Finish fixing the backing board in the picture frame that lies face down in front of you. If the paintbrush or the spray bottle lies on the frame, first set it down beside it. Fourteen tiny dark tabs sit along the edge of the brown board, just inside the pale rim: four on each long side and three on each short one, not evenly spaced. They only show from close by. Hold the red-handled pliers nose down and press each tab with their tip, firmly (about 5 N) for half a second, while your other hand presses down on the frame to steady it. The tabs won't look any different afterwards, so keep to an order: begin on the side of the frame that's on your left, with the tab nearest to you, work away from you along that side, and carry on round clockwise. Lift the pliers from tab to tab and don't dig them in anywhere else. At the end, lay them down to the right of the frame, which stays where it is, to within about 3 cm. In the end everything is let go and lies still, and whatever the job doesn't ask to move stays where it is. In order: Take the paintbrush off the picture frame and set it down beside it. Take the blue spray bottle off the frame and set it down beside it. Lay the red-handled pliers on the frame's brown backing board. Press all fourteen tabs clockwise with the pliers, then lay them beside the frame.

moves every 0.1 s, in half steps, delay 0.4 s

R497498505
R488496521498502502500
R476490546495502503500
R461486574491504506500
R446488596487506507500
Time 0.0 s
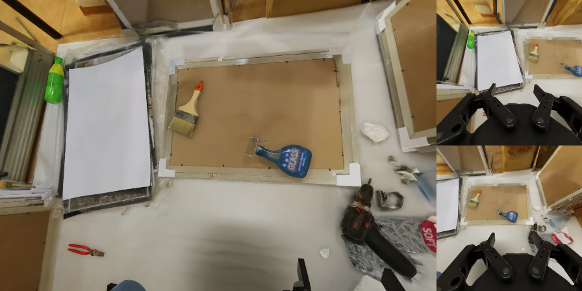C574 R525573228502587549600500495087 L371574237503587549600500493088

R432494618485508507500
R418504637483510508500
R405518654481510508500
R392538668479512509500
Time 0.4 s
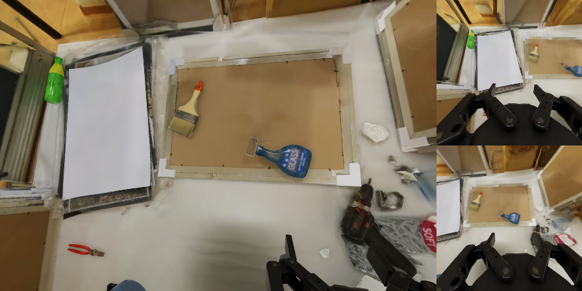C574 R520571237501589546600502494087 L371574237503587549600500493088

R381560674479512507500
R371582676479514505500
R364606672477514505500
R360626664477514505500
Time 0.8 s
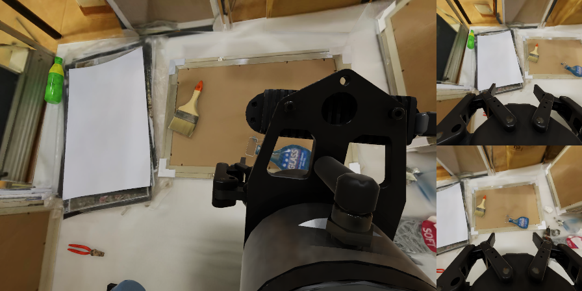C574 R505572262499593536599506487087 L371574237503587549600500493088

R363646649478514503500
R366658634480514500500
R374668614480514500500
R384668596482514500500
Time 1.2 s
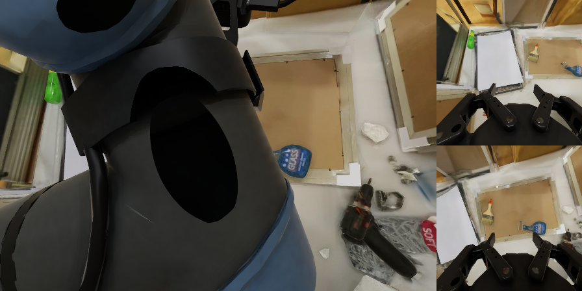C574 R482588293498597523597507478087 L371574237503587549600500493088

R398662576484512500500
R413646558485510499500
R430624542487508499500
R448596526491508498500
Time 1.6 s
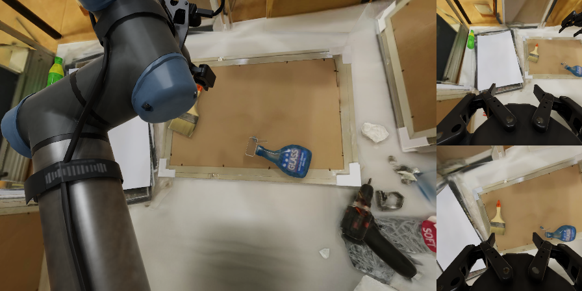C574 R458616317498599510595505468087 L371574237503587549600500493088

R469560515496504499500
R487528505
R497506503
hold
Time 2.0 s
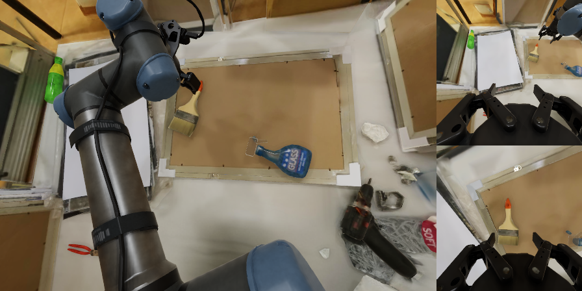C574 R443642327499600501593501462087 L371574237503587549600500493088

hold
hold
R500556510
R506660525500498500500
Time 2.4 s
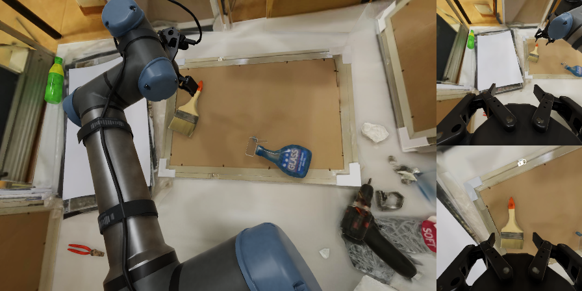C574 R441647329500600500592500461087 L371574237503587549600500493088

R510702526
R511636514
R504542501
hold
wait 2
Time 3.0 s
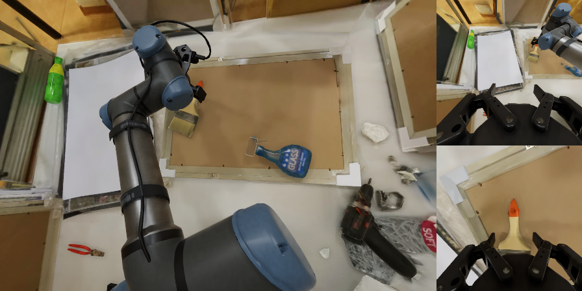C574 R441671332500600500592500462087 L371574237503587549600500493088

hold
R500502500500498500460
R500502500500498500460
R500502502500500500460
R500502500500500500460
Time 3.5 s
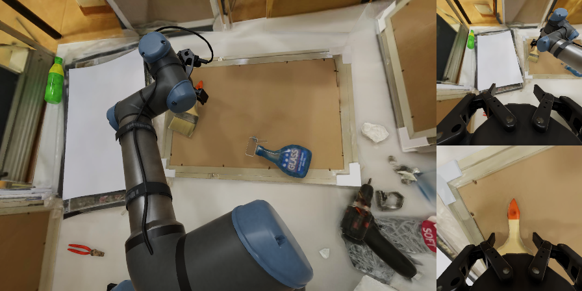C574 R442674332500600500592500462087 L371574237503587549600500493088

R500502500500500500460
R500502500500500500460
R500502500500500500468
R500502500500500500477
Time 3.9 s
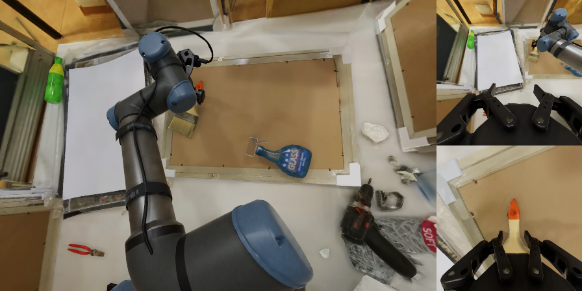C574 R442674332500600500593500462051 L371574237503587549600500493088

R500502500500500500477
R500502500500500500477
hold
hold
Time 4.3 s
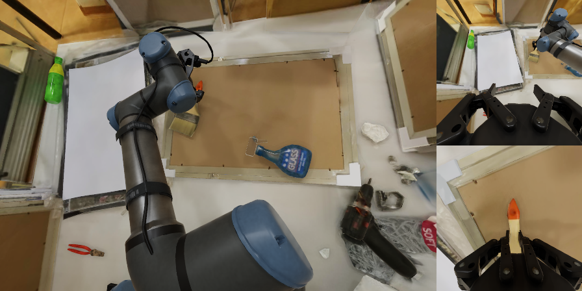C574 R442674332500600500593500462023 L371574237503587549600500493088

hold
R498494492500504500490
R495476466500510500490
R488454429498522498490
R485430395500530500490
R489422369500538500490
R499426351502540502490
R507434347502540500490
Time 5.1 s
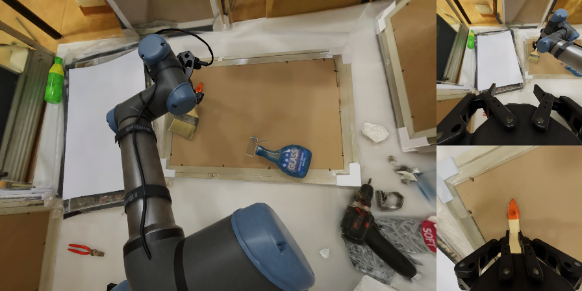C574 R441673328500600500591500459023 L371574237503587549600500493088

R515448357502536500490
R517462383500530500490
R514478423500520502490
R505488466500508502490
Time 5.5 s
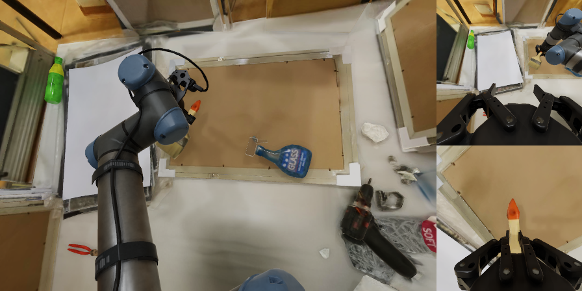C574 R440661305500600500579500439022 L371574237503587549600500493088

R498494492
R498496500
hold
hold
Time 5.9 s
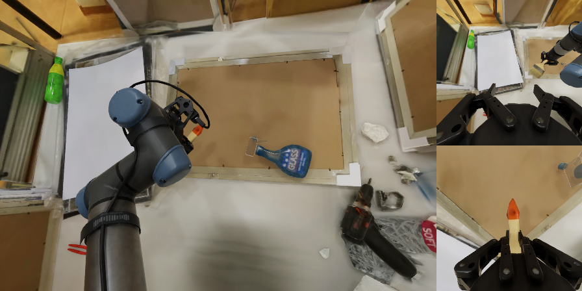C574 R443655285500600500568500426022 L371574237503587549600500493088

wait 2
R500498492500502500490
R506500470500508500490
R514506435500516500490
R526512404500524500490
R537518379500530500490
R545522363500534500490
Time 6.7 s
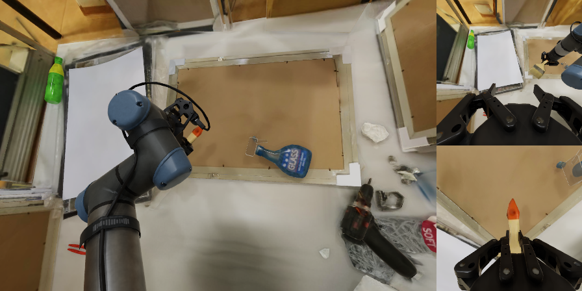C574 R443654284500600500567500426022 L371574237503587549600500493088

R554528355500534500490
R560532355500534498490
R562536365500532498490
R558534383500528500490
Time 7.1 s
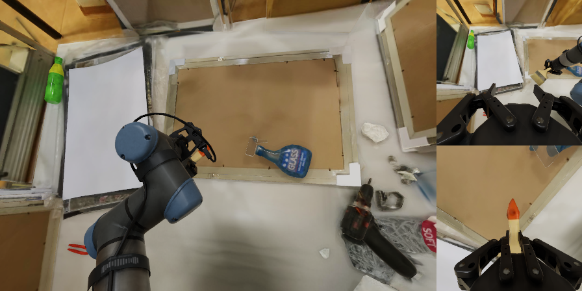C574 R448656266499600500555500417022 L371574237503587549600500493088

R547530410500522500490
R531520444500514500490
R513510475500506500490
R505502495
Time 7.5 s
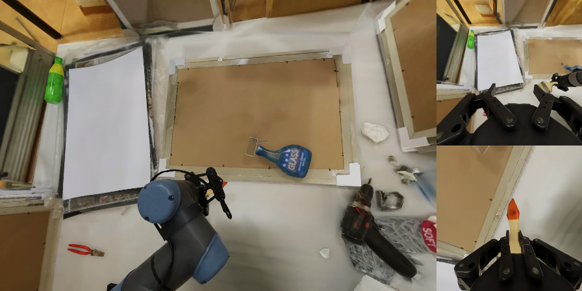C574 R459662241500600500537500407022 L371574237503587549600500493088

hold
hold
hold
R500524500
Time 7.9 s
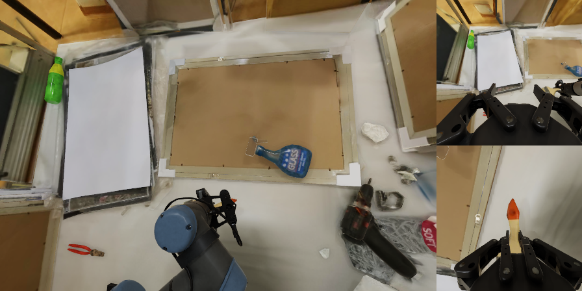C574 R464665231500600500529500404023 L371574237503587549600500493088

R500568500
R500586500
R502558498
R502518500
R502500500
R500500500
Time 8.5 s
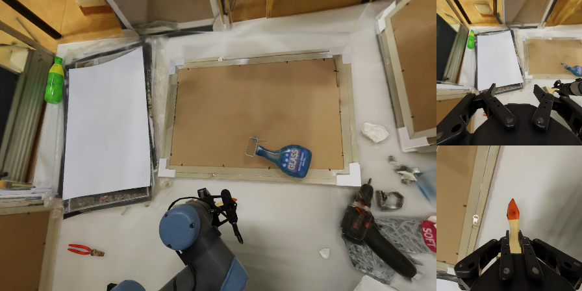C574 R464672231500600500529500404023 L371574237503587549600500493088

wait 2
R498504500
R498506500
R500506500
R502506500
R502504500500500498530
R502504500500500498530
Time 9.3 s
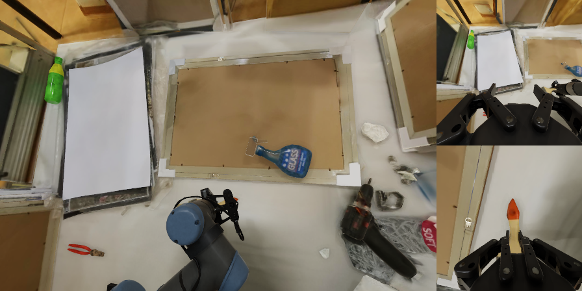C574 R464676231500600500529500404023 L371574237503587549600500493088

R502502498500500500530
R500500500500500500522
R500496500500500500509
R500494500
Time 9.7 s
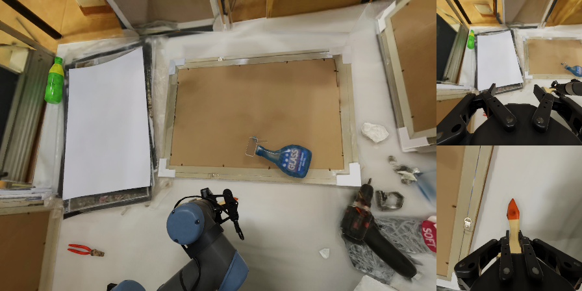C574 R464677231500600500529500404027 L371574237503587549600500493088

R500482500500500500535
R500474500500500500535
R500466502500500500534
R500466500500500500522
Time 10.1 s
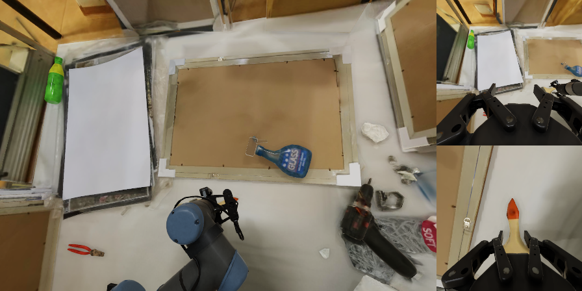C574 R464677231500600500529500404053 L371574237503587549600500493088

R500466500500500500508
R500474500
R498486502
R500496500
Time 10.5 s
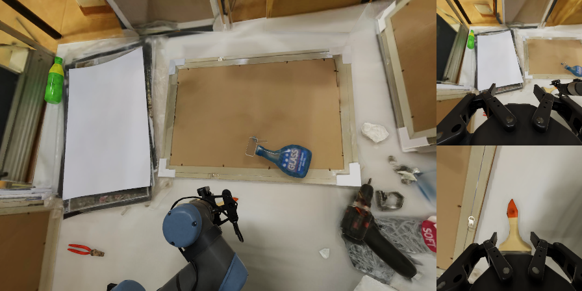C574 R464672231500600500529500404083 L371574237503587549600500493088

R500500500
hold
hold
hold
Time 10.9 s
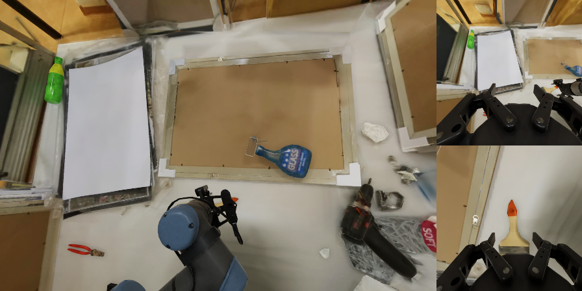C574 R464668231500600500529500404087 L371574237503587549600500493088

R507496515500506500500
R528480553500518500500
R563456607500536500500
R605436649500550500500
R646424666500560500500
R677420659500562500500
R688422636500558500500
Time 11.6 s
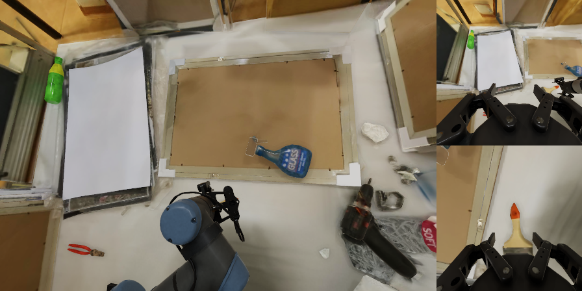C574 R467666237500600500523500403087 L371574237503587549600500493088

R672436599500548500500
R620458559500532500500
R557482524500516500500
R513496505
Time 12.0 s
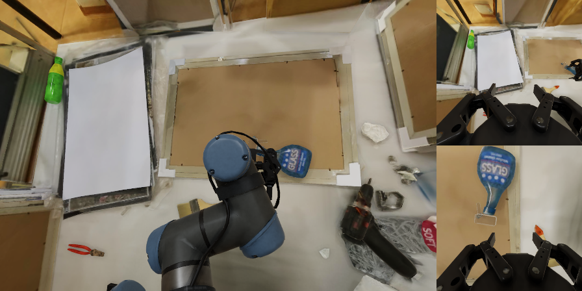C574 R493653265500600500487500401087 L371574237503587549600500493088

hold
hold
hold
hold
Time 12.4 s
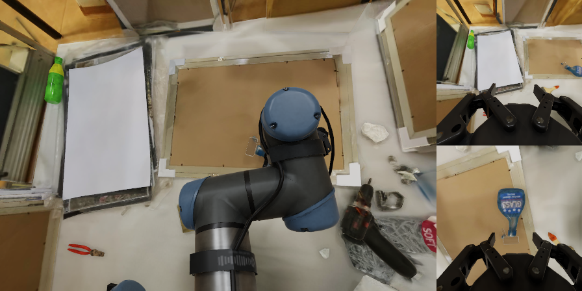C574 R512645275500600500469500405087 L371574237503587549600500493088

R505536503500498500500
R515610501500494500500
R525678492500490500500
R525664484498490500500
R514588489500494500500
R505524495
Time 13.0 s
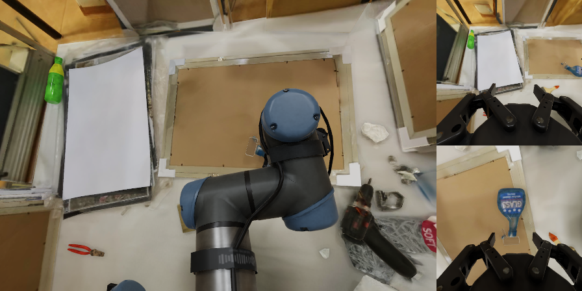C574 R513649276500600501469500405087 L371574237503587549600500493088

hold
hold
hold
hold
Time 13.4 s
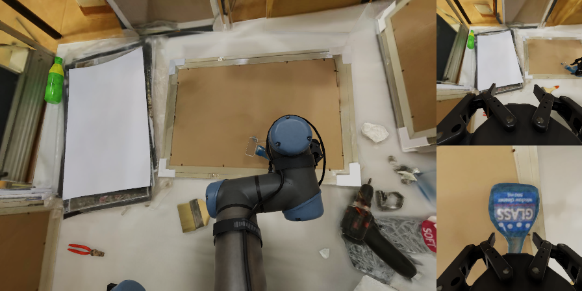C574 R516673274500600500474500403087 L371574237503587549600500493088

R500500502500500498460
R500504502500500498460
R498504500500500500460
R500504500498500500460
R500504498498500500460
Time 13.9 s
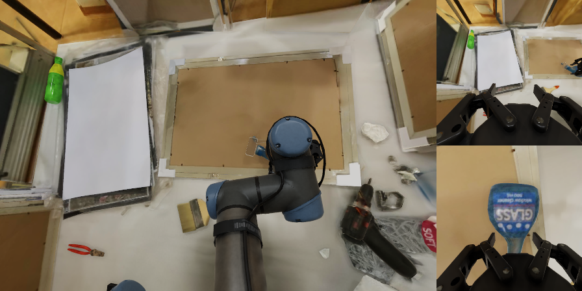C574 R516673274500600501474500403087 L371574237503587549600500493088

R500504498498500500460
R500504498
hold
hold
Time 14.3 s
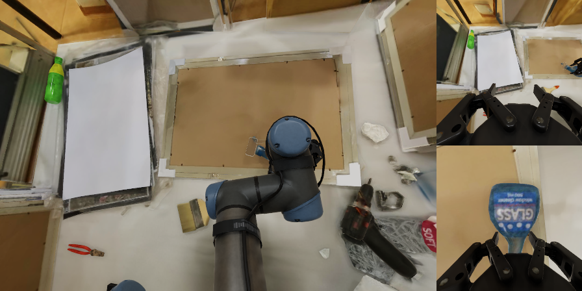C574 R516673274500600501474501403073 L371574237503587549600500493088

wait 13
R500480482
R502436446500498500490
R503418432
R502444454
R501484487
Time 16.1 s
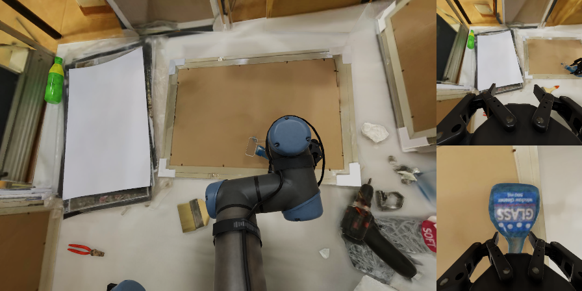C574 R516673274500600500474500403073 L371574237503587549600500493088

R500502500
hold
hold
R501500477500498500490
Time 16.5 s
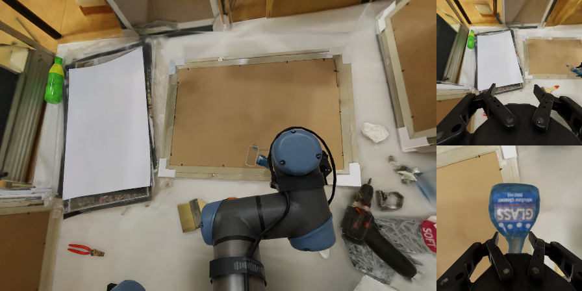C574 R517662265500600501475501403072 L371574237503587549600500493088

R505498423500496500490
R511496354500492500490
R515504312500492500490
R516514316500492500490
R514518368
R507508439
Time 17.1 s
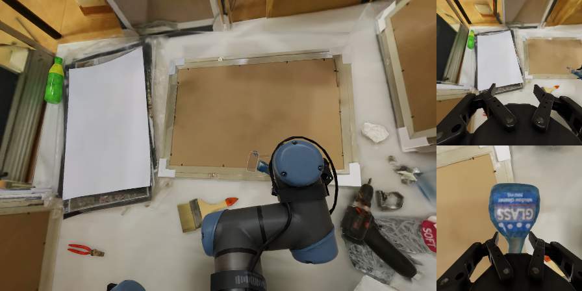C574 R517662256500600500476500403072 L371574237503587549600500493088

R501502487
hold
hold
hold
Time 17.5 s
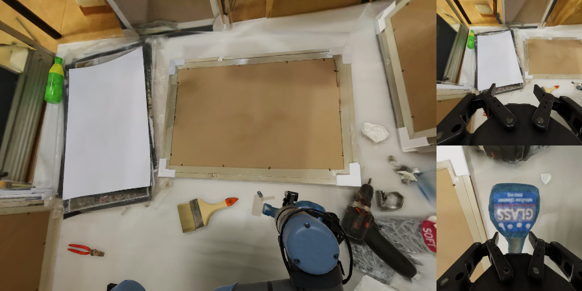C574 R520664228500600500480500402072 L371574237503587549600500493088

hold
R498522502
R500566502
R502584498
R501556496
R501516496
hold
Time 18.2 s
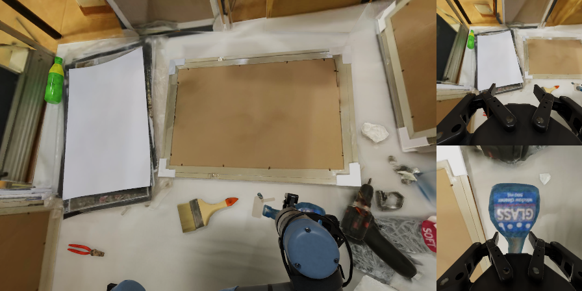C574 R520666227500600501480501402072 L371574237503587549600500493088

hold
hold
R500504498
R500506500
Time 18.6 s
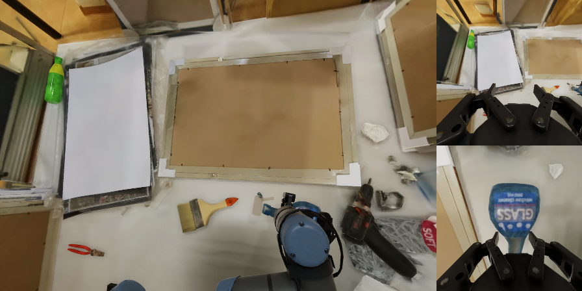C574 R520675227500600500480500402072 L371574237503587549600500493088

R500506500
R500506500
R500504500500498500515
R500502500500498500515
R500500500500498500515
R502500500500500500512
R502496498
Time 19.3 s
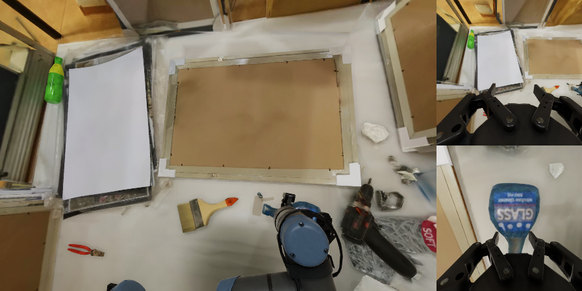C574 R520676227500600501480500402072 L371574237503587549600500493088

R500492498
R500482500
R500474500
R500466502
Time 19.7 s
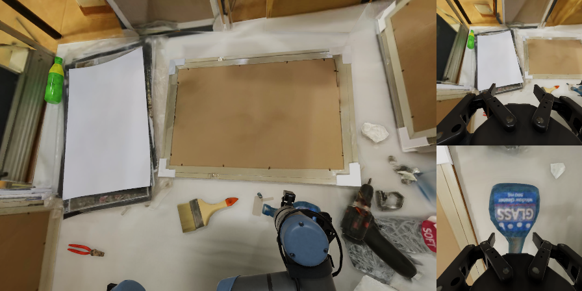C574 R520676227500600501481501402087 L371574237503587549600500493088

R500466500
R500466502
R500466500
R500466502
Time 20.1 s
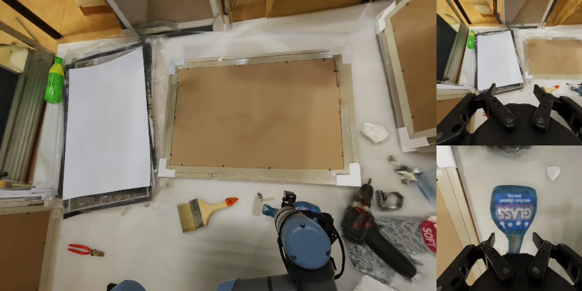C574 R520673227500600500481500402087 L371574237503587549600500493088

R500474502
R500486502
hold
hold
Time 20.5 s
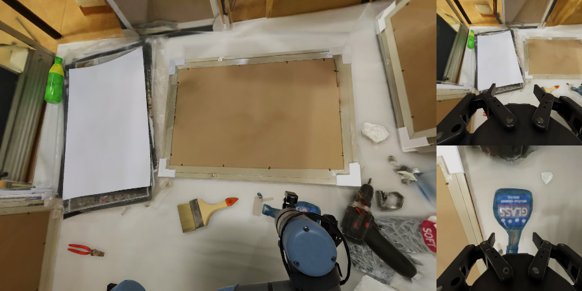C574 R520667227500600500481500402087 L371574237503587549600500493088

hold
L500500500502534518500
L500500500502566538500
L500500500504592552500
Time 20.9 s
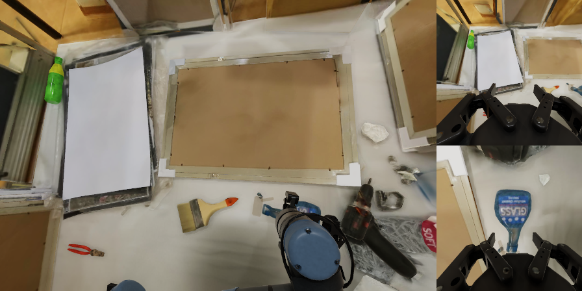C574 R520664227500600501481501402087 L371574237503587549600500493088

L500502500504592552500
L500502500503592551500
L500502500501592551500
L500500500501592551500
L500500500504592552500
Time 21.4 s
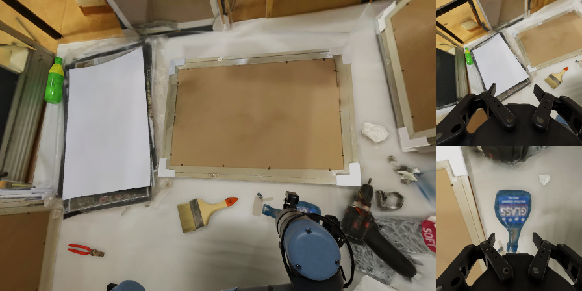C574 R520664227500600501481501402087 L371573237503587549587523455088

L500498500503592551500
L500500500503592551500
L500500500501558533500
L500500500501526514500
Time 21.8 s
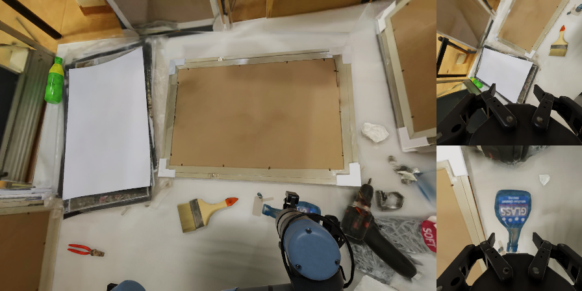C574 R520664227500600501481501402087 L371574237503587548537544418088

hold
hold
hold
L479520498496498501500
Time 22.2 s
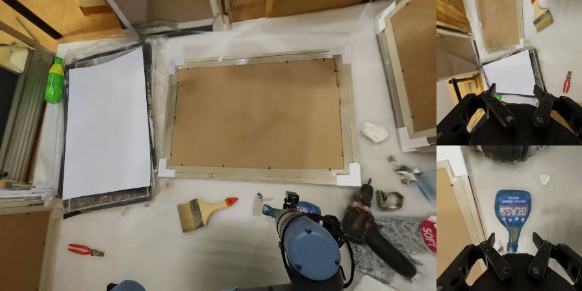C574 R520664227500600501481501402087 L371573237503587548483548414088

L428576489486494503500
L360656468470492503500
L314726427454492498500
L372664438466494495500
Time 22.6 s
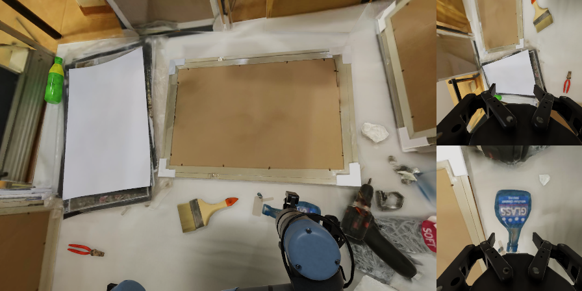C574 R520664227500600501481501402087 L371574237503588548483548414088

L384680403463496490500
L399702367461498482500
L413680378465498483500
L455658373473500479500
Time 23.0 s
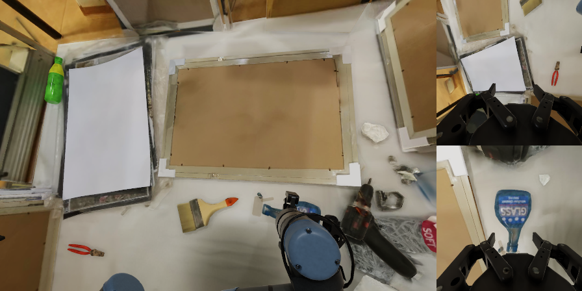C574 R520664227500600501481501402087 L347601230501595531487531406088

L483646369476502475500
L495670341472504467500
L510602399485502477500
L510546455493502489500
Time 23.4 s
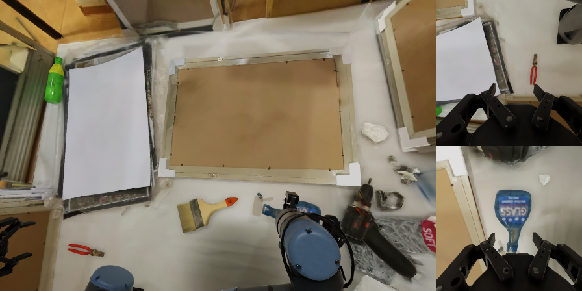C574 R520664227500600501481501402087 L330633210510599510490511401088

L504512489
hold
hold
hold
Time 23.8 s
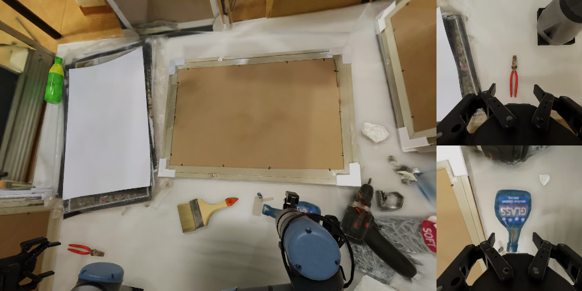C574 R520664227500600501481501402087 L330656188525597497490500401088

L500514500
L498546500
L502582500
L510604500
L516598498
L516570498
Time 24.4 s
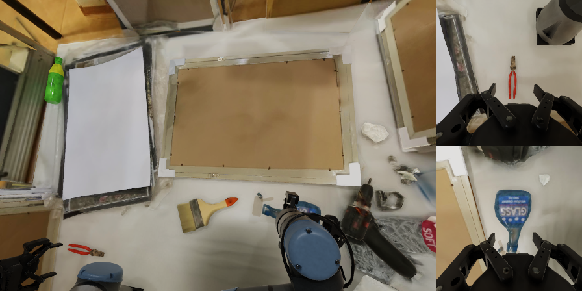C574 R520664227500600501481501402087 L330657187526596497489500401088

L508532498
L502508500
hold
hold
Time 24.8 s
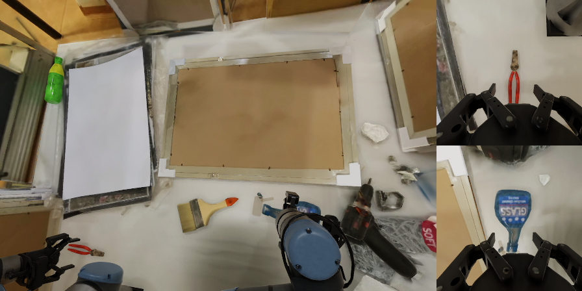C574 R520664227500600501481501402087 L331675187526596497489500401088

hold
L500502500500500500460
L500504500500500500460
L500504500500500502460
L502502500500500500460
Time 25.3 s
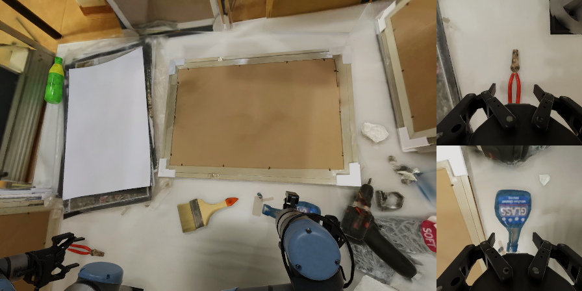C574 R520664227500600501481501402087 L332677187526596497489500401088

L502500500500500500460
L500500500500500500460
L498500500500500500471
L498500500500500500473
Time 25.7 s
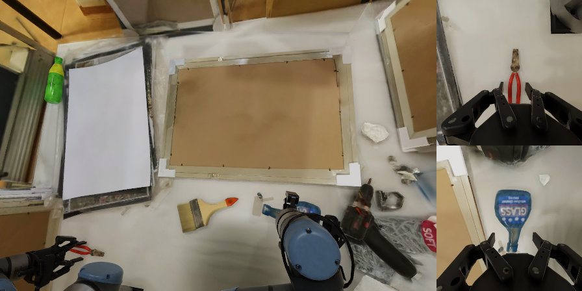C574 R520664227500600501481501402087 L332678187526597497489500401050

L500500500500500500472
L500500500500500500472
hold
hold
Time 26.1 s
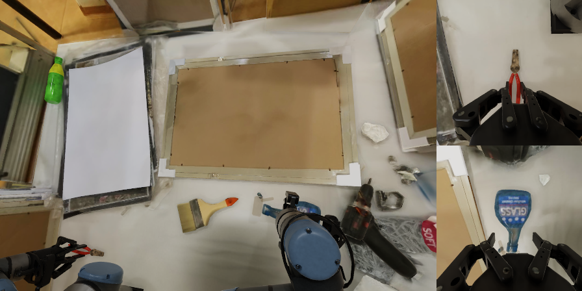C574 R520664227500600501481501402087 L332678187526597497489500401029

hold
L501490512500498500490
L505468540500492502490
L511438575500486502490
L521418596500482502490
L529416592500484500490
L527436566500488500490
L515468531
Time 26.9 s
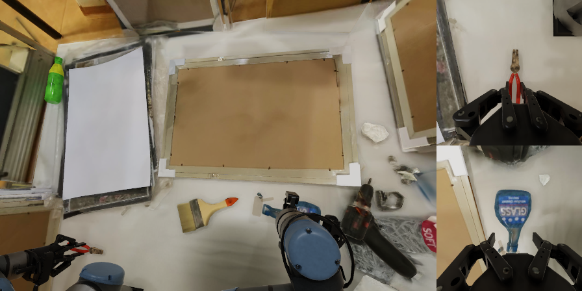C574 R520664227500600501481501402087 L333675191526597497492500400029

L504490509
hold
hold
hold
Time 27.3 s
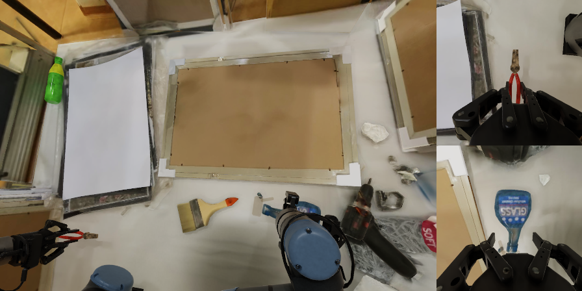C574 R520664227500600501481501402087 L337662205526597500501499400029

L499498504
L497494515
L493490532500498502490
L491486553499498504490
L492482574497496505490
L498480593497496505490
L504478612497494507490
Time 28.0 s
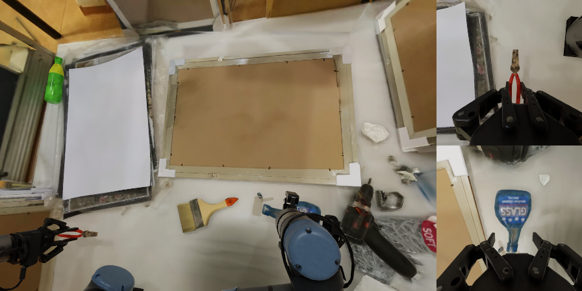C574 R520664227500600501481501402087 L337661207526597500502500400029

L517480629497492507490
L531480649498492509490
L551482663499492506490
L576484676501492506490
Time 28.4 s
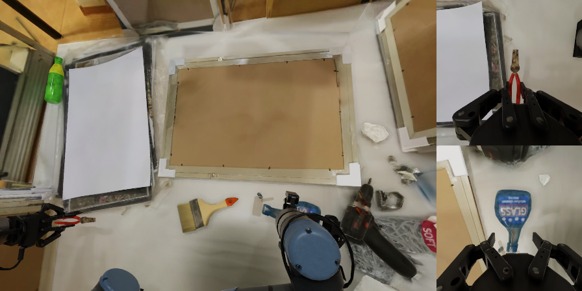C574 R520664227500600501481501402087 L336657221523597499504498400029

L602490682503490505490
L631496684503490505490
L659500680503490503490
L686506672504490499490
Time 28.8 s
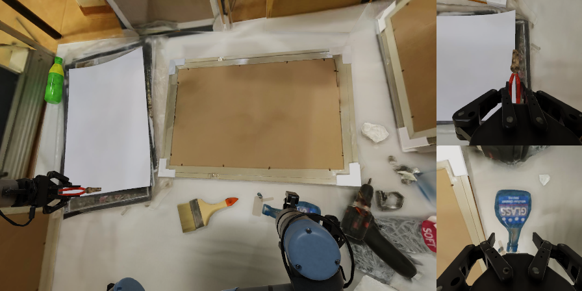C574 R520664227500600501481501402087 L343654248518598499509497400029

L713512657504490499490
L736518640503490497490
L754520618503492497490
L763524593503492495490
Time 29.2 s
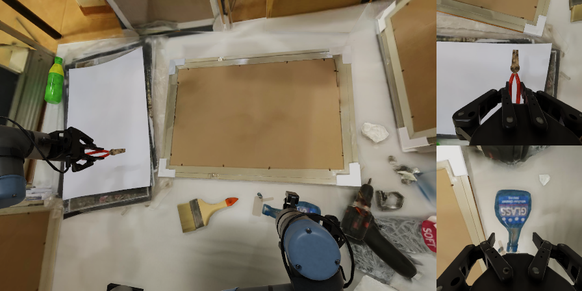C574 R520664227500600501481501402087 L367653281516599502515500401029

L767528566503492495490
L763530542503492493490
L754532519502492491490
L736530501500494492490
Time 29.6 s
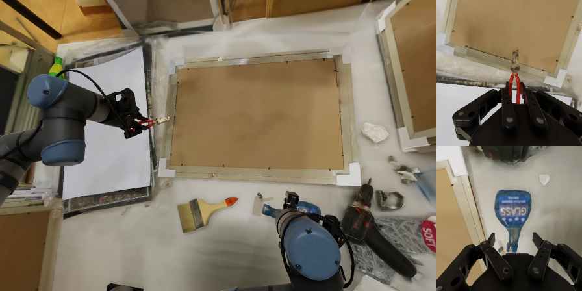C574 R520664227500600501481501402087 L410656306517598505521502402029

L712530486498494492490
L682526478499496494490
L648522475
L608516478499498496490
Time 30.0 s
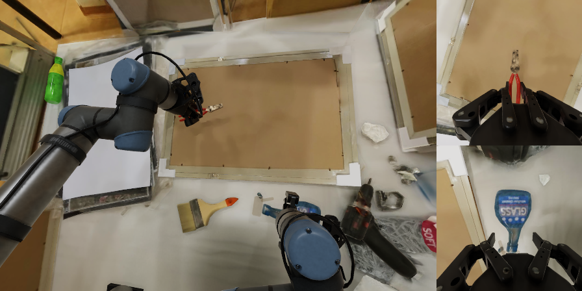C574 R520664227500600501481501402087 L457661313521597508526502403029

L564512486
L527506494
L508502498
hold
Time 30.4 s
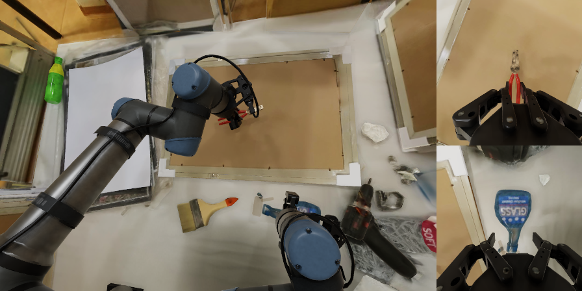C574 R520664227500600501481501402087 L489665309524597508528501404029

hold
hold
L500516500
L502546500
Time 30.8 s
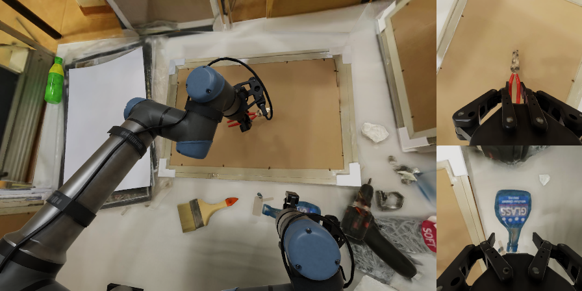C574 R520664227500600501481501402087 L494666308525597507529500404029

L503560497
L502542498
L500514498
hold
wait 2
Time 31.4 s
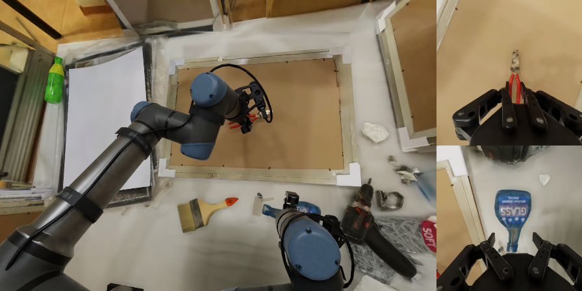C574 R520664227500600501481501402087 L495673308525597508529500404029

L500504498
L500504500
L500504500502500500522
L500502500502500500522
L500500500500500500522
L500496500500500500513
L500494502
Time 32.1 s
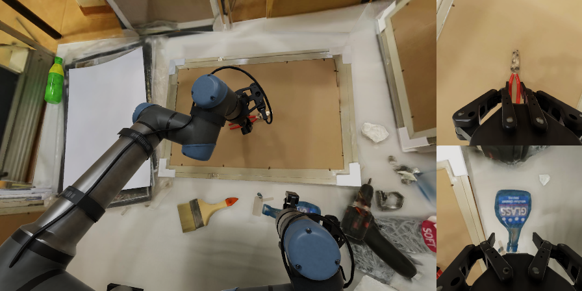C574 R520664227500600501481501402087 L495674308525597508529500404029

L500494502
L502482502
L502470502
L500462502
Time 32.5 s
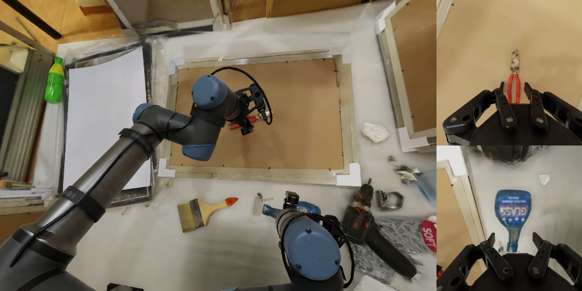C574 R520664227500600501481501402087 L495674308525597508529500404051

L500470502
L497470503
L491470506
L487464507
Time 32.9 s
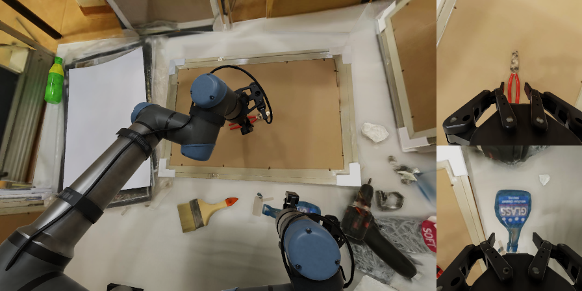C574 R520664227500600501481501402087 L495672307525597508529500404051

L485466507
L487464507
L487464507
L487464507
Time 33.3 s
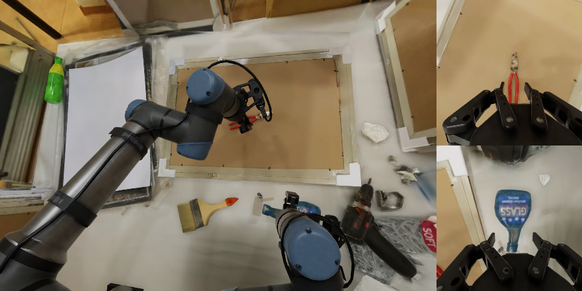C574 R520664227500600501481501402087 L494667308525597508529500404051

L489472507
L495482505
L498492502
L500494502
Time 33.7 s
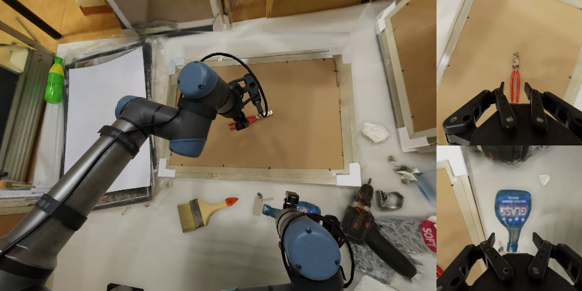C574 R520664227500600501481501402087 L491661309525597508529500404051

L500494502
hold
hold
hold
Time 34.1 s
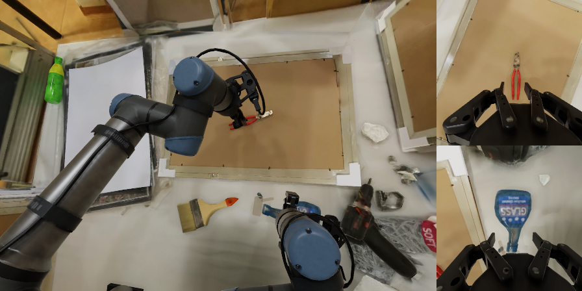C574 R520664227500600501481501402087 L490659309525597508529500404051

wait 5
L453502529498498490500
L364502578498496472500
L324502594500496463500
L382500557503498475500
L464500514500500492500
hold
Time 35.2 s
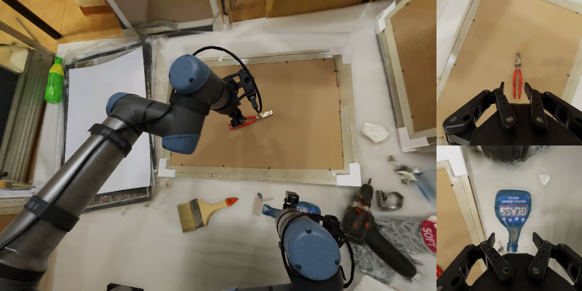C574 R520664227500600501481501402087 L486658312529596508530499404051

hold
L502506500
L502506500
L500504500
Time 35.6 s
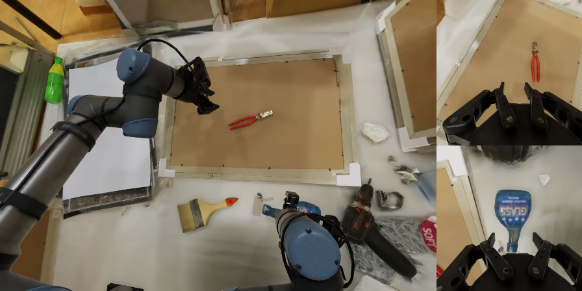C574 R520664227500600501481501402087 L467658322541591509531495405051

hold
hold
L474512512501498496500
L404534540506496480500
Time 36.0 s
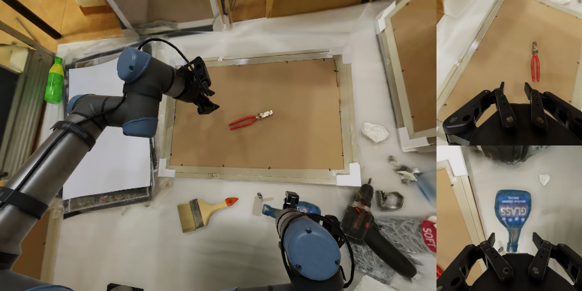C574 R520664227500600501481501402087 L467658322541591508530495405051

L318558567513492464500
L258566572521490454500
L262554553525488457500
L324534529522490469500
L416518509511494485500
L480508500
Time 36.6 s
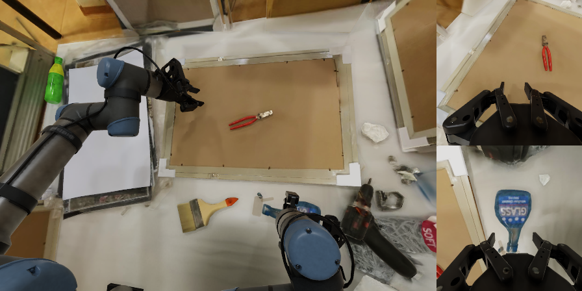C574 R520664227500600501481501402087 L446664330553583514533495406051

L500504498
hold
hold
hold
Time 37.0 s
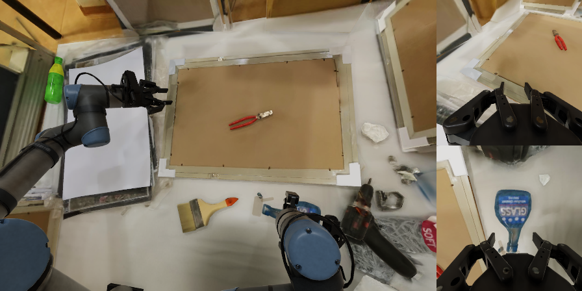C574 R520664227500600501481501402087 L418670336566571527537500407051

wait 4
L500504500500500500460
L500506500500500500460
L500508500500500500460
L500508500500500500469
L500506500500500500484
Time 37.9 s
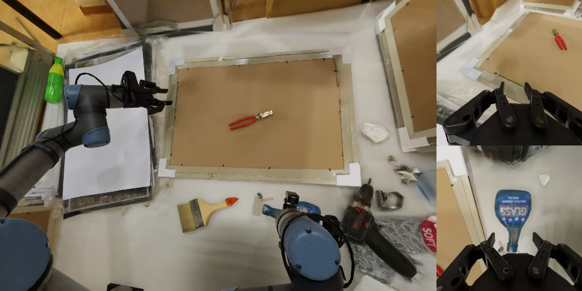C574 R520664227500600501481501402087 L418670336565571526537500407050

L500506500500500500493
L500504500
L500504500
L500504500
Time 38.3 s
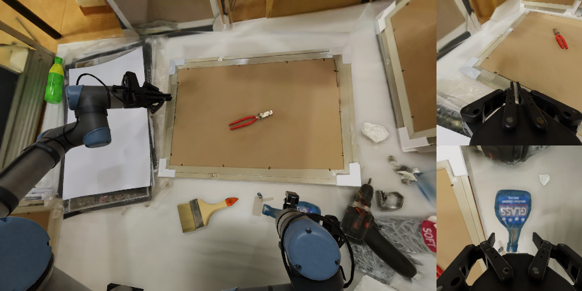C574 R520664227500600501481501402087 L418671336565571526537500407005

L500506500
L500506498
L500504498
L500504500
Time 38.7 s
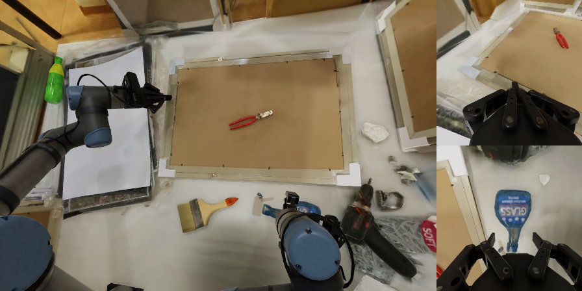C574 R520664227500600501481501402087 L418672336565571526537500407001

L500504500
L500506500
hold
L500504500
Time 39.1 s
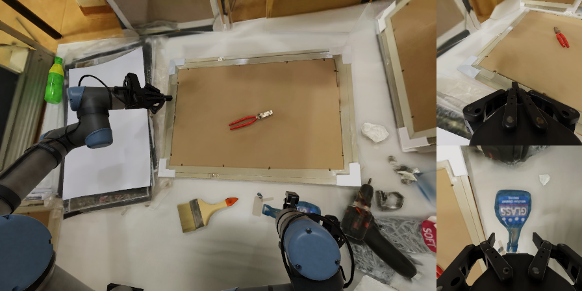C574 R520664227500600501481501402087 L418673336566571526537500407001

hold
hold
hold
hold
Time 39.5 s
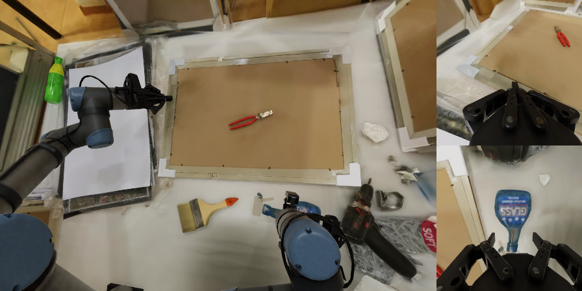C574 R520664227500600501481501402087 L418674336565571526537500407001

hold
hold
L500502500
L500504500
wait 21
R498498511499498496500
R499494539497494488500
R494488583495488477500
R486482628494482464500
R468480661494478454500
R449478686496472448500
R425478697500468445500
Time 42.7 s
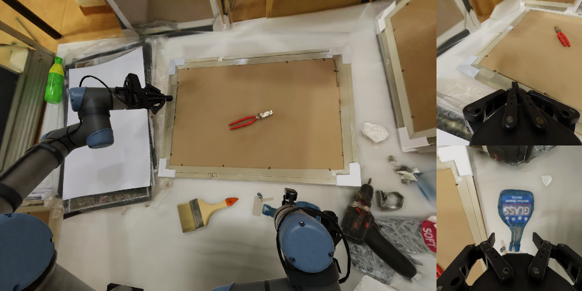C574 R520663231504600500483500401087 L418674336566571527537500407001

R403480698504464444500
R384484686504464446500
R375488665506466452500
R377492638507470459500
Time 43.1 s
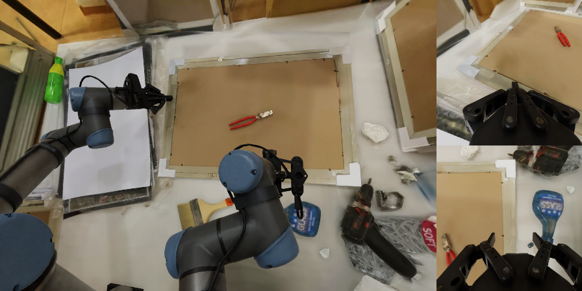C574 R514660260533595499498500400087 L418674336566571527537500407001

R396496603507476468500
R430498563505484478500
R469500527502492491500
R493502506
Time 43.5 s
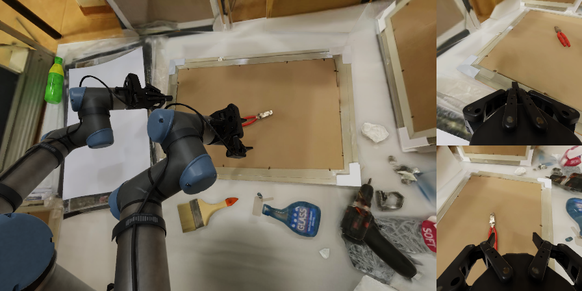C574 R493656293560579513520500402087 L418674336566571527537500407001

hold
hold
hold
hold
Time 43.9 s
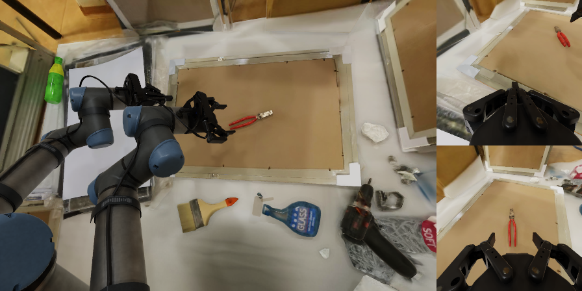C574 R482656304567571521529500404087 L418674336566571527537500407001

R513522505
R545568517
R577608524
R576602520
R543556509
R513518501
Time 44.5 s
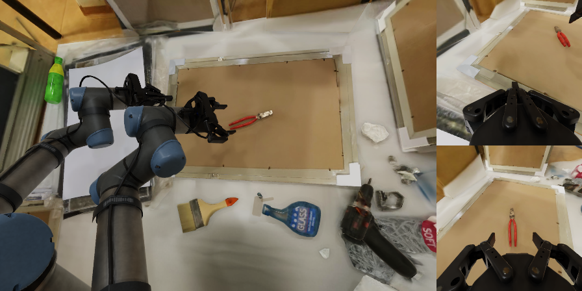C574 R483658305567571521529501404087 L418674336566571527537500407001

hold
hold
hold
hold
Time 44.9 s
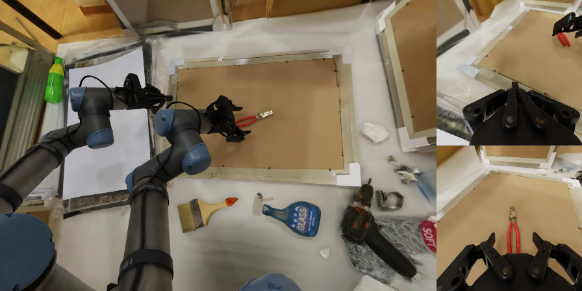C574 R494672308567571521529500404087 L418674336566571527537500407001

R500504500500500498460
R498504500500500498460
R498504500500500500460
R498500502500500500460
R500500502500500500460
R500500500500500500460
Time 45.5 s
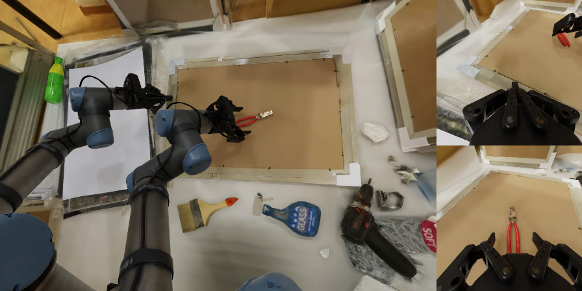C574 R494673307568571521529500404079 L418674336566571527537500407001

R500500500500500500468
R500500500500500500471
R500500500500500500471
R500500500500500500471
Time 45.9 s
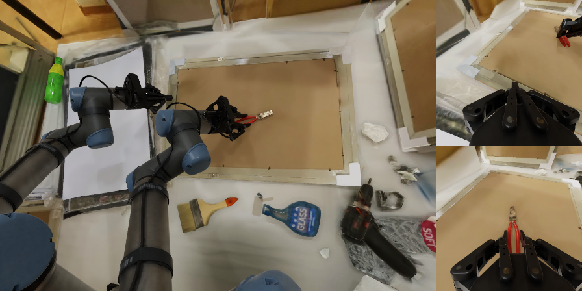C574 R494673308568571521529500404030 L418674336566571527537500407001

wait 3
R493494497501502506490
R472476494502508520490
R442446486503516540490
R412410483504522556490
R390380475503524569490
R378356468504522575490
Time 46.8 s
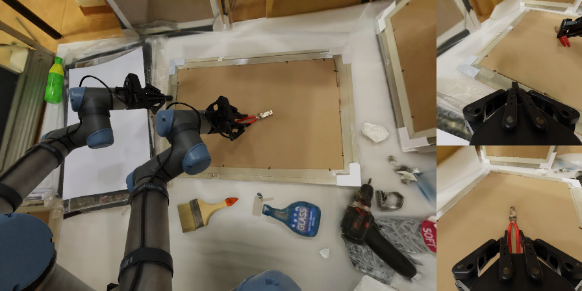C574 R493673307566572521529501404028 L418674336566571527537500407001

R376340460502520573490
R386340458501516567490
R408360463500512553490
R443402474500506535490
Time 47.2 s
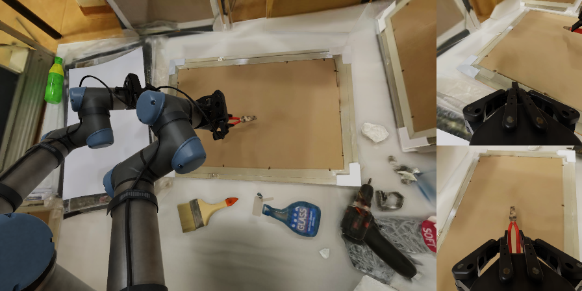C574 R477657303540591515514510401028 L418674336566571527537500407001

R475452487502502516490
R493484497
R500496502
R500494500
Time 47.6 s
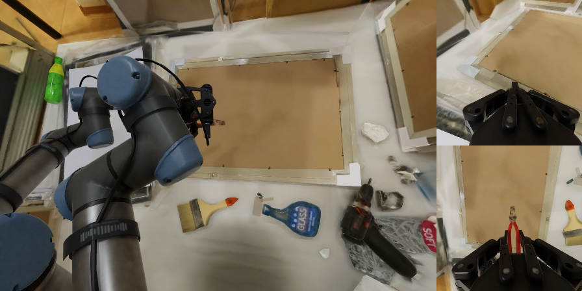C574 R458632296504599513500513401028 L418674336566571527537500407001

R500494500
R498496500
hold
hold
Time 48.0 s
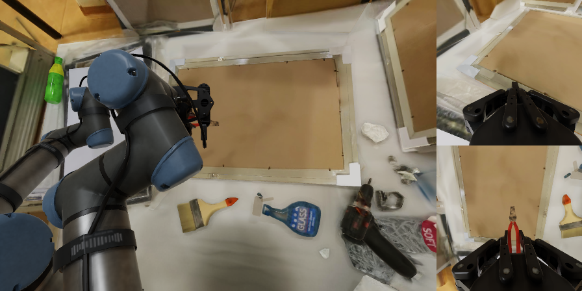C574 R456628295499599513499513401028 L418674336566571527537500407001

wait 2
R492504500499502504490
R475520499499502513490
R450542497499504525490
R427566494498504535490
R411574487495504544490
R403574479495504550490
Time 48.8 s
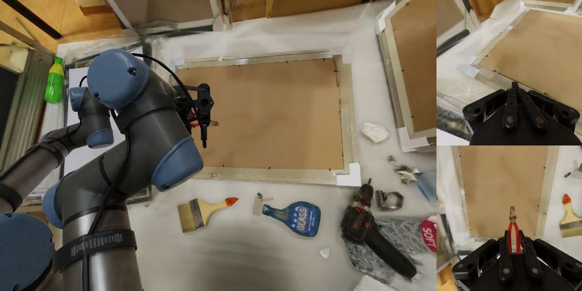C574 R455628295497599513499513401028 L418674336566571527537500407001

R402566466494502555490
R408554457494500555490
R421540448493496553490
R436528445492496549490
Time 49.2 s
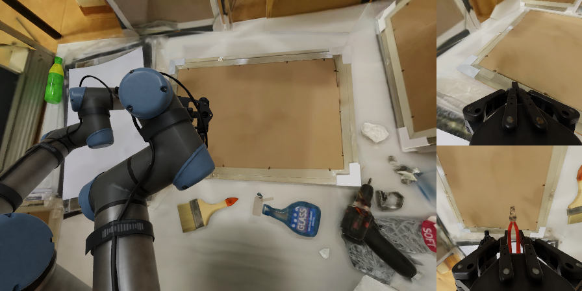C574 R442638294475596512494511401028 L418674336566571527537500407001

R451518445493494543490
R465510454495494532490
R480506467498496519490
R493504485498498509490
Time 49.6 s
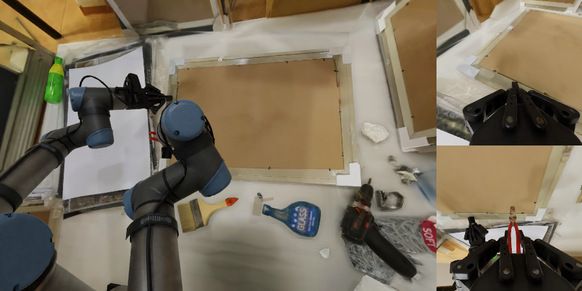C574 R426647286444582509492505400028 L418674336566571527537500407001

R501504496
hold
hold
hold
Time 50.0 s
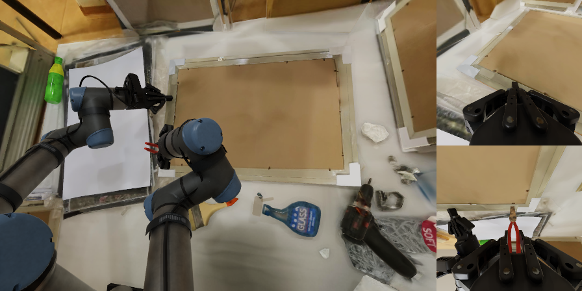C574 R420648279429571505494501400028 L418674336566571527537500407001

hold
R500504500
R500506500
R500508500
R500508500
R500508498 L500504500
R500508498 L500504500
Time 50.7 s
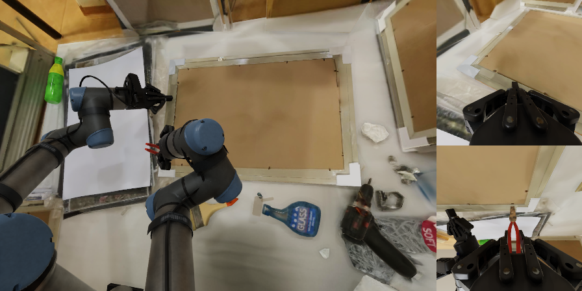C574 R420649278429570504495500400028 L418674336566571527537500407001

R500508498 L500504500
R500506500 L500504498
R500506498 L500504498
R500506500 L500504498
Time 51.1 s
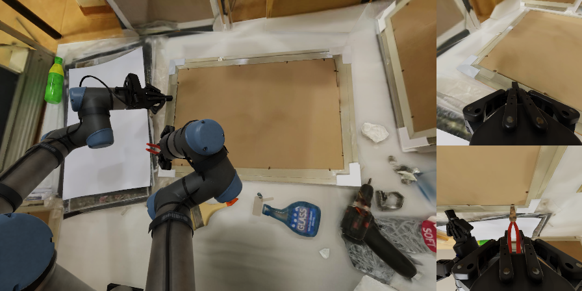C574 R420650279429570504495501400028 L418674336566571527537500407001

R500506500 L500504498
R500506500 L500504498
R500506500 L500504498
R500506498 L500504498
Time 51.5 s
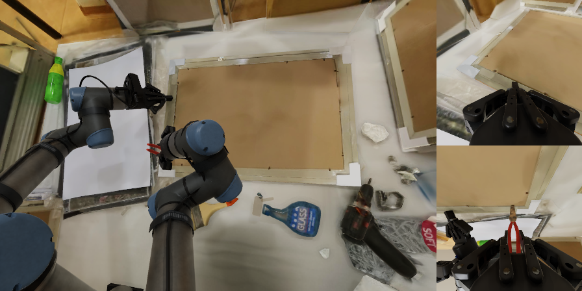C574 R420651278429570504495500400028 L418674336566571527537500407001

R500508498 L500504498
R502508498 L500504498
R502508498 L500504498
R502508498 L500504498
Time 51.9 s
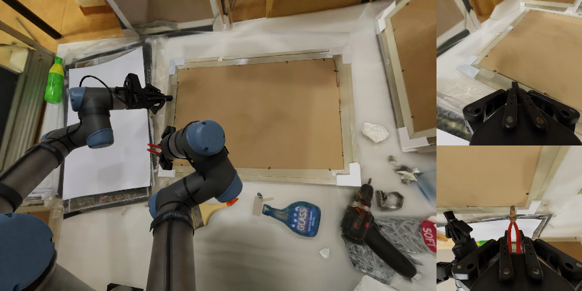C574 R420652279429570504495501400028 L418674336566571527537500407001

R502508498 L500504498
R502508498 L500504498
R502508498 L500504498
R502508498 L500504498
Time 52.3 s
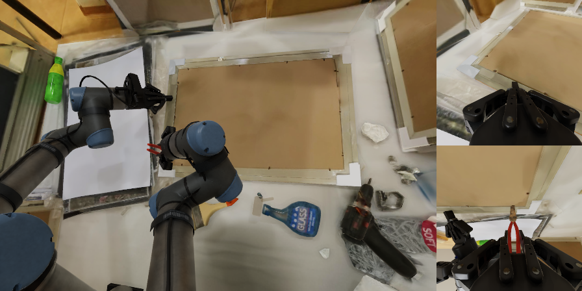C574 R419652279429570504495501400028 L418674336566571527537500407001

R502508498 L500504498
R502508498 L500504498
R502508498 L500504498
R502508498 L500504498
R502508498 L500504498
R502508498 L500504498
R502508498 L500504498
R502508498 L500504498
R502508498 L500504498
R502508498 L500504498
R502502498 L500504498
R502496498 L500504498
R502490498 L500504498
R500486500
R498484502
R498486502
R500486500
R500486500
R500486500
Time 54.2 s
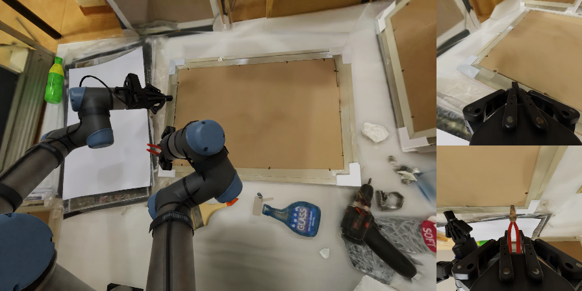C574 R420651278429570504495500400028 L418674336566571527537500407001

R498488502
R498488502
R498490502
R500490500
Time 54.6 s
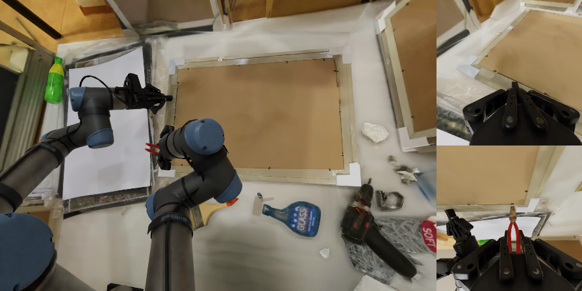C574 R420649278429570504495500400028 L418674336566571527537500407001

R500490500
R500490500 L500502498
R500492500
R498492500
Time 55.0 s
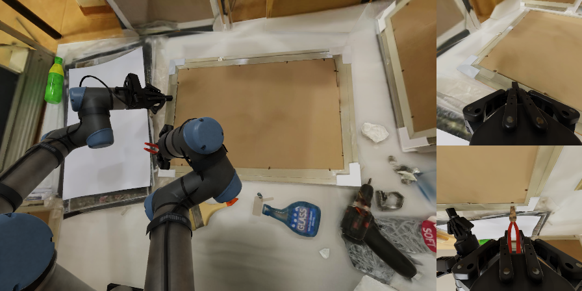C574 R420648279429570504495500400028 L418674336566571527537500407001

R498490500
R498490500
R500490500
R500490500502500502490
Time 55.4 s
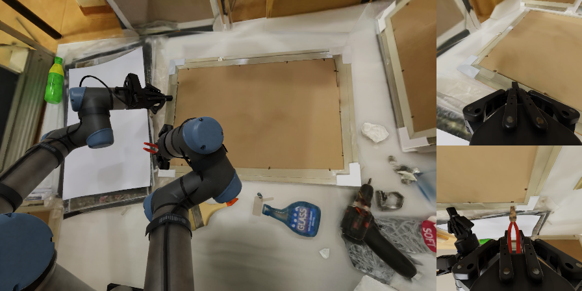C574 R420647278429570504495500400028 L418674336566571527537500407001

R498492502
R498494502
hold
hold
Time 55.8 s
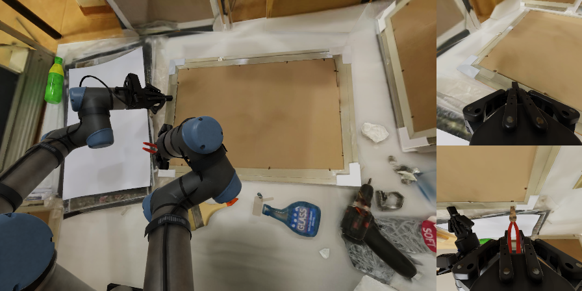C574 R420646278429570504495500400028 L418674336566571527537500407001

hold
R499500523500504500490
R499506580500512500490
R504516647500524498490
R511526686500530498490
R517528679500530498490
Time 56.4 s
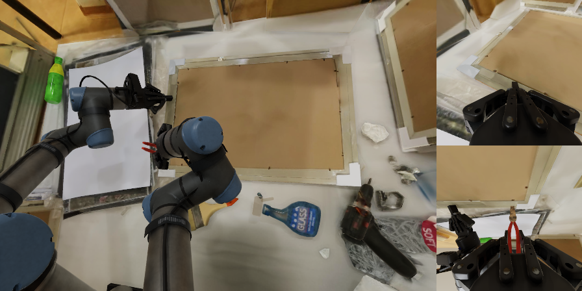C574 R419645279429570505495501400028 L418674336566571527537500407001

R516524628500522500490
R510514561500512500490
R503508516
hold
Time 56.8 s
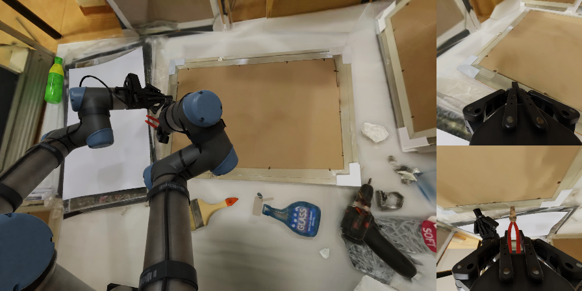C574 R420647304430570515481501402028 L418674336566571527537500407001

hold
hold
hold
hold
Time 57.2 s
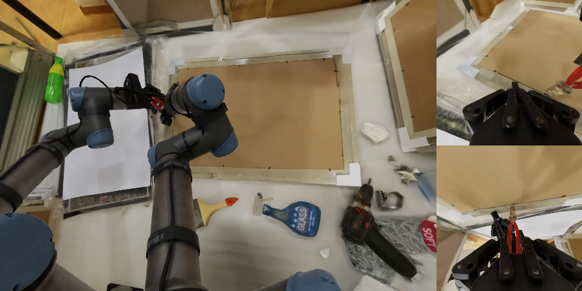C574 R422649316431570520474502404028 L418674336566571527537500407001

hold
R500502500
R500504500
R500506500
R502506500
R502506498
R502506498
R500506500
R500506500
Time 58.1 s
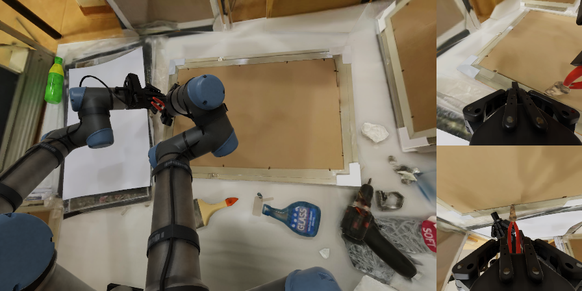C574 R422650316432570520473502404028 L418674336566571527537500407001

R500504500
R500504500
R500506500
R500508500
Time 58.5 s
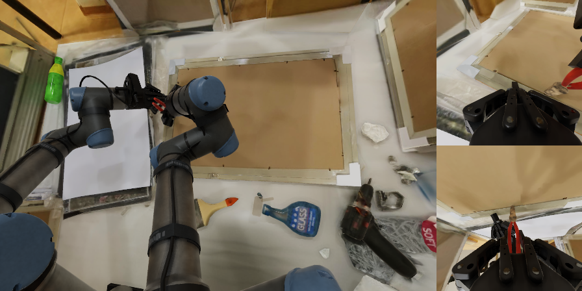C574 R422651316432570520473501404028 L418674336566571527537500407001

R500508498
R500508498
R502508498
R502508498
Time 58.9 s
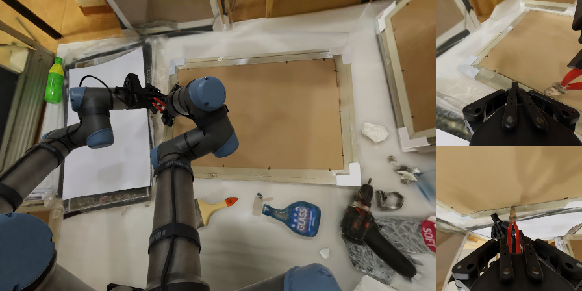C574 R422652316431570520473502404028 L418674336566571527537500407001

R502508498
R502508498
R502508498
R502508498
R502508498
R502508498
R502508498
R502508498
R502508498
R500478500
R500420500
R500392500
R498416500
R500470500
R500494500
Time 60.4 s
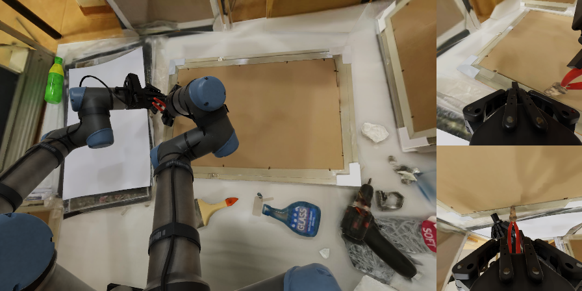C574 R422650316432570520473501404028 L418674336566571527537500407001

R500494500
R498494500
R498494500
R498494500
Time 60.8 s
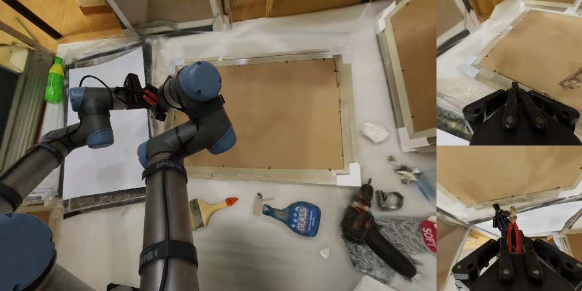C574 R422639316432570520473501404028 L418674336566571527537500407001

R500494500
R500496500
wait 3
R499504523502504502490
R499520580502518500490
R502544647502534498490
R508562685502546498490
R514564673502544500490
R515548622502532502490
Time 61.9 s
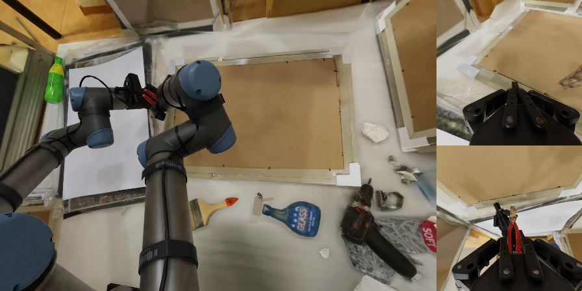C574 R422638319432570522472502404028 L418674336566571527537500407001

R509528557500516500490
R503512514
R500506500
R498504498
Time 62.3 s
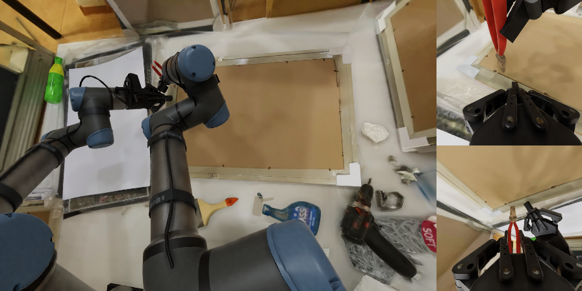C574 R423647348440570539449504414028 L418674336566571527537500407001

R498504498
R498504498
R500504500
hold
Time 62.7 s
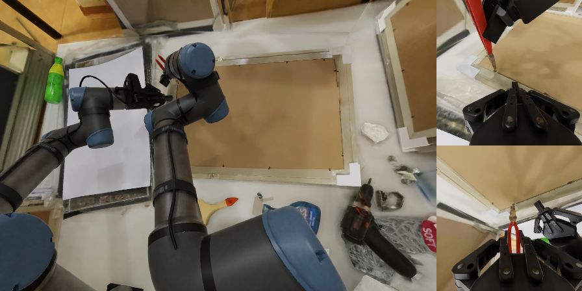C574 R424649353442570542445504417028 L418674336566571527537500407001

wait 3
R500506500
R500506500
R500506500
R500506500
R500508500
R500508500
R500508500
R500508500
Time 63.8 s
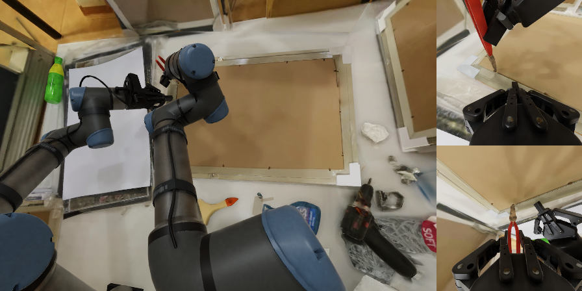C574 R424650353442570542445504417028 L418674336566571527537500407001

R500508500
R502506500
R502506500
R502508498
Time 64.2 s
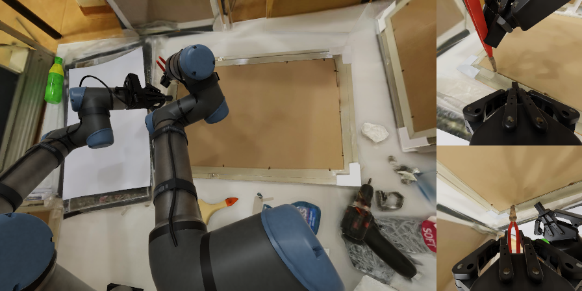C574 R424651353442570542445504417028 L418674336566571527537500407001

R502508498
R502508498
R502508498
R502508498
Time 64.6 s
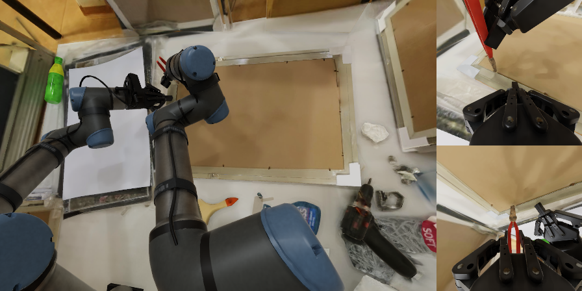C574 R424652353442570542445504417028 L419674336566571527537500407001

R502508498
R502508498
R502508498
R502508498
R502508498
R502508498
R502508498
R502508498
R500508498
R500508498
R500492500
R500460500
R500446500
R498450502
R498476502
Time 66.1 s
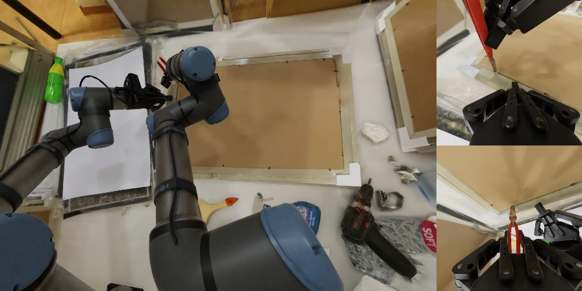C574 R424652353441569542445504417028 L419674336566571527537500407001

R500490500
R500490500
R500490500
R498490502
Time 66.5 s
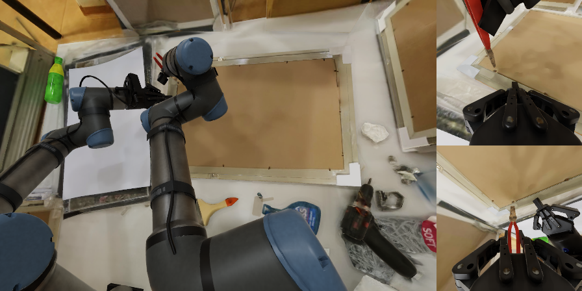C574 R424646353442570541445503417028 L419674336566571527537500407001

R498490502
R498490502
R500492500
R500492500
R500494500
R500494500
R500494500
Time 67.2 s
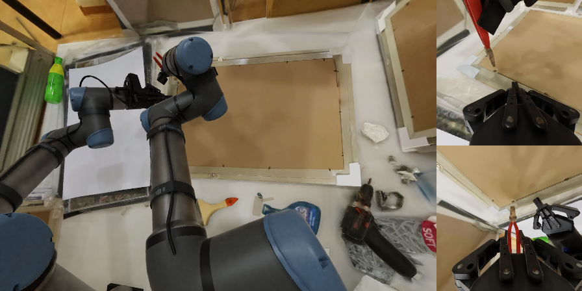C574 R424646353442570541445504417028 L419674336566571527537500407001

R500496500
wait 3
R521508530498512502490
R562526587492536508490
R582536609488546511490
R557532571491530506490
R519516520496508501490
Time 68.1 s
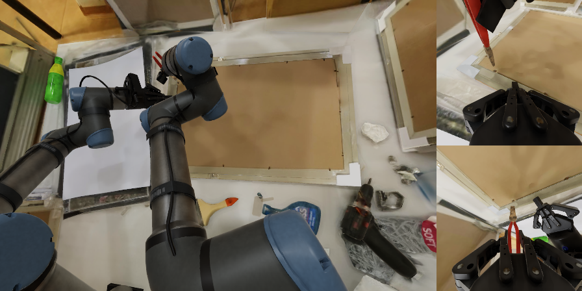C574 R424645353442570542444504417028 L419674336566571527537500407001

R500508500
R500506500
R500506500
R500506500
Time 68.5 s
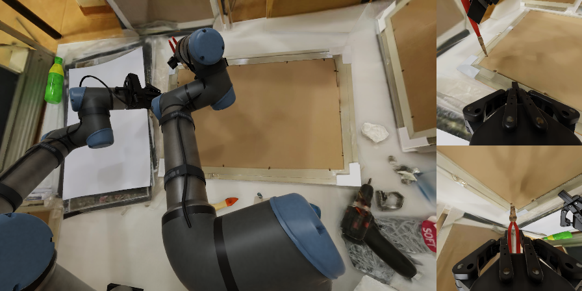C574 R435649367448569550429497430028 L419674336566571527537500407001

R500506500
hold
hold
hold
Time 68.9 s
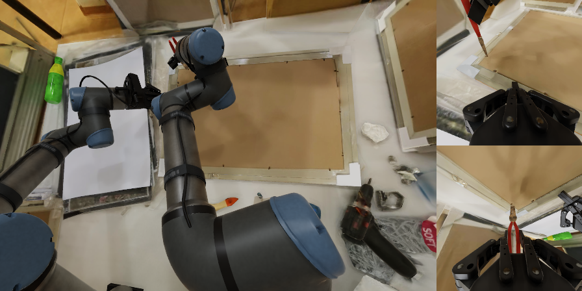C574 R435649367448570549429497430028 L419674336566571527537500407001

hold
R500502500
R500504500
R500506500
R500508500
R500506500
R500506500
R500506500
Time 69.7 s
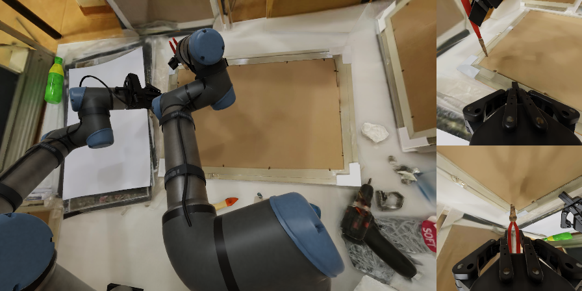C574 R435650367448570549429497430028 L419674336566571527537500407001

R500508500
R500506500
R502506498
R502508498
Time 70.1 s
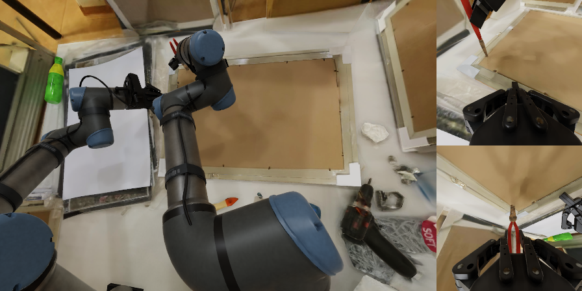C574 R435651367448570549429497430028 L419674336566571527537500407001

R500508498
R500506500
R500506500
R500506500
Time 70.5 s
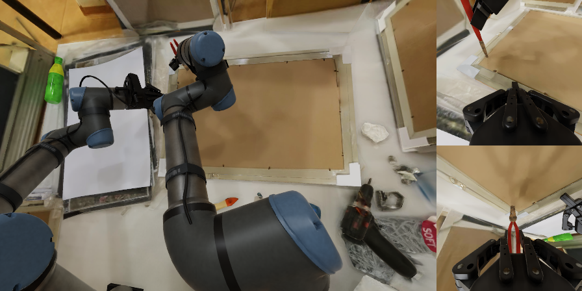C574 R435652367448570549429497430028 L419674336566571527537500407001

R500506500
R500506498
R502506498
R502506498
R502506498
R502506498
R502506498
R502506498
R502506498
R502506498
R502506498
R508490492
R522460481
R530446477
R519454485
R505480495
R500494498
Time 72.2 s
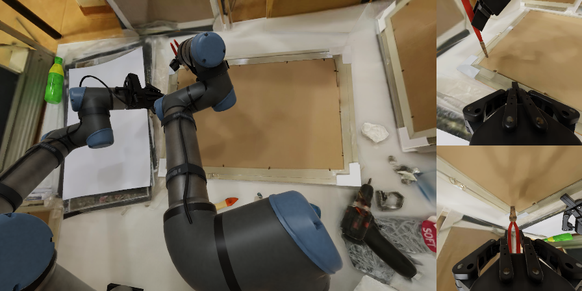C574 R435651367448570549429497430028 L419674336566571527537500407001

R500494498
R500496500
hold
hold
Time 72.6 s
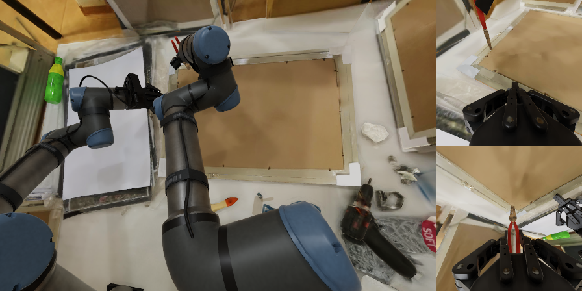C574 R439646364448570549429497430028 L419674336566571527537500407001

hold
R561506507502512500490
R695520512502536500490
R821532504502558498490
R741520497500544498490
R665512488500530498490
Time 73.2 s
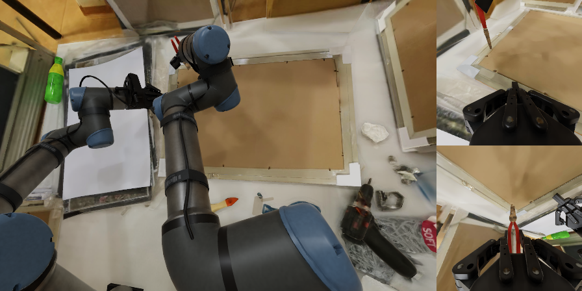C574 R439645364448570550429497430028 L419674336566571527537500407001

R558502493500512500490
R550504495500510500490
hold
hold
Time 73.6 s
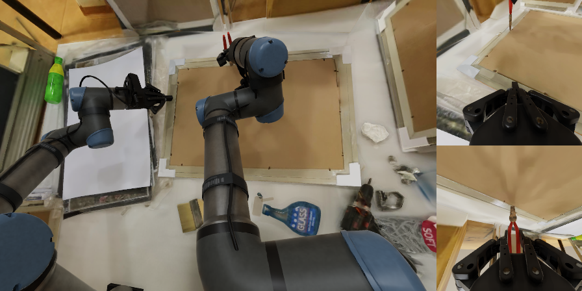C574 R481649365464570562413498451028 L419674336566571527537500407001

hold
R500502500
R500504500
R500506500
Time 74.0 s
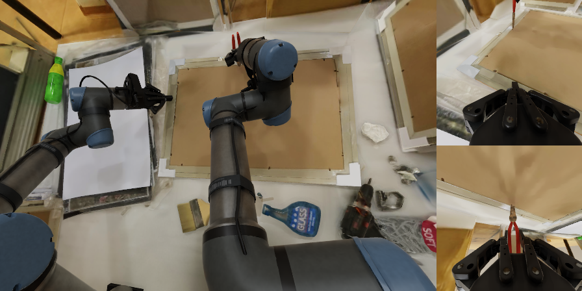C574 R488650364467570563411498455028 L419674336566571527537500407001

R500510500
R500510498
R500512498
R500512498
R498512500
R500514500
R500514500
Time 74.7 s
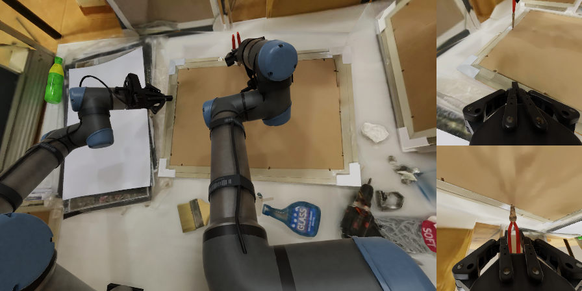C574 R488650364467570564410498455028 L419674336566571527537500407001

R500512500
R500512500
R500510500
R500508498
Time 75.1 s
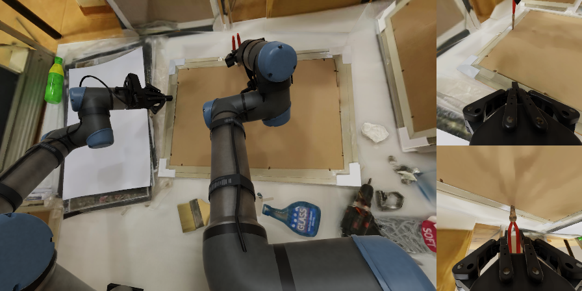C574 R488651364467570564410498455028 L419674336566571527537500407001

R500508498
R500508498
R500506500
R500506500
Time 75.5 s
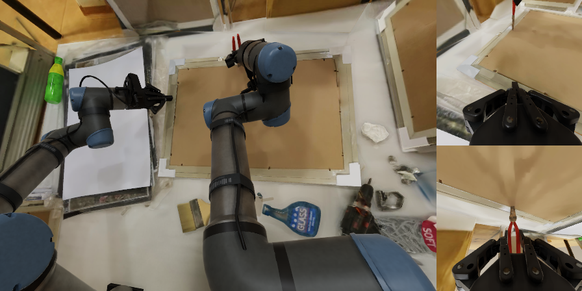C574 R488652364467570564410498455028 L419674336566571527537500407001

R500506500
R500506500
R500506500
R500506500
R500506498
R500504498
R500504498
R500504498
R500490500
R500460500
R500444500
R500450502
R500478502
R500492502
R500492502
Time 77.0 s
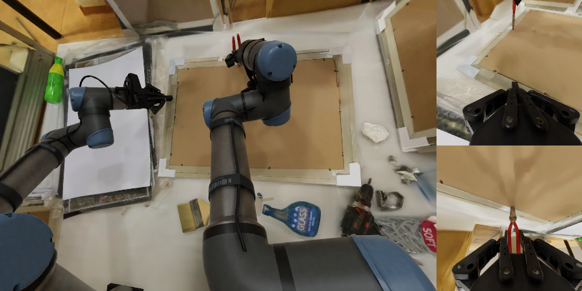C574 R488650364467571563410498455028 L419674336566571527537500407001

R500492500
R500494500
hold
hold
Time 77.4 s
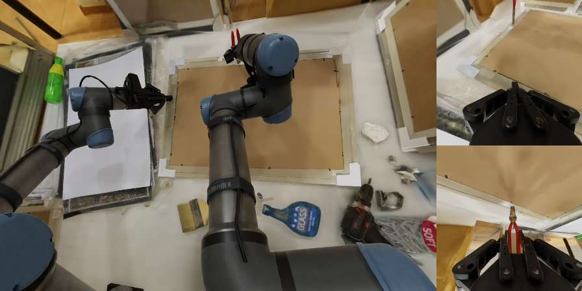C574 R488646364467570563410498455028 L419674336566571527537500407001

hold
R591510502500518500490
R761528495500554498490
R742526493500550498490
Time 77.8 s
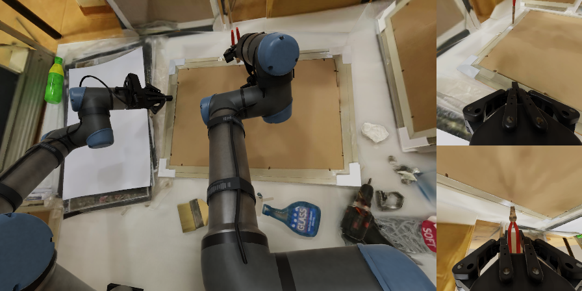C574 R488645364467570563410498455028 L419674336566571527537500407001

R723522481500546498490
R588506489502516500490
R572506490500514500490
hold
hold
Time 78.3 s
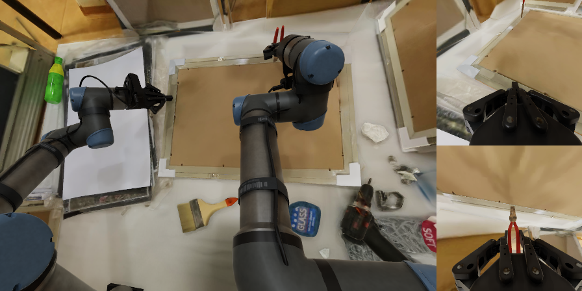C574 R522649364484570569402499478028 L419674336566571527537500407001

hold
hold
hold
hold
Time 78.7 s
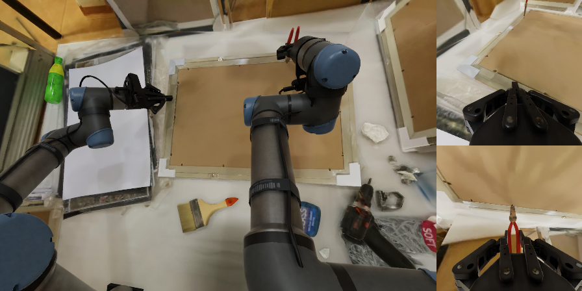C574 R532650362489570570401499485028 L419674336566571527537500407001

hold
R500502500
R500504500
R500506502
R500508502
R500510500
R500514500
R500514498
R500516500
R500514500
R500514500
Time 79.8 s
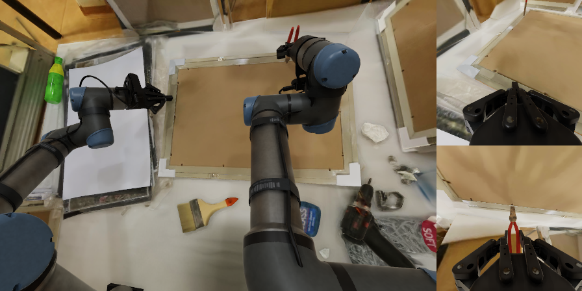C574 R532650363489570571401499485028 L419674336566571527537500407001

R500512498
R500514498
R500514498
R500512500
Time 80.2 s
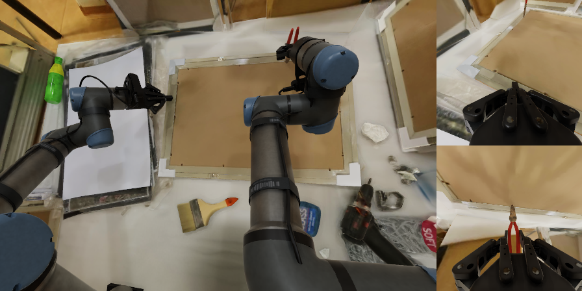C574 R532651363489570570401499485028 L419674336566571527537500407001

R500510498
R500510498
R500510498
R500508500
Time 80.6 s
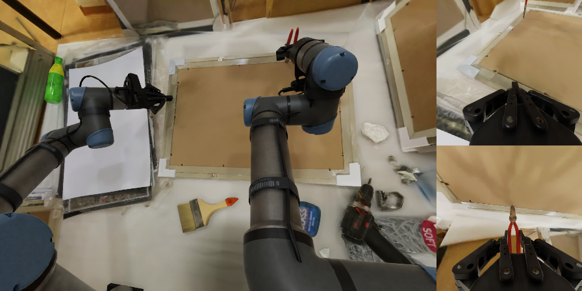C574 R532651363489570571401499485028 L419674336566571527537500407001

R502508500
R502506500
R500506500
R500506500
R500506500
R502506498
R502506498
R502506498
R500506500
R500504500
R500504500
R500488500
R500460500
R500444500
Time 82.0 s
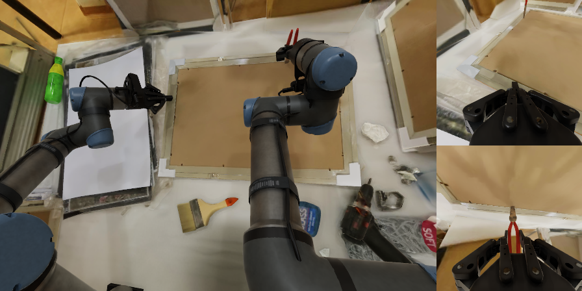C574 R532652363489570570401499485028 L419674336566571527537500407001

R500454502
R500480502
R500494500
R500494500
R500496500
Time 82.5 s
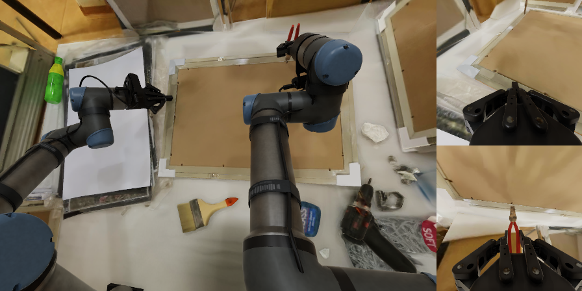C574 R532647362489571570401499485028 L419674336566571527537500407001

R500494500
R500494500
R500496500
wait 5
R566506502502512500490
R689524495502536498490
R743534489502546498490
R661528489500530498490
R548512495500508500490
R498506500
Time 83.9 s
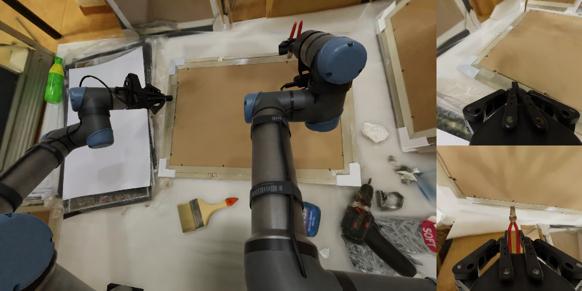C574 R538646363492570571401499489028 L419674336566571527537500407001

R498506500
R500506500
R500506500
R500504500
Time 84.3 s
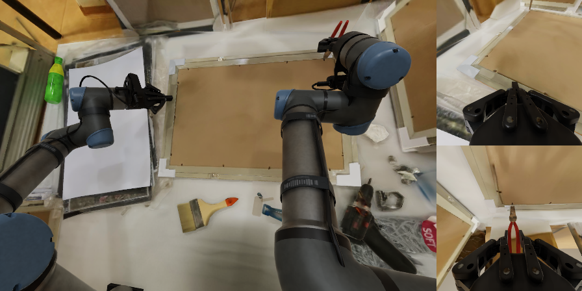C574 R564649361505570572400500506028 L419674336566571527537500407001

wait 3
R500504500
R500506500
R500506500
R500506500
R500504500
R500506500
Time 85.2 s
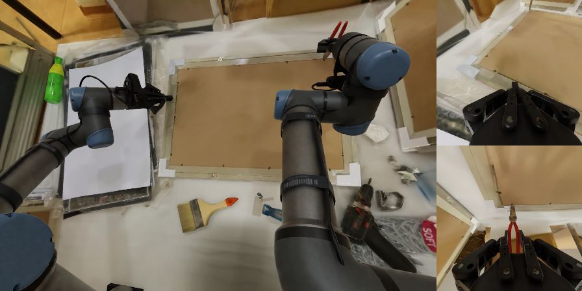C574 R564650361504570572400500506028 L419674336566571527537500407001

R500506500
R500506500
R500506500
R500506500
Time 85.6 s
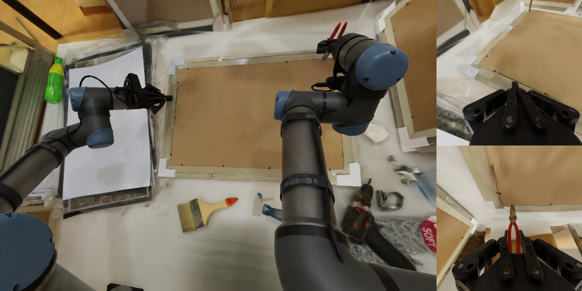C574 R564651361504570572400500506028 L419674336566571527537500407001

R500508498
R500506498
R500506498
R500506500
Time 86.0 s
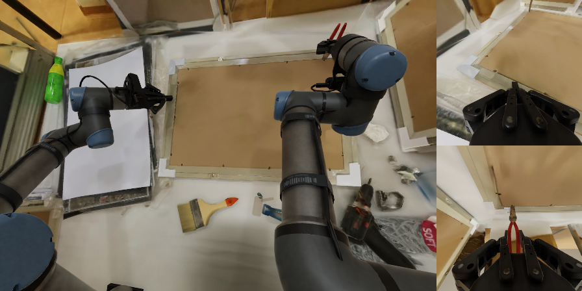C574 R564652361504570572400500506028 L419674336566571527537500407001

R500504500
R500504500
R500504498
R500504498
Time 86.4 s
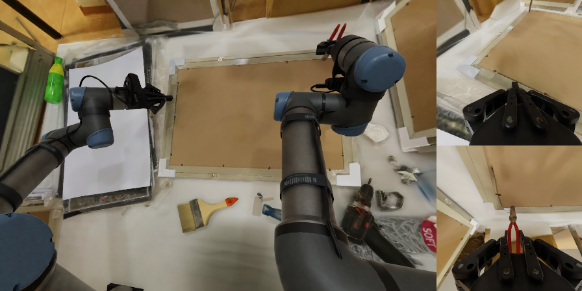C574 R564652361504570572400500506028 L419674336566571527537500407001

R500504498
R500504498
R500504498
R500504498
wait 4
R497488497
R490458492
R486444491
R489452496
R496478501
R500492500
R500492500
R500490500
R500490502
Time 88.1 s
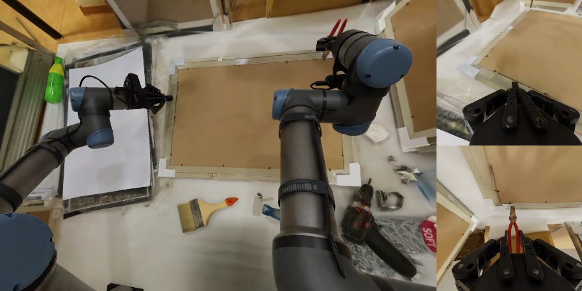C574 R562646360504570571400500506028 L419674336566571527537500407001

R500490502
R500492502
R500492502
R500492502
R500494500
hold
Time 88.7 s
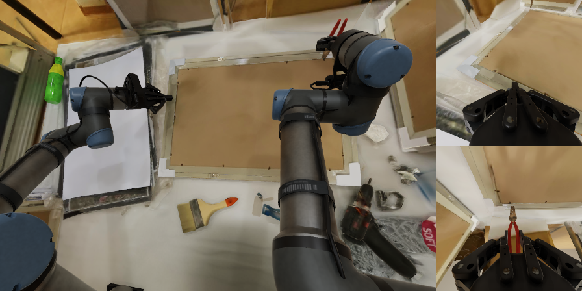C574 R562646360504570571400500506028 L419674336566571527537500407001

hold
hold
hold
R524510478501506504490
R566526436502518508490
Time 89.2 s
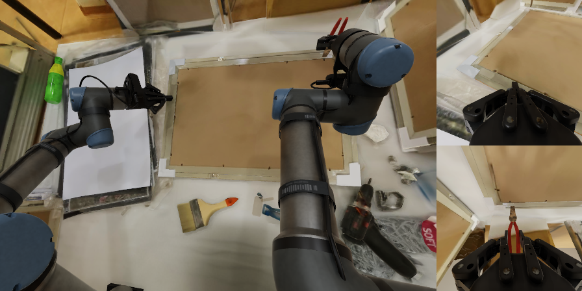C574 R562645360504570572400500506028 L419674336566571527537500407001

R584534416502524510490
R555522443501516506490
R516506482
hold
hold
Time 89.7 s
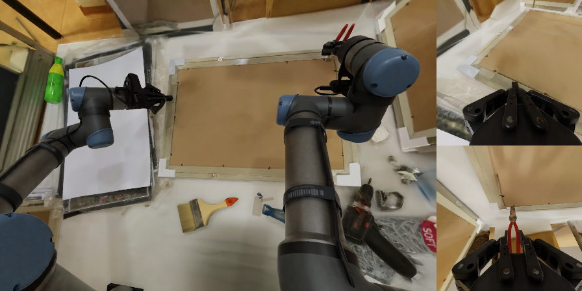C574 R568648354507570572401497512028 L419674336566571527537500407001

hold
R500502500
R500504500
R500506500
R500508500
R500510500
R500514500
R500514500
R500514500
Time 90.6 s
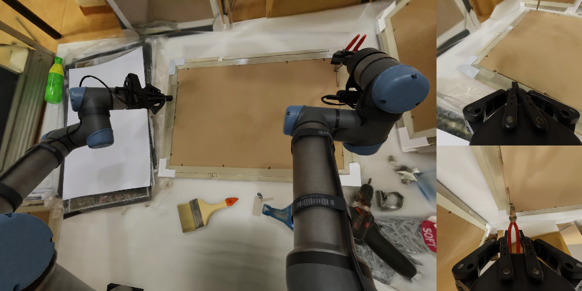C574 R573649349509569572401496516028 L419674336566571527537500407001

R500512500
R500514500
R500514500
R500514498
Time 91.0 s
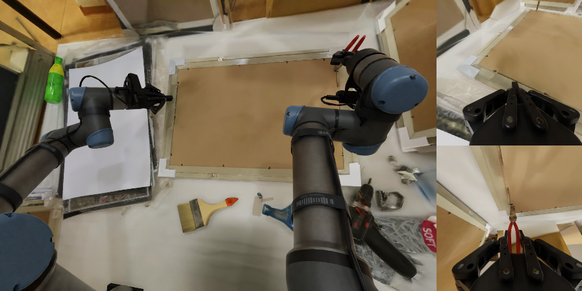C574 R573650349509569572401496516028 L419674336566571527537500407001

R500512498
R500510498
R500508500
R500508500
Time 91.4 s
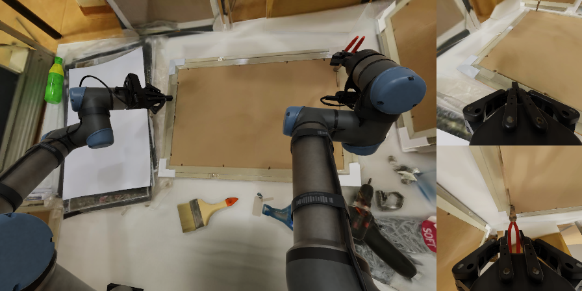C574 R573651349509569572401496516028 L419674336566571527537500407001

R500506500
R500504500
R500504500
R502504500
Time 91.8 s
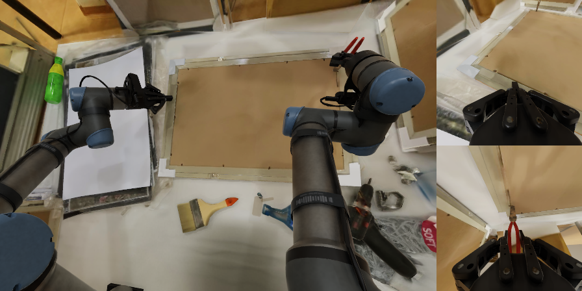C574 R573652349509569572401496516028 L419674336566571527537500407001

R502504500
R500504500
R500504500
R500504498
R502504498
R502504498
R495488497
R488460494
R484446493
R489456496
R496482499
R500494500
R500494500
R500494500
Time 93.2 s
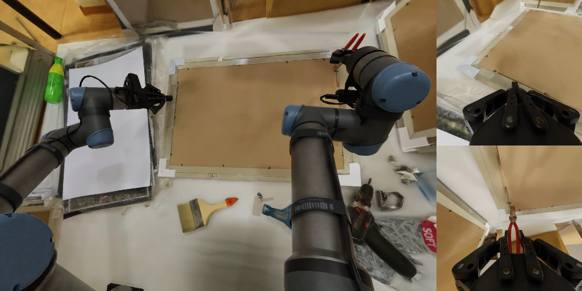C574 R571647349509569571401496516028 L419674336566571527537500407001

R500494500
R500494500
hold
hold
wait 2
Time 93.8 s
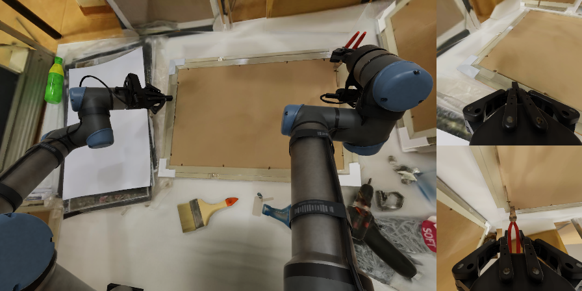C574 R571646348509569571401496516028 L419674336566571527537500407001

R501504485
R504508446
R509514392
R511518348
R506520333
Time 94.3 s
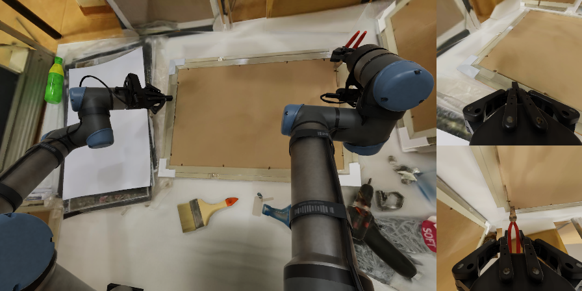C574 R571645348509569572401496516028 L419674336566571527537500407001

R501516346
R498510392
R499504449
R501502487
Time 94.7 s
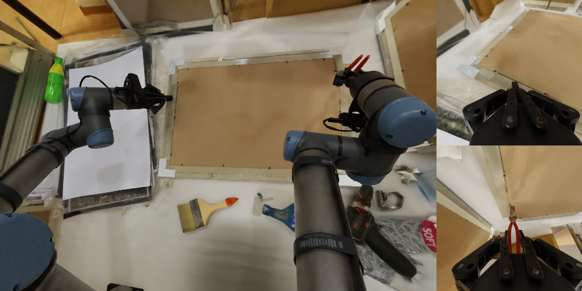C574 R572648328509569571401496517028 L419674336566571527537500407001

hold
hold
hold
hold
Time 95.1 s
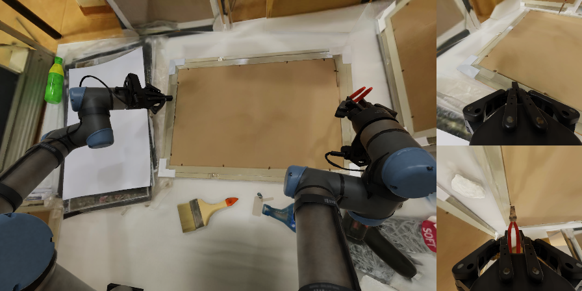C574 R571650311509569571401495517028 L419674336566571527537500407001

R500504500
R500506500
R500508500
R500510500
R500508500
R500508500
R500508498
R500510498
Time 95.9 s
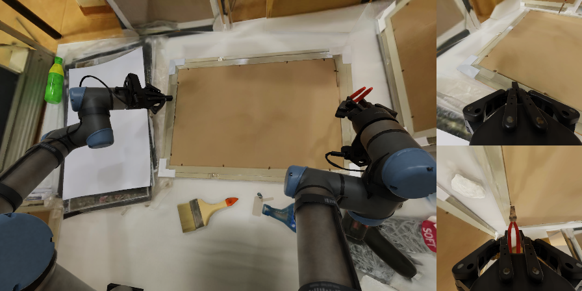C574 R572650311509569572401496516028 L419674336566571527537500407001

R500510500
R500510500
R500508500
R500508500
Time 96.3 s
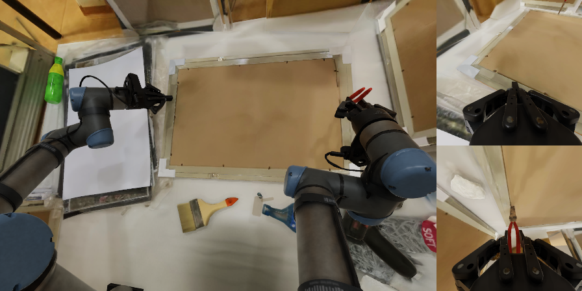C574 R572651311509569572401496516028 L419674336566571527537500407001

R500508500
R500506500
hold
hold
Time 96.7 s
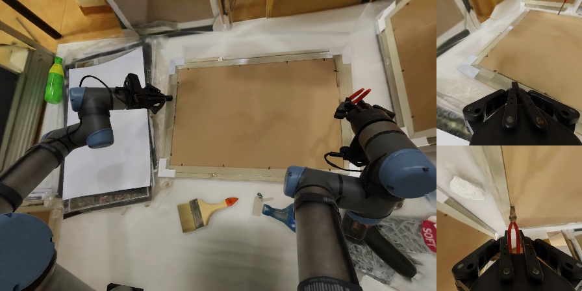C574 R572652311509569572401496516028 L419674336566571527537500407001

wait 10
R500488500
R500460500
R500444500
R500454502
R500482502
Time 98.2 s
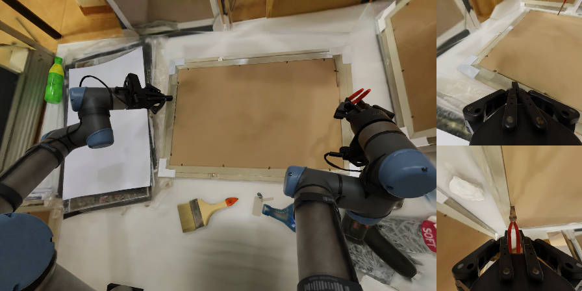C574 R572652311509569572401496516028 L419674336566571527537500407001

R500494502
R500494502
R500494502
R500496500
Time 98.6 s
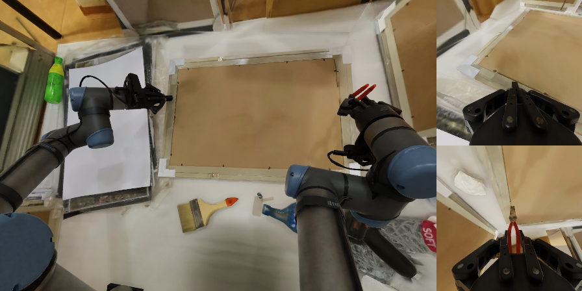C574 R572646311509570571401495516028 L419674336566571527537500407001

R500496500
R500496500
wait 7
R500502484
R501508442
R500514389
R495518348
R490520334
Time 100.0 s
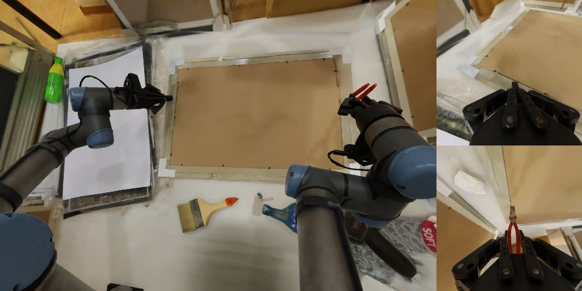C574 R572645311509569572401496516028 L419674336566571527537500407001

R489518349
R491512395
R495504452
R497500488
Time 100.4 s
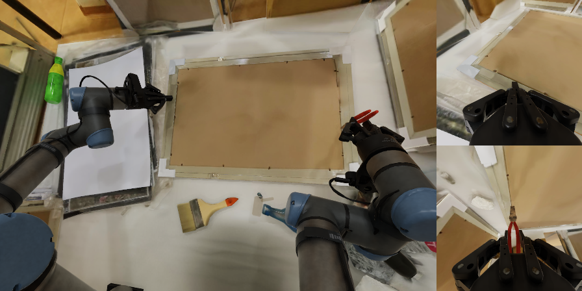C574 R571648291509569572401495516028 L419674336566571527537500407001

hold
hold
hold
hold
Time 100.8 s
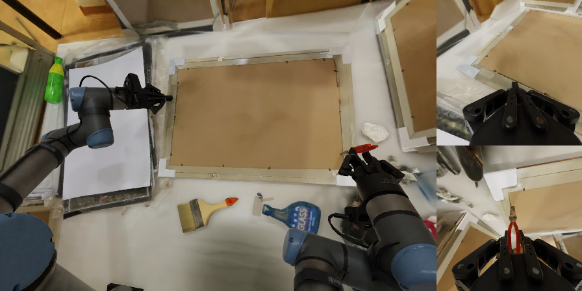C574 R570650273509569572401495516028 L419674336566571527537500407001

R500504500
R500506500
R500508500
R502508500
R502508500
R500508500
R500508500
R500508498
R500508500
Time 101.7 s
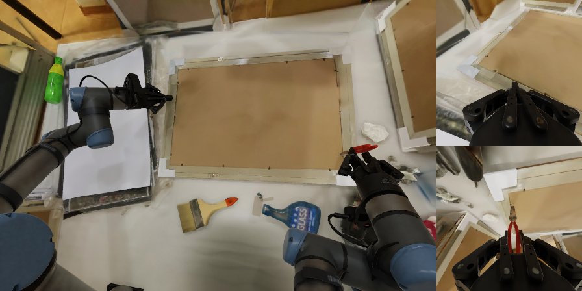C574 R570650273509569572401496516028 L419674336566571527537500407001

R500508500
R500508500
R500508500
R500506500
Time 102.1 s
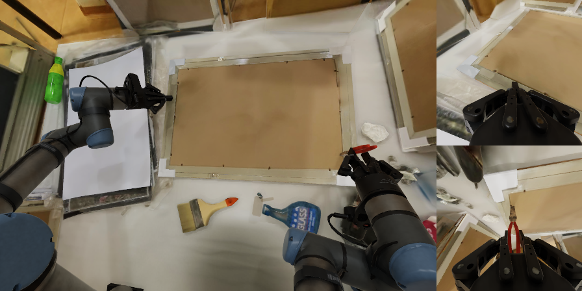C574 R570651273509569572401496516028 L419674336566571527537500407001

R500504500
hold
hold
hold
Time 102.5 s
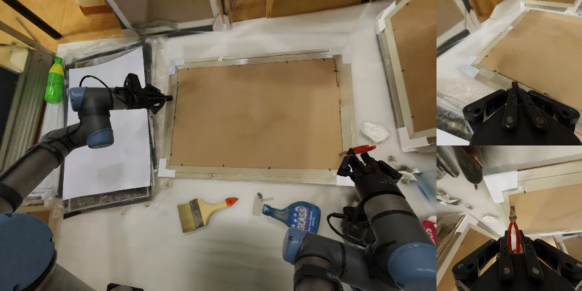C574 R570652273509569572401496516028 L419674336566571527537500407001

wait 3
R500488500
R500460500
R500444500
R501454504
R500482502
R500494502
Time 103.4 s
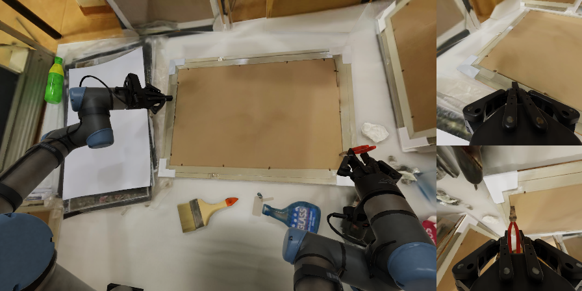C574 R570652273509570571401495516028 L419674336566571527537500407001

R500494502
R500496502
R500496502
R500496502
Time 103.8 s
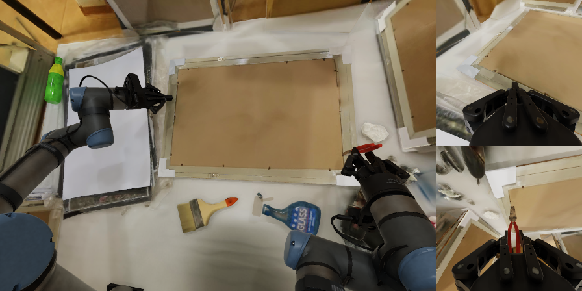C574 R570646273509570571401495516028 L419674336566571527537500407001

R500496502
R500496502
R500496502
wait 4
R477508479500494498490
R434526435498482492490
R418534416499476488490
R446522442500484492490
R484506483
hold
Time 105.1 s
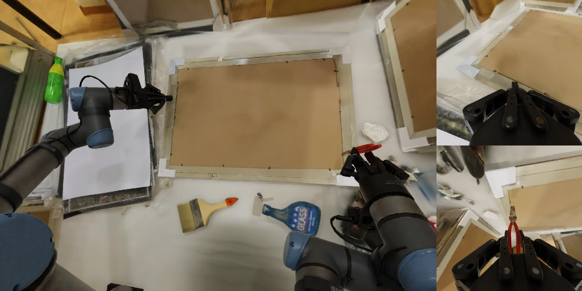C574 R569646273509569572401496516028 L419674336566571527537500407001

hold
hold
R500502500
hold
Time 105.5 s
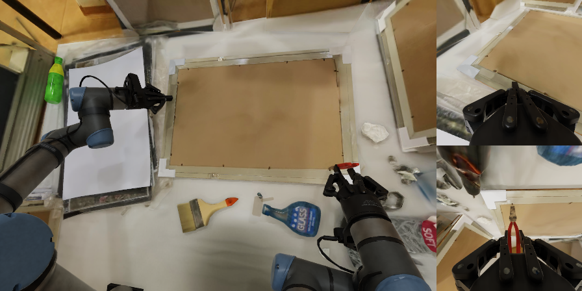C574 R559650262505569572400501506028 L419674336566571527537500407001

R500506500
R500506500
R500508500
R500506498
R500508498
R500508498
R500510498
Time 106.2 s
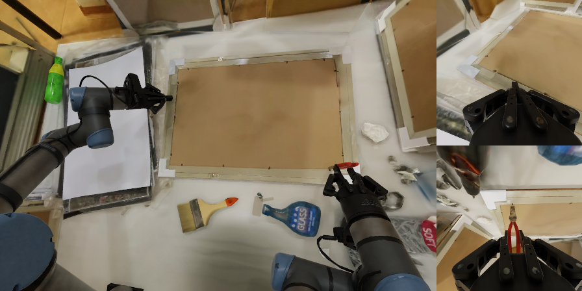C574 R559650263505569572400501506028 L419674336566571527537500407001

R500508498
R500508498
R500508500
R500506498
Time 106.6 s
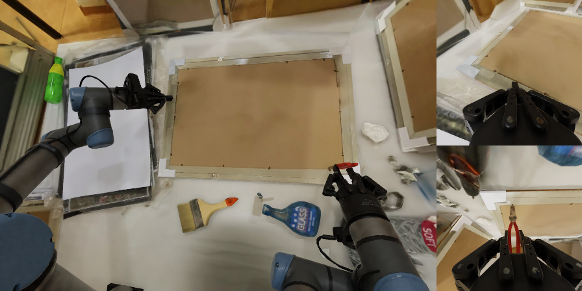C574 R559651263505569572400501506028 L419674336566571527537500407001

R500504498
hold
hold
hold
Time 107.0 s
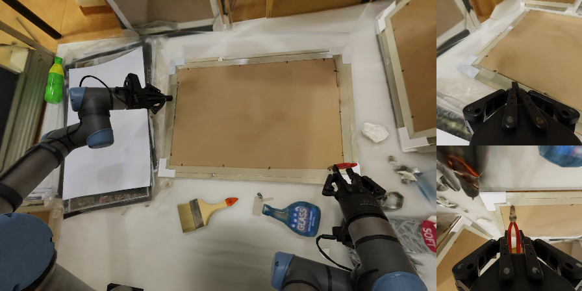C574 R559652263505569572400501506028 L419674336566571527537500407001

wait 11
R500488500
R500460500
R500446500
R500458502
R500484502
R500496502
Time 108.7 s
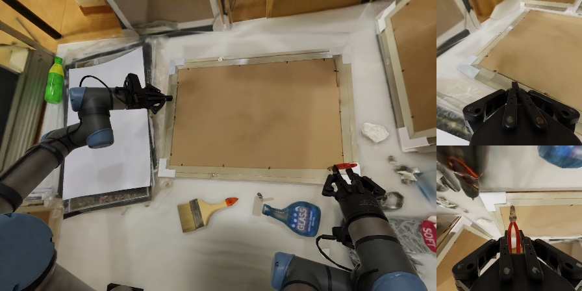C574 R559651262505569572400501506028 L419674336566571527537500407001

R500496502
R500496502
R500496502
R500496502
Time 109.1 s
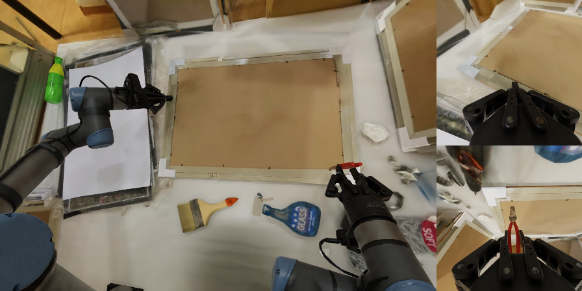C574 R559646262505569572400501506028 L419674336566571527537500407001

R500496502
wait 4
R479504505500496500490
R423508515500486500490
R351516523500472498490
R299522518500462498490
R286522507500460498490
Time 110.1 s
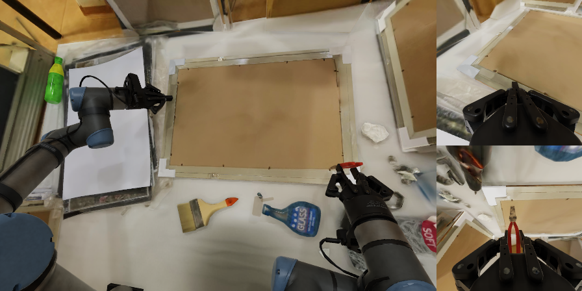C574 R559645262505569572400501506028 L419674336566571527537500407001

R314518492500466498490
R373512489500476498490
R443506490500488500490
R487502497
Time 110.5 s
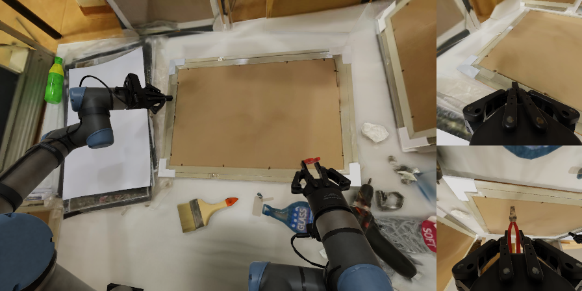C574 R532648266492569572401501488028 L419674336566571527537500407001

hold
hold
hold
R500504498
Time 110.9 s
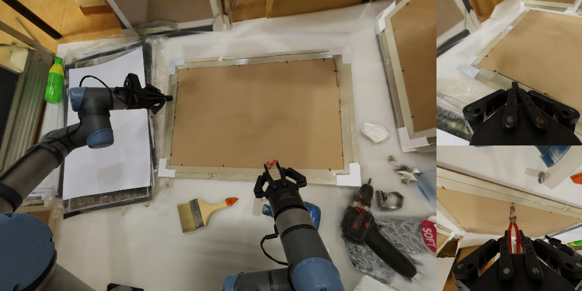C574 R511650265483569570403502475028 L419674336566571527537500407001

R500506498
R500508498
R500508500
R500508500
R500506500
R500506500
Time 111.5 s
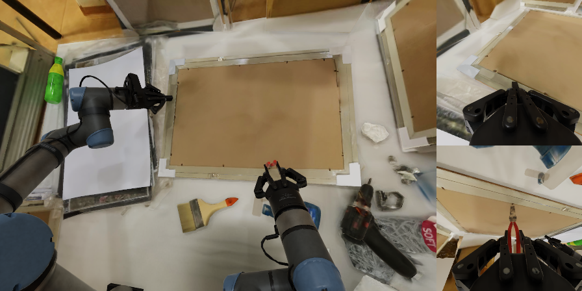C574 R511650265483569570403502475028 L419674336566571527537500407001

R500506498
R502508498
R502508498
R500508500
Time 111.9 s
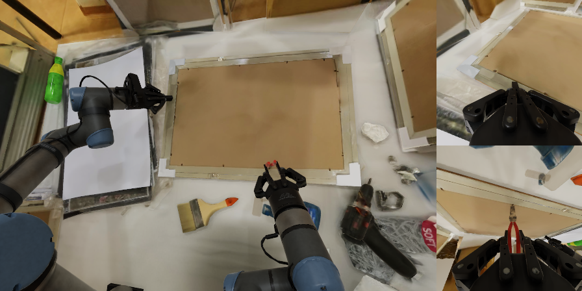C574 R511651265483569570403502475028 L419674336566571527537500407001

R500506500
R500504500
R500504498
R500504498
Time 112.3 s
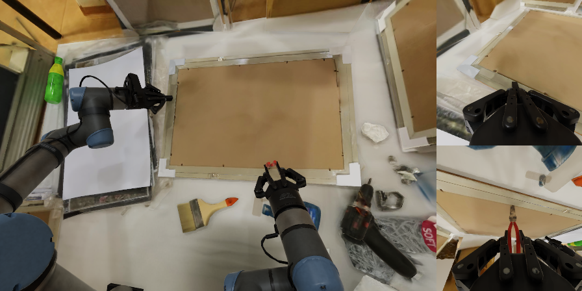C574 R511652265483569570403502475028 L419674336566571527537500407001

R500504498
R500504498
R500504498
R500504498
R500504498
R500504498
R500504498
R500504498
R500504498
R500504498
R500504498
R500504498
R500504498
R500504498
R500488500
R500460500
R500444500
R500458502
R500486502
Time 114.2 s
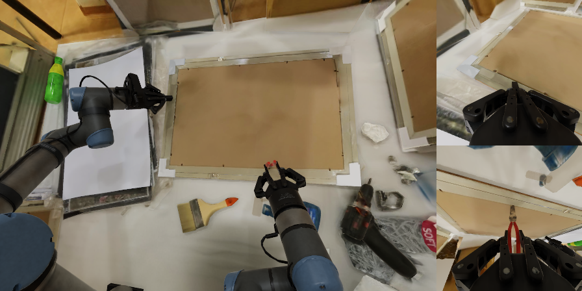C574 R511652265483569570403502475028 L419674336566571527537500407001

hold
hold
hold
R451502511502488500490
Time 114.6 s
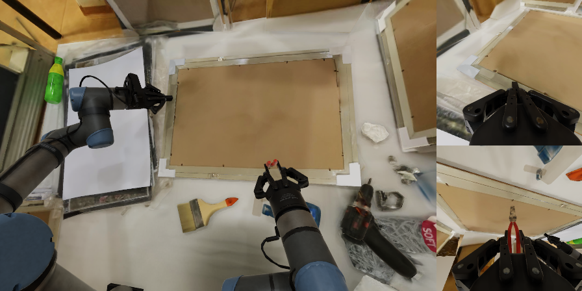C574 R511645265483570570403502475028 L419674336566571527537500407001

R341516523502464498490
R238528521502442498490
R251528506500446498490
R366516495500470498490
R462504496500492500490
hold
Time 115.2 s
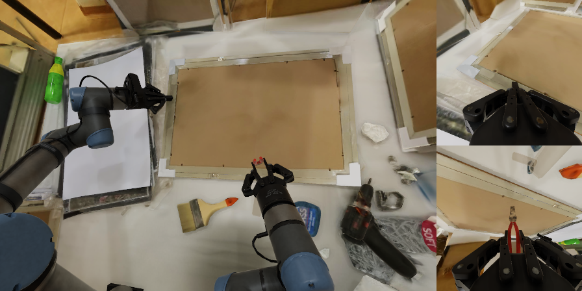C574 R495647267474569568407503462028 L419674336566571527537500407001

hold
hold
hold
R502504500
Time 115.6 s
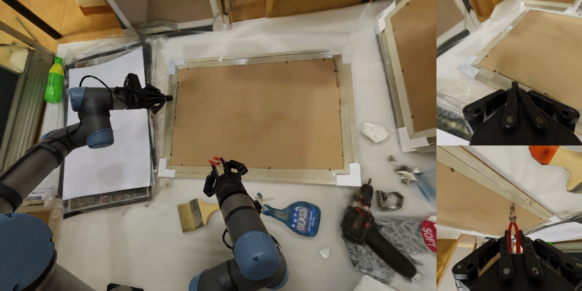C574 R471650267463569562416503446028 L419674336566571527537500407001

R500506500
R500506500
R500506500
R500504500
R500506500
R500506500
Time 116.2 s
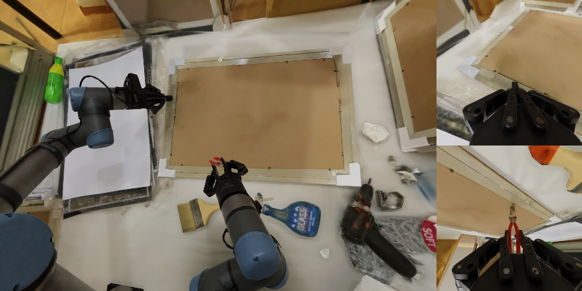C574 R471650267463569562416503446028 L419674336566571527537500407001

R500506500
R500506500
R500506500
R500506500
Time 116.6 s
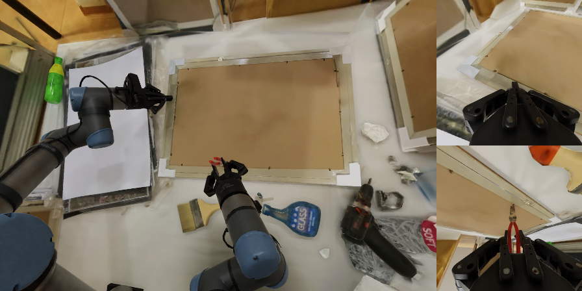C574 R471651267463569562416503446028 L419674336566571527537500407001

R500504500
R502504500
R502504500
R502504498
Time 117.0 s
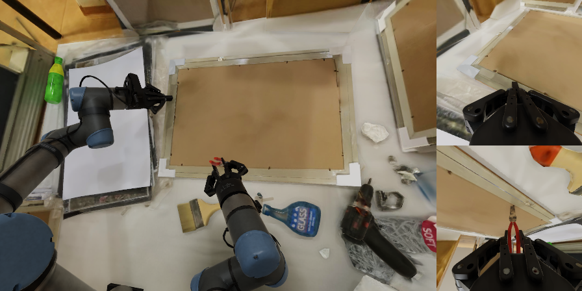C574 R471652267463569562416503446028 L419674336566571527537500407001

R502504498
R502504498
R502504500
R502504500
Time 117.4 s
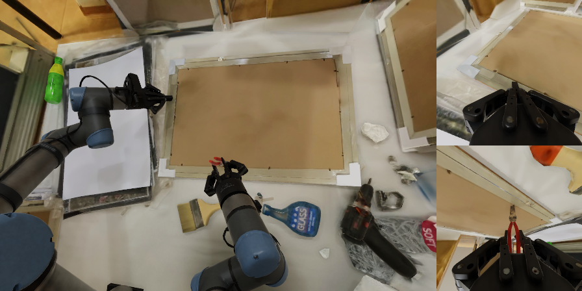C574 R471652267463569562416503446028 L419674336566571527537500407001

R500504498
R500504498
R502504498
R502504498
R502504498
R502504500
R502504500
R502504498
R500504498
R500504498
R500488500
R500460500
R500444500
R498458500
R500486500
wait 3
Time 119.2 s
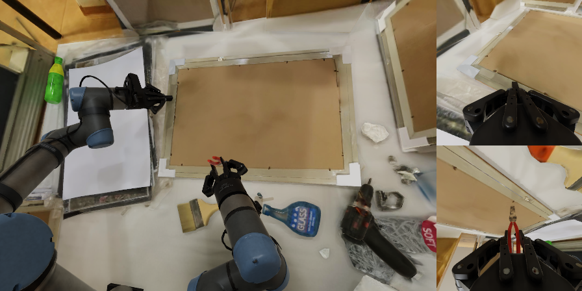C574 R471646267463569562416503446028 L419674336566571527537500407001

R419506512502482500490
R264524518502446498490
R280520514502450498490
R296524496502454498490
R420512491500482500490
R433508494500486500490
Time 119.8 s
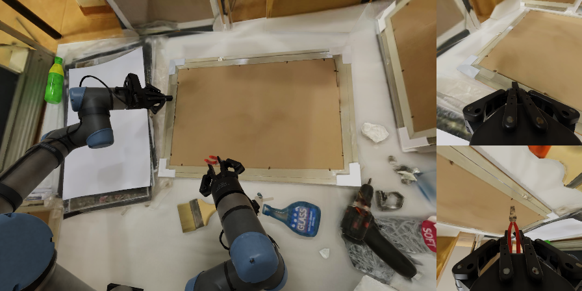C574 R463646268459569560419503441028 L419674336566571527537500407001

hold
hold
hold
hold
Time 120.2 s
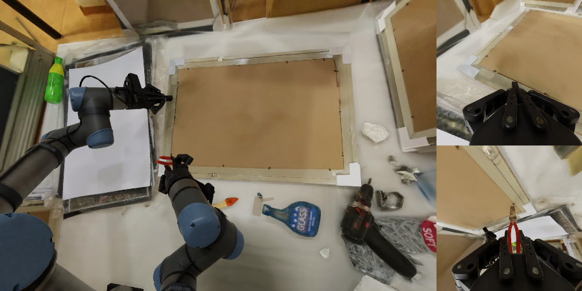C574 R431650268446569548437504423028 L419674336566571527537500407001

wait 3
R500502500
R500504500
R500506500
R500508500
R500508500
R500508500
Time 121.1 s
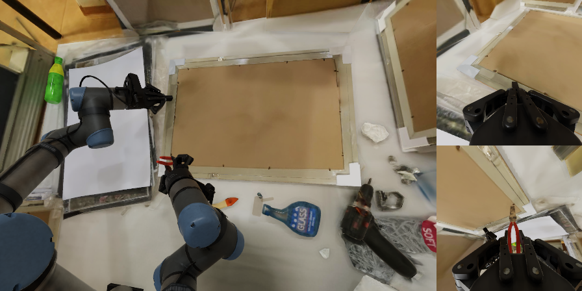C574 R431650268447569548436504423028 L419674336566571527537500407001

R500508500
R500510500
R500510500
R500510498
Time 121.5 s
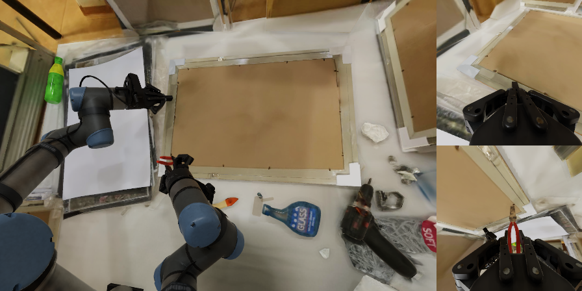C574 R431651269446569548436504423028 L419674336566571527537500407001

R502508498
R502508498
R502508500
R500506500
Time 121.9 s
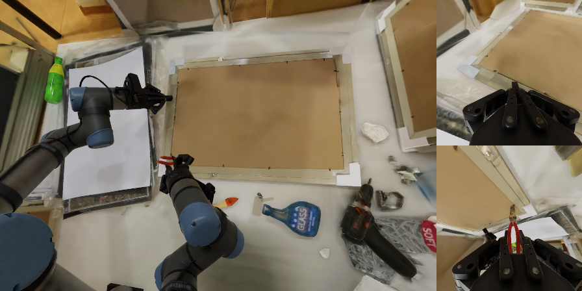C574 R431652269446569548436504423028 L419674336566571527537500407001

R500504500
R502504500
R502504500
R502504500
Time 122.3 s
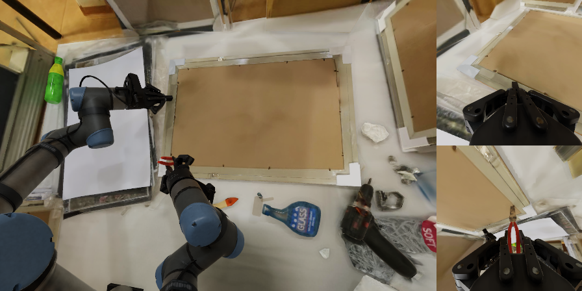C574 R431652268446569548436504423028 L419674336566571527537500407001

R502504500
R502504500
R502504500
R502504500
R500504500
R500504500
R500504500
R502504500
R502504500
R502504500
R502504500
R506484509503498497490
R515444523508494492490
R521424530510494490490
R513440520507496494490
R504478507
R498496502
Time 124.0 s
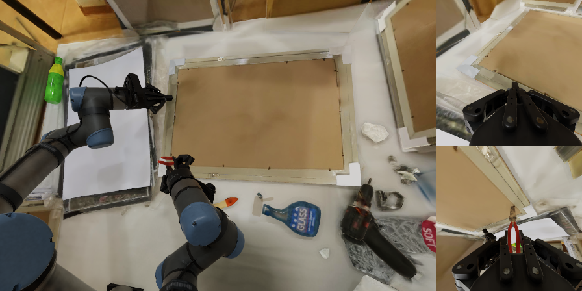C574 R431651269447570548437506423028 L419674336566571527537500407001

R498496502
hold
R498496500
R498496500
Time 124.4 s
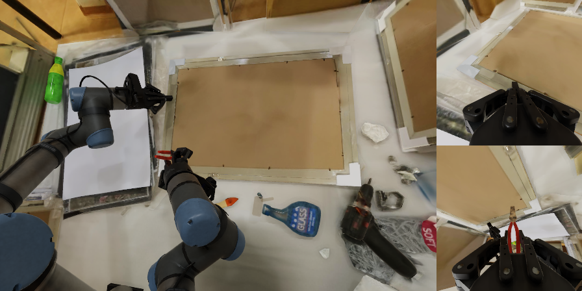C574 R434643272448570550439511421028 L419674336566571527537500407001

hold
R498498500515480486490
R498498500531460473490
R498498500543446462490
R500500500541446462490
R502502500540446460490
R502504500540446460490
R500502500540446460490
R500502500540446460490
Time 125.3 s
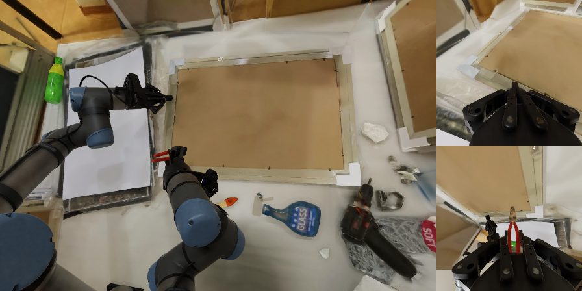C574 R433642273448569550458530414028 L419674336566571527537500407001

R500502500540446460490
R500500500540446460490
R500500500540446460490
R500500500540446460490
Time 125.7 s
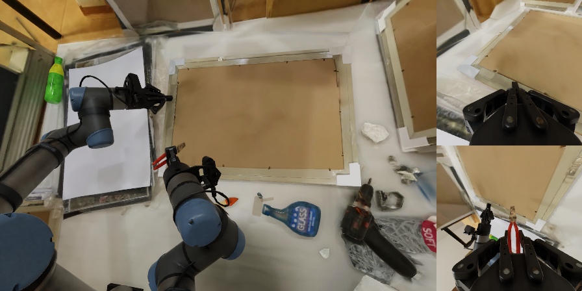C574 R433642272448569550504560420028 L419674336566571527537500407001

R500500500541446462490
R500500500541446462490
R500500500541446462490
R500502502540446460490
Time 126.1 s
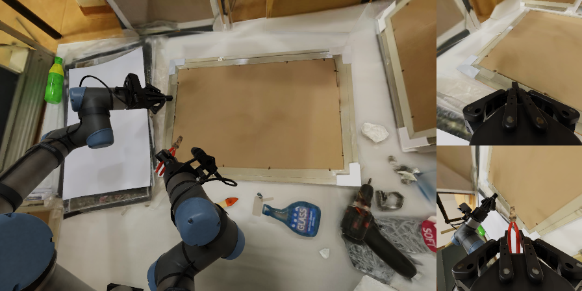C574 R433643272448570550544572446028 L419674336566571527537500407001

R500502500527466474490
R500502500512486489490
hold
hold
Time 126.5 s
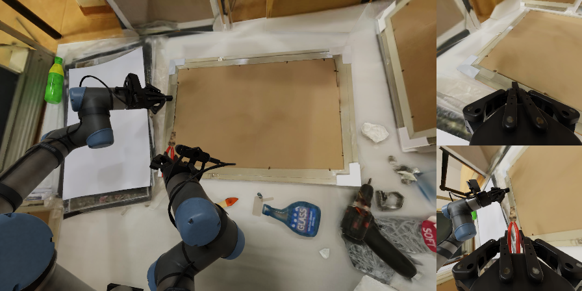C574 R433642273448569550573566485028 L419674336566571527537500407001

hold
hold
hold
R511502512502500498490
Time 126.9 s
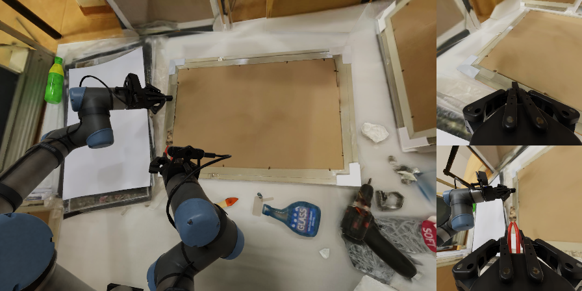C574 R433642273448569550579561499028 L419674336566571527537500407001

R538504549505504493490
R582510601510508488490
R634516649516512480490
R689526677519514473490
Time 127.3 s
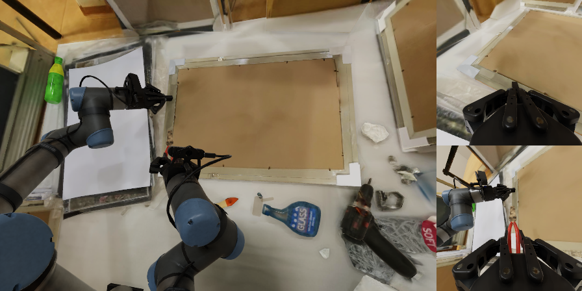C574 R434642273448569550579561498028 L419674336566571527537500407001

R744532692519516465490
R673524625511512477490
R705528618510514473490
R755540615510516469490
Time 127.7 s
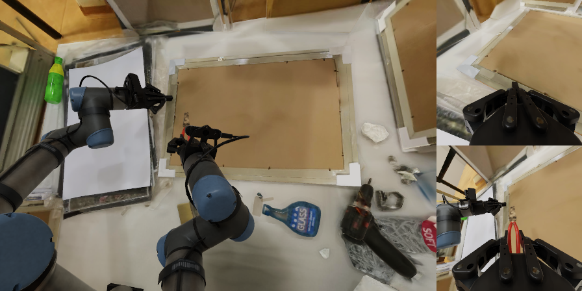C574 R450645292457569557584554498028 L419674336566571527537500407001

R734534604508514472490
R746540574504512472490
R779544557501512469490
R753538550502512473490
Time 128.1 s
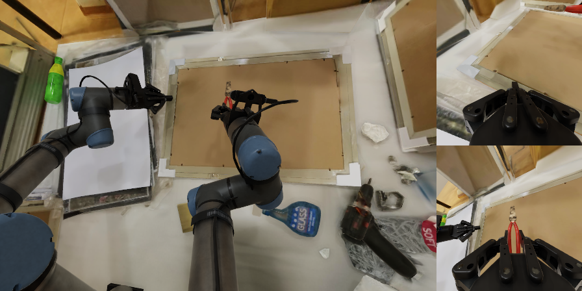C574 R488650317474570566592539494028 L419674336566571527537500407001

R736540521499512476490
R743544503499512476490
R717536501499510478490
R675532488498506482490
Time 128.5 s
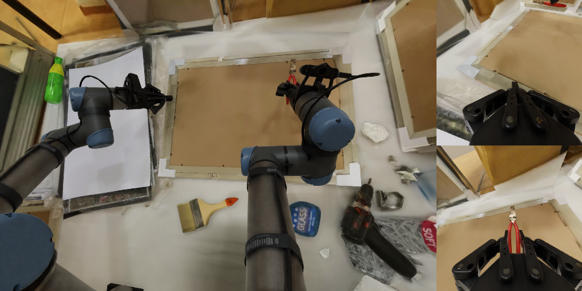C574 R531656331492571570597523488028 L419674336566571527537500407001

R646526482497506484490
R649526479497508484490
R563512488497504495490
R514504497
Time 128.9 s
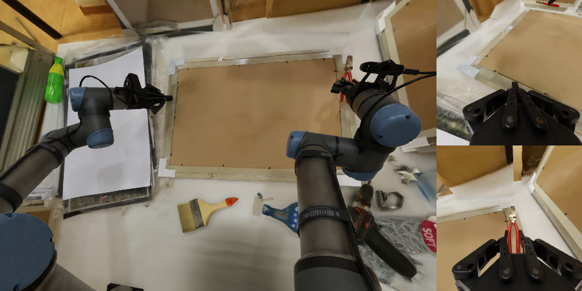C574 R576664333509571570598507480028 L419674336566571527537500407001

hold
hold
hold
R500514502
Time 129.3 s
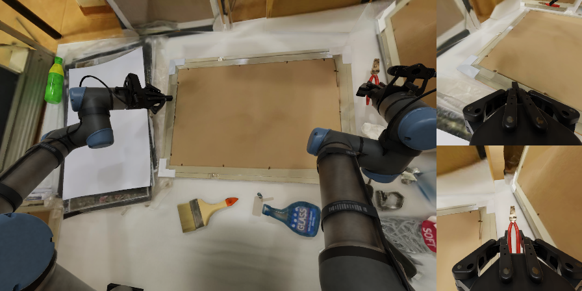C574 R596668330516572568597500477028 L419674336566571527537500407001

R500544502
R500558502502500498490
R500540500
R500512500
hold
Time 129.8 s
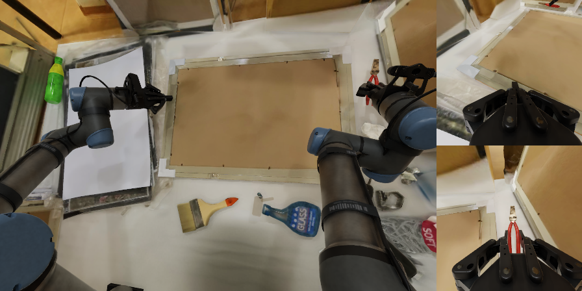C574 R596670331515572568597501477028 L419674336566571527537500407001

hold
hold
R500502500 L500500498
L498498498
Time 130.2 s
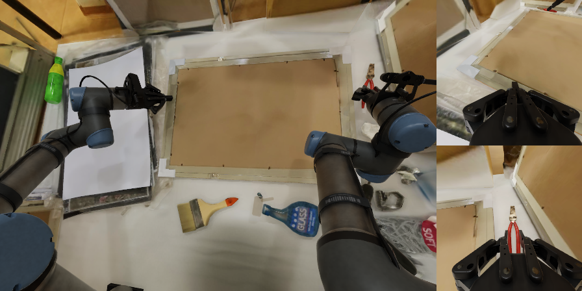C574 R596676331516571568597500477028 L419674336566571527537500407001

R500502500500498500519 L498494498
R500502500500500500519 L495488497
R500502500500500502519 L493482497500500500540
R502500500500500502513 L494478499502500500540
L494478499502500500540
R502498500 L494476499500500500540
R502486500 L491472498500500500540
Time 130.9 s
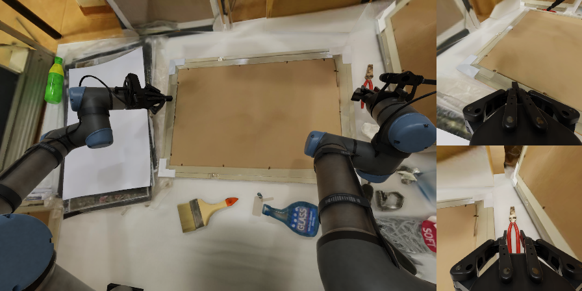C574 R596676331516571568597500478040 L418673335566571526537500407002

R500474500 L491470498500500502540
R500462502 L490466500502500502535
R500470500 L493476497500500500522
R497474497500500500540 L494478499502500500509
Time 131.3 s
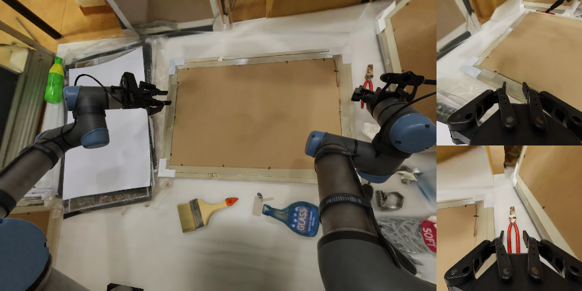C574 R596676331515572568598501478047 L417670335566571526537499407047

R492472493500500500540 L494478499
R488468490500500500540 L494476499
R487468489500500500527 L493476497
R487468489500500500514 L494476499
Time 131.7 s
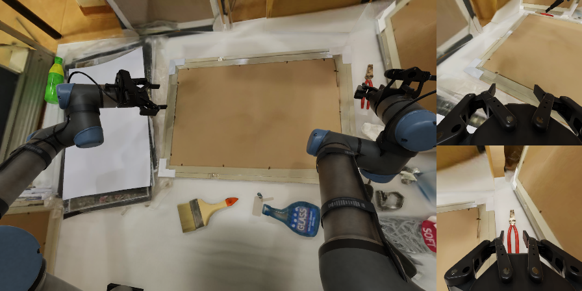C574 R596671331515572568598501478047 L416666334565571526537500407088

R487468489 L494476499
R486468491 L494478499
R490476492 L494480499
R495486497 L496486501
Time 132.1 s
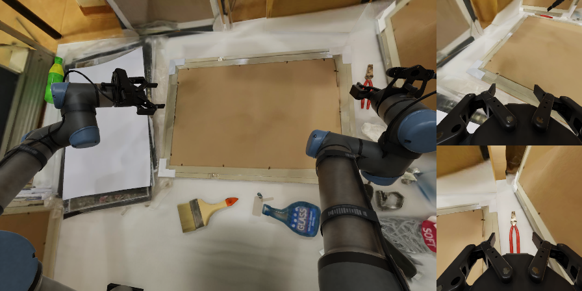C574 R594666329515572568598500478087 L415663334565571526537500407088

R500494498 L498490502
L500494502
L498494502
L498494502
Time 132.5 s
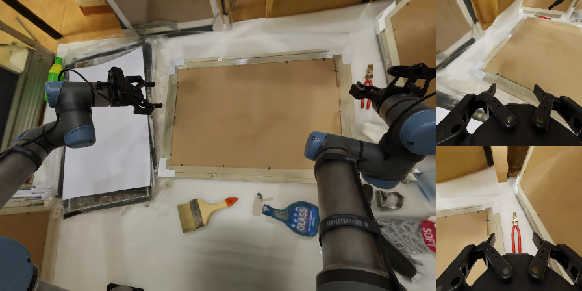C574 R592662327515572568598500478087 L414660334565571526537500407088

L498494502
L500494502
L500494502
L500494500
L500494500
L500494500
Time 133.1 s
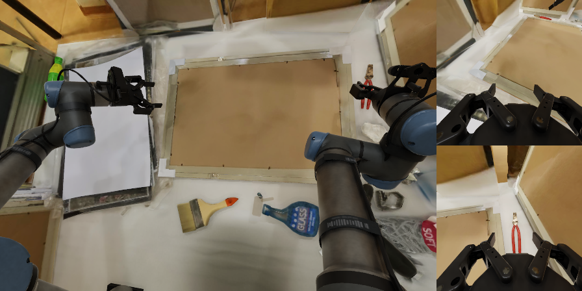C574 R592661327515572568598500478087 L414660334565571526537500407088

hold
hold
hold
hold
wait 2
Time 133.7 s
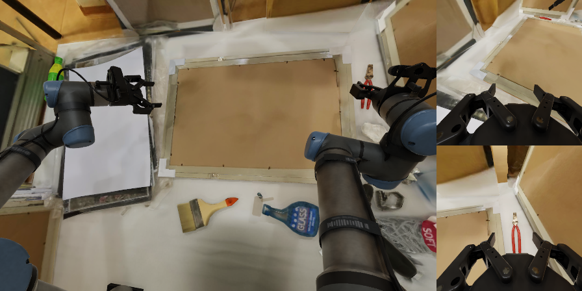C574 R592661327515572568598500478087 L414659334565571527537501407088

hold
hold
hold
hold
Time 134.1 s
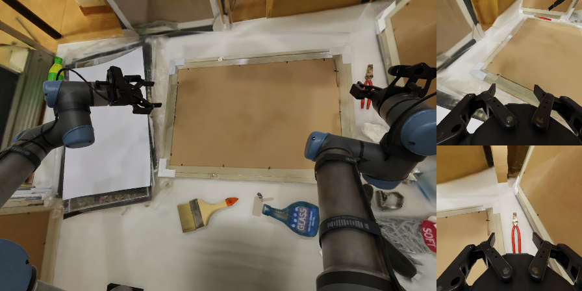C574 R592661327515572568598500478087 L414659334565571527537501407088

hold
hold
hold
hold
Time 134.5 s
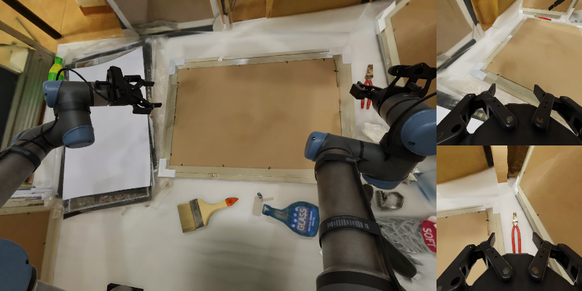C574 R592661327515572568598500478087 L414659334565571527537501407088

hold
hold
hold
hold
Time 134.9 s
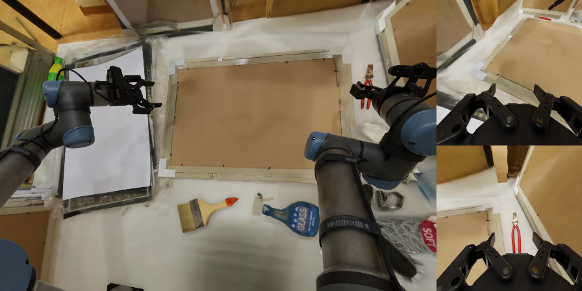C574 R592661327515572568598500478087 L414659334565571527537501407088

done
